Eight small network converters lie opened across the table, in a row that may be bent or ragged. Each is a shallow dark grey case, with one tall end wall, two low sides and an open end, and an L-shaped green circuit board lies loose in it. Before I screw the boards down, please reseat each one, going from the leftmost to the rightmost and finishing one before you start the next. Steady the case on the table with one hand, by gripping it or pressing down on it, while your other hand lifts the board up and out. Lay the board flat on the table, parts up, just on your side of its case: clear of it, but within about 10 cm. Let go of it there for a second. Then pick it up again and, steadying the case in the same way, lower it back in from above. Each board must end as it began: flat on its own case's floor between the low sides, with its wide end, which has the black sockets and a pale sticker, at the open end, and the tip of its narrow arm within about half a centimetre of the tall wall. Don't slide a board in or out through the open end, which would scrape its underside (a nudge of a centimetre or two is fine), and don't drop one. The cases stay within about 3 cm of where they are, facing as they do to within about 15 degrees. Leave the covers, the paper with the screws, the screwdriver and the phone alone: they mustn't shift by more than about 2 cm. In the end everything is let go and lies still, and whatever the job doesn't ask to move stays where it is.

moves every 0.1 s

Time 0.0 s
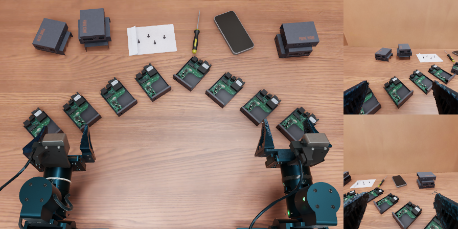C569 R564664309498501600600505502087 L442673309498513599600501501088

R487501501497498502460 L496501502497498498487
R473501501493496505460 L492502504493496497487
R465502502490497507460 L488500506491495495493
R470494503491502509460 L486489507494494494500
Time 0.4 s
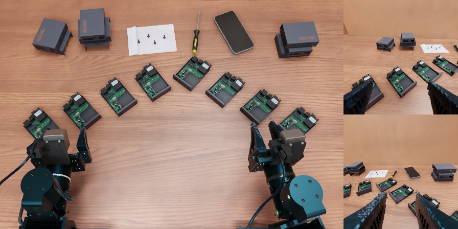C569 R551670309483513598598508516027 L439680310494527596600501506076

R474486504493506510464 L488484508496494493500
R489482505497509509484 L494483506499497494500
R487483506497508510500 L493485507498497494500
R479483507496506512500 L491486508496496493500
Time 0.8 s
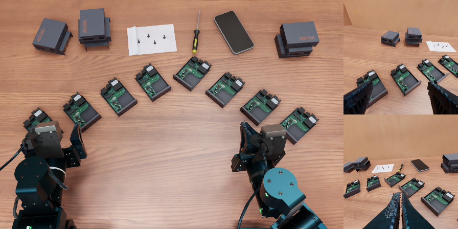C569 R541672309482523596598514515000 L436680311490536593599497512076

R467485506493502513500 L490490509494495493500
R478484506496504511500 L494488507497497494500
R476483507496504513500 L493488507497496494500
R470483507495502514500 L492489508496495494500
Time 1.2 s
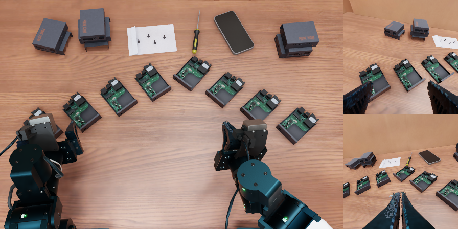C569 R533673310479531593597521515000 L433681312488545588598494517076

R461485507493500514500 L490490510494495493500
R471484506496501513500 L492489508497496494500
R469484507496501513500 L492488509498496494500
R464486507494500513500 L492490509496495494500
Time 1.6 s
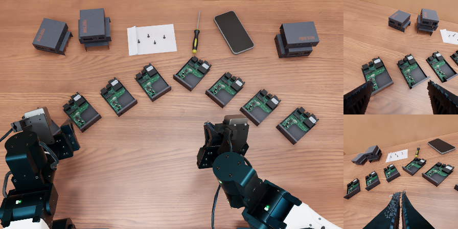C569 R521675311474540588594529515000 L430684313486557581597491524076

R455485508493499515500 L489489511495494494500
R465486506495499513500 L491489510498495495500
R464487505495498514500 L491489510498495495500
R458488505493497514500 L490490510496495494500
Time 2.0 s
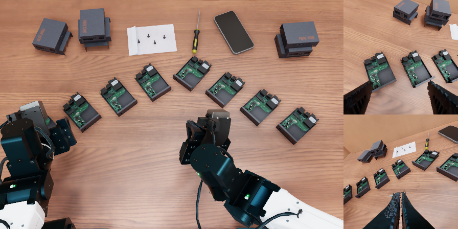C569 R512677312470545584592536513000 L428686314484565574595490529076

R450491505491496514500 L488491512494494494500
R461489504494497512500 L491489511498495495500
R460490503493497513500 L491490511498495495500
R456491504492496513500 L490492511496494495500
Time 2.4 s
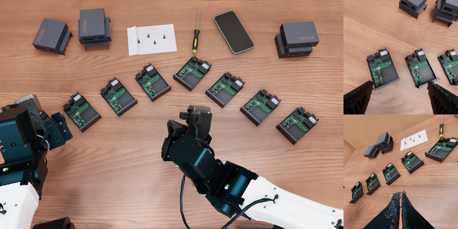C569 R499679313463551578588546512000 L425688316484575565593488536076

R448493504490495514500 L488493512494494494500
R460491503493496512500 L490491511497495496500
R459491502493496512500 L490491512498494496500
R455492503492496513500 L489493512496494495500
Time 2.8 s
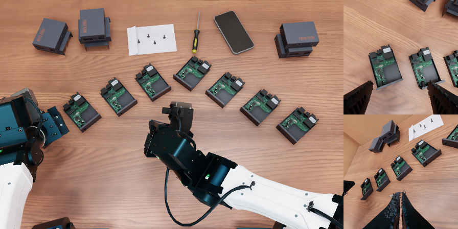C569 R488681314456555571584553511000 L422690317485582556590489542076

R447494504490494514500 L486495512494493494500
R459493502493496511500 L489492511497494496500
R458493502492495512500 L490492512497494496500
R454493502491495512500 L489494512496494495500
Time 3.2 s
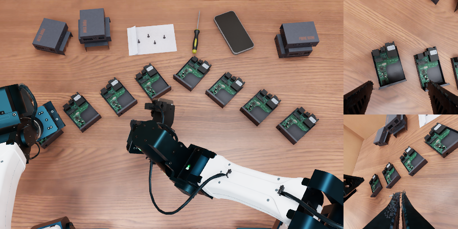C569 R477684314448558563579561508000 L420691318486588546587489548076

R447495503490494513500 L486496513494493494500
R458494501492496511500 L489495511497494496500
R458495500492495511500 L489494512497494496500
R454495502491495512500 L489495512495493495500
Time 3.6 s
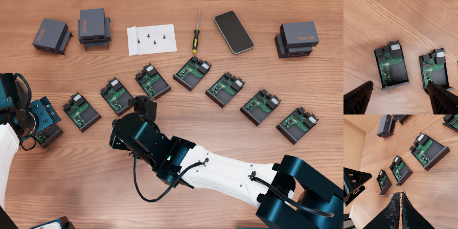C569 R467686315442560556574567505000 L417693319487592537585490553076

R447498503490494512500 L486497514494492495500
R459496500492495510500 L489496512497494496500
R459496499492495510500 L488496511496494496500
R455496501491495512500 L488497511494493495500
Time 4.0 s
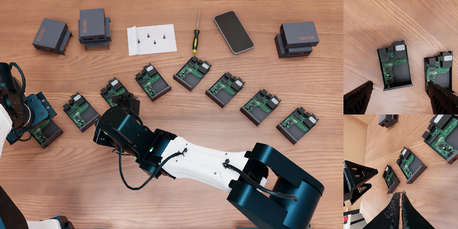C569 R454689316434560546568574501000 L414695321491597524581493559075

R448500502489494512500 L486499513493492495500
R460500499491495509500 L489498511497493497500
R460500498491495510500 L488498511497493497500
R456499499490494511500 L487498511494493496500
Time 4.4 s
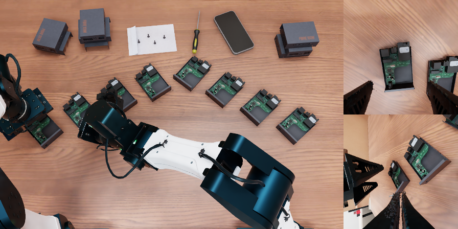C569 R444692317429559538563578496000 L413697322494599515578495563075

R450502500489493512500 L485500513493492495500
R461502499491494509500 L488500511496493497500
R465501498492495509500 L489499510497494497500
R466498499493496509500 L490498509497494497500
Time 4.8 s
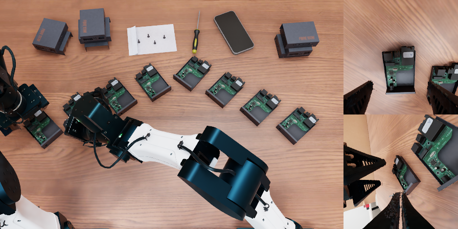C569 R433696318423557529557581491000 L410698323497600505574499567075

R466499499494496508500 L489499511497494497500
R470500498494496507500 L490499510497494498500
R474499498495496507500 L491498509498495498500
R481496499497497506500 L493497508500496499500
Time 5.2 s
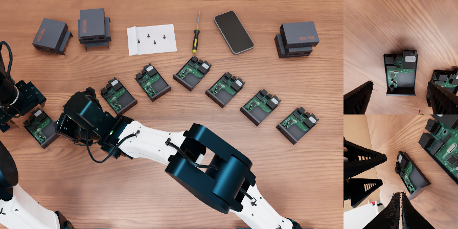C569 R426699318419555523553584487000 L408699325500600498572501570075

R487497498499498504500 L493500507502497500500
R490498498500499504500 L493502507502497500500
R491500499500499504500 L494505506502497500500
R493505497 L493507507502497500500
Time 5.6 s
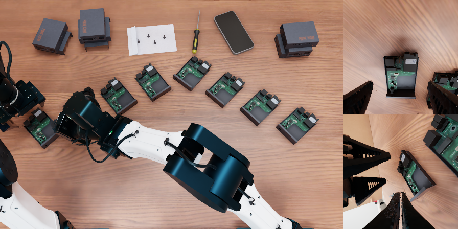C569 R424698318418552522550585487000 L407700326500600498571501570075

R495510496 L494507506502498500500
R497512495 L495508504
R498512495 L496506503
R498512495 L497505501
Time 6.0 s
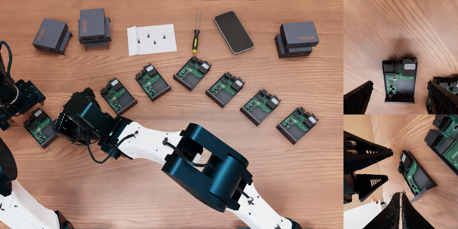C569 R424699318417551523549586487000 L406702327500600499571501570075

R498511495 L497503501
R498510495 L497503501
R498509495 L497503501
R498509495 L497503501
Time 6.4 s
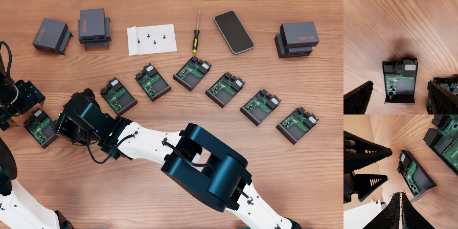C569 R424699318417551522549586487000 L406702327500600499571501571075

R499508496 L498502501
R499506498
R500502500
hold
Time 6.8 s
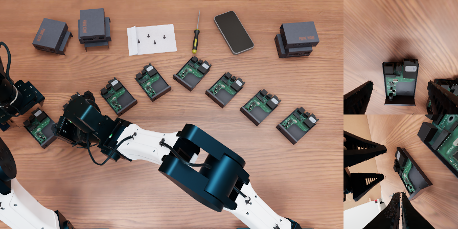C569 R424702317417552521550586486000 L406703327500600499570500571075

hold
hold
R499503501 L499507502
R499506501 L499515503
R499507501 L500514500
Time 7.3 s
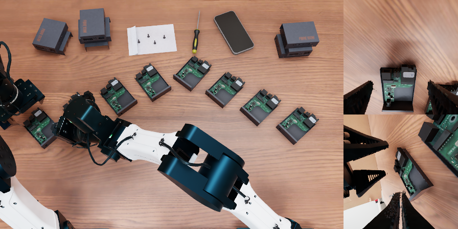C569 R423702317417551521549586487000 L405705329499600502570499571075

R500510501 L503516495
R499509501 L503515494
R499508501 L503515494
R500509501 L503512493
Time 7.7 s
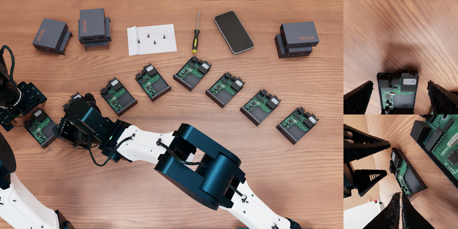C569 R423705317417551521550586487000 L405709329500600502570499571075

R500508501 L503508494
R500509501 L503507495
R501510500 L503507495
R501511500 L503507494
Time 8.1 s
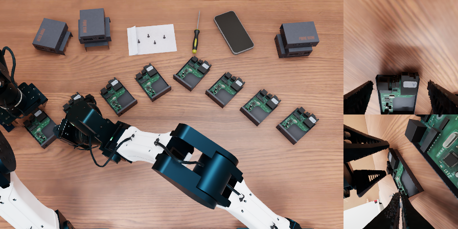C569 R423707317417551521549586487000 L405710329500600502570499572075

R502509500 L503506494
R502507500 L503505495
R502507500 L503504495
R502506500 L503504495
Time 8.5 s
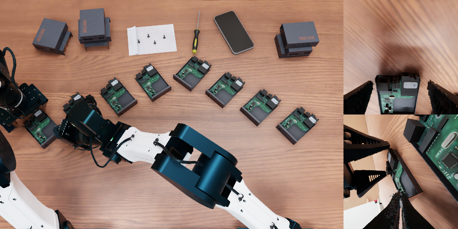C569 R423708317416550522549586487000 L405710329500600501570499572075

R502506500 L503504495
R502506500 L502503496
R502506500 L501502498
R502506500
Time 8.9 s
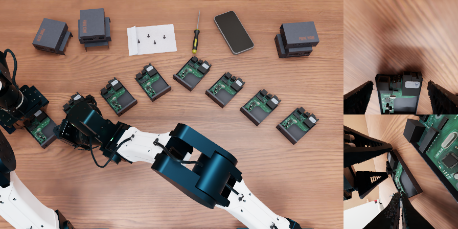C569 R423708317416550522549586487000 L405711328500600500570500572075

R502506500
R502506500
R502506500
R502506500
R502505500
R502505499
R501505499
R501505499
R502505500
R502505500
R501505499
R501505499 L500500500500500500470
R501504499 L500500500500500500470
R501504500 L500500500500500500485
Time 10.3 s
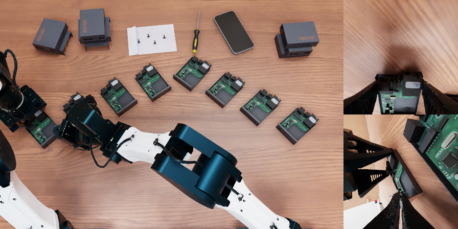C569 R423708317416550522549586487000 L405711328500600500570500572058

R502504500 L500500500500500500488
R501504500 L500500500500500500488
R501504499 L500500500500500500488
R501504499
R502505499
R502504500
R502504500
R501504499
R501504499
R501504499
R502504500
R502504500 L495494507503501501490
R502505500 L490487515505503503490
R501504499 L488485515505503502490
R501505499 L487482514505502502490
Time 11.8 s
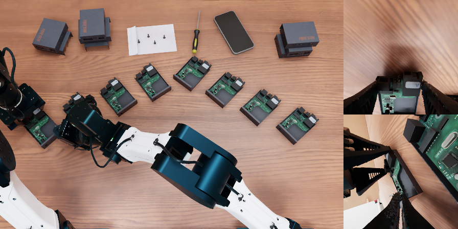C569 R423708317416550522549587487000 L404710329499600502571499571058

R501504499 L490479510502500501490
R501504499 L493476506500499500490
R502504500 L497471507499499500490
R502504500 L500470505499499499490
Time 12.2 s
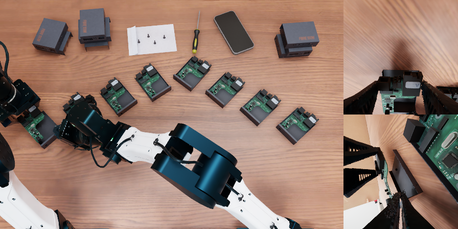C569 R423708317416550522549587487000 L404704329501600498571501571058

R502504500 L499477507
R501504499 L498484509
R501504499 L498488509503500501490
R501504499 L498489508
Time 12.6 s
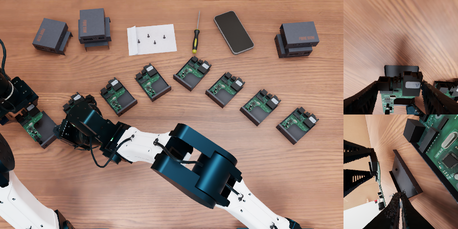C569 R423708317416550522549587487000 L404702328502600496571501571058

R501504500 L498489508503500501490
R502504500 L498490508503500501490
R502504500 L499492507
R501504499 L500494504
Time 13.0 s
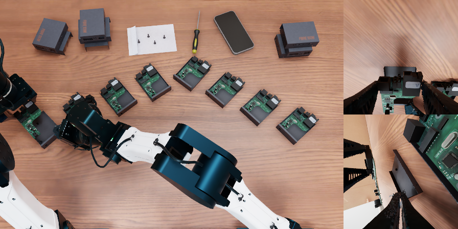C569 R423708317416550522549587487000 L403701330501600498571500571058

R501504499 L500496502
R501504499 L500497501
R502504500 L500498501
R502504500 L500498501
R501504500 L500498501
R501505499 L500498501
R501504499
R501504499
R502504500
R502504500 L499496485501499502490
R501504500 L499493471502498503490
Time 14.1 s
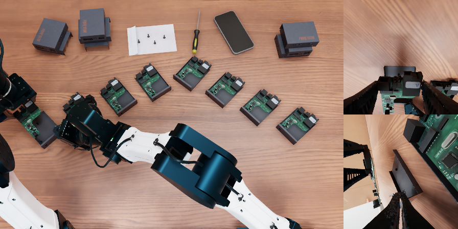C569 R423708317416550522549587487000 L404700329501600499570500571058

R501504499 L501490458502497503490
R501504499 L502492454502498503490
R501504500 L506499453
R502504500 L511505452
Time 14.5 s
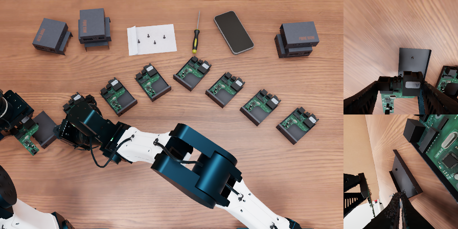C569 R423708317416550522549587487000 L405696315500600502567499574058

R501504500 L508506464
R501504499 L509507465
R501504499 L512510462
R501505499 L516511455
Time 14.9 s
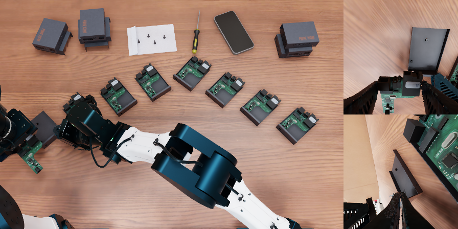C569 R423708317416550522549587487000 L409697304500600502568499574058

R502504500 L511509465
R502505500 L513515474498502500490
R501504500 L515521479498502500490
R501505499 L518523479497502499490
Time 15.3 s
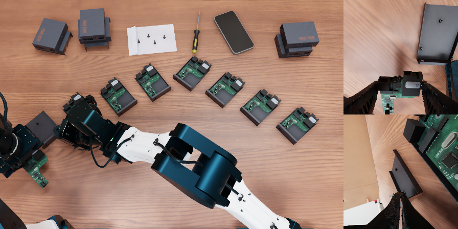C569 R423708317416550522549587487000 L412701297500600502568499574058

R501504499 L514516483497502500490
R501504499 L509516490498502500490
R502504500 L506518493
R502504500 L506519493498502499490
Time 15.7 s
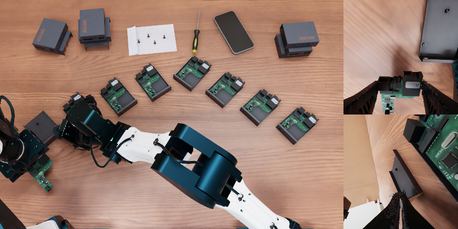C569 R423708317416550522549587487000 L414704296499600503568498573058

R501504500 L507519491496502499490
R501505499 L507518491496502498490
R501504499 L507519490495502498490
R501504500 L507520490495502498490
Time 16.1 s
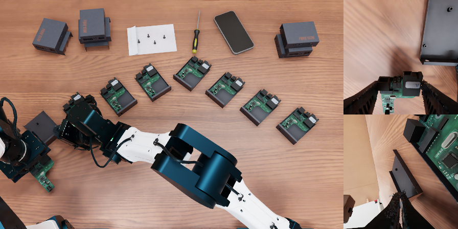C569 R423708317416550522549587487000 L414706296499600504569498573058

R502505500 L507520490495502498490
R502504500 L507519490495502498490
R501504499 L507516490496502498490
R501504499 L507513490496502498490
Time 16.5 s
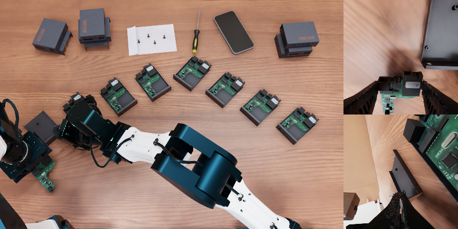C569 R423708317416550522549587487000 L414708296499600504569498573058

R501504499 L507512490496502498490
R502504500 L507511490496502498490
R502504500 L507511490496502498490
R501504500 L506509492497502499490
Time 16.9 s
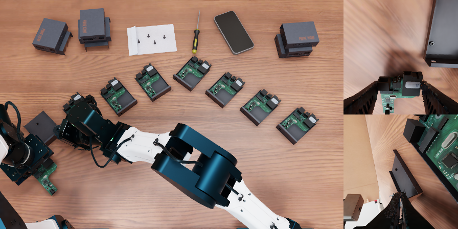C569 R423708317416550522549587487000 L415710294500600501569499572058

R501504499 L503506496
R501504499 L501503498
R502504500 L500501499499501500518
R502504500 L500500499499500500518
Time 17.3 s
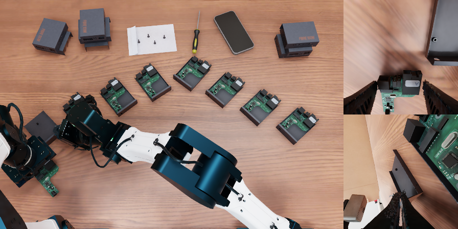C569 R423708317416550522549587487000 L416711294501600500570499572068

R501505499 L500500500499500500512
R501505499
R502505500
R502504500
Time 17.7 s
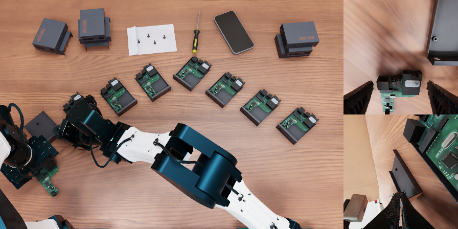C569 R423708317416550522549587487000 L416711293501600500570499571074

R501504499
R501504499 L499499501
R501504499 L499499502
R502504500 L499499502
R502504500 L499499502
R501504500 L499499502
R501505499 L499499502
R501504499 L499499501
R502504500
R502504500 L499499501
R501504499 L499499502
R501505499
R501504499
R502504500
R502504500
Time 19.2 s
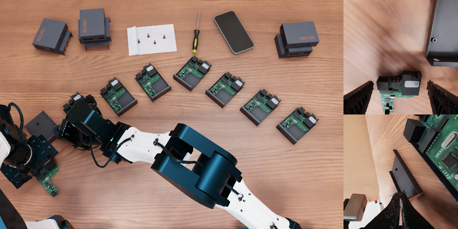C569 R423708317416550522549587487000 L416711294501600500570499571074

R501504500 L500500500500500500471
R501504499 L500500500500500500471
R501504499 L500500500500500500485
R501504500 L500500500500500500488
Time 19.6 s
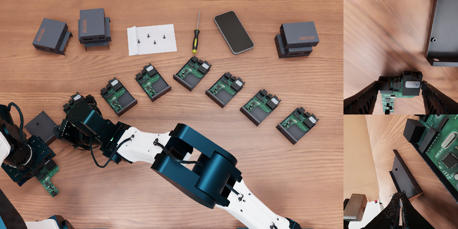C569 R423708317416550522549587487000 L416711294501600500570499571058

R502504500 L500500500500500500488
R502504500 L500500500500500500488
R501504499 L501496499
R501505499 L501492498
R501504499 L499482499500499500490
R502504500 L496472502
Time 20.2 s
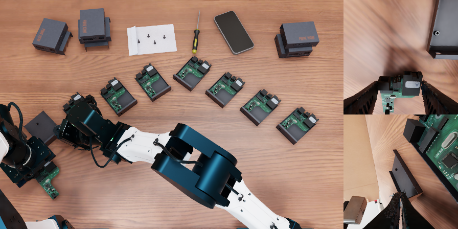C569 R423708317416550522549587487000 L417709292503600496570501571058

R502504500 L485467513504499502490
R502505500 L477467522505499503490
R501505499 L473476529504499502490
R501504499 L474486531
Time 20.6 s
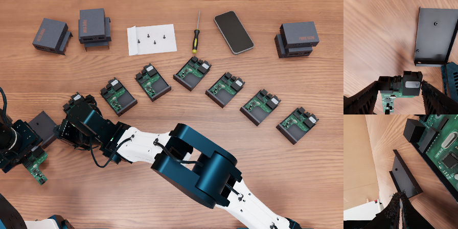C569 R423708317416550522549587487000 L411699301500600501569499572058

R501504499 L477493528
R501504500 L481495531500500500490
R502504500 L484496535
R502504500 L487497537501501501490
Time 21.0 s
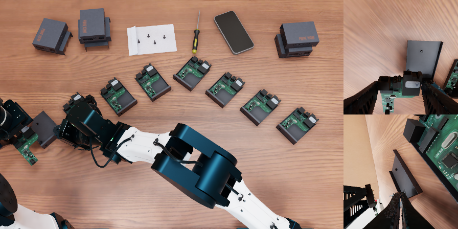C569 R423708317416550522549587487000 L404697313500600501570499572058

R501504499 L493499526
R501504499 L495499525
R501505499 L495498524
R502504500 L495499527
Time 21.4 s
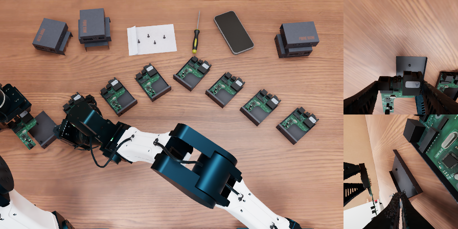C569 R423708317416550522548587487000 L402697322500600501570499571058

R502504500 L497500522
R501504499 L497500517
R501504499 L498500514
R501504499 L498500510
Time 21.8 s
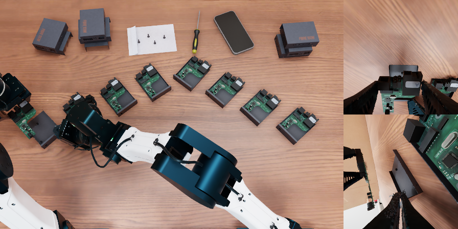C569 R423708317416550522548587487000 L401696329500600502570499571058

R502504500 L500504505
R502504500 L502507502
R502504500 L503509500
R501504499 L504511499
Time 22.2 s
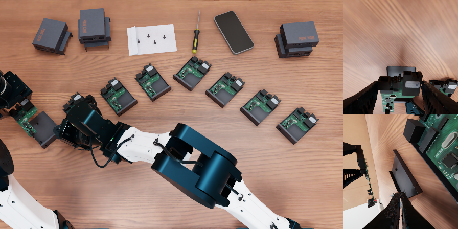C569 R423708317416550522548587487000 L401697331500600502570499571058

R501505499 L503513498
R501504499 L504513496
R501504499 L504512493
R502504500 L504511492
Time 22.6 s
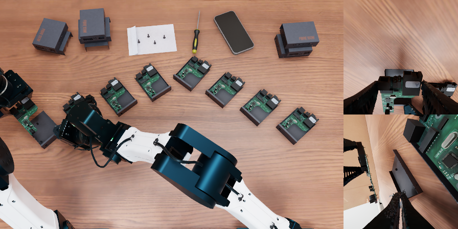C569 R423708317416550522548587487000 L401698332499600503570498571058

R502504500 L504510492
R501504500 L504510493
R501505499 L504510493
R501504499 L503508494
R502504500 L502505497
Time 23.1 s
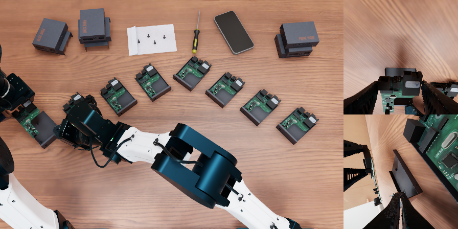C569 R423708317416550522548587487000 L402700330500600501570499572058

R502504500 L501502499
R502505499
R501505499
R501504499
R502504500 L500507500501500500490
R502505500 L501514500
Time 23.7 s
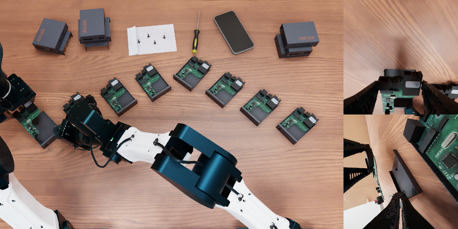C569 R423708317416550522548587487000 L402701331500600501570499572058

R501504499 L502517499501501500490
R501504499 L502516499501501500490
R501504500 L502513499
R502504500 L502510499501501500490
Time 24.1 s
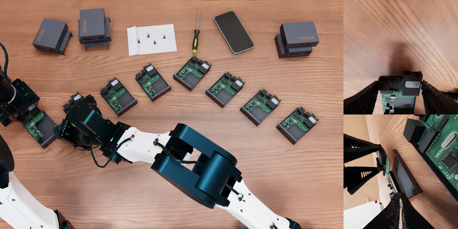C569 R423708317416550522548587487000 L402707330499600503570498572058

R502504500 L504508498
R501504499 L506506495499500499490
R501505499 L505502496
R501504499 L504500497499500499490
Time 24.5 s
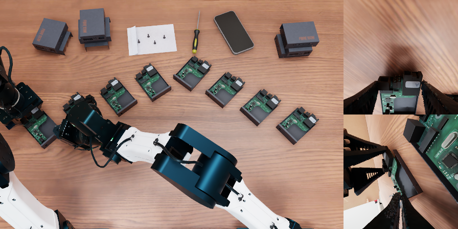C569 R423708317416550522548587487000 L404709329500600502570499571058

R502504500 L505501496498500499490
R502504500 L506502494
R501504499 L506502494498500499490
R501504499 L505502493498500499490
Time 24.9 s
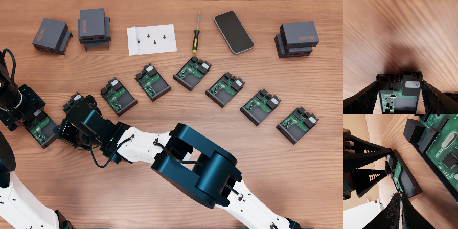C569 R423708317416550522548587487000 L405710328500600501570499571058

R501504499 L503500496
R502504500 L502499498
R502504500 L501497499
R501504499 L501497499
R501504499 L501498499
R502504500 L501498499
R502504500 L501498499
R501504499 L501498499
R501504499 L501498500
R502504499 L500498500
R502504500 L500498500
R502504500 L500498500
R501504499 L500498500
R501504499 L500498500
R501504499 L500498500
R502504500 L500498500
R502504500 L500498501
R502504499 L500498501
R501504499 L500498501
R502504499 L500498501
R502504500 L499498501
R502504500 L499498501
R501504499 L499498501
R501504499 L500498501
R501504499 L499498501
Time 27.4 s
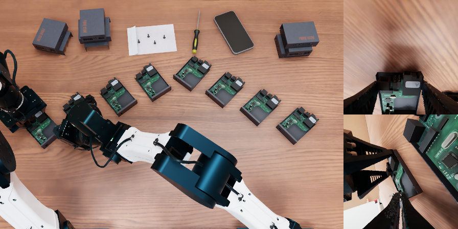C569 R423708317416550521548587487000 L406711327501600500570500571058

R500491504500501499500 L499498501500500500518
R498477509 L500499501500500500518
R493461511 L499499502500500500512
R489447511 L499499502
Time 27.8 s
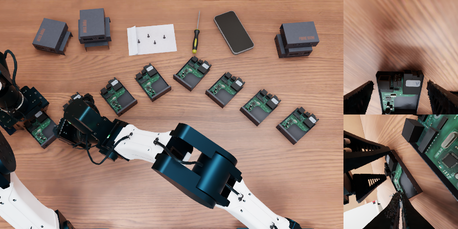C569 R423708317419556520554583484000 L406711327501600499570500571074

R489446511503501504500 L499499502
R487437513505501507500 L499497501
R485428514506501509500 L500495499
R484428514507501510500 L500495500
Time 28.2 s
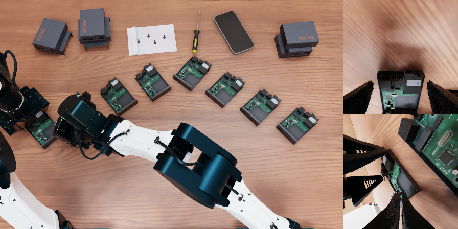C569 R423707317423562517559578481000 L406710326501600499570500571074

R484429515508501512500 L499496501
R486433513508501513500 L500493501
R487436512508501512500 L500489500
R487436512508501512500 L499481502
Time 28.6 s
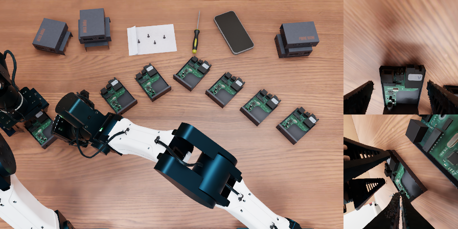C569 R422706318423561517558579481000 L407709325502600497570501571074

R487436512508501512500 L497476506
R489440511507501511500 L496474508503500501500
R492448509506501510500 L496476507
R508463511505501507500 L507480511
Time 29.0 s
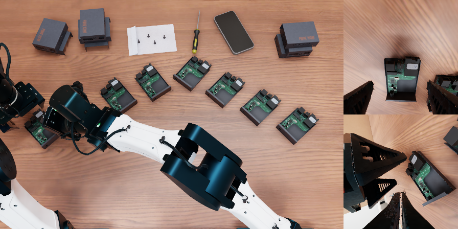C569 R419692320418553521551585486000 L407701325502600497570501571074

R524483513502502503500 L518483516502501501500
R539505515500503499500 L528487522503502501500
R546523513498502496500 L532490524503501501500
R538530506497501494500 L524492519
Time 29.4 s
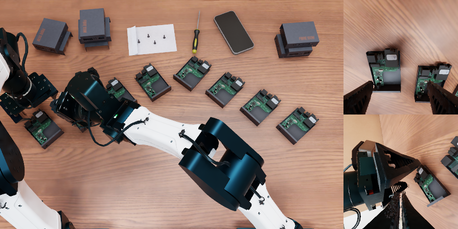C569 R427685327416548527546588486000 L415698330501600498573500568074

R537530502497499495500 L524494518
R536526501498499497500 L525498519501498500500
R534523501498499497500 L524500518
R531524501498499497500 L522505517500499500500
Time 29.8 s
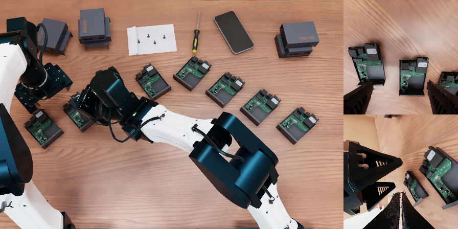C569 R439690331418549530546587484000 L426695336500600502574499567074

R526524499498498497500 L517511514
R524525496498498496500 L515515512498499499500
R521524495498498496500 L513516510
R515520494498498497500 L508515508
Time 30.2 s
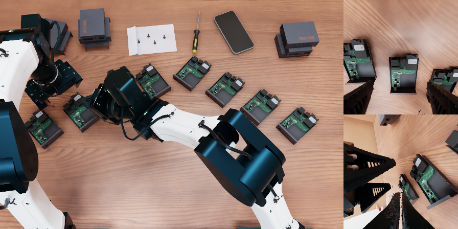C569 R445693333419550530547587484000 L431695338500600502575499567074

R512520492498497497500 L504516508
R510521491498497497500 L502518506
R511524490497498497500 L501520506
R511525490497498497500 L502521504
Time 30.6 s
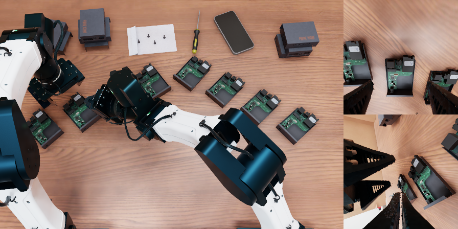C569 R446694332418549530546587485000 L432696340500600503574498567074

R511527490497498497500 L502523502
R511527491497498497500 L503524501497499500500
R510527491496498496500 L502523498496499500500
R510526491496498495500 L502522495495500499500
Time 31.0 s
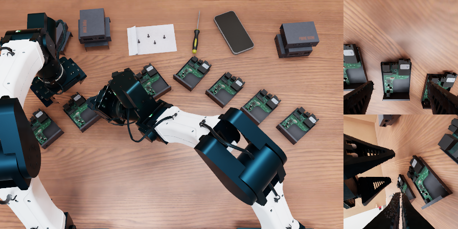C569 R447694332418548531545588485000 L432697342500600505574496567074

R509526491496498495500 L501521494494500499500
R509526491496498495500 L500521494494500499500
R508526490496498495500 L500521494494500499500
R508526490496498495500 L500521494494500499500
R507522492497498496500 L500517495496500499500
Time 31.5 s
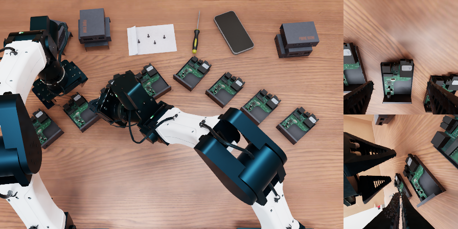C569 R448696331418549530547587485000 L432700341500600502574498567074

R504517495497499497500 L500509497
R503513497 L500502499
R502511498
R502511498
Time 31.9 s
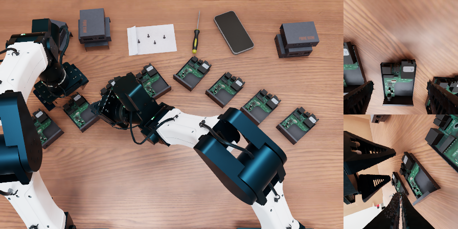C569 R449698330418551528548586484000 L432703340501600501574499567074

R501509499
R501506500
hold
hold
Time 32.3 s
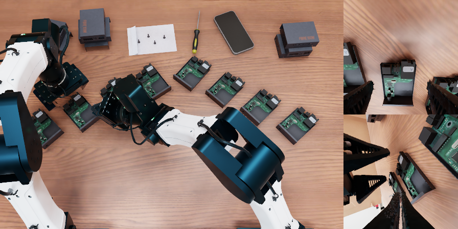C569 R449700330419552528549586483000 L432703340501600501574499567074

hold
R500505500 L497508499500499500500
R501510499 L495515499500498500500
R501510499 L496514497
R501509499 L496514497
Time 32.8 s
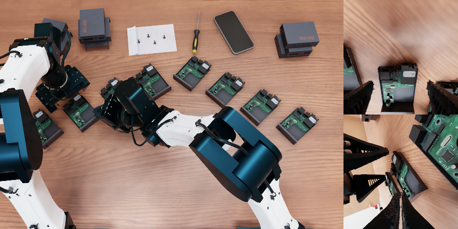C569 R450704329420553527550585482000 L432706340500600501574499567074

R500506501 L496512499
R499504501 L496511499
R500506501 L497509498
R500506500 L497506498
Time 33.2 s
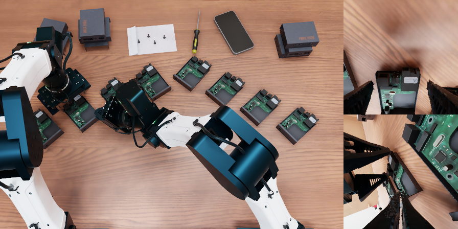C569 R450706329420553527550585482000 L432710340500600501574499567074

R499506500 L497504499
R499507500 L497504499
R499506501 L497504499
R500507500 L497503499
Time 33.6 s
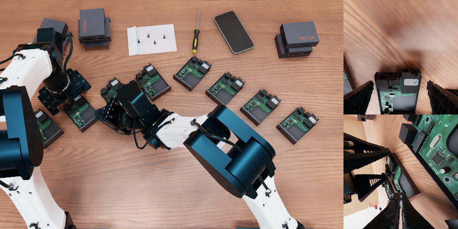C569 R450708329419552528549586483000 L432711340500600501574499567074

R501506500 L497502499
R501506499 L497502499
R501506499 L497501499
R501506499 L497501499
R501506499 L497501500
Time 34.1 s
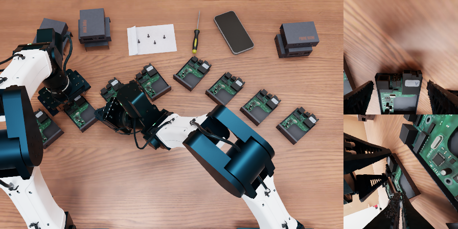C569 R450708330419551528548586484000 L432711340500600501574499568074

R502506499 L498501500
R502506499
R502506499
R502505499
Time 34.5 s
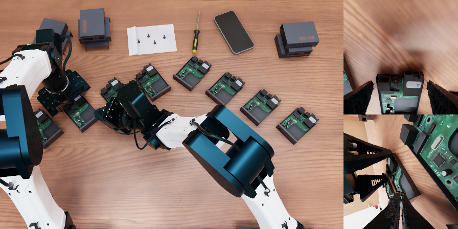C569 R450708330418551528548586484000 L431711339501600500573499568074

R502505499
R502505499
R502505499
R502505499
R502505499
R502505499
R502505498
R501504498 L500499501500500500471
R501504498 L500499501500500500471
R501504498 L500499501500500500485
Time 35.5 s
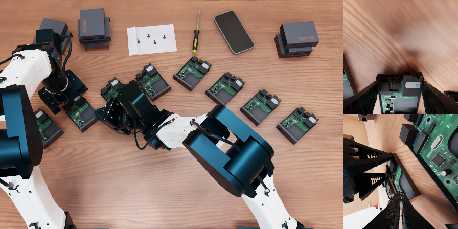C569 R450708330418550528548586484000 L431711339501600500573499568058

R501504498 L500499501500500500488
R501504498 L500499501500500500488
R501504498 L500499501500500500488
R501504498 L497493507502502501490
R501504498 L495488513504503501490
R501504498 L492485514504503501490
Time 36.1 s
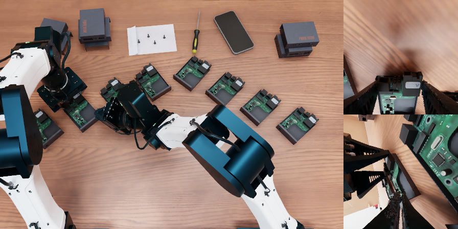C569 R450708330418550528548586484000 L431710342500600502573498568058

R501504498 L492485512504503500490
R501504498 L494484507501502500490
R501504498 L496482502499501500490
R501504498 L501478500497501500490
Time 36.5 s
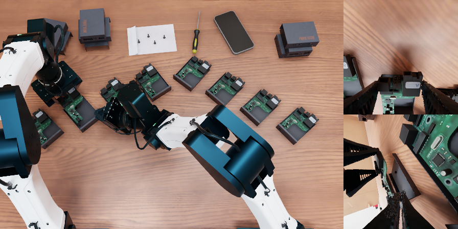C569 R450708330418550528548586484000 L429705343500600501573499568058

R501504498 L504476498496501500490
R501504498 L503482501
R501504498 L503491504
R501504498 L503497503
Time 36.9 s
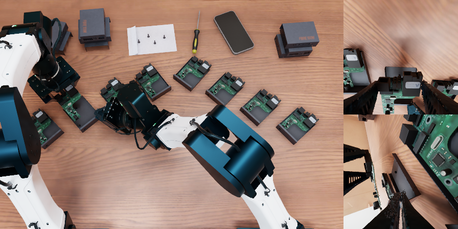C569 R450708330418550528548586484000 L429700342501600499573500568058

R501504498 L503498501
R501504498 L503498501
R501504498 L503497501
R501504498 L502497501
R501504498 L502498502
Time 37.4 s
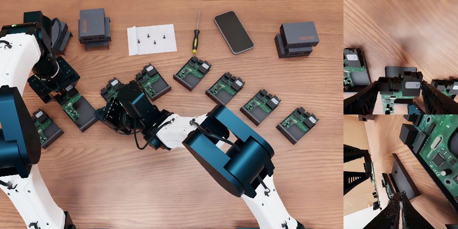C569 R450708330418550528548586484000 L429700342501600498573501568058

R501504498 L502498502
R501504498 L502499501
R501504498
R501504498
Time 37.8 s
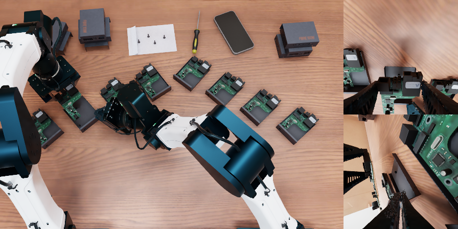C569 R450708330418550528548586484000 L429700343501600499573500568058

R501504498
R501504498
R501504498
R501504498 L499496485502499499490
R501504498 L499493471503498499490
R501504498 L500489461504497499490
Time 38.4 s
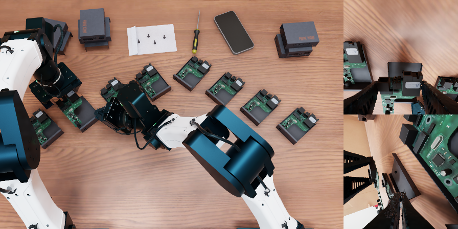C569 R450708330418550528548586484000 L430701337501600497573501568058

R501504498 L504485461505499499490
R501504498 L508488461505499500490
R501504498 L512494457503500499490
R501504498 L510497467
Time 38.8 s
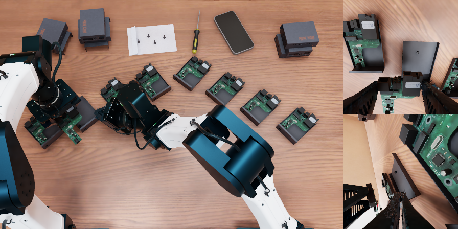C569 R450708330418550528548586484000 L432698326501600500573500568058

R501504498 L512499467
R501504498 L514502465
R501504498 L516504457
R501504498 L512502468
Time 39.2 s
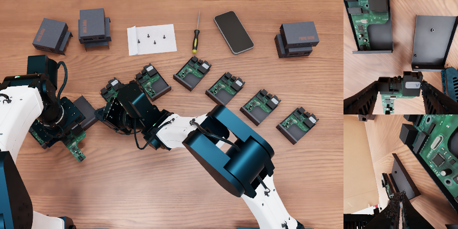C569 R450708330418550528548586484000 L436699313501600500573500568058

R501504498 L512508474
R501504498 L512514479501500499490
R501504498 L513517478
R501504498 L509511484
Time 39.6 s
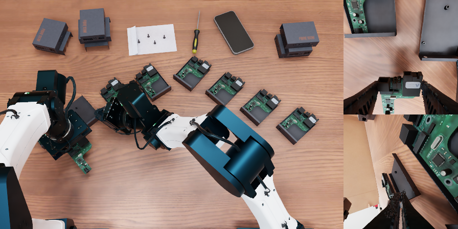C569 R450708330418550528548586484000 L439704307501600500574500567058

R501504498 L506510490
R501504498 L503510494501499500490
R501504498 L502512494
R501504498 L502513493
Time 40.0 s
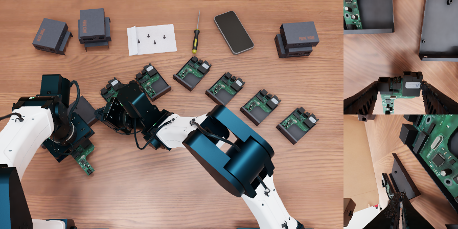C569 R450708330418550528548586484000 L440706307501600502574498568058

R501504498 L502513492
R501504498 L502514490
R501504498 L501515491
R501504498 L501516491
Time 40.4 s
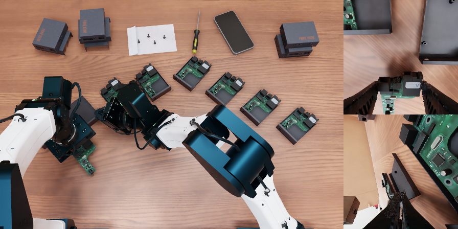C569 R450708330418550528548586484000 L440708308501600503573498568058

R501504498 L501514490
R501504498 L501511489
R501504498 L501508490
R501504498 L501507491
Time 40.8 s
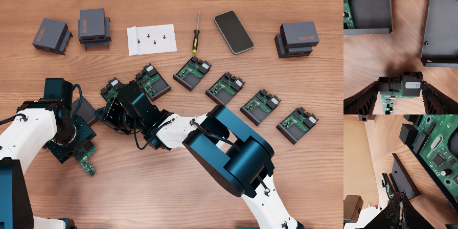C569 R450708330418550528548586484000 L440710307501600502573498568058

R501504498 L501507491
R501504498 L501507491
R501504498 L501505493
R501504498 L501503497
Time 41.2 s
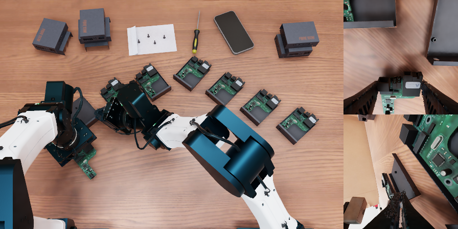C569 R450708330418550528548586484000 L440711305501600501573499568058

R501504498 L500501499
R501504498 L500500499500500500518
R501504498 L500500499500500500518
R501504498 L500500500500500500512
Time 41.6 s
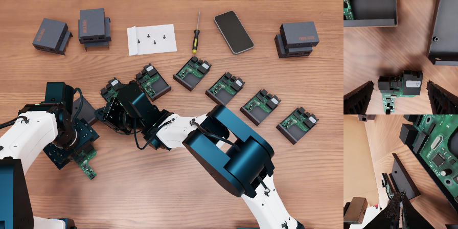C569 R450708330418550528548586484000 L440711305501600500573499568074

R501504498
R501504498
R501504498
R501504498
R501504498
R501504498
R501504498
R501504498
R501504498
R501504498
R501504498
R501504498
R501504498
R501504498
R501504498
R501504498
R501504498
R501504498 L500500500500500500471
R501504498 L500500500500500500471
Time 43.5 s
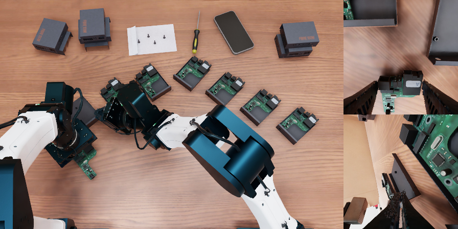C569 R450708330418550528548586484000 L440711305501600500573499568060

R501504498 L500500500500500500485
R501504498 L500500500500500500488
R501504498 L500500500500500500488
R501504498 L500500500500500500488
R501504498 L500496499
R501504498 L500492498
R501504498 L498482500499499500490
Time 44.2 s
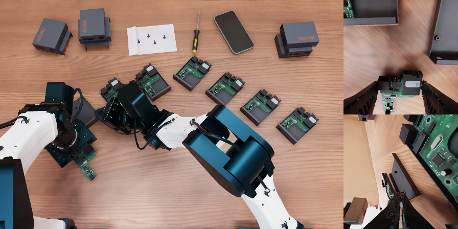C569 R450708330418550528548586484000 L440711304501600500573500568058

R501504498 L496471503
R501504498 L488464518504499500490
R501504498 L480462530507499501490
R501504498 L473470536507500501490
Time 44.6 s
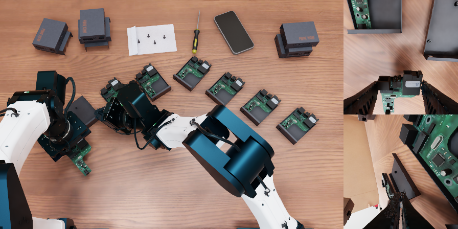C569 R450708330418550528548586484000 L437702308501600498572501569058

R501504498 L470479537505501501490
R501504498 L471487532
R501504498 L474491534
R501504498 L476492538501503500490
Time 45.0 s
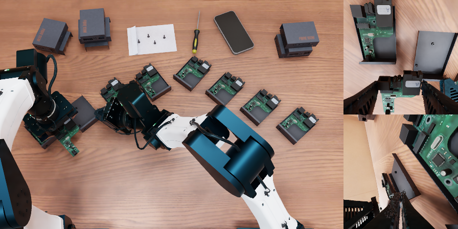C569 R450708330418550528548586484000 L430699319501600500572500570058

R501504498 L477493541501503500490
R501504498 L486494541
R501504498 L494494540
R501504498 L498495529
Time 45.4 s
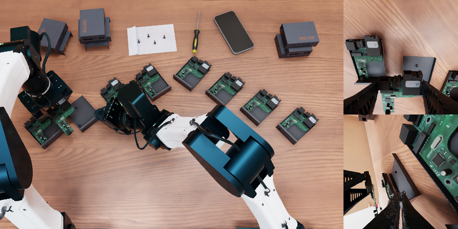C569 R450708330418550528548586484000 L426698332501600500573500569058

R501504498 L501495525
R501504498 L504495522
R501504498 L504496523
R501504498 L503497519
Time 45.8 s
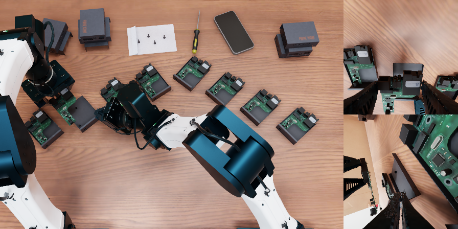C569 R450708330418550528548586484000 L427698339501600500573499568058

R501504498 L502497517
R501504498 L501496511
R501504498 L501499507501500500490
R501504498 L502503504
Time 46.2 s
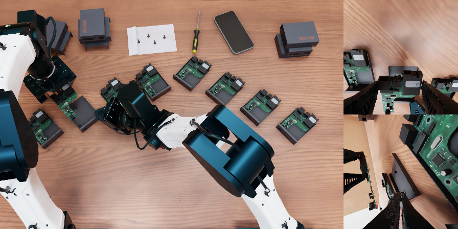C569 R450708330418550528548586484000 L427698342501600500573499568058

R501504498 L502506503
R501504498 L503508501
R501504498 L504511499500500500490
R501504498 L503510497
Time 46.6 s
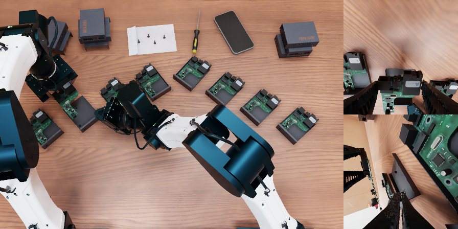C569 R450708330418550528548586484000 L428698343500600503573498568058

R501504498 L503508495
R501504498 L501505496
R501504498 L501504496
R501504498 L501504497
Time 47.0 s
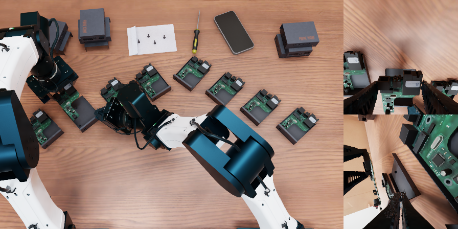C569 R450708330418550528548586484000 L428700343500600502573498568058

R501504498 L501504497
R501504498 L501503497
R501504498 L501502498
R501504498
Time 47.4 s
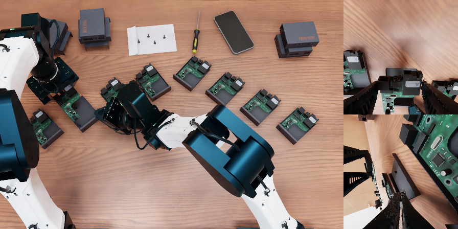C569 R450708330418550528548586484000 L428700342500600502573499568058

R501504498
R501504498
R501504498
R501504498 L501507500500501500490
R501504498 L502514501500502500490
R501504498 L503518500
R501504498 L503518499501502500490
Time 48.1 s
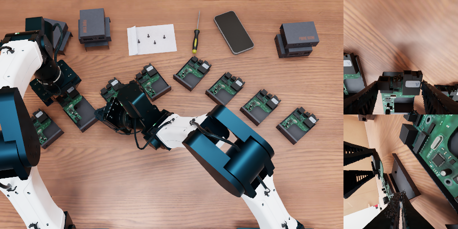C569 R450708330418550528548586484000 L429705343500600503574498568058

R501504498 L502514499
R501504498 L502510499
R501504498 L504506498
R501504498 L505506497
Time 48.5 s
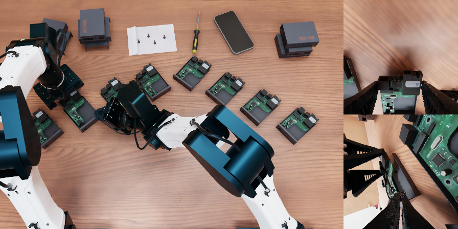C569 R450708330418550528548586484000 L430708342500600503574498567058

R501504498 L504504496
R501504498 L504502497499500500490
R501504498 L504501497
R501504498 L503500498499500500490
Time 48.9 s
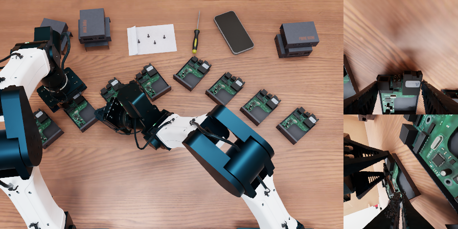C569 R450708330418550528548586484000 L431710340500600502575499567058

R501504498 L503501497
R501504498 L503501497499500500490
R501504498 L503501497
R501504498 L502500499
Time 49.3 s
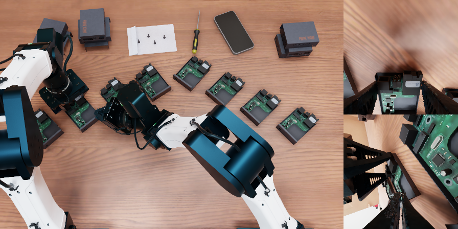C569 R450708330418550528548586484000 L432711340501600501575499566058

R501504498
R501504498
R501504498
R501504498
R501504498
R501504498
R498491501 L500499500500500500518
R495479504 L500499500500500500518
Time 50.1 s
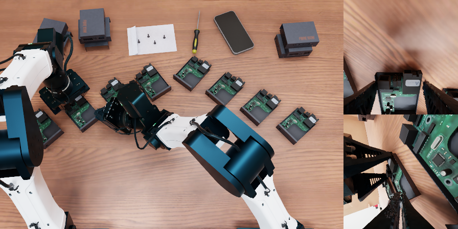C569 R450708330419551527549586483000 L432711340501600501575499567068

R492463507 L500499500500500500512
R489449510
R488449511504500504500
R485440514507500507500 L500497500
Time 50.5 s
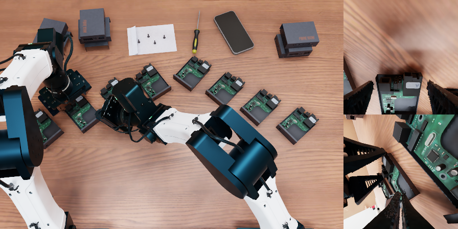C569 R450708329423560523555580477000 L432711340501600501575499567074

R483432516508500509500 L500495499
R483432516509500510500 L500495500
R483432516510500511500 L500495500
R483433516511500512500 L500495501
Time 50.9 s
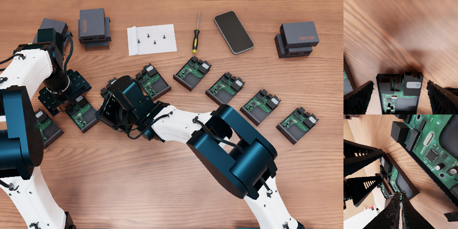C569 R450708329425562521557578475000 L432711339501600500575499567074

R483432516511500512500 L500495501
R483433516511500512500 L500490501
R483432516511500512500 L500490501
R486438514510500511500 L500484503
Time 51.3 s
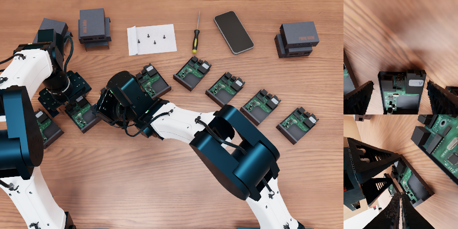C569 R448700331422557524553582479000 L433711338501600498575501567074

R491454509507500508500 L499477505
R496477504504500504500 L499470508504500500500
R499495501 L498464513506500501500
R500502500 L498462514507500501500
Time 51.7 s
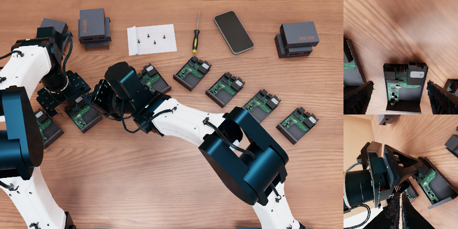C569 R446691333419552527549586483000 L433707336501600493575504566074

R514502504500502500500 L511464520508501501500
R528502509500503500500 L523466526508501501500
R531504508499504499500 L524472525508501501500
R536509507499504498500 L526480525506500500500
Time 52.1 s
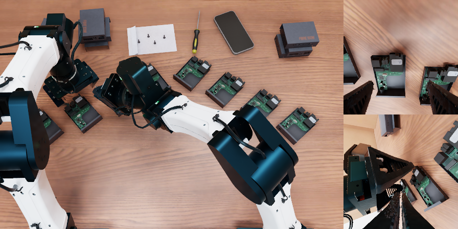C569 R453689338420550532547586482000 L440700341501600497577501564074

R536513504499503498500 L528487523504499500500
R540517504498503498500 L533491526503499500500
R530515501 L524497518
R526515499498501499500 L520501516
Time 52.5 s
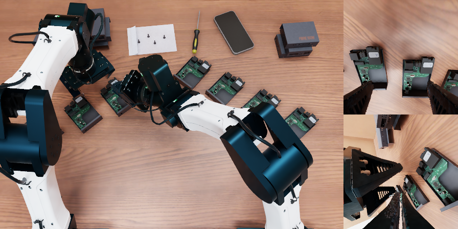C569 R464692342422551537546586479000 L450697346501600499578500563074

R522515496 L517502516501498500500
R524516497498500499500 L518502518
R522516497 L517502515
R517514495498500498500 L513501513501500500500
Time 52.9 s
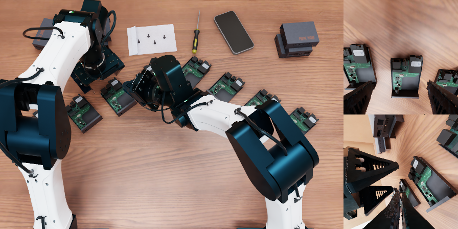C569 R471694344423550539545586478000 L456699349500600499577500563074

R512514492 L507503511
R508514490 L504505509
R507516489 L502507508
R507517489498498499500 L502508508
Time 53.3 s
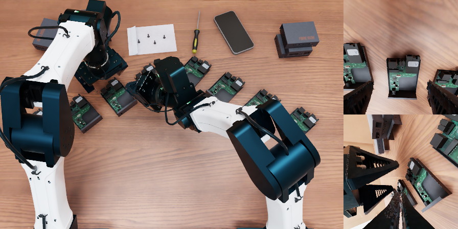C569 R472695344423550540545587479000 L458700350500600498577501563074

R508519489497498498500 L502509508502500500500
R508522489497498498500 L502509508
R507520489497499498500 L501507505
R506520489496499498500 L501507502
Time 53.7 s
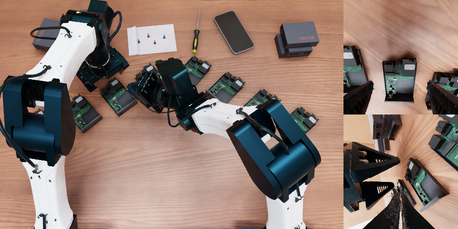C569 R473696344422548540544588480000 L458701351501600500578500563074

R506520489495499497500 L500506502
R505518490496499497500 L500506502
R505518490496499497500 L500506502
R505518490496499497500 L500506502
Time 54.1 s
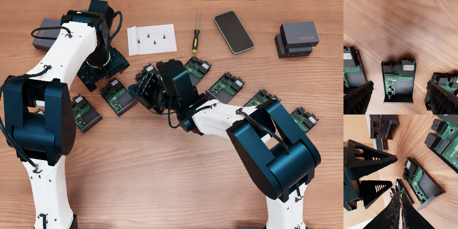C569 R474697343423550540545587479000 L458702352501600500577500563074

R503515492496499498500 L500505501
R502511495497499499500 L499503501
R501508497
R501508497
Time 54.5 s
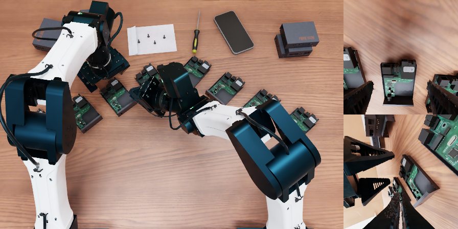C569 R474699342423550538546586478000 L458703352501600500577500563074

R501507499
R501507499
R501505499
R500503500
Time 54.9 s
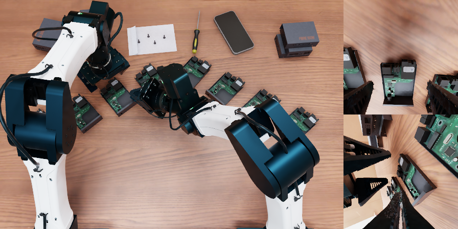C569 R474700341423551537546586477000 L458703352501600500577500563074

hold
hold
hold
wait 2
R499505498 L497507500501499500500
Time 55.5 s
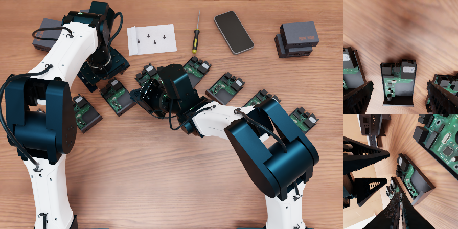C569 R474701341423552537546586477000 L458703352501600500577499563074

R498510496 L494514500501498500500
R499510496 L494513496
R499511495 L495513495
R499509496 L496513497
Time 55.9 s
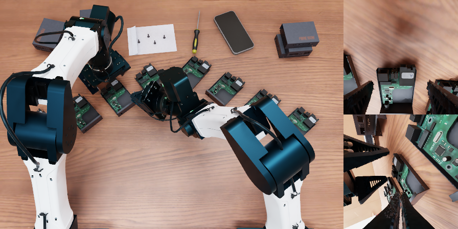C569 R475704341423552537546586477000 L459706353501600502577498563074

R499507496 L496514496
R499509496 L496511495
R498509497 L496507496
R498509497 L496505497
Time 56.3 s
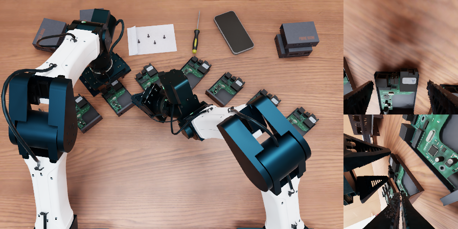C569 R475707340423551537546586477000 L458710353501600501577498563074

R499510497 L496505497
R499509497 L496506497
R498507497 L496505496
R499507496 L496504496
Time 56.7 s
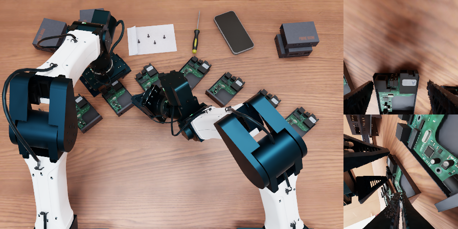C569 R475708341422551538546586478000 L458710353501600502577498563074

R499507496 L496503497
R499507496 L496503497
R499506496 L496502498
R499506495 L496502498
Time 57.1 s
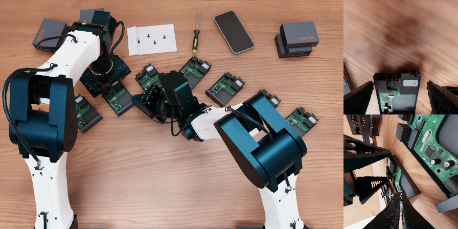C569 R475708341422550538545586478000 L458711352501600501577499563074

R500506496 L497501499
R501506497 L497501499
R501506496 L498500499
R501506497
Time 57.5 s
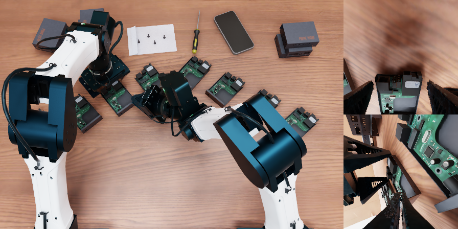C569 R475708341422550538545587478000 L458711352501600501577499564074

R501505497
R501505497
R501505497
R501505497
R501505497
R501505497 L500500500500500500471
R501505497 L500500500500500500471
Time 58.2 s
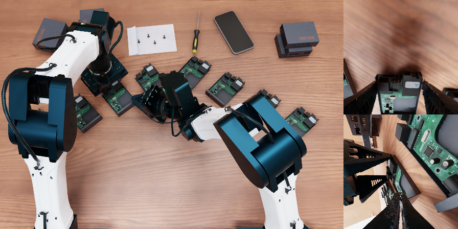C569 R475708341422550538545587478000 L458711352501600501577499564059

R501505497 L500500500500500500485
R501505497 L500500500500500500488
R501505497 L500500500500500500488
R501505497 L500500500500500500488
R501505497 L497494505501501500490
R501505497 L495488510503503500490
R501505497 L493484514504503500490
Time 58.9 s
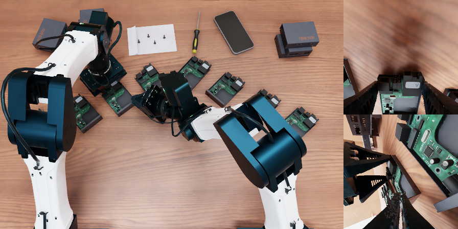C569 R475708340422550538545587478000 L457711352501600500577499564058

R501505497 L493481518506503499490
R501505498 L495478515505502500490
R501505498 L496476511503501500490
R501505499 L501471507501501500490
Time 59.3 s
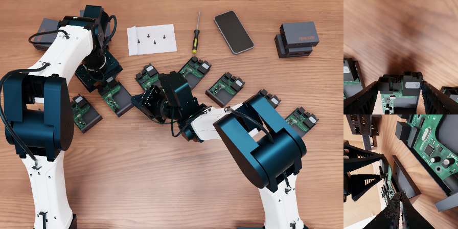C569 R475708340422550538545587478000 L454707353500600499576500565058

R501504499 L505467507501501500490
R501504499 L505474508
R501505499 L505484510504501499490
R501504499 L505490509504501499490
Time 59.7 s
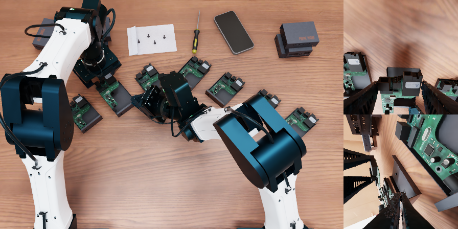C569 R475708340422550538545587478000 L454702353500600498576502565058

R501504499 L505490508504501499490
R501504499 L505490508504501499490
R501504499 L505490508504501499490
R501504499 L504490508503501499490
R501504499 L503492505
R501504499 L502496502
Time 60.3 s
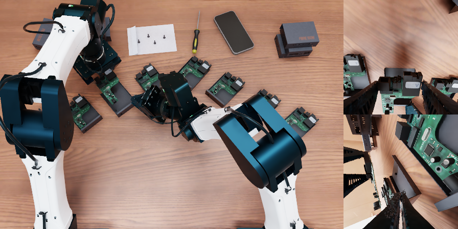C569 R475708340422550538545587478000 L455700355500600501576499565058

R501504499 L502500500
R501504499 L502500499
R501504499
R501504499
R501504499 L503496485501501500490
R501504499 L504491471
R501504499 L505487462502501500490
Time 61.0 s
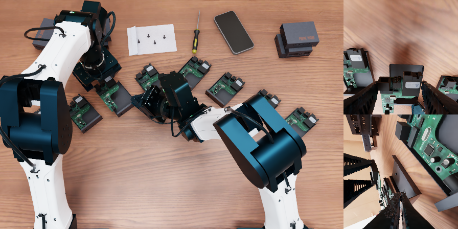C569 R475708340422550538545587478000 L455701349500600497577502564058

R501504499 L507481463505500500490
R501504499 L508484461505500500490
R501504499 L508491456
R501504499 L506495467
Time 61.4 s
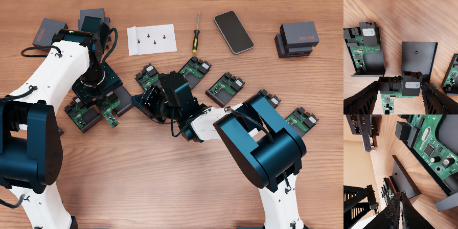C569 R475708340422550538545587478000 L457698336500600500578500563058

R501504499 L507498468
R501504499 L509500465
R501504499 L511502456
R501504499 L509499467
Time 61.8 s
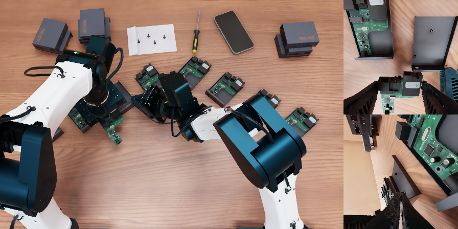C569 R475708340422550538545587478000 L460699325500600500578500562058

R501504499 L509506474
R501504499 L511512479501498499490
R501504499 L511516476
R501504499 L507509483
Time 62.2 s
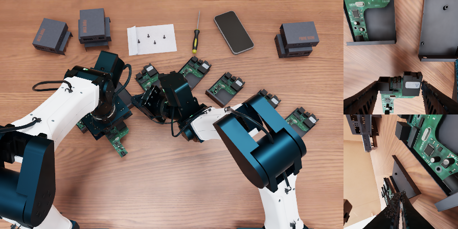C569 R475708340422550538545587478000 L463704318500600499578500562058

R501504499 L504508490
R501504499 L502508496502498500490
R501504499 L502510495
R501504499 L501511493
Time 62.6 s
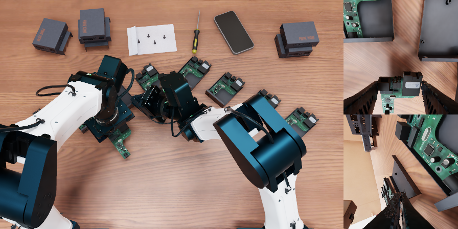C569 R475708340422550538545587478000 L464706319501600502577498563058

R501504499 L500511492
R501504499 L500512492
R501504499 L500514492
R501504499 L499516492
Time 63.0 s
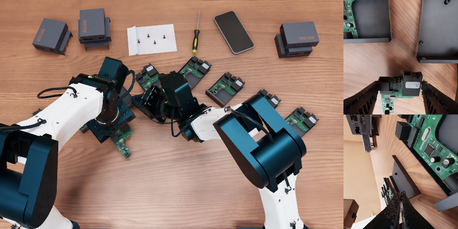C569 R475708340422550538545587478000 L465708319501600503577497563058

R501504499 L498516490497499501490
R501504499 L498513490497499501490
R501504499 L498510491497499501490
R501504499 L499509492
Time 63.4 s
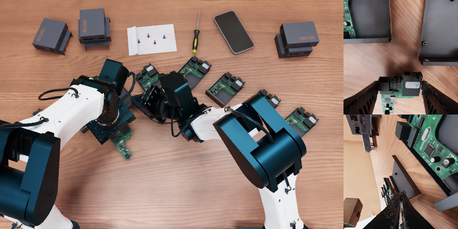C569 R475708340422550538545587478000 L465709319501600503577497564058

R501504499 L499509492
R501504499 L499507493
R501504499 L499504495
R501504499 L500501498
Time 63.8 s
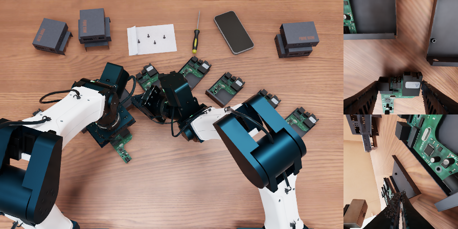C569 R475708340422550538545587478000 L464711317501600501577499564058

R501504499
R501504499 L500500500500500500518
R501504499 L499500500500500500518
R501504499 L499500500500500500512
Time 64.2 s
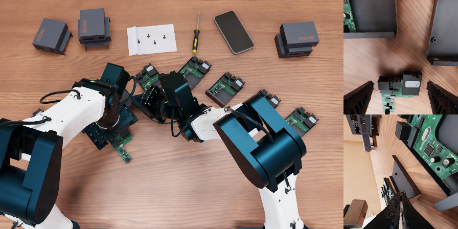C569 R475708340422550538545587478000 L464711317500600500577499564074

R501504499
R501504499
R501504499
R501504499
R501504499 L500501500
R501504499
R501504499
R501504499
R501504499
R501504499
R501504499
R501504499
R501504499
R501504499
R501504499
R501504499
R501504499
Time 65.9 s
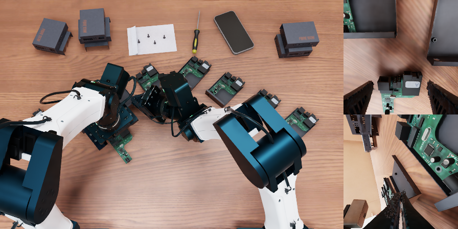C569 R475708340422550538545587478000 L464711317500600501577499564074

R501504499 L500500500500500500471
R501504499 L500500500500500500471
R501504499 L500500501500500500485
R501504499 L500500500500500500488
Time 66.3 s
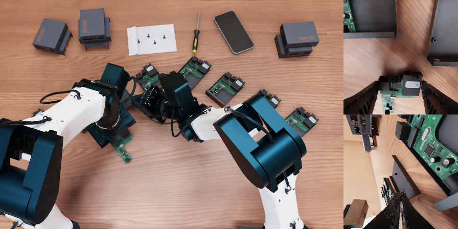C569 R475708340422550538545587478000 L464711317500600501577499564058

R501504499 L500500500500500500488
R501504499 L500500500500500500488
R501504499 L500496499
R501504499 L499492498
R501504499 L497482500
R501504499 L496471503500499500490
R501504499 L490464515
R501504499 L485458533507500498490
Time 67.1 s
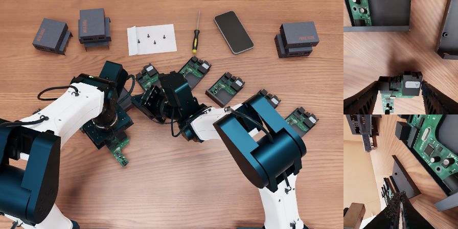C569 R475708340422550538545587478000 L462707315499600494576505565058

R501504499 L478463542509500498490
R501504499 L475471543508502498490
R501504499 L473479541505503499490
R501504499 L479487530503503500490
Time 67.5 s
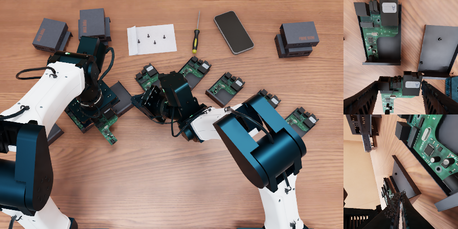C569 R475708340422550538545587478000 L454700327500600499575500566058

R501504499 L482490532502503500490
R501504499 L483489537503503500490
R501504499 L480489546504502500490
R501504499 L483489536503502500490
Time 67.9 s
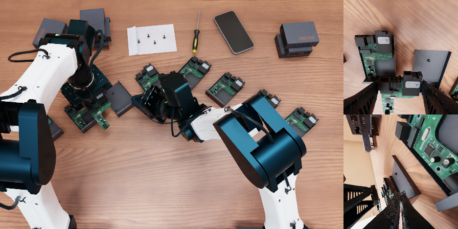C569 R475708340422550538545587478000 L449700338500600500576500565058

R501504499 L496489535503502500490
R501504499 L506489535503502500490
R501504499 L508490531503501500490
R501504499 L509491527
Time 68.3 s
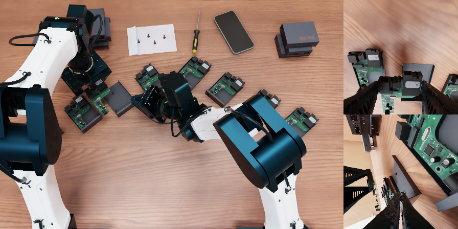C569 R475708340422550538545587478000 L449699347500600500576500565058

R501504499 L511491524
R501504499 L512491525503501500490
R501504499 L510491521
R501504499 L509491518
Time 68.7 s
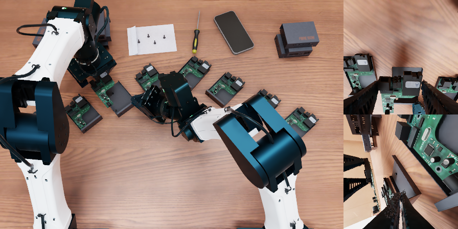C569 R475708340422550538545587478000 L452699352500600499577500564058

R501504499 L506491513
R501504499 L505495509
R501504499 L505498505
R501504499 L505501505503500500490
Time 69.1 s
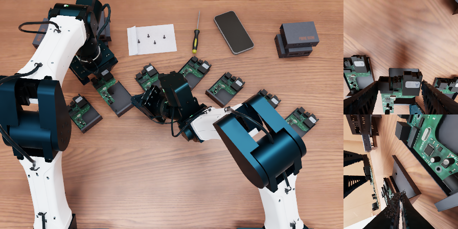C569 R475708340422550538545587478000 L453699354500600500577499564058

R501504499 L506503503
R501504499 L506505500
R501504499 L504503498
R501504499 L503500499
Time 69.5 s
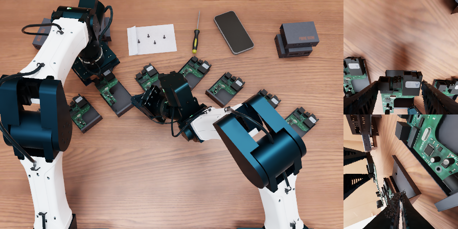C569 R475708340422550538545587478000 L454701355501600501577499563058

R501504499 L503499500
R501504499 L503498500
R501504499 L503498500
R501504499 L503498500
R501504499 L502497500
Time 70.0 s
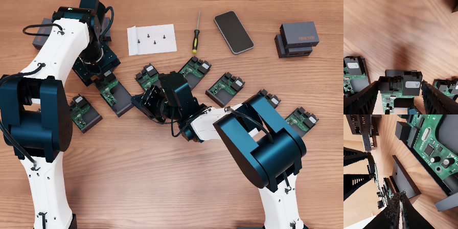C569 R475708340422550538545587478000 L454701354501600501577499564058

R501504499 L501497500
R501504499 L500497501
R501504499 L500497501
R501504499 L500497501
R501504499 L500497501
R501504499 L500498501
R501504499 L500497501
R501504499 L500498501
R501504499 L500498501
R501504499 L500498501
R501504499 L499498501
R501504499 L499498501
R501504499 L500498501
R501504499 L500498501
R501504499 L500498501
R501504499 L500498501
R501504499 L500498501
R501504499 L500498501
R501504499 L501505501
R501504499 L502512500
R501504499 L502517499501500499490
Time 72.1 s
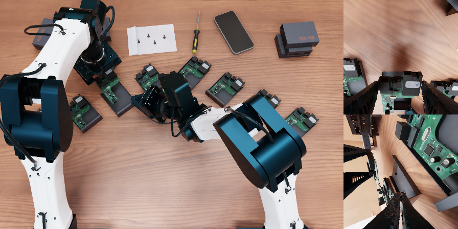C569 R475708340422550538545587478000 L455702356501600504577497563058

R501504499 L502521494
R501504499 L502519492
R501504499 L502516494499500499490
R501504499 L504515491498500500490
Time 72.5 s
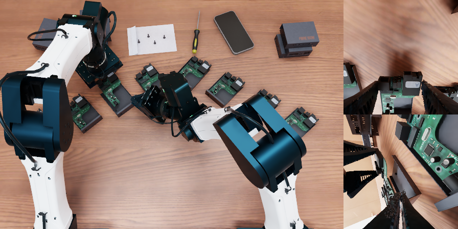C569 R475708340422550538545587478000 L455706356501600505577496563058

R501504499 L505513488496500500490
R501504499 L505509490497500500490
R501504499 L505509491497499500490
R501504499 L504510489496499500490
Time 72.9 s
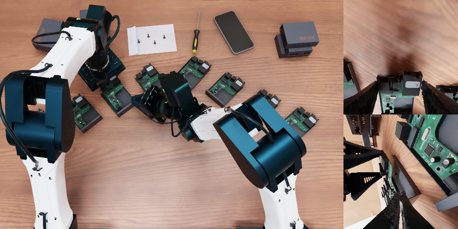C569 R475708340422550538545587478000 L457707354501600504577497563058

R501504499 L503509491497499500490
R501504499 L503510490497500500490
R501504499 L503510489496500500490
R501504499 L503509490497500500490
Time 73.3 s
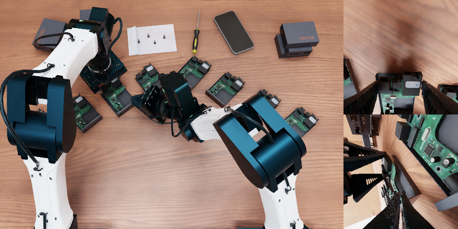C569 R475708340422550538545587478000 L457708353500600502577498563058

R501504499 L502508492
R501504499 L500507493
R501504499 L500506495
R501504499 L500505495
R501504499 L500505495
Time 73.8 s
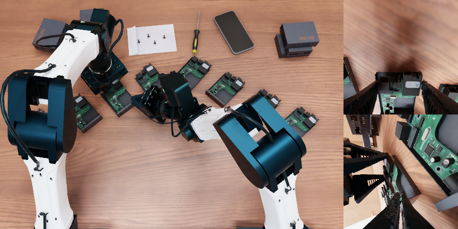C569 R475708340422550538545587478000 L458709352500600502577499563058

R501504499 L500505495
R501504499 L500505495
R501504499 L500504496
R501504499 L500504496
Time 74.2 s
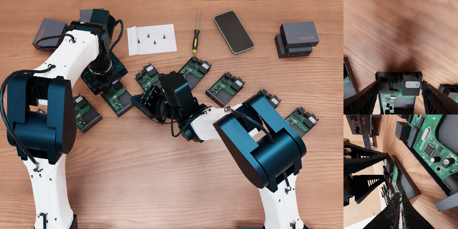C569 R475708340422550538545587478000 L458709352501600502577498564058

R501504499 L500504496
R501504499 L500504497
R501504499 L493500505501500500490
R501504499 L486496513504499499490
R501504499 L487496512503499499490
R501504499 L489497511503500499490
R501504499 L491497511
R501504499 L494497510
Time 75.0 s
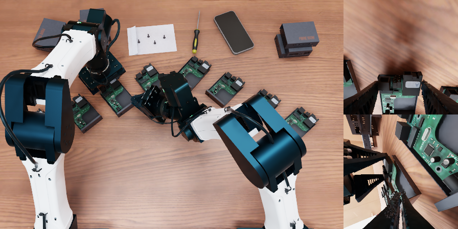C569 R475708340422550538545587478000 L456709353501600503577498564058

R501504499 L494497510
R501504499 L494497510
R501504499 L495497509
R501504499 L498497509
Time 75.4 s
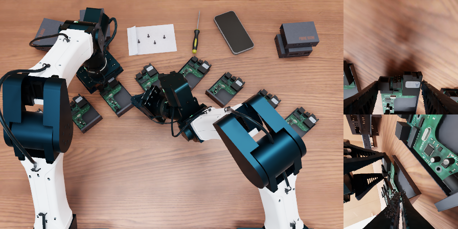C569 R475708340422550538545587478000 L455709354501600504577497564058

R501504499 L499487506500500500490
R501504499 L499477502496500501490
R501504499 L495469499496500501490
R501504499 L493467501
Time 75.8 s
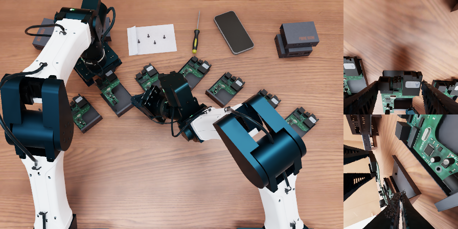C569 R475708340422550538545587478000 L454701355501600501577499564058

R501504499 L493479500
R501504499 L496489500
R501504499 L500496498
R501504499 L503500498
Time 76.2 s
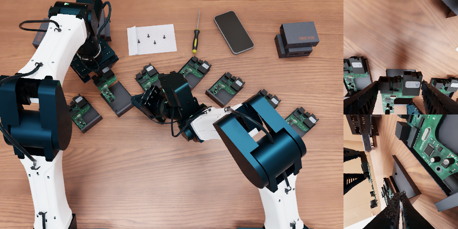C569 R475708340422550538545587478000 L453698356501600501577498564058

R501504499 L504502497501500500490
R501504499 L505505495
R501504499 L506508492
R501504499 L505505491
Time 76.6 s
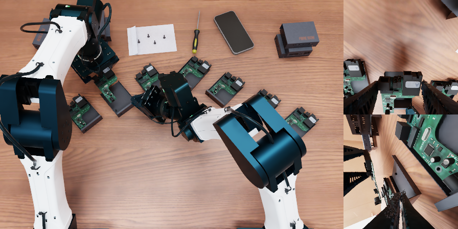C569 R475708340422550538545587478000 L453700356501600503577497564058

R501504499 L504502492
R501504499 L504500493
R501504499 L504500492
R501504499 L504500492
R501504499 L504500492
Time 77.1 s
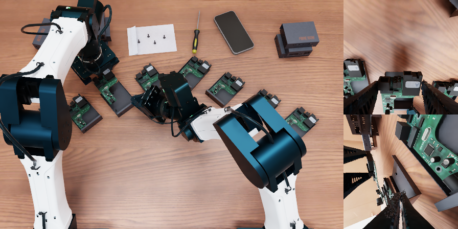C569 R475708340422550538545587478000 L453701355501600502577498564058

R501504499 L504498495
R501504499 L504495498
R501504499 L503494499
R501504499 L502494500
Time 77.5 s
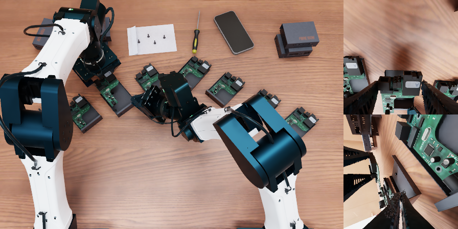C569 R475708340422550538545587478000 L454702354501600500577499564058

R501504499 L500494500
R501504499 L500495500
R501504499 L500496500
R501504499
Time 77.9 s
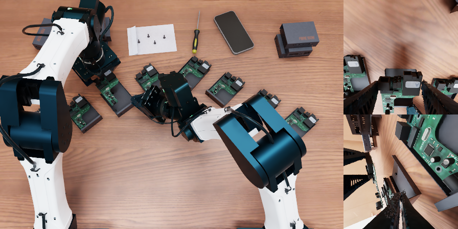C569 R475708340422550538545587478000 L454700354501600502577498564058

R501504499
R501504499
R501504499 L501507500
R501504499 L502514500500501500490
R501504499 L502518500501501500490
R501504499 L502519499
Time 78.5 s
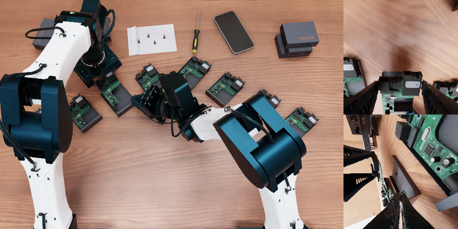C569 R475708340422550538545587478000 L455704355501600503577497564058

R501504499 L502516499
R501504499 L502514500501500500490
R501504499 L503513497500500500490
R501504499 L504511493
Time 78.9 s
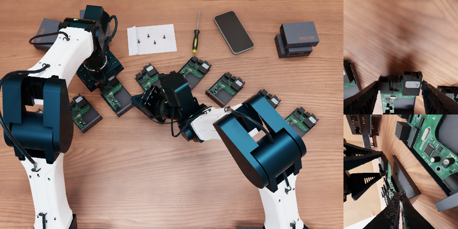C569 R475708340422550538545587478000 L456708354501600504577497564058

R501504499 L503506496498500500490
R501504499 L504504497
R501504499 L504504497499500500490
R501504499 L503504497
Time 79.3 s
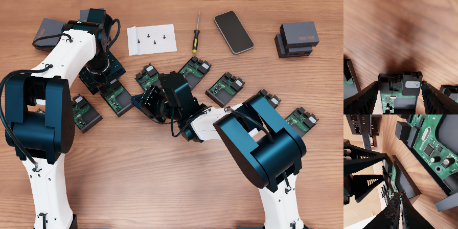C569 R475708340422550538545587478000 L457709352501600502577498563058

R501504499 L504504497
R501504499 L504505496498500500490
R501504499 L503504497
R501504499 L501503499
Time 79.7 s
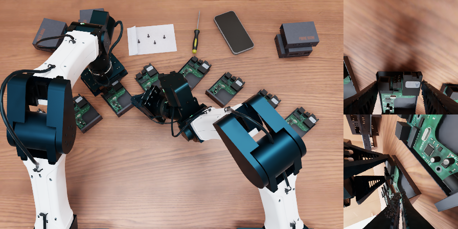C569 R475708340422550538545587478000 L458710351501600501578499563058

R501504499 L500503500
R501504499 L500503500
R501504499 L500503500
R501504499 L500503500
R501504499 L500503500
R501504499 L500503500
R501504499 L500503500
R501504499 L500503500
R501504499 L500502500
R501504499 L500502500
R501504499 L500502500
R501504499 L500502501
R501504499 L500502500
R501504499 L500502500
R501504499 L500502500
R501504499 L500502500
R501504499 L500502500
R501504499 L500502500
R501504499 L500502500
R501504499
R501504499
R501504499
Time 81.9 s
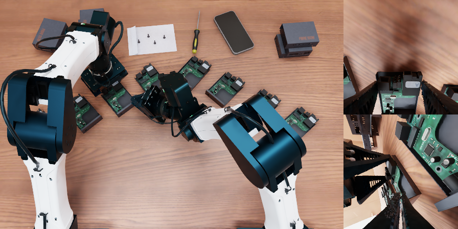C569 R475708340422550538545587478000 L458710351501600501577499563058

R501504499
R501504499
R499493502 L500500501500500500518
R497481505 L500500501500500500518
R494467509 L500500501501500500512
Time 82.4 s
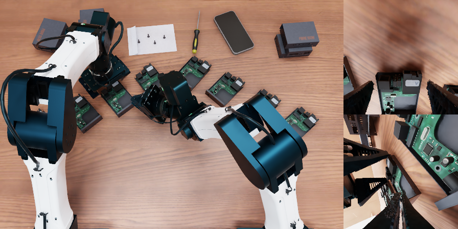C569 R475708340423552537546586476000 L458710351501600501577499563074

R491454513
R489447517506500503500 L500497499500500500500
R487440521508500505500 L500494497499500500500
R487440521511500507500 L500489498
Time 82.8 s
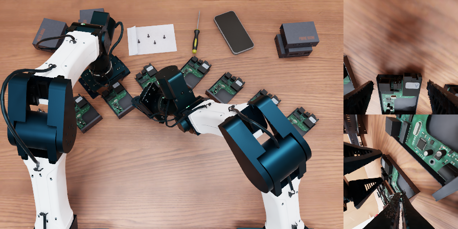C569 R475708339427561531552579468000 L458710351501600500577499563074

R487440521512500508500 L500483500
R487441520513500509500 L500478503
R487440521513500509500 L500474503
R487440521514500509500 L500471503503500500500
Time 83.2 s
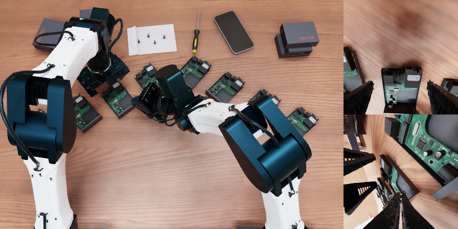C569 R475708339427561531552579468000 L458707350500600497577502563074

R487440521514500509500 L500469504504500499500
R503445523512502508500 L512470511507501501500
R521461523509505506500 L525471518510502503500
R527480518505505503500 L527475517510502504500
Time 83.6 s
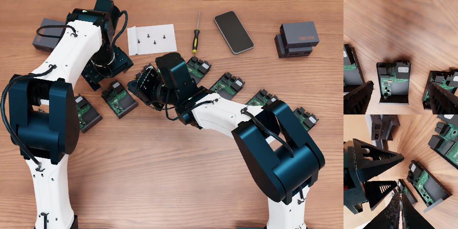C569 R475693346424552539546586476000 L463700353500600501579499562074

R537498517501506501500 L530482516509502506500
R541508511499505499500 L528490517508501507500
R544511509499505499500 L530494520508501508500
R531506505 L519500512505500507500
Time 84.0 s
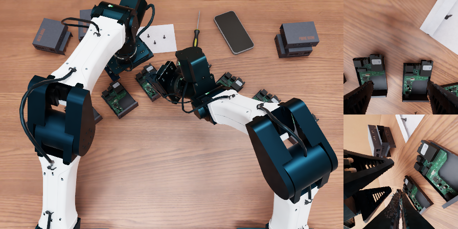C569 R487694352428553546544585472000 L475697359496599511581497559074

R526505503500502501500 L515503511505500507500
R523506501500501501500 L512503513505499507500
R525508501500502501500 L513503514506500506500
R524508501 L514503512505500506500
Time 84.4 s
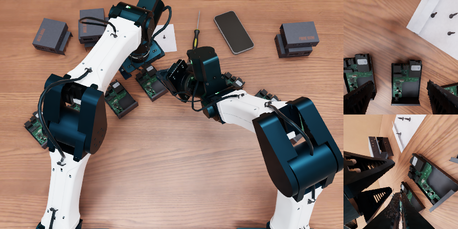C569 R493695354430552549543586471000 L481698362492599515582498558074

R519507500499501500500 L510502509504500505500
R514509496 L505504508504500504500
R511510494 L500506504502499503500
R510513492 L499508504501499503500
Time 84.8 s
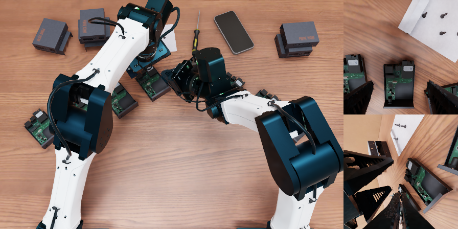C569 R496696354431552550542586470000 L483699363490598518582498558074

R510513493 L499510502
R510515493 L500510503
R510517492 L501508503
R509517492 L500505503
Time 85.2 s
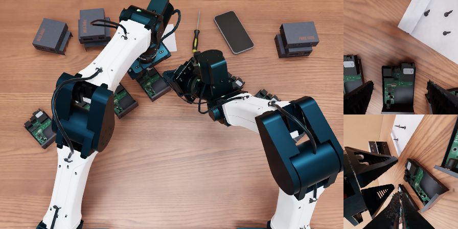C569 R497697354430550551542586472000 L484702364490598517581498558074

R508517492497498499500 L499504501
R507515493497498500500 L498505500
R507515494497499500500 L498504500
R507515494497499499500 L498504500
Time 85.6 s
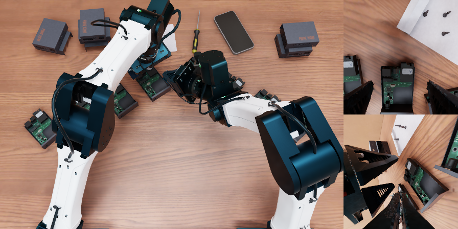C569 R497697354430550551542587473000 L484702364490598518581498558074

R507516493496499499500 L498504500
R506515494497499499500 L498504499
R504512496 L499504499
R501508498 L499503498
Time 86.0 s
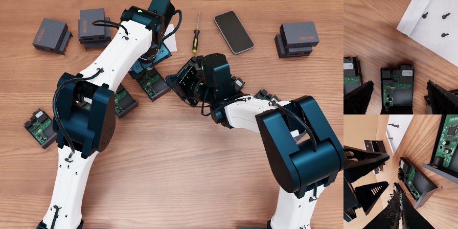C569 R499700352430551550542586471000 L484702365488598519581499558074

R500504499 L499503498
L499503498
L499502498
L500501498
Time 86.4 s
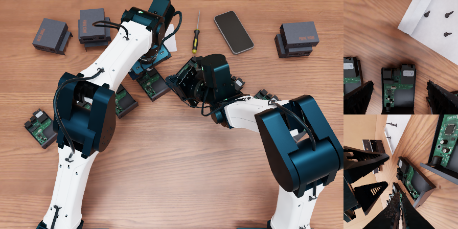C569 R499700352430552549542586471000 L483703364488598518582500558074

L500500499
hold
hold
R499506498 L498507501
R498511496 L495514501
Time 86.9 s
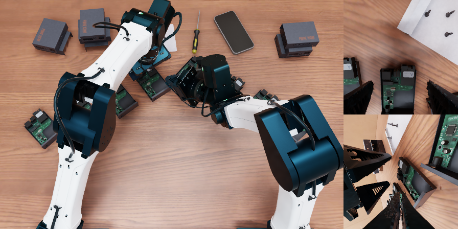C569 R499701352430551550542586471000 L484704364488598519582499558074

R498511496 L495512499
R498511496 L495511499
R498508497 L496510502
R499508497 L496510501
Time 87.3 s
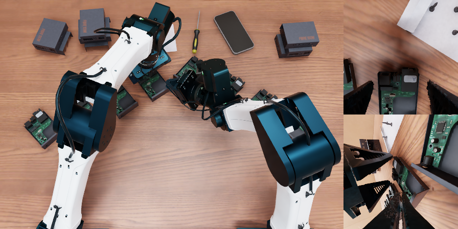C569 R499704351430551549542586471000 L483708364488597519582499558074

R499510497 L496509500
R498509498 L496507500
R498509498 L496506501
R498509498 L496505501
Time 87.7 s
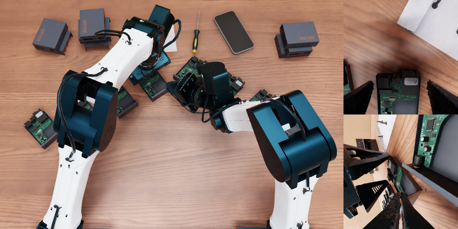C569 R499707351430551549542586471000 L483710364488597519582499558074

R499509498 L496505501
R499507499 L496504500
R499507498 L496503501
R499506497 L496503501
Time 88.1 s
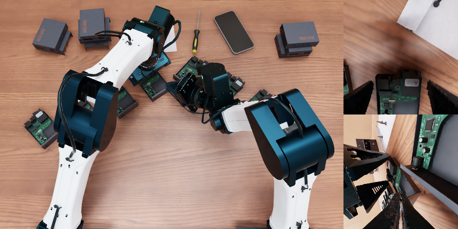C569 R499708351429550550542587472000 L483711364488598518582499558074

R498506497 L496502501
R498506497 L496502501
R499506497 L497501501
R500506498 L498501500
R500506498 L498501500
R500506497
R500505497
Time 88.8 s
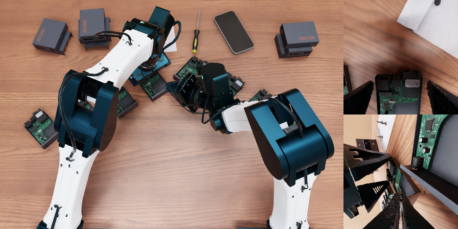C569 R499708351429550550542587472000 L483711364488598518582500557074

R500505497
R500505497
R500505498
R500505498
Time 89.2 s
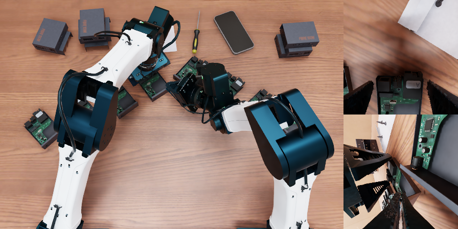C569 R499708351429550550542587472000 L483711364488598518582500558074

R500505498
R500505498
R500505498 L500499500501499499471
R500505498 L500499500501499499471
R500505497 L500499499500499500485
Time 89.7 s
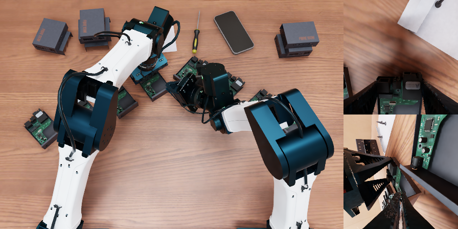C569 R499708351429550550541587472000 L483712364488597519582499558058

R500504497 L500499499500499500488
R500504498 L501499499500499499488
R500505498 L501499499500499499488
R500504498
R500504498
R500504498
R500504498
R500505498
R500504498
R500504498
R500505498
R500504498 L500493504501500499490
R500504498 L499487508501500498490
R500504498 L497483511502501498490
R500505498 L496480516504501497490
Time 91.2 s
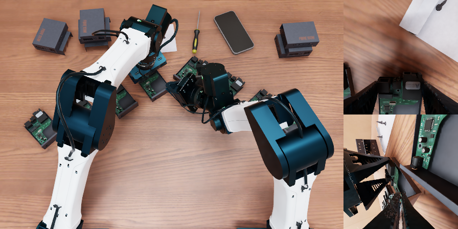C569 R499708351429550550541587472000 L482711364488598518581499558058

R500504498 L496477514504501499490
R500504498 L497474511503501500490
R500505498 L502469507502502501490
R500504498 L505466506502503501490
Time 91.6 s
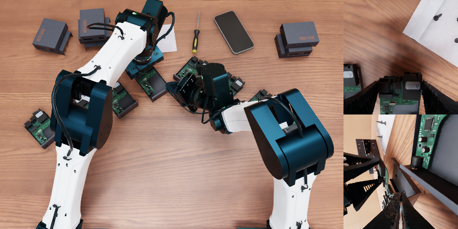C569 R499708351429550550541587472000 L480705365488598516581500559058

R500504498 L505473507503503501490
R500504498 L505482508504502500490
R500504498 L505488506503502501490
R500504498 L504489506503502501490
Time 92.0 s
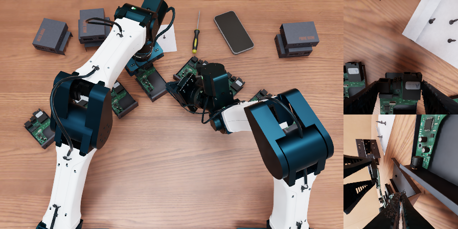C569 R499708351429550550541587472000 L480702365488598516581500559058

R500504498 L504489506503502501490
R500504498 L504489507504502501490
R500504498 L503492505503502501490
R500504498 L501496503
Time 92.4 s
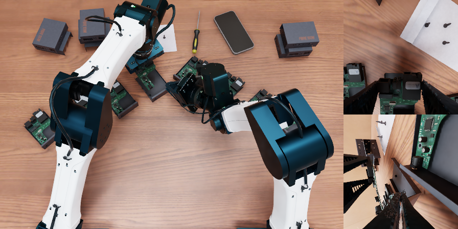C569 R499708351429550550541587472000 L480700367488598518581499558058

R500504498 L502496502
R500504498 L502498501
R500504498
R500504498 L502501499
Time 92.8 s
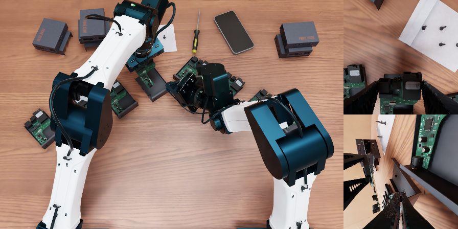C569 R499708351429550550541587472000 L481699367488597520582498557058

R500504498 L502502498
R500504498 L501501499
R500504498
R500504498
R500504498
R500504498
R500504498
R500504498 L500502484499499500490
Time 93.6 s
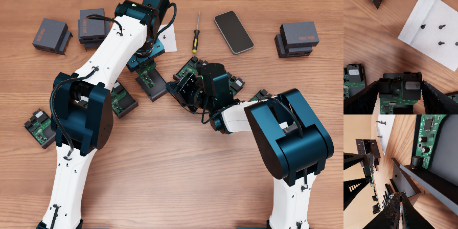C569 R499708351429550550541587472000 L481700367488597519582499557058

R500504498 L500503469498497500490
R500504498 L500499462497497500490
R500504498 L503482464503497498490
R500504498 L505475465506497497490
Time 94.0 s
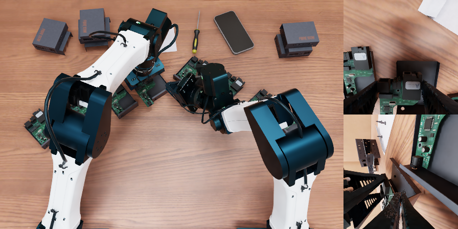C569 R499708351429550550541587472000 L480706354485598512582505557058

R500504498 L504477459505497497490
R500504498 L504481471505497498490
R500504498 L505486471504497498490
R500504498 L506490468504497498490
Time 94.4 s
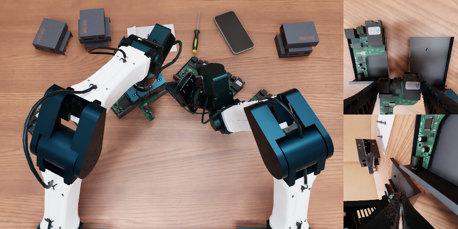C569 R499708351429550550541587472000 L482704342486598513582505557058

R500504498 L507491460504497498490
R500504498 L506488470505497498490
R500504498 L508492478505497498490
R500504498 L509498483505497498490
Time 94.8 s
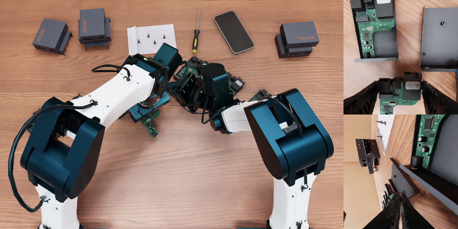C569 R499708351429550550541587472000 L484705332486598514582504557058

R500504498 L509502482504498498490
R500504498 L506498487504498498490
R500504498 L504496495505498497490
R500504498 L503496500505498497490
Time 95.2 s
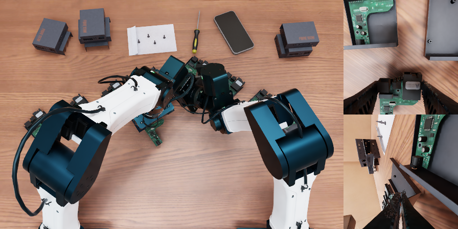C569 R499708351429550550541587472000 L487709328486598515583504556058

R500504498 L502497500504498498490
R500504498 L502499499504499498490
R500504498 L501501499503499498490
R500504498 L499503498
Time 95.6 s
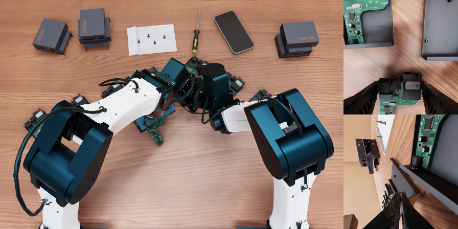C569 R499708351429550550541587472000 L488710329487598517583501556058

R500504498 L499503498
R500504498 L498504497
R500504498 L498503496
R500504498 L498502496
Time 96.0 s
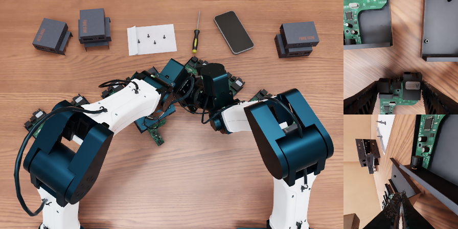C569 R499708351429550550541587472000 L488711329488598518583500556058

R500504498 L498501497
R500504498 L498501497
R500504498 L498501497
R500504498 L498501497
R500504498 L498500498
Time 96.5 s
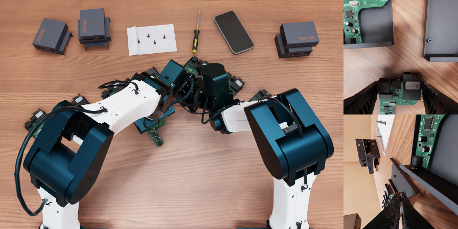C569 R499708351429550550541587472000 L487712329488598517583500556058

R500504498
R500504498 L499499499501499500518
R500504498 L499499499501499500518
R500504498 L500498499500499500512
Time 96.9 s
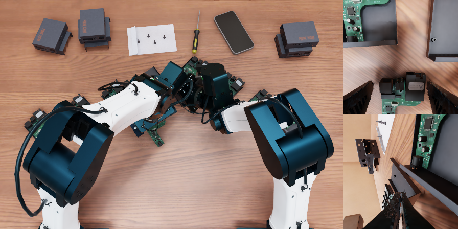C569 R499708351429550550541587472000 L487713328487598517582501557074

R500504498 L501496502
R500504498 L502495503
R500504498 L502495503
R500504498 L502496503
R500504498 L502496503
R500504498 L502496503
R500504498 L502496503
R500504498 L502496503
R500504498 L502496503
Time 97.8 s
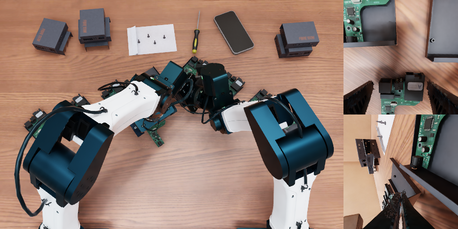C569 R499708351429550550541587472000 L487712328488598517582500558074

R500504498 L502497502
R500504498 L501498501
R500504498
R500504498
R500504498
R500504498
R500504498
R500504498
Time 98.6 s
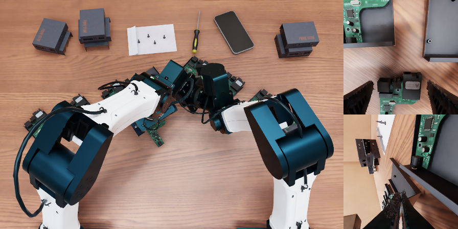C569 R499708351429550550541587472000 L487712329488598518582499558074

R500504498 L500500500500500500471
R500504498 L500500500500500500471
R500504498 L500500500500500500485
R500504498 L500500500500500500488
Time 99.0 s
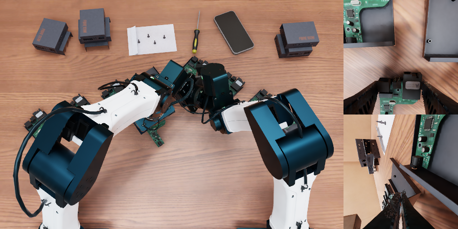C569 R499708351429550550541587472000 L487712329488598518582499558058

R500504498 L500500500500500500488
R500504498 L500500500500500500488
R500504498 L499496499
R500504498 L499492498
R500504498 L498482501
R500504498 L496474505500499500490
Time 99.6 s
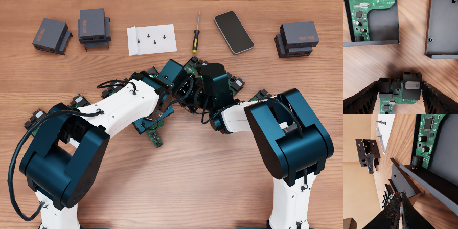C569 R499708351429550550541587472000 L487708327487598516582501558058

R500504498 L491471515
R500504498 L484473525
R500504498 L477482530502500499490
R500504498 L472490532
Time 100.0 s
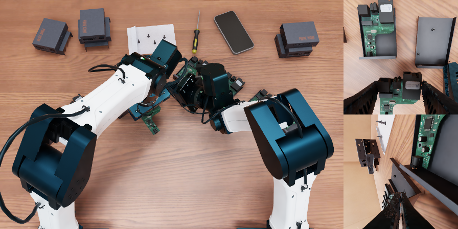C569 R499708351429550550541587472000 L483699335488597519580498559058

R500504498 L472496530
R500504498 L473500530
R500504498 L476508531497502501490
R500504498 L478516531495502501490
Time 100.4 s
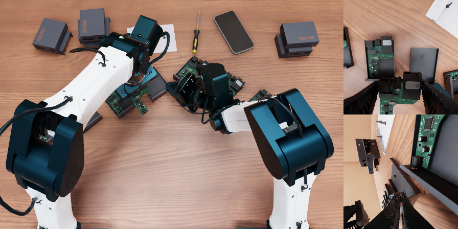C569 R499708351429550550541587472000 L476693347489596524580495560058

R500504498 L479520531494502501490
R500504498 L479520531494502501490
R500504498 L494518532495503500490
R500504498 L507518530495503500490
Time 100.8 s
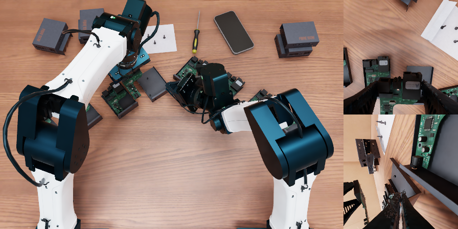C569 R499708351429550550541587472000 L472692358487596523580496560058

R500504498 L511520521495503499490
R500504498 L511521518495502499490
R500504498 L512521514494502500490
R500504498 L514521514495502500490
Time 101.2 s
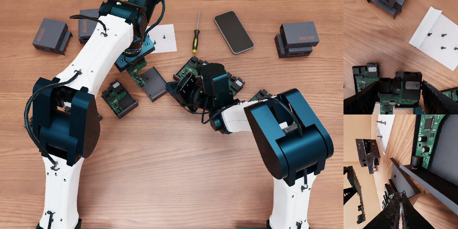C569 R499708351429550550541587472000 L475691365488597523580496559058

R500504498 L513523512495502500490
R500504498 L511523509495502500490
R500504498 L507527504495501500490
R500504498 L505530500495501500490
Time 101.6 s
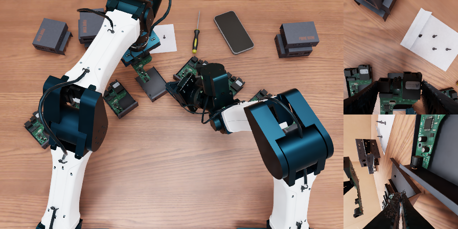C569 R499708351429550550541587472000 L478691368488596524581496558058

R500504498 L504532497495500500490
R500504498 L504535496495500500490
R500504498 L503538493493500500490
R500504498 L501536491492500501490
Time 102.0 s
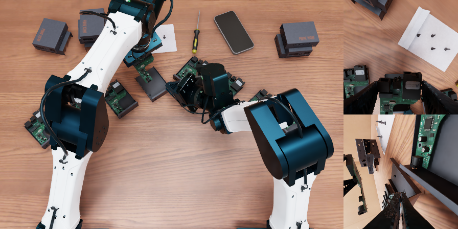C569 R499708351429550550541587472000 L480693369489596525581494558058

R500504498 L500532493493500500490
R500504498 L500531493493500500490
R500504498 L500531493493500501490
R500504498 L500530493493501501490
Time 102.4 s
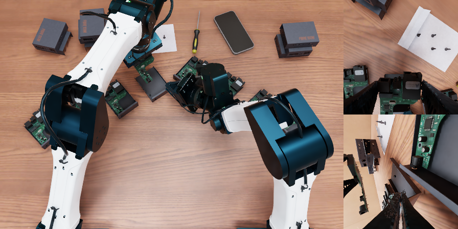C569 R499708351429550550541587472000 L480694369489596525581495558058

R500504498 L500530493493501501490
R500504498 L500527494494501500490
R500504498 L500519495495501500490
R500504498 L501508498
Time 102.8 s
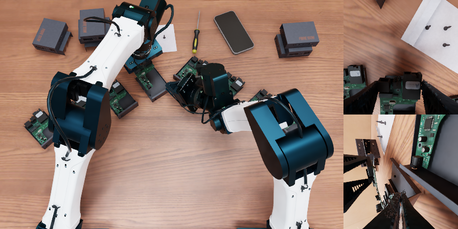C569 R499708351429550550541587472000 L480701367488597519581498558058

R500504498
R500504498
R500504498 L500498501
R500504498 L500498501
R500504498 L499498501
R500504498 L499498501
R500504498 L500498501
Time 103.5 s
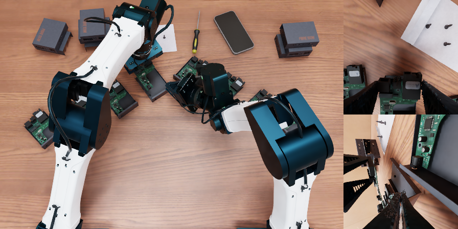C569 R499708351429550550541587472000 L480701367489598519582498558058

R500504498 L500498501
R500504498 L500498501
R500504498 L500498501
R500504498 L500498501
R500504498 L500498501
R500504498
R500504498 L500498501
R500504498 L500498501
R500504498
R500504498 L501506500
R500504498 L502513500
R500504498 L502518498501499500490
R500504498 L501523494
R500504498 L501522491
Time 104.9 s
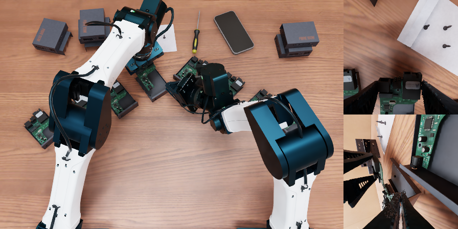C569 R499708351429550550541587472000 L480704368490597522582496558058

R500504498 L502517493
R500504498 L503517490
R500504498 L503516488497499501490
R500504498 L502514488497499502490
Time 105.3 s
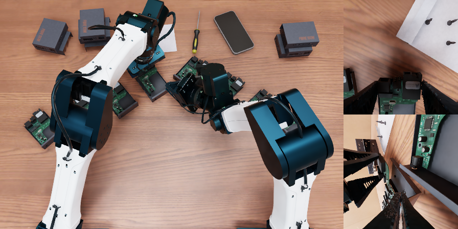C569 R499708351429550550541587472000 L481707367490597521582496557058

R500504498 L502512488497499502490
R500504498 L502511488497499502490
R500504498 L501511488496499502490
R500504498 L501511488497498502490
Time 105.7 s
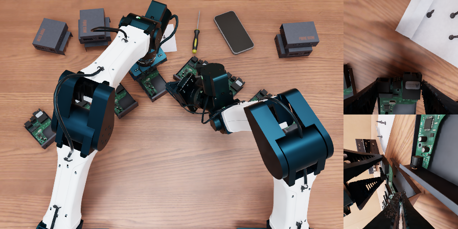C569 R499708351429550550541587472000 L483708366489597520582497557058

R500504498 L501512487497498502490
R500504498 L500512487496498502490
R500504498 L499509491497499502490
R500504498 L499507493
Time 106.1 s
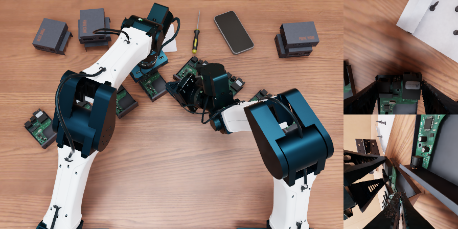C569 R499708351429550550541587472000 L483709364489598519582498557058

R500504498 L498507493
R500504498 L499507494
R500504498 L498507493
R500504498 L498507494
R500504498 L498506494
R500504498 L498503497
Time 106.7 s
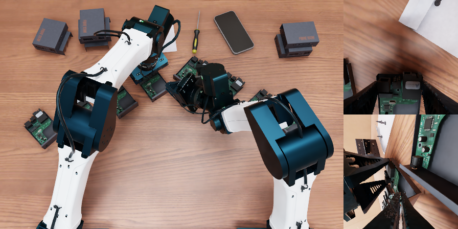C569 R499708351429550550541587472000 L483710363488598517582500558058

R500504498 L499502498
R500504498
R500504498
R500504498
R499494502 L500501500500500500518
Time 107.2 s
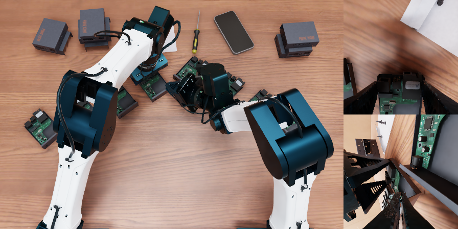C569 R499708351429550550541586472000 L483710363487598517581500558060

R497484505 L500501500500500500518
R495472510 L500501500500500500512
R494461513
R493454516504501502500 L500497500
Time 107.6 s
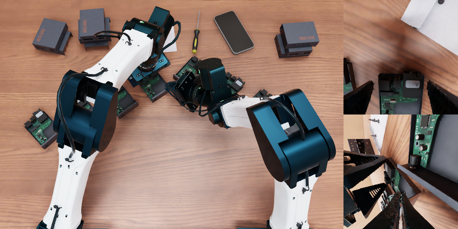C569 R499708351431556545544583465000 L483711363487598517581501558074

R492448518507501503500 L500494500
R492448519510501504500 L500488501
R493448519512500505500 L501483503
R493449518512500506500 L502475506503500499500
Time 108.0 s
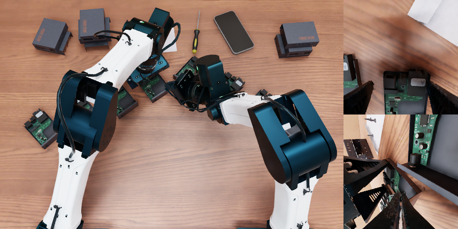C569 R499708351432560543546580461000 L482710360485598513581504558074

R493450518512500506500 L504467510505500498500
R493450518512500506500 L504464511506500498500
R493450518512500506500 L504463512506500497500
R502455518509502500500 L500465513508501492460
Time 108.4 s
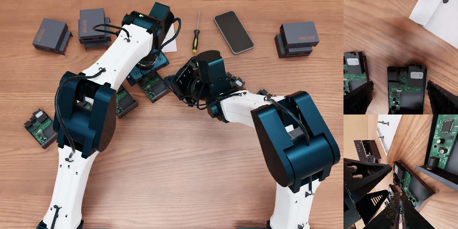C569 R497701354431556546544583465000 L482706360485598512581505558064

R512469515503503493500 L496467514511502488460
R520484513499504486500 L502467510511505482460
R525492514499504482500 L506463506511506479465
R528492517500505481500 L513465505511507477476
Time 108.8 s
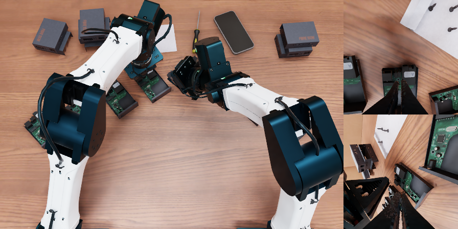C569 R501698354441569542554572457000 L483703362499598520582489556001

R529489519501505480500 L519470501509508477500
R529489520500505479500 L522474500509509476500
R530490521500505479500 L522476501509509476500
R530495522499505478540 L521475502509509476500
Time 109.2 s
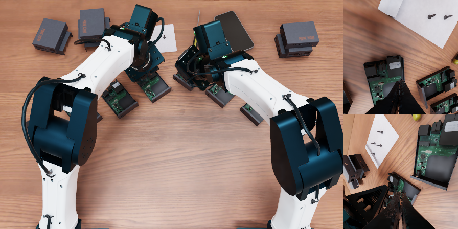C569 R508693357458582539565557451008 L489703361520594526582469549000

R531504521497505477540 L521473503509509476500
R531513521495505476540 L521472503510509475500
R532518520494505476536 L521471502510509475500
R530517520494504476526 L521471501510509475500
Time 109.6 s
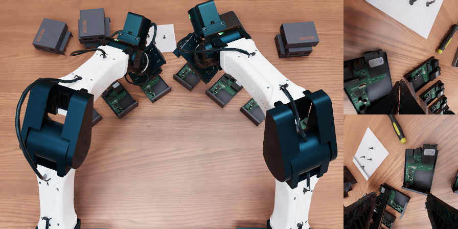C569 R515692362479592534574538444070 L496704362542586529576449541000

R528515519494504476509 L522471501510509475500
R526516522494504476500 L522470501510509475500
R524517523493504476500 L521470500510509475500
R516520522494504477500 L519471500509508477500
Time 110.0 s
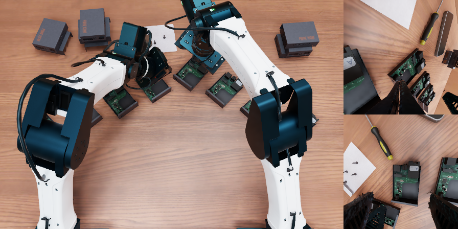C569 R521692366498597526577518439074 L502704362559574532567432532000

R508522520495503479500 L516472500507508479500
R505520514497503484500 L510474500505506484500
R503521510500502490500 L506481499503504489500
R506520506500502494500 L502488498502503492500
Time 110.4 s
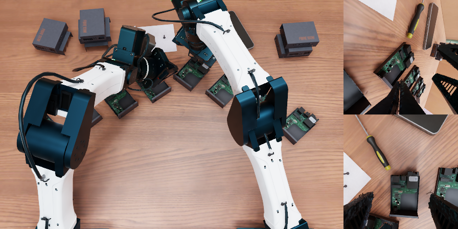C569 R522695371514597522578503437074 L507702361571563532557422525000

R509520504499502496500 L501491498502502494500
R509523504499502496500 L501492499502502495500
R509526502498502496500 L502494499502502496500
R511529499496502496500 L503495499502502496500
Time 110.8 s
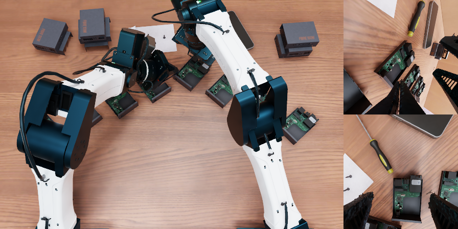C569 R522696373514596525578505437074 L507703360572561532556421525000

R511526498496502496500 L502495499502502496500
R510523498496502496500 L501494500501502497500
R511522498496502496500 L501493500501502497500
R511521498496502496500 L501493501501502497500
R510521498496502496500 L501493501501502497500
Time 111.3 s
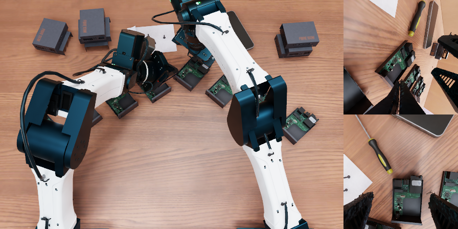C569 R522697373514596525578505437074 L507703360572561532556421525000

R510521498496502496500 L501493501501502497500
R510520498496502497500 L501493501501502497500
R508517498497501497500 L501494501
R504509499 L501495502
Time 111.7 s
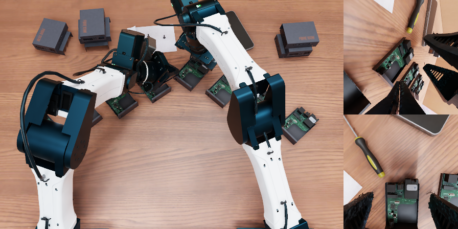C569 R525702372517596521577500436074 L508702359574560530554420524000

L500496503
L499496503
R498499500 L499496503
R498499500 L499497503
R498499500 L499497503
R499499500 L499497503
L499497503
L499497502
R499499499 L500497502
L500498502
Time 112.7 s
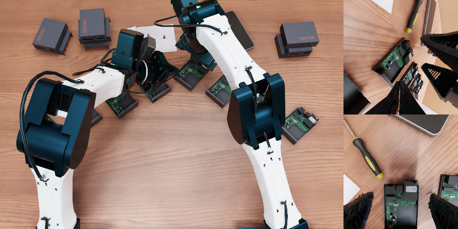C569 R525703372518596521577500436074 L508702360575559530554419524000

R499498500 L500498502
R499497501 L500498501
R499496501
R499496501
R499497501
R499496501
R499497501
R497506499501501501500 L500502500504503502500
R496513497 L500505499507505503500
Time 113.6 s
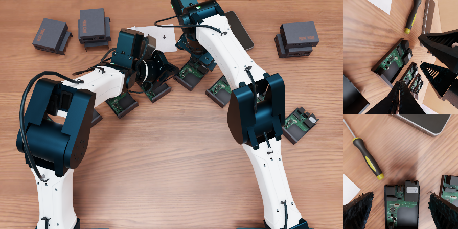C569 R525704373518596522577501436074 L508701360575558531554419521000

R498515495 L500505499507506503500
R499512493 L499511497504504503500
R497507497 L499515496501502502500
R497506497 L499517495
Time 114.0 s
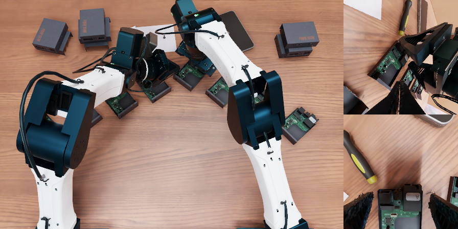C569 R525711372518596521576500435074 L508700361576557533556418513000

R497502497 L498522493497501502500
R497500497 L498527492496501502500
R497500496 L498529491496501502500
R497499497 L497529491496500502500
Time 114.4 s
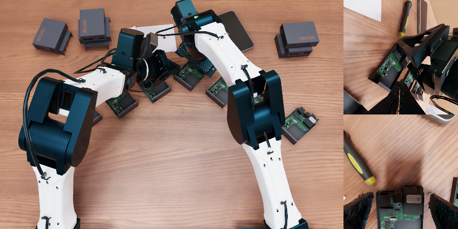C569 R525712372518596521576500435074 L508702362576556533556418511000

R497500497 L497529489495500502500
R497499497 L497529488494500502500
R497499497 L496528487494500502500
R497498497 L497526488494500502500
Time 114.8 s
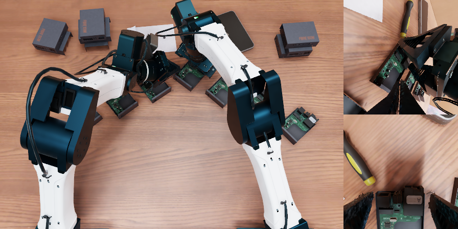C569 R525712372518596521576500435074 L508703362576556534556418510000

R497498497 L497524488494500502500
R497498497 L497524488494500502500
R497498497 L497523488494500502500
R498496498 L497520490495500501500
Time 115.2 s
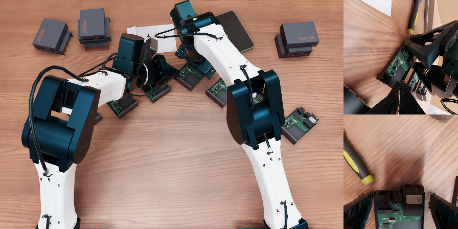C569 R525713371518596520576499435074 L508707360575557532557419513000

R498494499 L498511494
R499493501 L499505497
R499493501 L499505497
R499494501 L499505497
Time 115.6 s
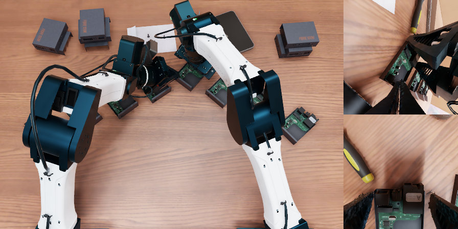C569 R524713371518596521576500435074 L508708360575557532557419513000

R499496501 L499505497
L499505497
L499505498
L499504498
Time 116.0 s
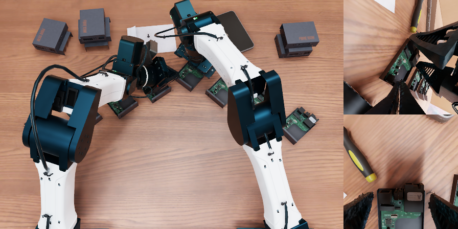C569 R524712371518596522576501435074 L508708360576557531556418513000

L499504498
L499504499
L499504499
L499504499
L499504499
L499503499
R500501500499501500470 L500503500
R500501500499501500470 L500503501500500501500
R499501501500501500486 L500502501
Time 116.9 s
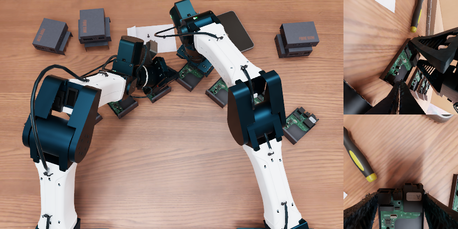C569 R524711371518596522576501435058 L508708360576557531556418513000

R499502502500500500487 L500502501
R500502501500500500487 L500502501
R500503500500500500487 L500502501
R501504499 L500502501
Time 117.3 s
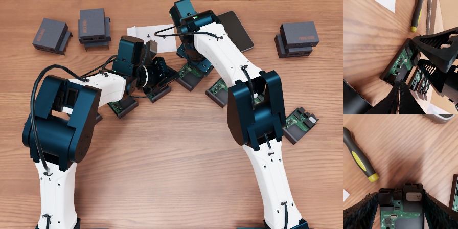C569 R524711372517596522576501435058 L508708360576557531556418513000

R501504499 L500502501
R501504499 L500502501
R501504499 L500502501
R501504499 L500502501
R501504499 L500502501
R501504499 L500502501
R501503499 L500502501
R501503499 L500502501
R501503499 L500502501
R501503499 L500502501
R501503499 L500502501
R501503499 L500502501
R501503499 L500502501
R501503499 L500502501
R501502499 L500502501
L500502501
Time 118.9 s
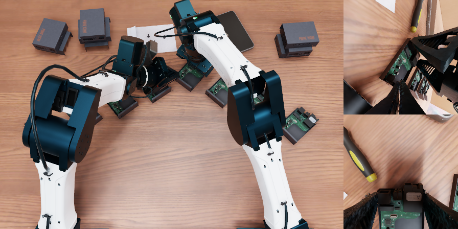C569 R524711371518596522576501435058 L508708360576557531556418513000

L500502501
L500502501
L500502501
L500502501
R508493504501500501490 L500502501
R516486507502499502490 L500502501
R516479510503499502490 L500502501
R517472514504499502490
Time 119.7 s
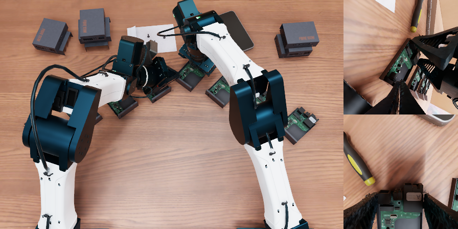C569 R526712372517596522576501435058 L508708359576557531556418513000

R512468511504500501490 L500502501
R504464510504499501490
R496461507504499501490 L500501502
R492461505504499501490 L500501502
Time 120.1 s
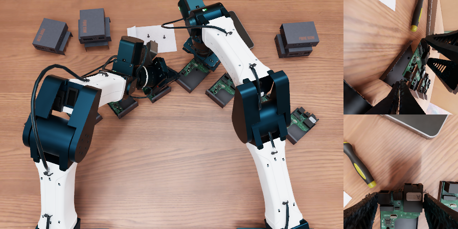C569 R528705373517596521575501434058 L508708359576557531556418513000

R492471504504499501490 L500500502
R495481505504499501490 L500501502
R496488503 L500501502
R496488502
R496488502
R497488502
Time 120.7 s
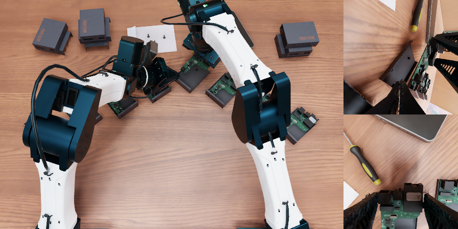C569 R528703373517596522576502435058 L508708359576557531556418513000

R497488503
R498489503
R499490502
R500492501
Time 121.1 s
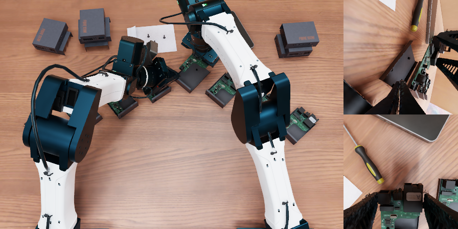C569 R527701374516596523576503435058 L508708359576557531556418513000

R500493502
R500493502
R500494502
R501496500
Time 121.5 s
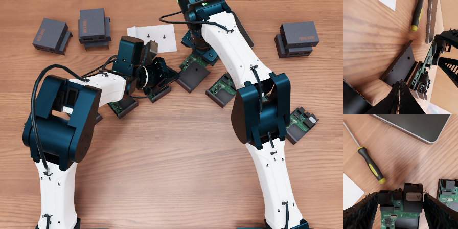C569 R527700374516596524576503435058 L508708359576557531556418513000

R501497500
R501497499
R501497499
R501498499
R501498499
hold
R501501498
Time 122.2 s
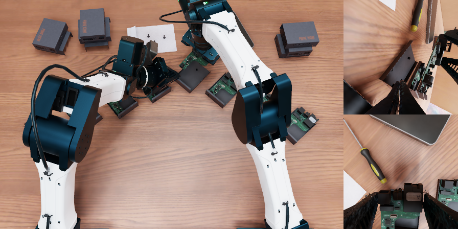C569 R527699375516595525576504435058 L508708359576557531556418513000

R501503498
R501504498
R501504498
R501503499
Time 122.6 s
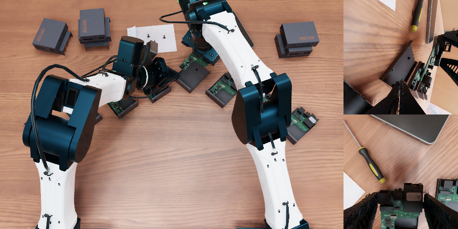C569 R527700374516596524576503435058 L508708359576557531556418513000

hold
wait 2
R501502485498502499490
R503502470497503498490
R502500463498503498490
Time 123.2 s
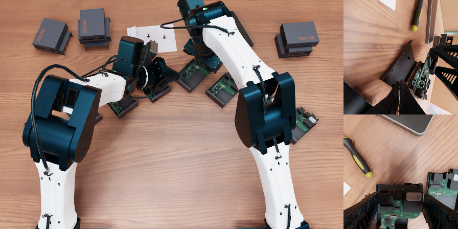C569 R529702367519596519576498435058 L508708359576557531556418513000

R495495463501503500490
R492495463503503501490
R490497462503504501490
R492499474502504501490
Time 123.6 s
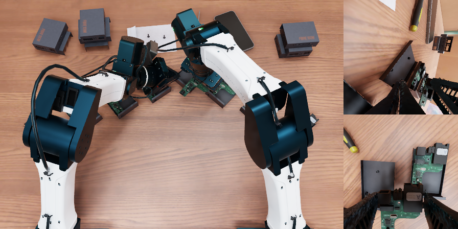C569 R526700353520596519577497436058 L508708359576557531556418513000

R490502476502504501490
R487506473502504501490
R484507465501504501490
R486504476502504502490
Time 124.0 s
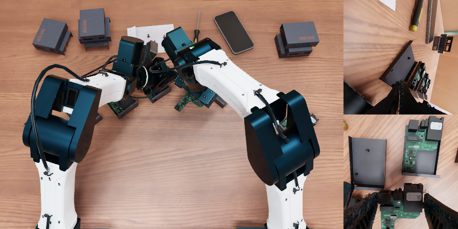C569 R522701342520596519577497436058 L508708359576557531556418513000

R486508483503504502490
R486512487503504502490
R487515486501503501490
R489511490501503501490
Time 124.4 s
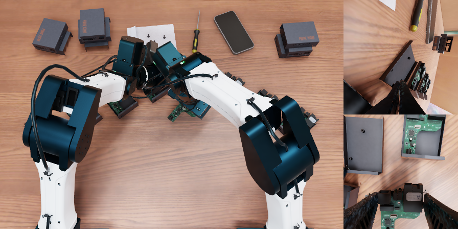C569 R518704337519596520577498436058 L508708359576557531556418513000

R492511497502503502490
R494512501502503502490
R495513501
R495513501500502501490
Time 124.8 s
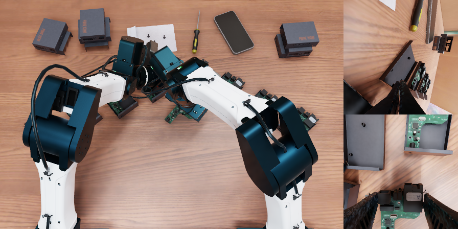C569 R516706336518596522577500436058 L508708359576557531556418513000

R496516500
R498518500
R499521498
R499521498
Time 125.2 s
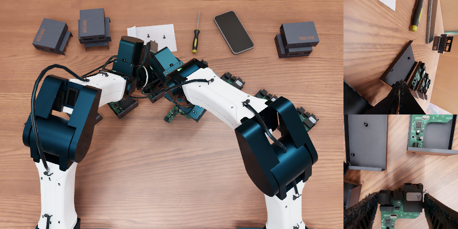C569 R516707337517596524577502436058 L508708359576557531556418513000

R499519498
R499518498
R499517498
R499517498
R499518498
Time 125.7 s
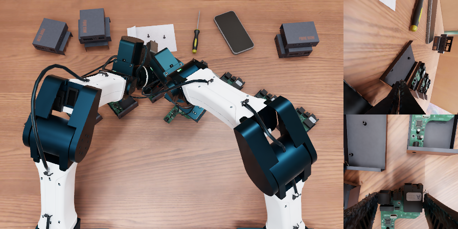C569 R516708337517596523577502436058 L508708359576557531556418513000

R499515498
R500510498
R499504499
R499501500500500501517
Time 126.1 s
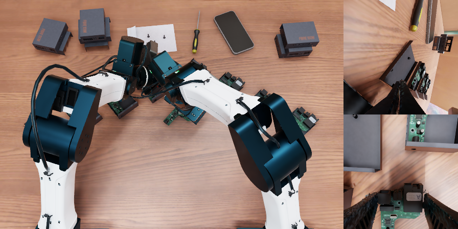C569 R516711337518596522576500435060 L508708359576557531556418513000

R499501499500500501517
R500501499500499500512
hold
hold
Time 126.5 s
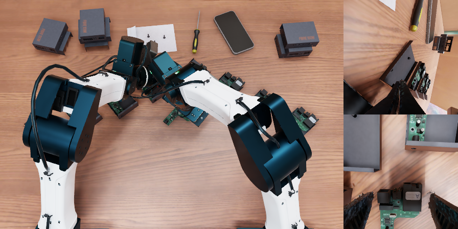C569 R516712336518596522576500435074 L508708359576557531556418513000

hold
R500500500
R499501500
hold
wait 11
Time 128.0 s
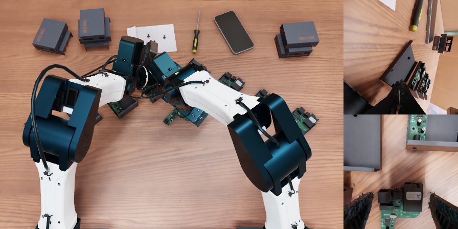C569 R516712337518596522576501435074 L508708359576557531556418513000

R500500500500500500470
R500500500500500500470
R500500500500500500486
R500500500500500500487
R500500500500500500487
R500500500500500500487
R501496499
R501492498499500500490
R504482500
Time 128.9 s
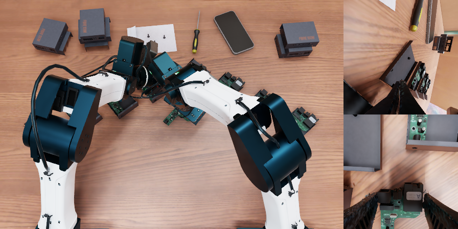C569 R516712336518596521576500435059 L508708359576557531556418513000

R505471504500501500490
R511463514501502501490
R513456528505503503490
R520459538507504504490
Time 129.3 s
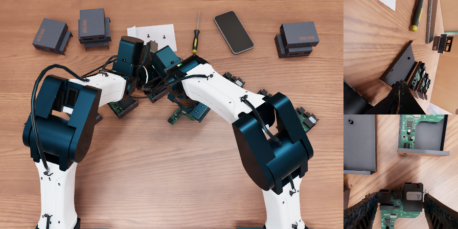C569 R519707337521596517575495434059 L508708359576557531556418513000

R526466539507503504490
R527471537506502503490
R527473535505501503490
R524475538505501502490
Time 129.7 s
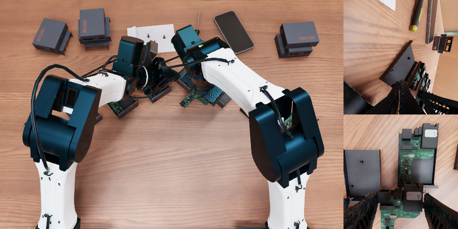C569 R528702347520596520573499432059 L508708359576557531556418513000

R523481538504501502490
R522487539503501501490
R523492537
R507492538
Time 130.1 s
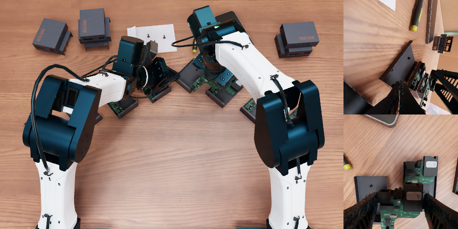C569 R535700358519596520572500431059 L508708359576557531556418513000

R493490537
R488490529
R488491524
R487490521
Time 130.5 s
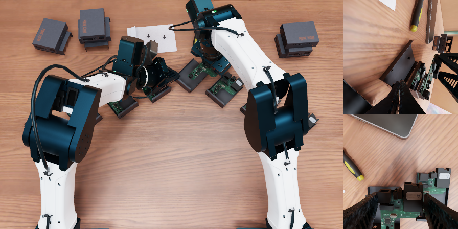C569 R533700366520596520572499431059 L508708359576557531556418513000

R486490521503500501490
R487491518503500501490
R490492515503501501490
R494495511503502501490
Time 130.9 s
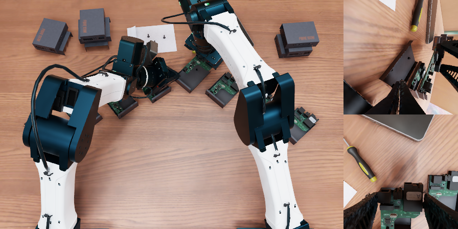C569 R529700371519596521573500432058 L508708359576557531556418513000

R496498506503502501490
R497500504502502501490
R498502502
R498505501
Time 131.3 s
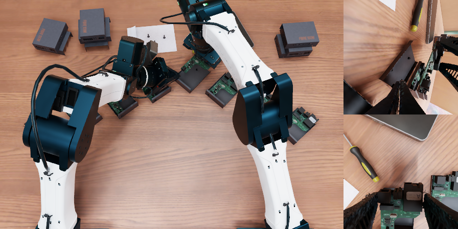C569 R528700372519596522574501432058 L508708359576557531556418513000

R499505500
R500502499
hold
hold
hold
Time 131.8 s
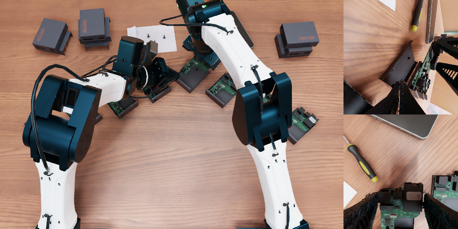C569 R528701371519596521574500432058 L508708359576557531556418513000

hold
hold
hold
hold
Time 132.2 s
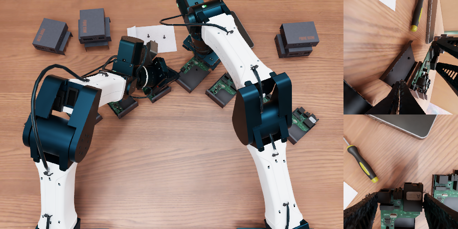C569 R528701371519596521572501431058 L508708359576557531556418513000

R499506501
R498513501501500500490
R498517500
R499517499500500500490
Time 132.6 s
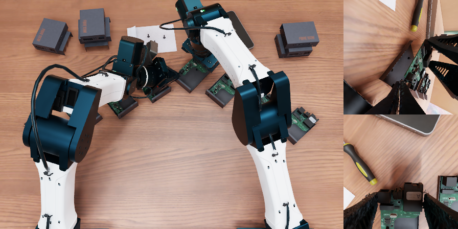C569 R527706372518596523572503431058 L508708359576557531556418513000

R498512500
R499510499
R497506497
R496506495
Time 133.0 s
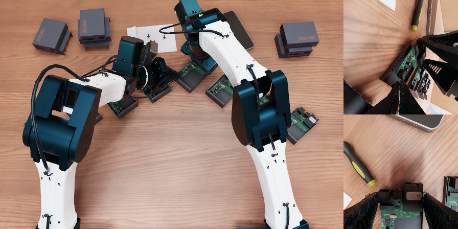C569 R527709372518596523572503431058 L508708359576557531556418513000

R497505494
R497501495
R496498497500500500490
R497496497
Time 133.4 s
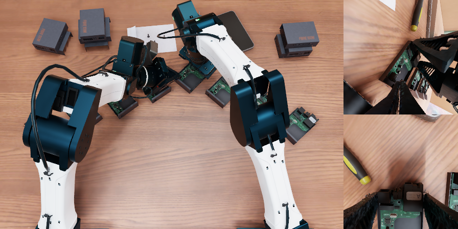C569 R526712370518596522572502431058 L508708359576557531556418513000

R496496496
R495497495
R495497495
R496498495
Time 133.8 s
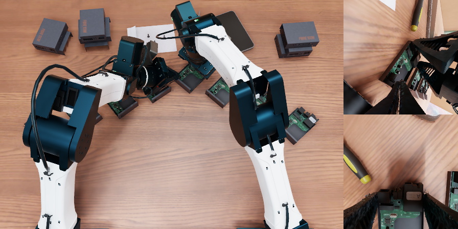C569 R526711370519596522572502430058 L508708359576557530556418513000

R496498495
R496498495
R496498495
R496498495
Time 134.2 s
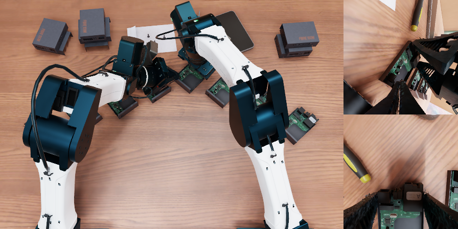C569 R525711370519596522572502430058 L508708359576557530556418513000

R497498496
R498498498
R499498498
R499497499
R499498499
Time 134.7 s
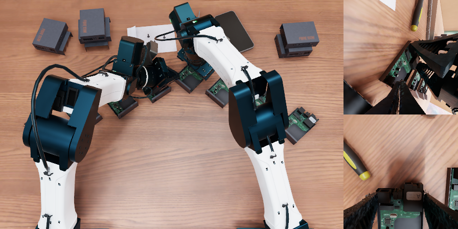C569 R525712369519596522572501431058 L508708359576557530556418513000

R499497499
R499498499
R499498500
R500497500
R500498500
R500497501
R500498501
R500498501
R500497501
R500498501
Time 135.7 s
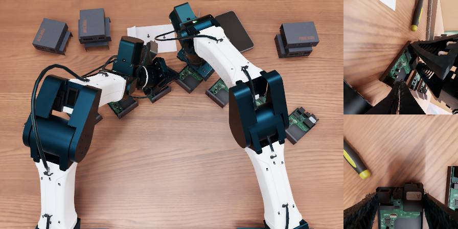C569 R524712369518596521572502431058 L508708359576557530556418513000

R500498501
R500498502
R500498501
R500498502
R500498502500500499517 L503490502
R500498502500500499517 L506480503500500501500
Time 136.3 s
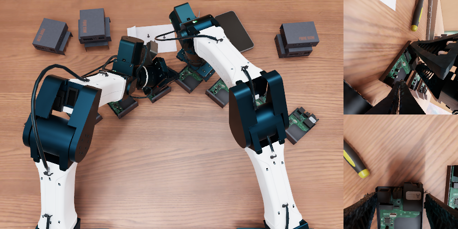C569 R524712368518596521572501431062 L508708359576557530556418513000

R500497504501500500512 L507468507
R500498505 L507456511
R501498501 L508449514506500499500
R502496499 L510442517509500498500
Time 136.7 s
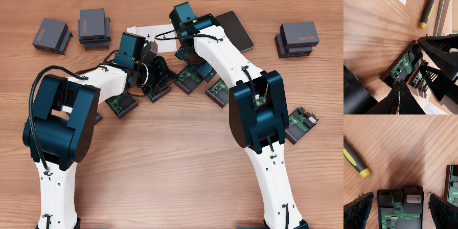C569 R524711368518596521572501431074 L507708358573564524560423523000

R502488499 L511442517511500497500
R502480499 L512443517513501496500
R508473499499501502500 L513443516514502495500
R515469501498501504500 L513443515514502494500
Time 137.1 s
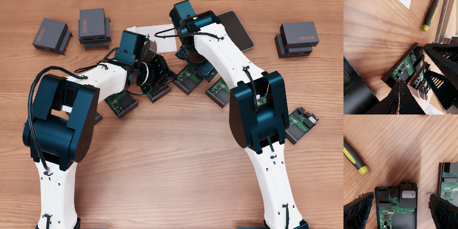C569 R525708366518597517572499431074 L506709358571566524561425525000

R522470497497501506500 L514443515514502494500
R530471497496501508500 L514443515514502494500
R536476492495500508500 L526444506512500492500
R537484487492499508500 L535452495509498491500
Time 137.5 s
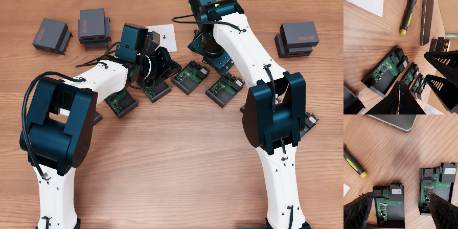C569 R533699365511598513570502429074 L511698362574559531558420516000

R526494487493498505500 L527472489503498494500
R522501486493497505500 L524496479496496495500
R522504484492497505500 L523508477494494496500
R524502484492497505500 L525508476494493496500
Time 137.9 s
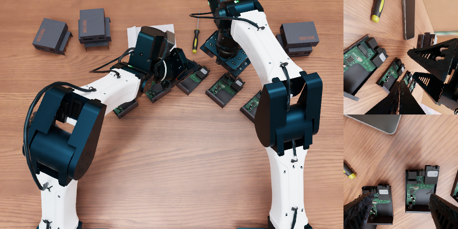C569 R540698362506600507571501429074 L522694357577554533552416515000

R525502487494498504500 L526505477495494495500
R522503488495498504500 L520503482496494495500
R517504488495498504500 L513504486495494497500
R515504489495498503500 L509505488495494498500
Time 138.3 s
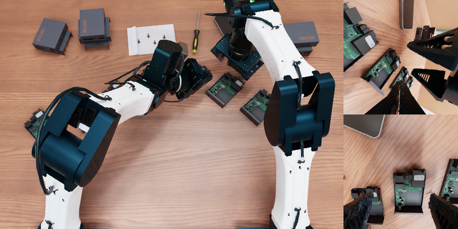C569 R545699360502600502571500430074 L530695352578551535548414518000

R512503491496498502500 L505505490497495498500
R510505493498499502500 L501508491497496499500
R508507493 L497511491497497500500
R508509493 L496512492498498500500
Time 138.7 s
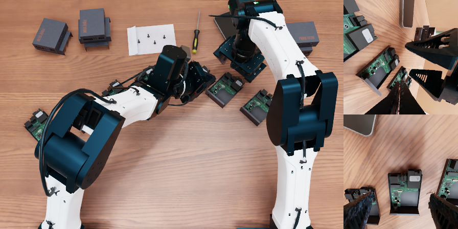C569 R547701358500600500572500430074 L532696350578550537546414520000

R508508497 L496513491
R508508497 L497515490
R508508497 L497517490497500501500
R508507496 L497516491497500501500
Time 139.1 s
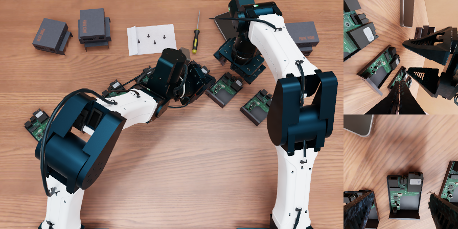C569 R547703358500600500572500430074 L532696350578549538545413519000

R508504496 L497515492496500501500
R507502497 L496515492496500502500
R507502497 L496515492496500502500
R507502497 L497515492496500501500
R507502497 L497515492496500501500
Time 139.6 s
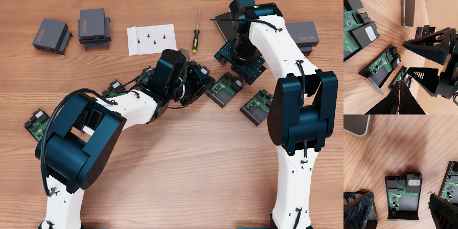C569 R548704358500600500572500430074 L532697349578550537545413520000

R506501498 L497513493497500501500
R503499499 L499509496
L500506497
L500505499
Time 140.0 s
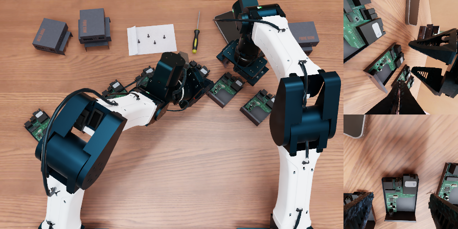C569 R549704357500600500572500430074 L531699348578550537546414521000

L500505499
L500505499
L499503499
hold
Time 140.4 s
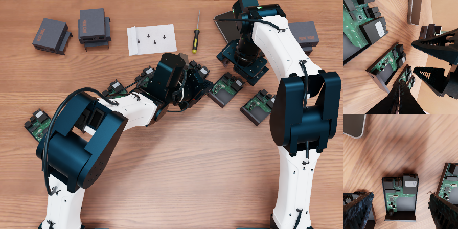C569 R549704357500600500572500430074 L531700347578551536546414522000

hold
hold
R498508500 L500506499
R496515500 L499513499
R496513498 L499513498
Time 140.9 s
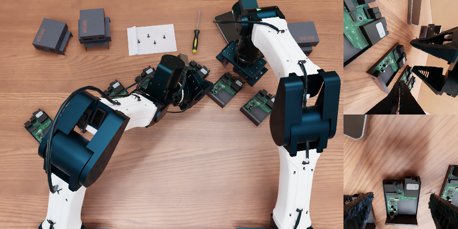C569 R549705358499600501572501430074 L531702347578550537546414521000

R496515497 L498513497
R497516498 L499508498
R497517498 L499506499
R497515497 L499509499
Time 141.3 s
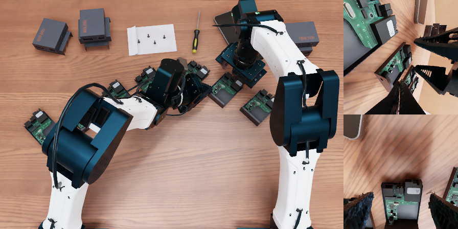C569 R549708358499600502572502430074 L531705347578551537546414521000

R498514497 L499509499
R498514496 L499510499
R498514496 L499509499
R497514497 L499509499
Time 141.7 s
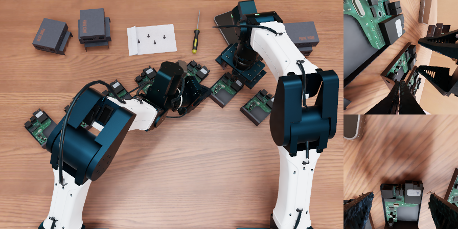C569 R549709358499600502572502430074 L531708347578550537546414521000

R497513497 L500507499
R497513497 L499507499
R498513496 L499506498
R498513496 L499506498
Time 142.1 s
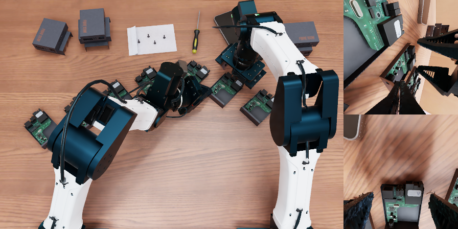C569 R549709358499600503572502430074 L531708347578550537545413520000

R497513496 L499506498
R497512497 L499506498
R498512497 L499506498
R499511497 L499506498
R499509498 L499506498
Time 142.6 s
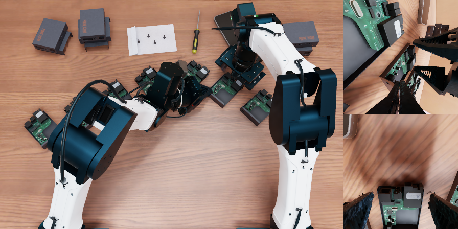C569 R549711358500600500572501430074 L531708347578550537545413520000

R498504499 L499505498
L499505498
L499505498
L499505498
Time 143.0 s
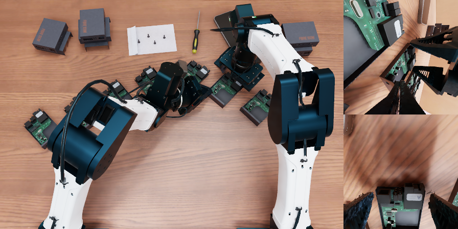C569 R548712357500600500572500430074 L531708347578550537545413520000

L499505498
L499505498
R501499501501500500471 L499505498
R500499501501500500471 L499505498
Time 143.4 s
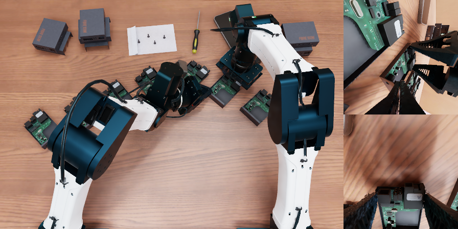C569 R548712357500600500572500430060 L531708347578550537545413521000

R500499501501500500485 L499504498
R501499500500500500487 L499505498
R501499500500500500487 L499505498
R500499500501500500487 L499504498
R508486508504500500490 L499505498
R516474516508500501490 L499505498
R516471517508500501490 L499504498
R517468517508500501490 L499504498
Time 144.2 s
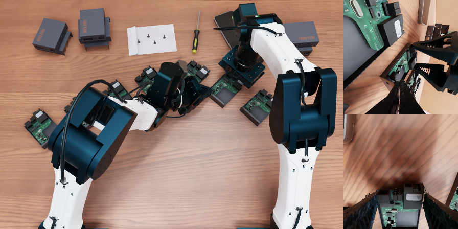C569 R551711359499600501571501429058 L531708347578550537545413521000

R512466513506499501490 L499504498
R506468508503498500490 L499504498
R499467504501498500490 L499504499
R495468503500498500490 L499504499
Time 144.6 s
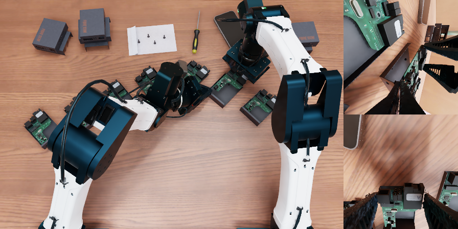C569 R552706359500600500571500429058 L531708347578550537545413521000

R495477503 L499504499
R497486505 L499504498
R498492503 L499504498
R499493503 L499504498
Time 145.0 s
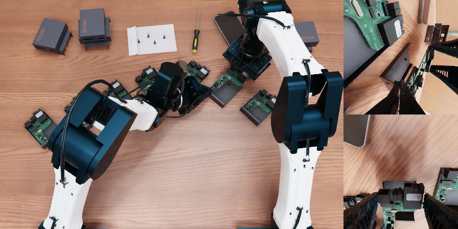C569 R552702359500600500571500429058 L531708347578550537545413521000

R499493503 L499504498
R499493503 L499505498
R499494503 L499504498
R499496502 L499504499
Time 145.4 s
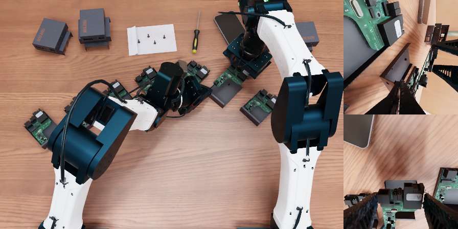C569 R551700360500600500571501429058 L531708347578550537545413521000

R499498501 L499504498
L499504498
L499504498
L499504498
L499504499
R501497485 L499504498
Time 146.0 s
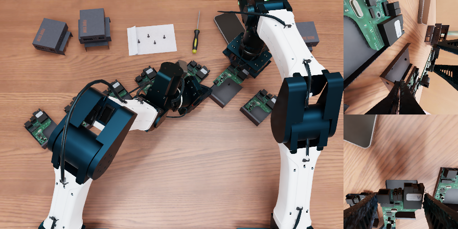C569 R551700360500600500571501430058 L531708347578550537545413521000

R501493471501500500490 L499504498
R501488458 L499505498
R497481458504500501490 L499504499
R494482459505501501490 L499504498
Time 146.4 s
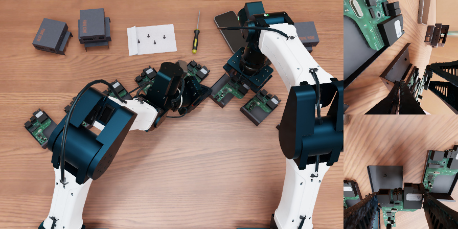C569 R551700347500600499573500431058 L531708347578550537545413521000

R492489456503502501490 L499504498
R494495466 L499504498
R492498468501503500490 L499504499
R489500466502504501490 L499505498
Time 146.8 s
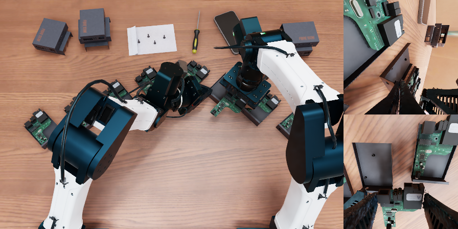C569 R547700336500600499574500433058 L531708347578550537545413521000

R485501458502504501490 L499504499
R490498470502504501490 L499504498
R490505476502504501490 L499504498
R491512480501505501490 L499504498
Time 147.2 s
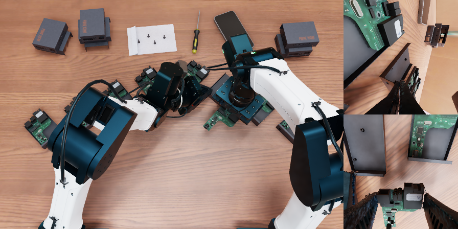C569 R542702327499600500574500433058 L531708347578550537545413521000

R490515477500504500490 L499504498
R494508483500504500490 L499504498
R498507490501505500490 L499504498
R500508495502505501490 L499504498
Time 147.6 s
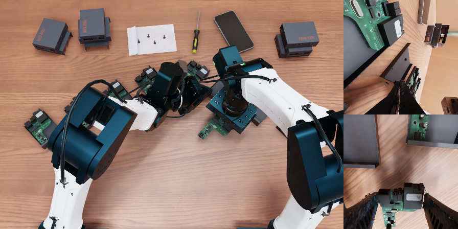C569 R539706324500600499574500432058 L531708347578550537545413521000

R501511495501504500490 L499504498
R501511493500503500490 L499504498
R501511493499503500490 L499504498
R503513492499503499490 L499504498
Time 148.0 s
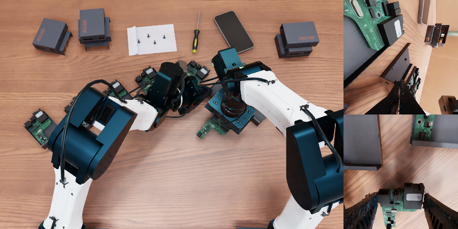C569 R539707325499600501573501432058 L531708347578550537545413521000

R503515492498503499490 L499504498
R504517491498503499490 L499504498
R504516491498503499490 L499504498
R504512490497503499490 L499504498
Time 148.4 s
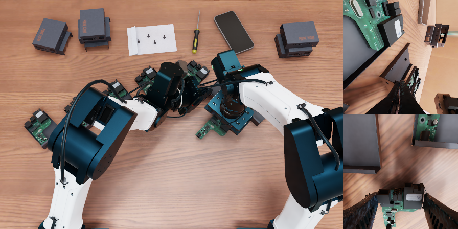C569 R538710325499600502573502432058 L531708347578550537545413521000

R504510491497503499490 L499504499
R504508491498503499490 L499504498
R504508491498503499490 L499504498
R504507491498503499490 L499504498
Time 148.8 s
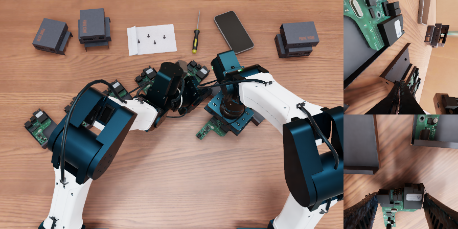C569 R539710324499600501573501432058 L531708347578550537545413521000

R503507492498503499490 L499505498
R503505494 L499504498
R502503497 L499504498
R501502498500501500517 L499504498
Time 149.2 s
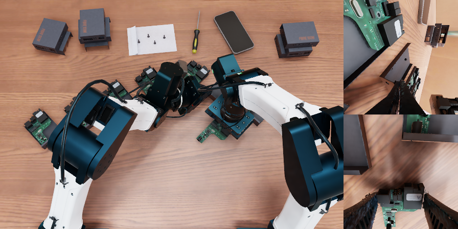C569 R539712322500600499572500430060 L531708347578550537545413521000

R500500500500500500517 L499504498
R500499500500500500512 L499504498
L499504498
L499504499
L499504498
R500500500 L499504498
L499504498
L499504498
L499505498
L499504498
L499504498
L499504498
L499504499
L499504498
L499504498
L499504498
L499504499
L499504498
L499504499
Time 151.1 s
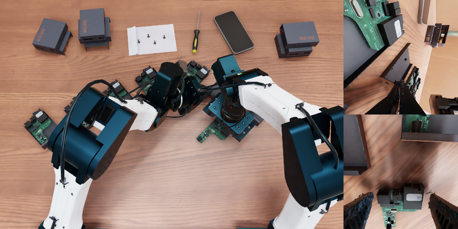C569 R539712322500600499571500430074 L531708347578550537545413521000

R500500500500500500471 L499504499
R500500500500500500471 L499504499
R500500500500500500485 L499504498
R500500500500500500487 L499504498
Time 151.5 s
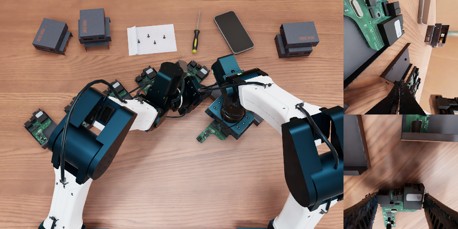C569 R539712322500600499571500430058 L531708347578550537545413521000

R500500500500500500487 L499504498
R500500500500500500487 L499504499
R501496499 L499505499
R501492498 L499504498
R503482500 L499504498
R505472503500501500490 L499504498
R511464516503501501490 L499504499
R514459533507500502490 L499505499
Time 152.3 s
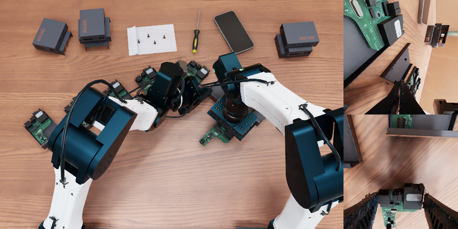C569 R541708321501600494571495430058 L531708347578550537545413521000

R523465541508500502490 L499504498
R527473542507499502490 L499504499
R530481541505498501490 L499504499
R524490531502497500490 L499504498
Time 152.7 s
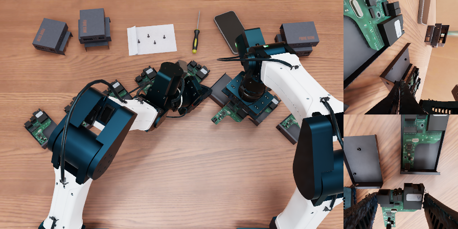C569 R550700332500600500569500428058 L531708347578550537545413521000

R520495530501497500490 L499504498
R518496532501497500490 L499504499
R520495538502497500490 L499504498
R522495538502498500490 L499504498
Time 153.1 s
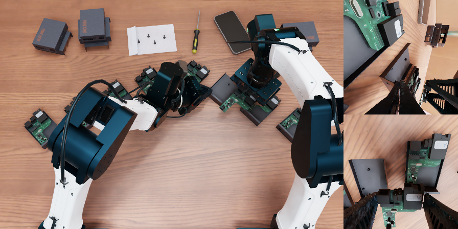C569 R555699341500600500570500429058 L531708347578550537545413521000

R509495540502498500490 L499504498
R497495540 L499504498
R493496531 L499504498
R492497526 L499504498
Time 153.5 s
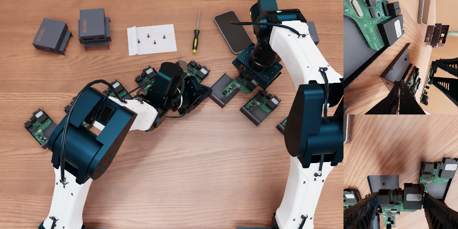C569 R557699351500600500570501429058 L531708347578550537545413521000

R490496523 L499504498
R489496523 L499504498
R491497520501499500490 L499504498
R493498517 L499504498
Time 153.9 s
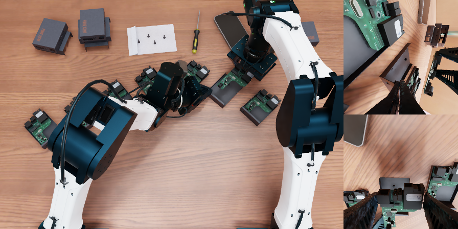C569 R553698358500600500572501430058 L531708347578550537545413521000

R496501512 L499504498
R496505507 L499505498
R497506505 L499504498
R497509503501501500490 L499504498
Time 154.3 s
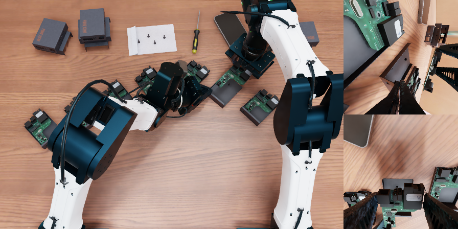C569 R553699359499600501572501431059 L531708347578550537545413521000

R497511502 L499504498
R498510499 L499505498
R499506499 L499504498
R499504500 L499504498
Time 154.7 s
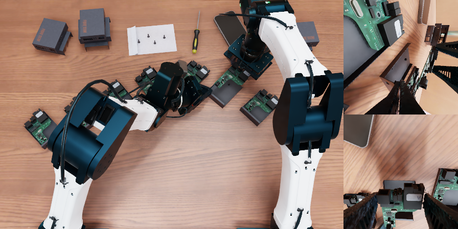C569 R552701359499600501572501431059 L531708347578550537545413521000

R500504500 L499504499
R500504500 L499504498
R500504500 L499504498
R500503500 L499504498
R500503500 L499505498
R500503500 L499504498
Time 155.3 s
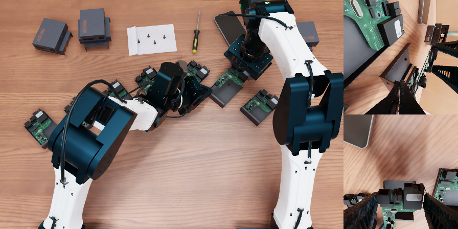C569 R552701359499600502571502430059 L531708347578550537545413521000

R500503500 L499504498
R500502500 L499505498
L499505498
L499504498
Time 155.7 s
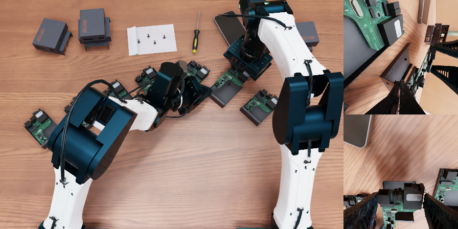C569 R552702359499600501571501430059 L531708347578550537545413521000

L499504498
L499504498
R499506501 L499504498
R498513501 L499504499
R498518500500501500490 L499504498
R499520498500501500490 L499504498
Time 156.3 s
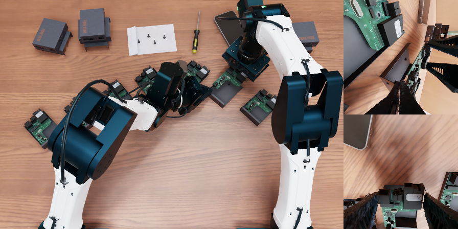C569 R551705360499600503571503430059 L531708347579550537545413521000

R499515498 L499504499
R499511498 L499504498
R497508496 L499504498
R496507494498500500490 L499504498
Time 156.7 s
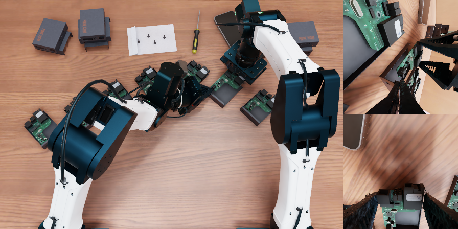C569 R551709360499600504571503430059 L531708347579550537545413521000

R497505493 L499504498
R497503494 L499504498
R497505492 L499504499
R498503494498500500490 L499504498
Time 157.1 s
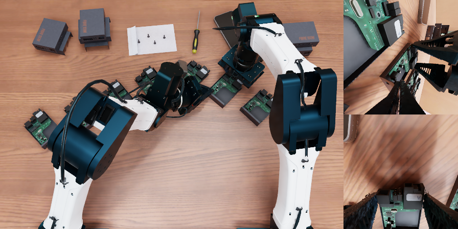C569 R549711358499600501571501430059 L531708347579550537545413521000

R497500495 L499504498
R497499496 L499504498
R497500496 L499504499
R498499497 L499504498
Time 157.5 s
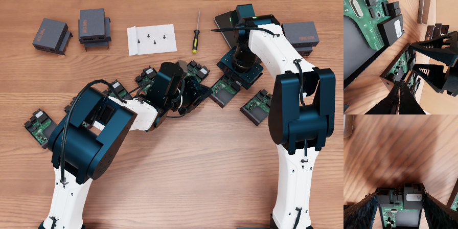C569 R549712357500600500571501430059 L531708347579550537545413521000

R499499497 L499504498
R498498497 L499505498
R499499497 L499505498
R499499497 L499504499
R498499497 L499504499
R499499497 L499504498
R497497495499500500490 L499504499
R496496492 L499504499
R495494491 L499504498
R495495491 L499504499
R497494494 L499504499
R498494496 L499504499
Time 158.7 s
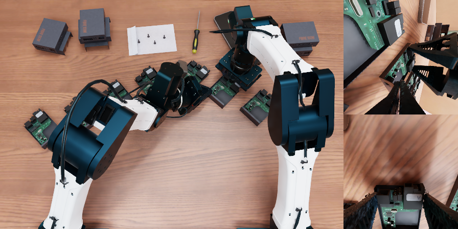C569 R548712356500600500571500430059 L531708347579549537545413521000

R498494496 L499504499
R498494496 L498504499
R498494496 L498504499
R498494497 L498504499
R499494499 L498503500
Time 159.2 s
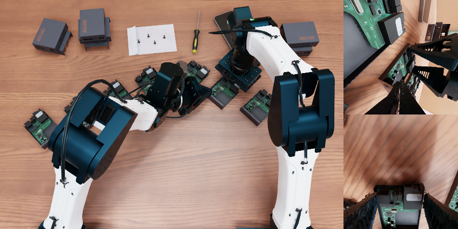C569 R548712355500600499571499430059 L531708346579550536545413521000

R499495501 L498503500
R500495502 L498502500
R500495502 L499502500
R500495502 L499502500
R499495502 L499502500
R500496502 L499502500
R500497502 L499502500
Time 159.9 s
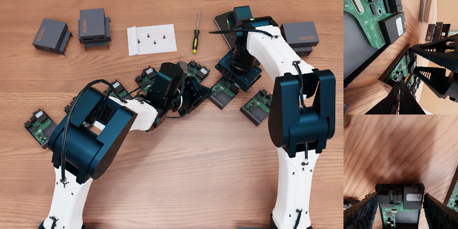C569 R547711355500600500571500430059 L531708346579550536545413521000

L499502500
L499502500
L499502500
R500502501 L499502500
R500504501 L499502500
R500504500500500500517 L499491505
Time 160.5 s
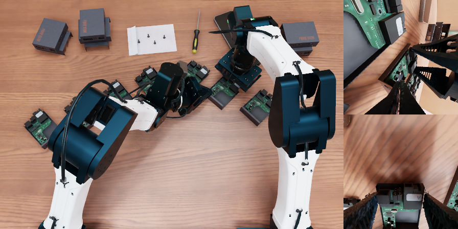C569 R547711355500600500571500430060 L531708346579550536545413521000

R500504500500500500517 L499480510500498501500
R500504500500500500512 L501467514
R500503500 L502455518503498499500
R501498499 L503447520505498498500
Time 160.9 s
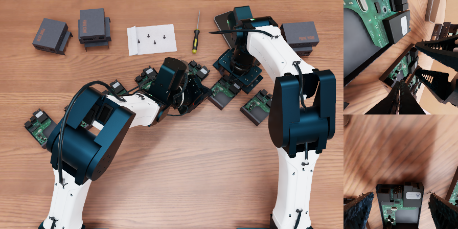C569 R547711355499600500571500430074 L531709346576557531550418528000

R501493498499500500500 L505440523508499496500
R501485498 L506441522511499495500
R501478500 L507441522513499493500
R508473503 L507441522514499493500
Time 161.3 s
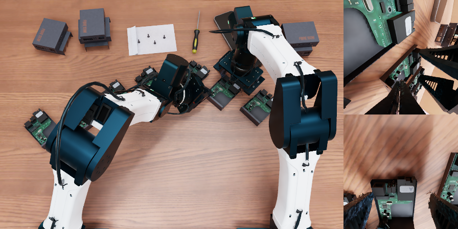C569 R548708352500600496571497430074 L531709346574560529552421532000

R516471505504501500500 L507441522514499493500
R524472500504501500500 L507441522514499493500
R534476497503502500500 L506441522514499492500
R537483492502502499500 L518443510513502493500
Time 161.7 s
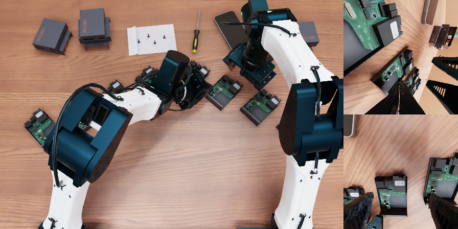C569 R554699352499600501570502428074 L532703349575557532550418528000

R536492488 L528453497510504494500
R528499489 L529469490506504496500
R527502489 L536485479503506498500
R528503488499499499500 L538490476502505498500
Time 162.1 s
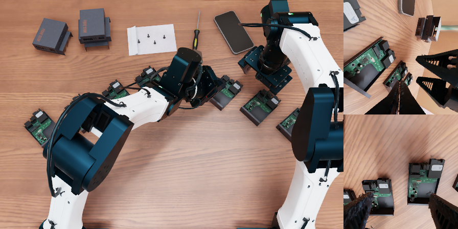C569 R562698348499600500569501427074 L541696345578553532549415521000

R529502489 L538491477501505498500
R521501494 L527493485500503498500
R518503496 L523498489500502498500
R516505496500500499500 L521505489499501499500
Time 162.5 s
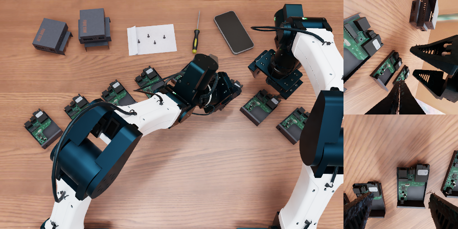C569 R568698345499600500569501427074 L549693340580552529549414517000

R518506494 L523508487499502499500
R517505495 L522511487498503499500
R514504497 L517515490498502500500
R511507498 L510518493
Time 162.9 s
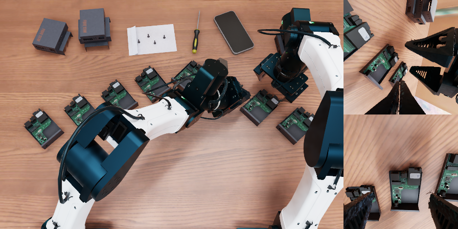C569 R571699344499600500568501427074 L554693337582550528548414514000

R509509499 L506518493
R508510498 L504520493
R508510499 L502523492496500501500
R508511499 L501529490495500502500
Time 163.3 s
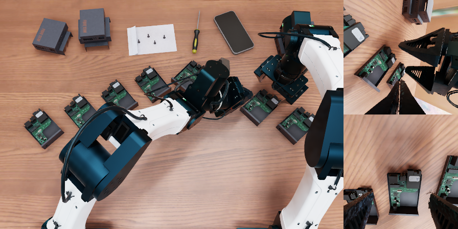C569 R572701344499600501568501427074 L556693337583548529546412512000

R509512499 L500531488495500503500
R508510498 L499530488495500503500
R507508498 L498529488495501503500
R506507498 L498527489495500503500
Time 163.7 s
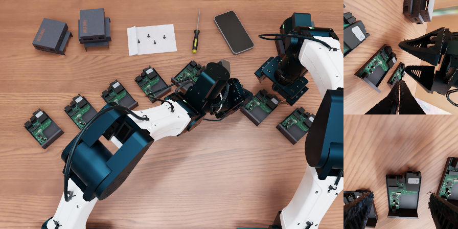C569 R573702343499600501568501427074 L556694337583548529546412512000

R506507499 L498526490494500503500
R506507499 L498526490494500503500
R506506499 L498526490495501503500
R505506499 L498522491496501503500
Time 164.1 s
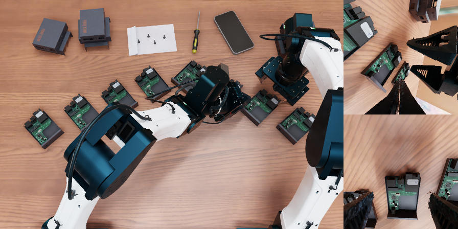C569 R573702343499600502568502427074 L555698335582550528548414515000

R504506499 L499513494497500502500
R502505499 L501502497
R501505499
R501505499
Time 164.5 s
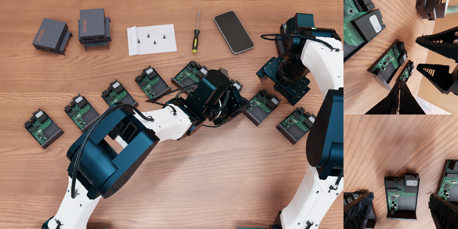C569 R574702344499600502568502427074 L555701334581552527549414516000

R501505499
R501505499
R501503499
hold
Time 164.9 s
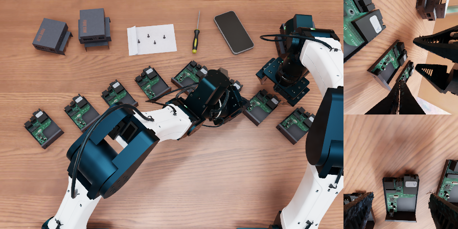C569 R574703343500600500568500427074 L555701334581552527549414516000

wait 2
R498508500 L498504502
R496515500 L497510503
R496513499 L496510503
R496513498 L496515502
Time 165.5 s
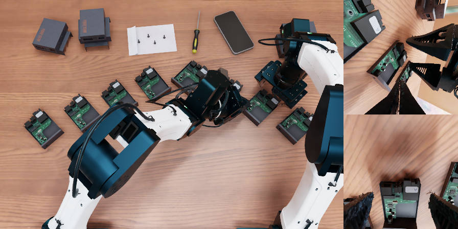C569 R574707343500600500568500427074 L555701334582551527548414516000

R496511500 L496516501
R496510500 L496515501
R496508499 L496515501
R496505499 L496515501
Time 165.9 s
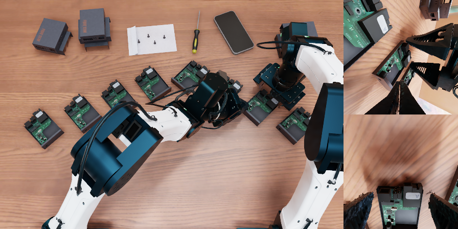C569 R574711343500600500568500427074 L555704334582551527548414516000

R496503500 L496515501
R496503500 L496516501
R496503500 L496516501
R496503500 L496513502
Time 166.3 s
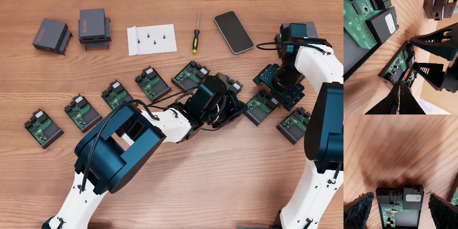C569 R574712343500600501568500427074 L555707334582551527549414516000

R496502500 L496510502
R496501500 L497507502
R496500500 L497506501
R496500500 L497506502
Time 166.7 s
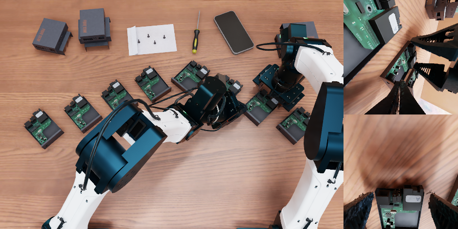C569 R574712343500600500568500427074 L555708334582551527548414516000

R497500500 L498506500
R498500500 L498506500
R498500500 L498506500
R498500500 L498505500
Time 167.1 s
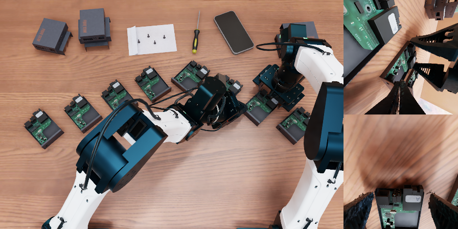C569 R574712343500600500568500427074 L555708334582550527548414516000

R498500500 L498505500
L498505500
L498505500
L498505500
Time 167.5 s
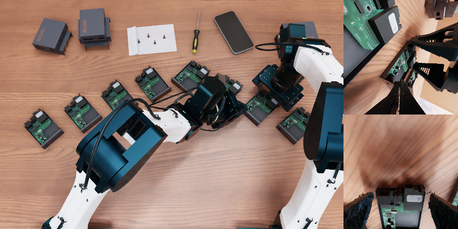C569 R574712343500600500568500427074 L555708334582550527548414515000

L498504500
L498504500
L498504500
L498504500
L498504500
L499504500
R500499500500500500471 L498503500
R500499500500500500471 L499504500
R500499500500500500486 L499503500
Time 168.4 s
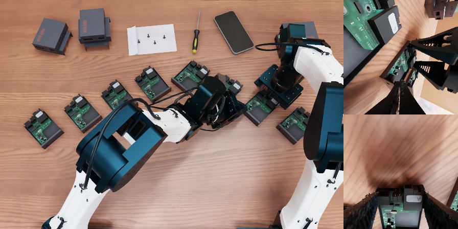C569 R574712343500600500568500427058 L555708334582550527548414515000

R500499500500500500487 L498504500
R500499500500500500487 L499504500
R500499500500500500487 L499503500
R508494505502500500490 L498504500
R516488509503500500490 L499503500
R517485512504500500490 L499504500
R519482516505500499490 L499504500
R513478513503499500490 L498503500
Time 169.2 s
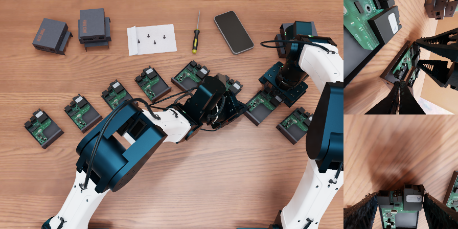C569 R576710345500600502567501426058 L555708334582550527548414515000

R507476509 L498504500
R502473506500498500490 L499504500
R498470503498499500490 L499504500
R498475507 L499503500
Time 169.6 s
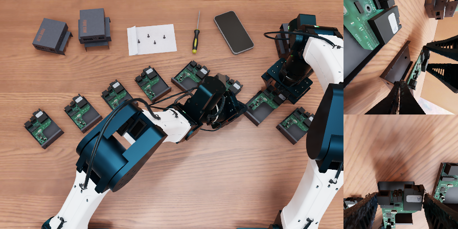C569 R576704343500600496567498426058 L555708334582550527548414515000

R500483510503499500490 L499504500
R501490508503499500490 L499504500
R501491507 L499504500
R501491507 L499503500
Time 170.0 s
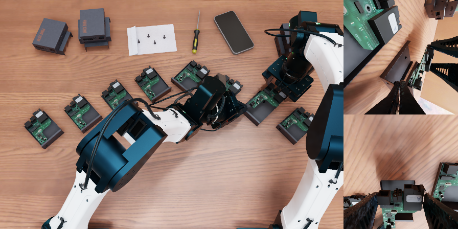C569 R576702344500600497567498426058 L555708334582550527548414515000

R501491507 L498504500
R501492506 L498504500
R500495504 L499504500
R500497502 L499504500
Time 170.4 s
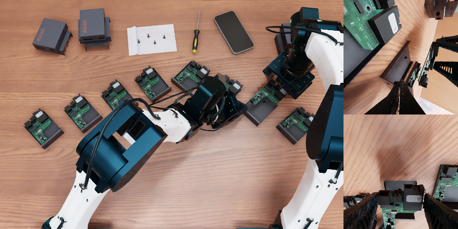C569 R577701345500600499567499426058 L555708334582550527548414515000

L498504500
L498504500
L499504500
R502496486502499500490 L499504500
R504493471 L498504500
R506489457503500500490 L498504500
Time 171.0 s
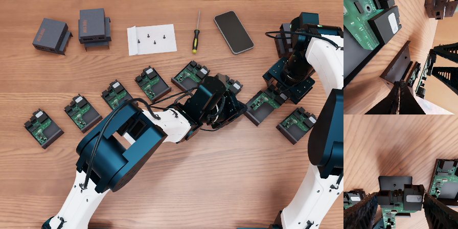C569 R576701342500600498568499427058 L555708334582550526548414515000

R506488470504500499490 L499503500
R499493470503501500490 L499504500
R491501465 L499503500
R485505455 L498504500
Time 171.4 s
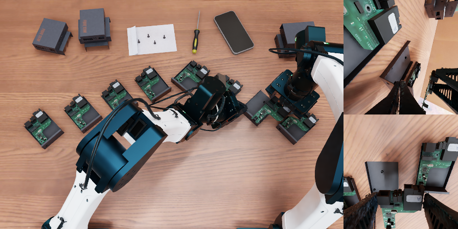C569 R575698330500600501569500427059 L555708334582550526548414515000

R487502467 L498504500
R484503468 L499503500
R483507465 L499504500
R480509457 L499504500
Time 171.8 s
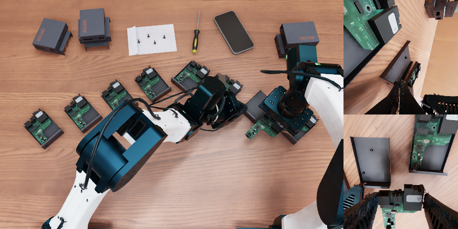C569 R570699319500600501570501429059 L555708334582550526548414515000

R486506470500503500490 L499503500
R487512476500504500490 L499503500
R488519479500504500490 L499503500
R487522476498503500490 L498504500
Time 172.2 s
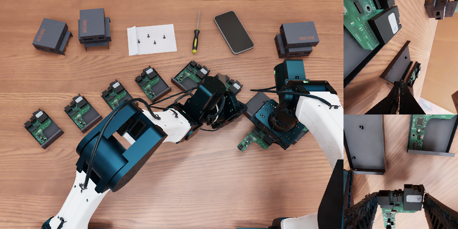C569 R565702313500600501570501429059 L555708334582550526548414515000

R492515481499503500490 L499504500
R496514489500504500490 L499504500
R498514493500504500490 L498503500
R498516493499503500490 L498503500
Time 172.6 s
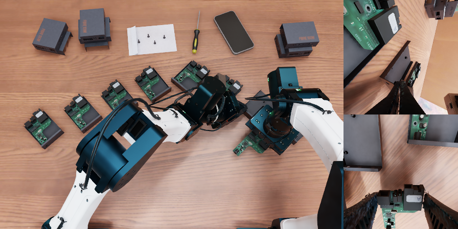C569 R563705311500600503570502428059 L555708334582550526548414515000

R499517491498502500490 L499503500
R499517489497502500490 L499504500
R499518488496502500490 L499504500
R499519489496502500490 L499503500
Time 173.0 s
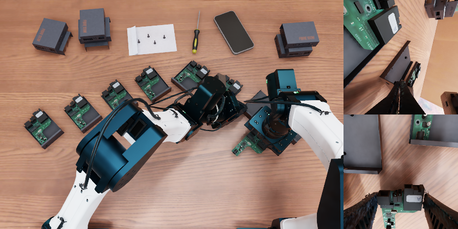C569 R563707312500600504570503428059 L555708334582550526548414515000

R500520489496502500490 L499504500
R500518488496502500490 L499504500
R500515488496502500490 L498504500
R500512489496502500490 L499503500
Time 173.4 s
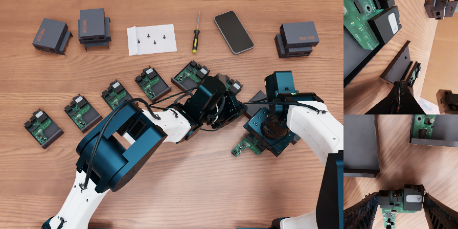C569 R563709312500600503570502428059 L555708334582550526548414515000

R500511489497502500490 L499504500
R500510490497502500490 L499504500
R500510490497502500490 L499504500
R499507491497502500490 L499504500
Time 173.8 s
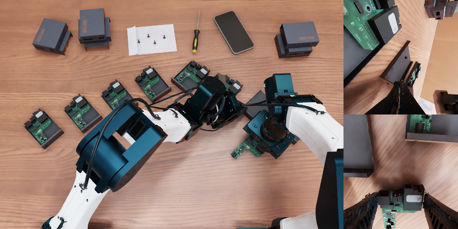C569 R563711310500600501569501428059 L555708334582550526548414515000

R499505495 L498504500
R499502498 L498504500
R500501499500501500517 L499504500
R500501499500500500517 L498504500
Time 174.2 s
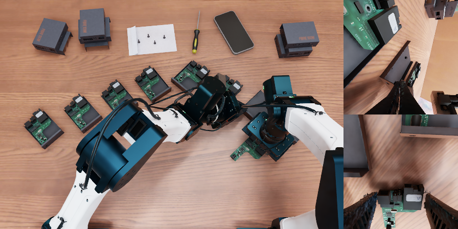C569 R563712309500600500568500427068 L555708334582550526548414515000

R500500500500500500512 L499503500
L499504500
L499503500
L498504500
L499503500
L499504500
L499503500
L499504500
L499503500
L499504500
L499503500
L499504500
L499503500
L498504500
L499504500
L499503500
L498503500
L498503500
R500500501500500500470 L499504500
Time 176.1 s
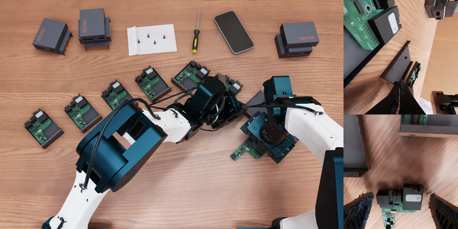C569 R563712309500600500568500427067 L555708334582550526548414515000

R500500500500500500470 L499504500
R500500501500500500486 L499504500
R500500500500500500487 L499503500
R500500500500500500487 L499503500
R500500500500500500487 L499503500
R500496499 L498504500
R500492498 L499503500
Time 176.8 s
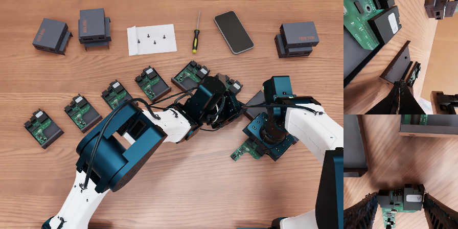C569 R563712309500600500568500427058 L555708334582550526548414515000

R502482500 L499504500
R504472503 L499503500
R512465516504501500490 L498503500
R519464526505500500490 L498504500
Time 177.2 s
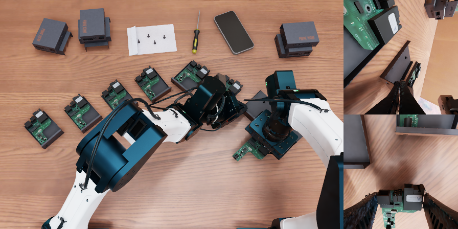C569 R564706309500600497567498426058 L555708334582550526548414515000

R527472533505500500490 L499504500
R531482533503499500490 L498504500
R532490531 L498504500
R529494532 L498504500
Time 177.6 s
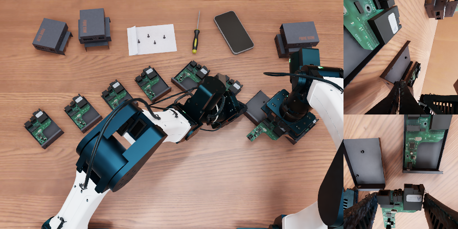C569 R572700319500600500566500425058 L555708334582550526548414515000

R526494536 L499504500
R524495538 L499504500
R517497525 L499503500
R507497526 L499503500
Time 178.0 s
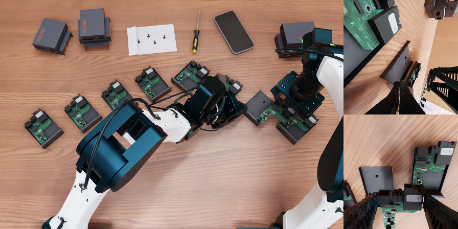C569 R579699331500600500567500425058 L555708334582550526548414515000

R499496528 L499504500
R498497526502499500490 L498504500
R496498522 L499503500
R495497520 L499504500
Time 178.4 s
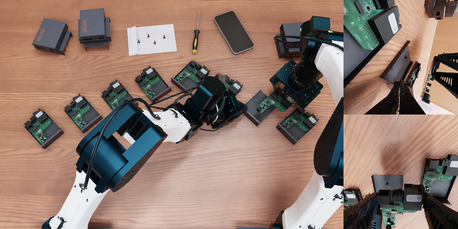C569 R579698339500600501568500427058 L555708334582550526548414515000

R495497521 L499503500
R496498517 L498503500
R497498514 L499503500
R498498509 L499504500
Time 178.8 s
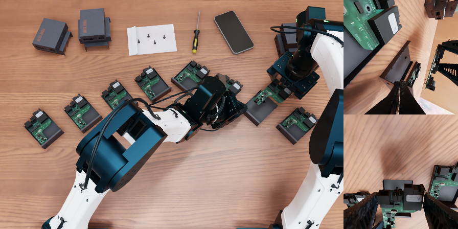C569 R578698345500600501568501427058 L555708334582550526548414515000

R498502504 L499503500
R498505501 L498504500
R498508500 L499504500
R497510499 L499504500
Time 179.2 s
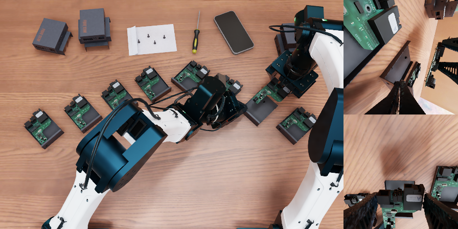C569 R578698346500600502568501427058 L555708334582550526548414515000

R497512498 L499503500
R498512496 L499503500
R499511494 L499503500
R499509494 L499503500
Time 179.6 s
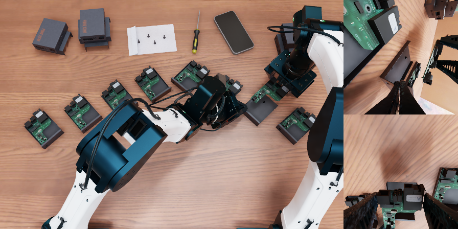C569 R577699347500600502568502427058 L555708334582550526548414515000

R499508494 L499503500
R499508494 L499503500
R499507495 L499504500
R500504497 L499503500
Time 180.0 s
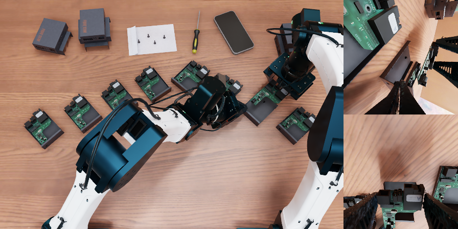C569 R577701345500600501568500426058 L555708334582550526548414515000

R500502499 L499503500
L499504500
L499504500
R499507500501500500490 L498503500
R499514501 L499503500
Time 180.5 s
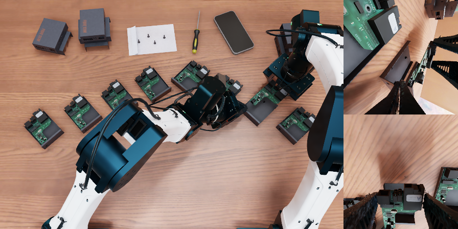C569 R577702346500600501567501426058 L555708334582550526548414515000

R498516499501500500490 L499503500
R498516499502500500490 L499504500
R497512499 L498504500
R498509499 L499503500
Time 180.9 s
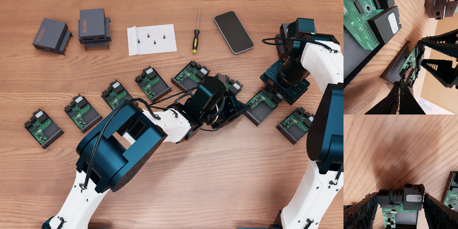C569 R576708345500600503567502426058 L555708334582550526548414515000

R496506498 L499503500
R495506495 L499503500
R496504495 L498503500
R496501496499500500490 L499503500
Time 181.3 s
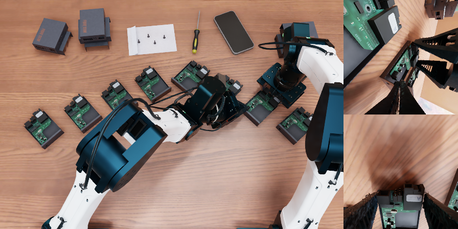C569 R575711344500600502567502426058 L555708334582550526548414515000

R496499498 L499504500
R496499498499500500490 L499503500
R496500497 L498503500
R497500497499500500490 L499503500
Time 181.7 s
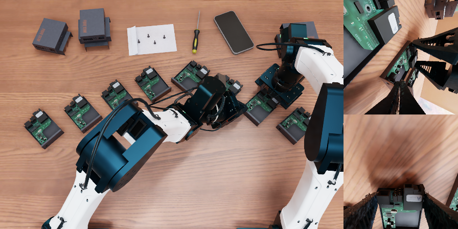C569 R574711343500600501567501426058 L555708334582550526548414515000

R498500496 L499504500
R499500498 L499504500
L499503500
L498503500
L499503500
L499503500
L499504500
L498504500
L499503500
L499503500
L499504500
L498503500
L499503500
L499503500
L499503500
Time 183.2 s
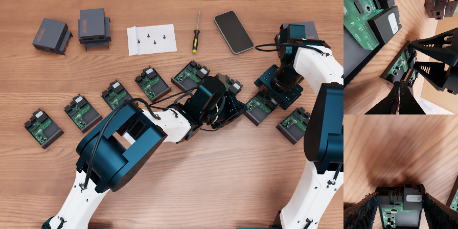C569 R573712343500600501567501426058 L555708334582550526548414515000

R500499500500500500517 L499504500
R500499500500500500517 L499503500
R500499501500500500512 L499504500
L499503500
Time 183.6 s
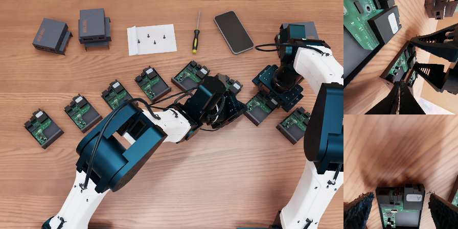C569 R573712343500600501567501426074 L555708334582550526548414515000

L499503500
L499503500
L505494502500501500500
L512484503
R500496500 L516470506
R500494499 L518458508
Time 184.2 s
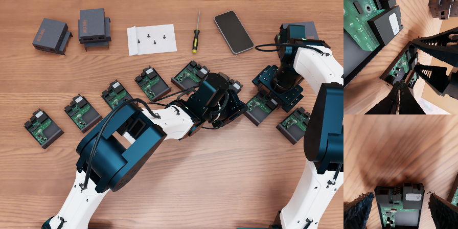C569 R573712342500600500567500426074 L556708334580554525551416518000

R500486500 L517448507503501497500
R500478502 L516438507505500495500
R507472503503501500500 L516438508508500492500
R514467506506501500500 L516439508509500491500
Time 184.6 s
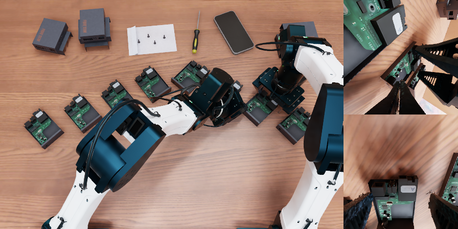C569 R573710339500600495567496426074 L556708334577560521556420523000

R521466503506501500500 L516439508510500490500
R527466500507501499500 L516439508510500490500
R532469498507501499500 L516439507510501490500
R532472495506500499500 L516439507510501490500
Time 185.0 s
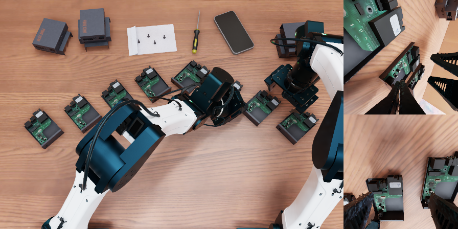C569 R580703337500600497565498424074 L556706335577559522555420522000

R533479491504499499500 L528441498509502490500
R534483489503498499500 L537450487507503492500
R531488488503498499500 L542471477504504495500
R529491488503498499500 L540489474501504498500
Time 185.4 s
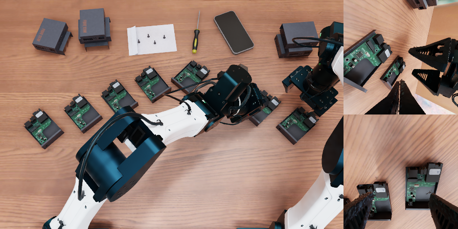C569 R590700334500600498563499423074 L568693330583551522550414513000

R524493489503498499500 L533499479
R521495489503498499500 L527509485498501500500
R518496491503498499500 L521521487497500502500
R516497493503498499500 L517529489496500503500
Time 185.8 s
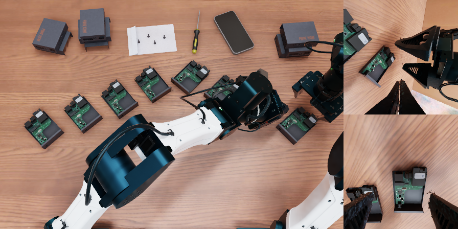C569 R595700331499600498563499423074 L576689325585548521547412509000

R514497495503498499500 L515527489496500503500
R511496496503498499500 L512522492497500502500
R509498497503498499500 L507520494497500502500
R508500497503498499500 L503522496497499502500
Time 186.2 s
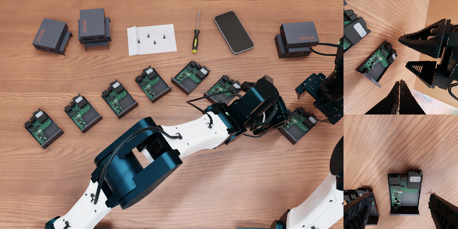C569 R597701330499600498564499423074 L580693322585550520549413510000

R507502497503499499500 L501524496497499501500
R507503497 L500526495
R507504497 L498529493497500503500
R507504497 L496534491496500504500
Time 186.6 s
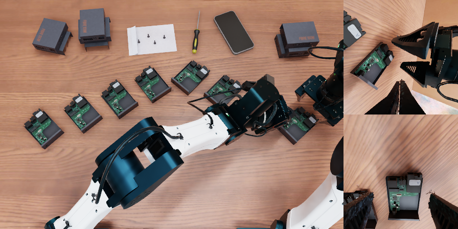C569 R598703330500600499564499423074 L581692323586547521546412509000

R507502497 L496536491496500505500
R506500497 L495535491495500505500
R505499498 L495533492495500505500
R505499498 L495531493495500505500
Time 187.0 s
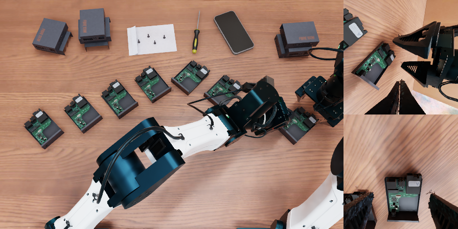C569 R598704330500600499564500423074 L581693322586547521546412509000

R505499498 L495531493496500505500
R504498498 L495531493496500505500
R502497499 L496527493496500504500
R501496501 L498516496497500502500
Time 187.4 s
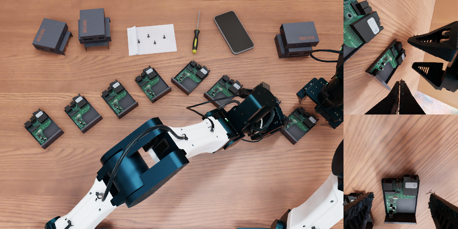C569 R599704329500600500564500424074 L580700321584551519550414512000

R501496501 L499504498
R501498501 L500497500
L500497500
L500497500
L500497500
L500497500
L500497501
L500497501
L500497501
L500497501
L500497501
L500497501
L500497501
L500497501
L500497501
L500497500
L500497501
R498507500 L499502503
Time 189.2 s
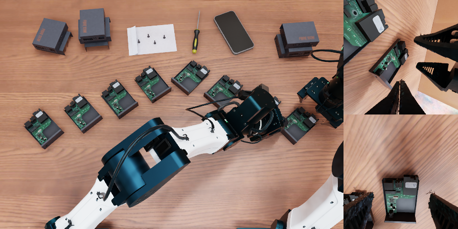C569 R599704329500600501565500424074 L580701320583552519550414512000

R496514501 L497507504
R495513498 L497508504
R494516496497500501500 L497514501
R495518497497500501500 L497517501
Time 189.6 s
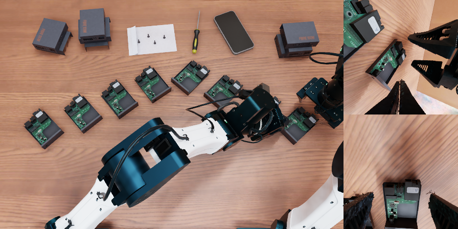C569 R600706330502600504565502424074 L580700321585549520548413511000

R495519496497500502500 L496520500
R494518495496500502500 L496524500499501503500
R494518495495500502500 L495527500498501503500
R494517495495500502500 L495529500498501503500
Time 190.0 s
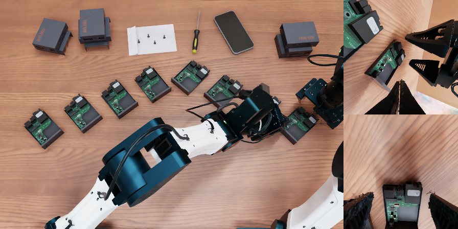C569 R600707330502600505565502424074 L580701321585548520547412510000

R494518495495500502500 L495531499498501504500
R494518495495500502500 L495531499498501504500
R494518494495500502500 L495528500498501503500
R494517494495500502500 L495524500498501503500
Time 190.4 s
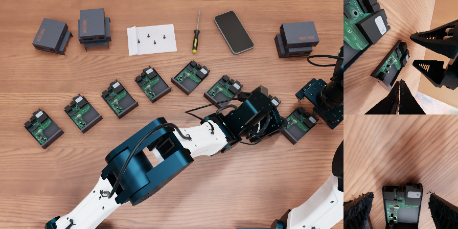C569 R600708331502600505565502424074 L580704321585548520547412510000

R494516494495500502500 L495522500498501503500
R494516495495500502500 L496520500498501503500
R494516495495500502500 L495520500498501503500
R495513495496500502500 L495521500498501503500
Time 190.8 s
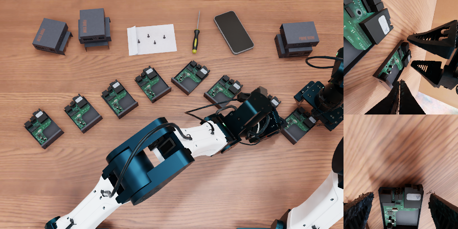C569 R599711329501600502565501424074 L580706321585549520548413511000

R497506497 L496517500498501503500
R498502500 L497510500
L498504501
L498504500
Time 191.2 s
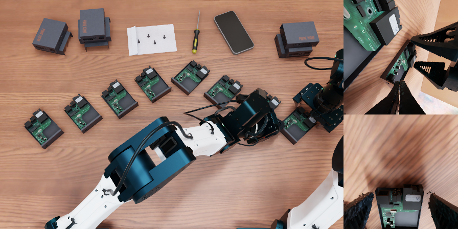C569 R599712329500600500564500423074 L579708321584550518549414511000

L499504500
L499504500
L499504501
L499504500
L499503500
L499503500
L499503501
L499503501
L499503501
L500502501
L500502501
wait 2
L500502500
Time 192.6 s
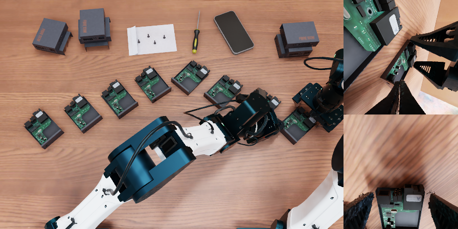C569 R599712329500600500564500423074 L579708321585550518549414511000

hold
L500502500
R500499500500500500471 L499502500
R500500500500500500471 L499502500
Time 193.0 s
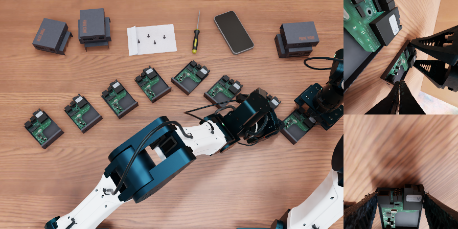C569 R599712329500600500564500423059 L580708321585550518549414511000

R500499500500500500486
R500499500500500500487 L499502499
R500499500500500500487 L499502499
R500499500500500500487 L499502500
R509494506503500499490 L499502499
R517489511505500498490 L499502499
R517488512505500498490 L499502500
R518485512505500498490 L499502499
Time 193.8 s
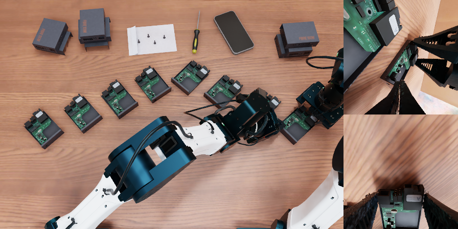C569 R600711330501600502564501423058 L580708321585550518549414511000

R516485509503499498490 L499502499
R511481506501499499490 L499502500
R508478505500499500490 L499502500
R503474504498500501490
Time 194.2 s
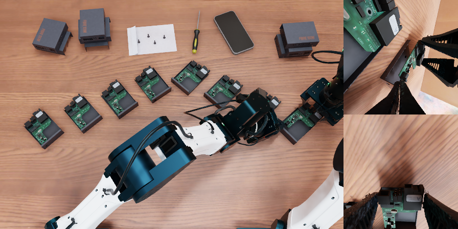C569 R601706330500600500564500423058 L580708321585550518549414511000

R500471503498499501490
R501478506
R503486507
R503490506
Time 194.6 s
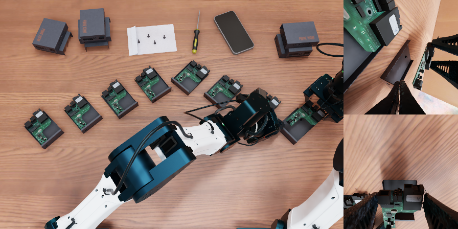C569 R601702330499600498564499423058 L580708321585550518549414511000

R503491505
R503491505
R503492505
R502495503
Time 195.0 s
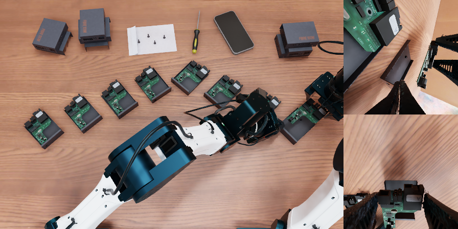C569 R602701331499600499564500423058 L580708321585550518549414511000

R501496501
R501497500
R501497501
R501498501
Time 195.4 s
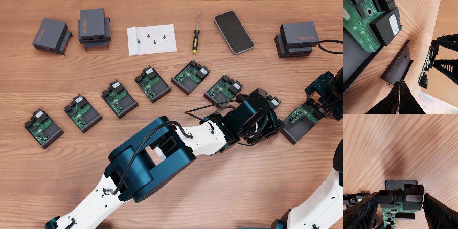C569 R602701331499600499564500423058 L580708321585550518549414511000

R501498501
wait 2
R501496486501501499490
R501493471502502499490
R501491456503503499490
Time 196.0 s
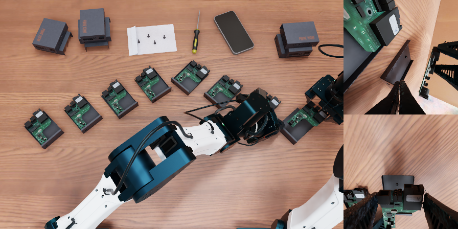C569 R601699327500600500564500423058 L580708321585550518549414511000

R503493465503503499490
R497500465
R490507462
R485508453
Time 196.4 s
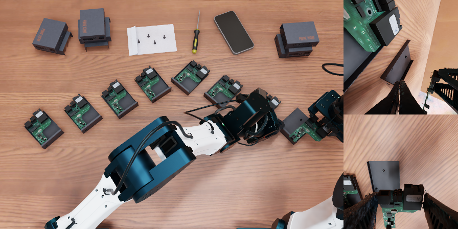C569 R599697315501600502563501423058 L580708321585550518549414511000

R491505466
R487507470
R481512468
R474514460
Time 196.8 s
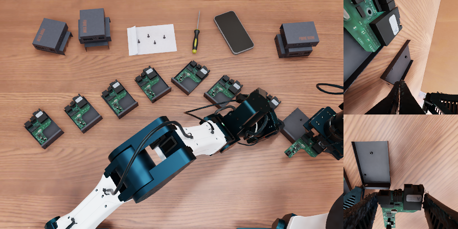C569 R594698305501600503563502423058 L580708321585550518549414511000

R480510471
R482516477498501501490
R483522479
R482525477497501501490
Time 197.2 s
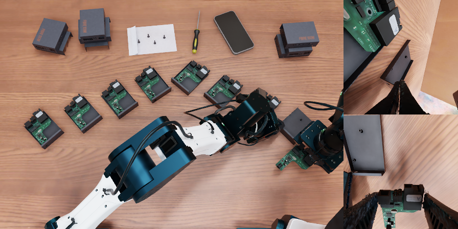C569 R589701299501600503565502424058 L580708321585550518549414511000

R487517483498502501490
R492516489
R495518493498502501490
R494520492497501501490
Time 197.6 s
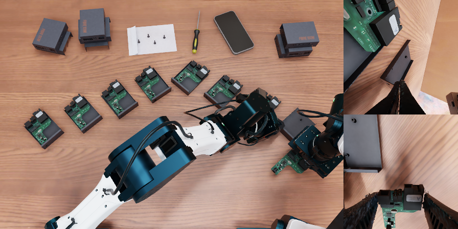C569 R588704298501600504565502424058 L580708321585550518549414511000

R494521491496501501490
R494520489495501502490
R494519489495502502490
R495519490496502502490
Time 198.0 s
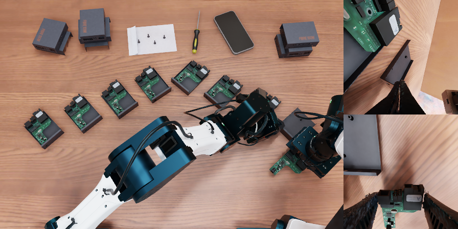C569 R587707298501600504566502425058 L580708321585550518549414511000

R495520490496502502490
R494519488495502502490
R494516488495502502490
R495513489496502502490
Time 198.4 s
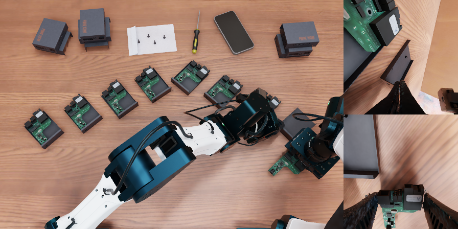C569 R587709298501600504566502425058 L580708321585550518549414511000

R495512490496502501490
R495512489496502501490
R496509491496501501490
R498505495
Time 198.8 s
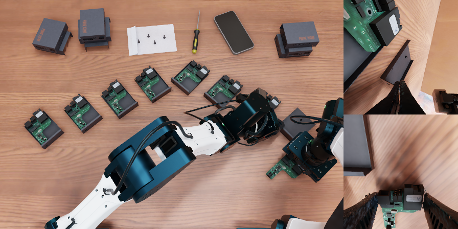C569 R586711296500600501565501424058 L580708321585550518549414511000

R499502499
hold
R500501499500500500517
R501501499500500500517
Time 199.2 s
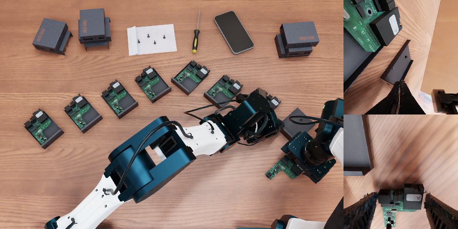C569 R586712296500600501565501424068 L580708321585550518549414511000

R501500499500500500512
hold
hold
hold
R500500500
R500501500
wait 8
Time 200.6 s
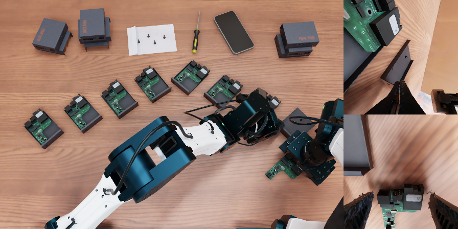C569 R586712296500600501565501424074 L580708321585550518549414511000

R500500500500500500470
R500500500500500500470
R500500500500500500486
R500500500500500500487
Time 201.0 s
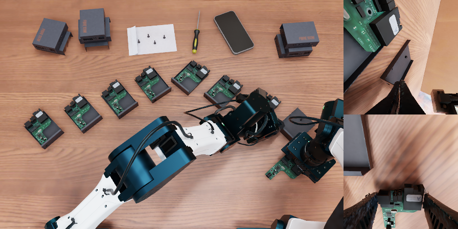C569 R586712296500600501565501424058 L580708321585550518549414511000

R500500500500500500487
R500500500500500500487
R500496499
R500492498
R501481499
R504471502500501500490
R516464517504501498490
R527461531507501497490
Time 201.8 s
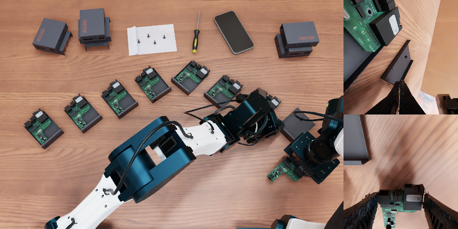C569 R586706295498600497564499423058 L580708321585550518549414511000

R531468537506500497490
R531478539504499498490
R528485536
R524487537
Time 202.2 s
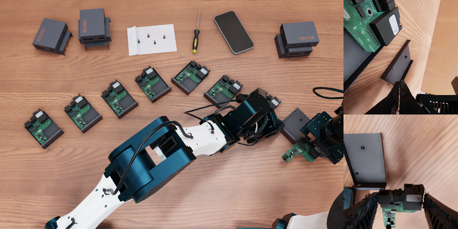C569 R595701306499600499563500423058 L580708321585550518549414511000

R520488541
R519489545503499499490
R513490532
R509490531
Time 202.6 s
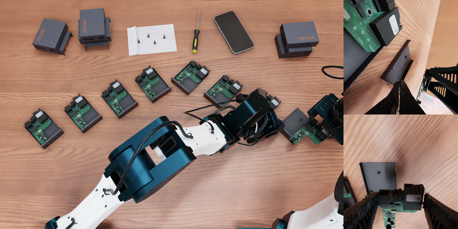C569 R601700317499600500564500423058 L580708321585550518549414511000

R506489532
R505490530
R503491527
R502491525
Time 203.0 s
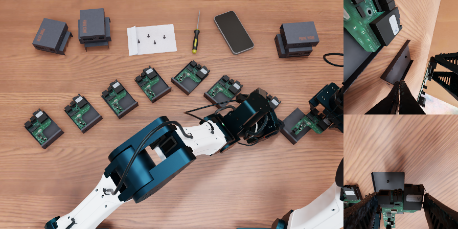C569 R603700324500600500565500424058 L580708321585550518549414511000

R503491526
R502492522
R502492518
R500495513
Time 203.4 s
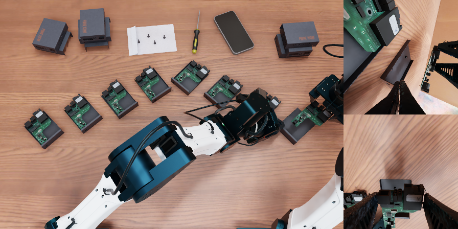C569 R603700329500600500565501424058 L580708321585550518549414511000

R499498510
R498500508
R497502507
R497504507
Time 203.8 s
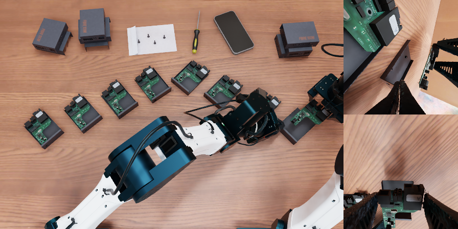C569 R603700330500600501565501424058 L580708321585550518549414511000

R497503504
R497503502
R498502501
R498502501
R498501501
R498501501
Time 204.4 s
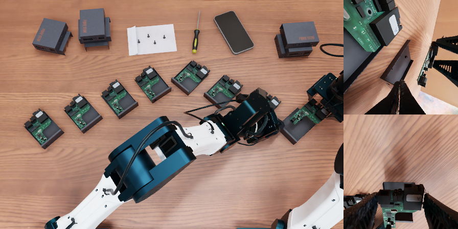C569 R603701331500600501565501424058 L580708321585550518549414511000

R498501501
hold
hold
hold
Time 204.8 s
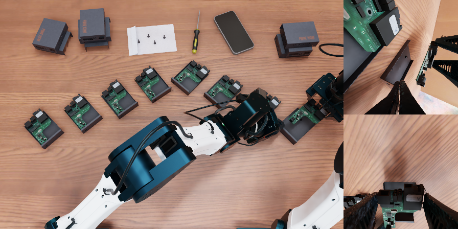C569 R602701331500600501564501423058 L580708321585550518549414511000

hold
R499506501501500499490
R499513501
R497517498501500500490
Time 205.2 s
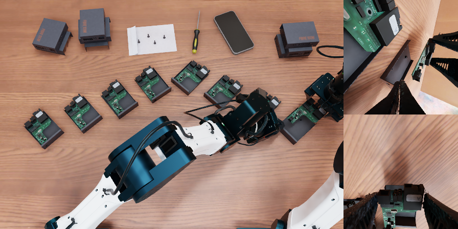C569 R602704332501600503564502423058 L580708321585550518549414511000

R498518497501500500490
R498515497
R497512497501500500490
R495509496500500500490
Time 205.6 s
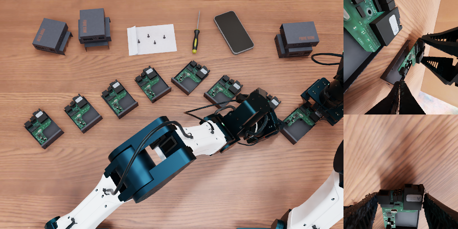C569 R602709332502600505564503423058 L580708321585550518549414511000

R494506494498500501490
R495503495
R496503495
R494504493498500501490
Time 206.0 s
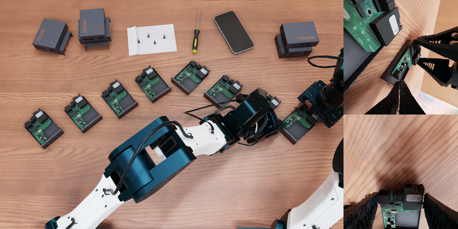C569 R600710330501600503564502423058 L580708321585550518549414511000

R495503495
R496502496
R496502495498500501490
R497501496
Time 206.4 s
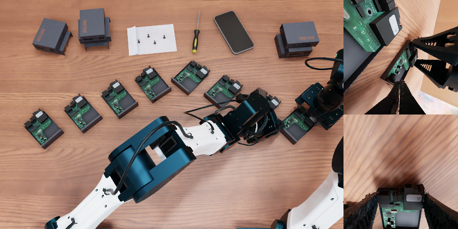C569 R599711329500600502564501423058 L580708321585550518549414511000

R497500497
R498500498
R498500497
R499500497
R499500497
R499500498
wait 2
R499500497
R498499496
R498499496
R499498499
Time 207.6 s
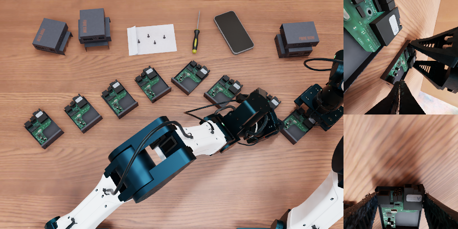C569 R598712328500600501564501423058 L580708321585550518549414511000

R499498499
R499498499
R499497499
R499497499
R499498499
R500498499
R500498500
R500498500
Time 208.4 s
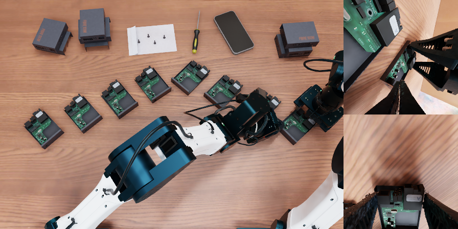C569 R598712328500600501564501423058 L579708321584550518549414511000

R501498501
R501498501
R501498501
R501498502
R501498501
R501498501
R501498501
R501498501
R501498501
R501498501
R501498501
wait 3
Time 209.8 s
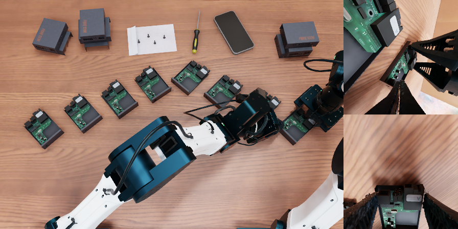C569 R598711328500600501564501423058 L579708321584550518549414511000

R500500501501500499517
R500499501501500499517
R500500500500500500512
hold
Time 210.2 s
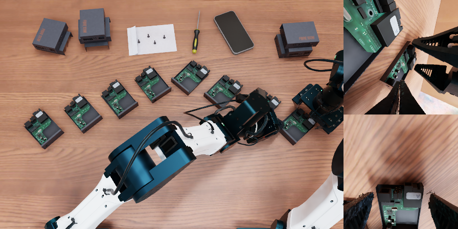C569 R598711328500600502564501423074 L579708321584550518549414511000

R500502499
R500502500
R500502499 L504490502
R500502500 L508479505
R499500499 L511465508
R499497498 L514452510502500497500
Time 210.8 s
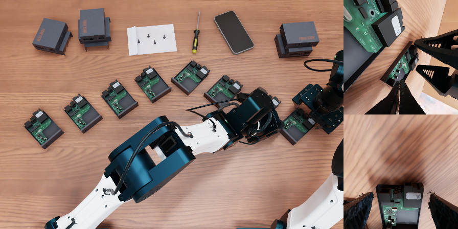C569 R598711328500600502564501423074 L579708321581556516554417514000

R499492498 L514441510504500495500
R500486499 L514431509505500493500
R501479501 L514432509507500491500
R502473506 L514433509508500489500
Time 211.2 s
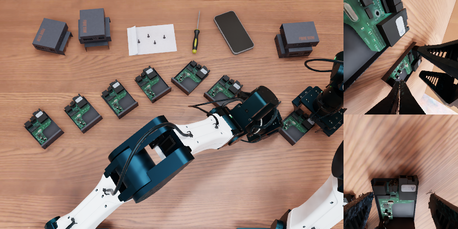C569 R597709325498600498564499423074 L579709321578561515559421517000

R504470510504500499500 L515433509508501488500
R504469512504500499500 L515433509508501488500
R511464506504500498513 L515433508508501487500
R518459502505501498513 L515432509508501487500
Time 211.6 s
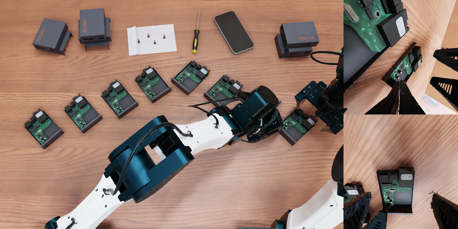C569 R597701324498600496564498423083 L579708321578561515559421517000

R518465503506500498506 L515434508508501488500
R521466495506500498500 L500428506507501489540
R520468484504499499500 L482432502506500491540
R518471481503499498500 L470450498503500495540
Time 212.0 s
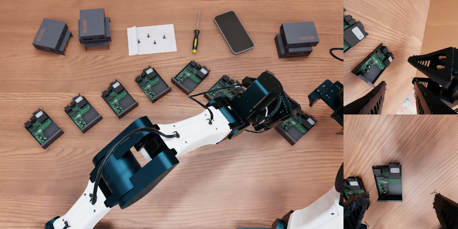C569 R602692319498600498562500422086 L579686324584551521550414511043

R515476486504498498500 L468477493500501499540
R510484489503498498500 L474497489497502502539
R508490489 L479506487496503503520
R505494491 L482504487497503502505
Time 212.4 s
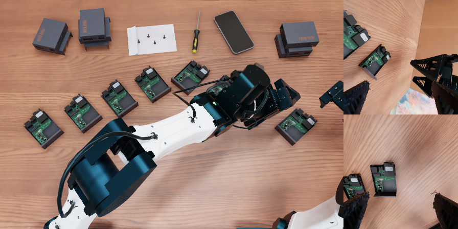C569 R605687317500600502563501422086 L571680324584550522549414511086

R503498493 L485501488498503501500
R502499495 L487500489498503501500
R502500496 L488502489498503501500
R502499496 L488504489497503501500
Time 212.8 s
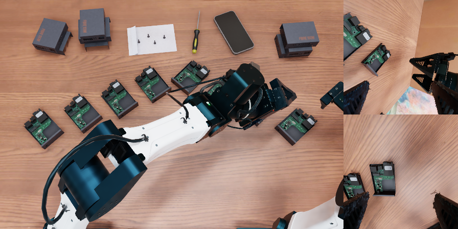C569 R605687316500600502563501423086 L568678323584550522549413510086

R502499496 L488505489497502501500
R502499496 L488505490497502501500
R501499498 L490505490497502501500
L493506492497502501500
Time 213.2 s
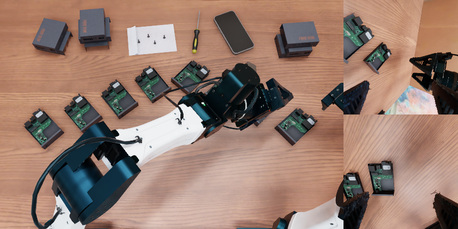C569 R606687315500600501563501423086 L566676323584550522549413511086

L495508492497502501500
L495510492497502502500
L495510492497502502500
L496509492497502501500
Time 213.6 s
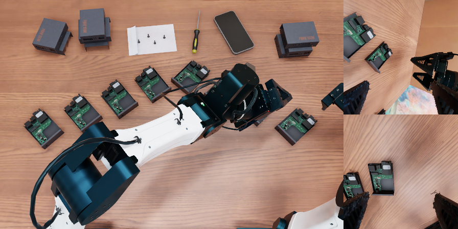C569 R606687315500600501563501423086 L565677322584551521550414511086

L497506494
L498503496
hold
hold
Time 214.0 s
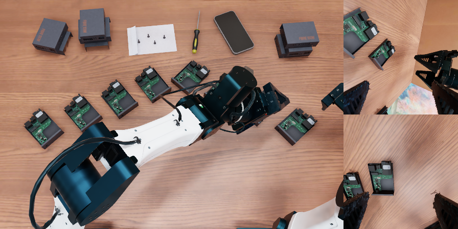C569 R606687315500600501563501423086 L564679320583552518550415512086

hold
hold
hold
hold
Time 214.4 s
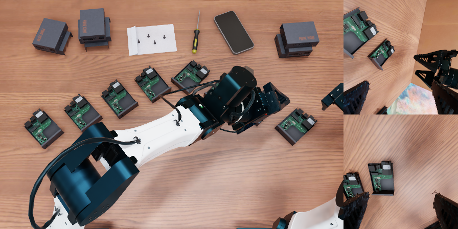C569 R606687315500600501563501423086 L564678320584551518550414512086

hold
hold
hold
hold
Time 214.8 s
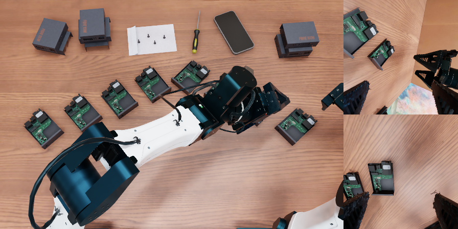C569 R606687315500600501563501423086 L564678320584551518550414512086

hold
hold
hold
hold
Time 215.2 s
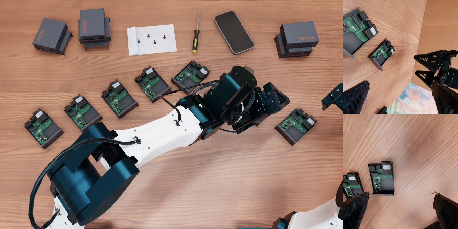C569 R606687315500600501563501423086 L564678320584551518550414512086

hold
hold
hold
hold
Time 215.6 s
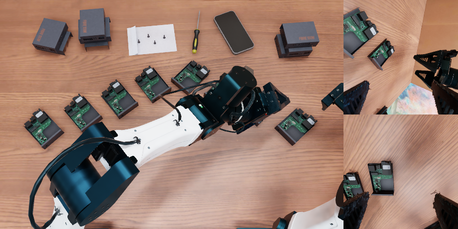C569 R606687315500600501563501423086 L564678320584551518550414512086

done
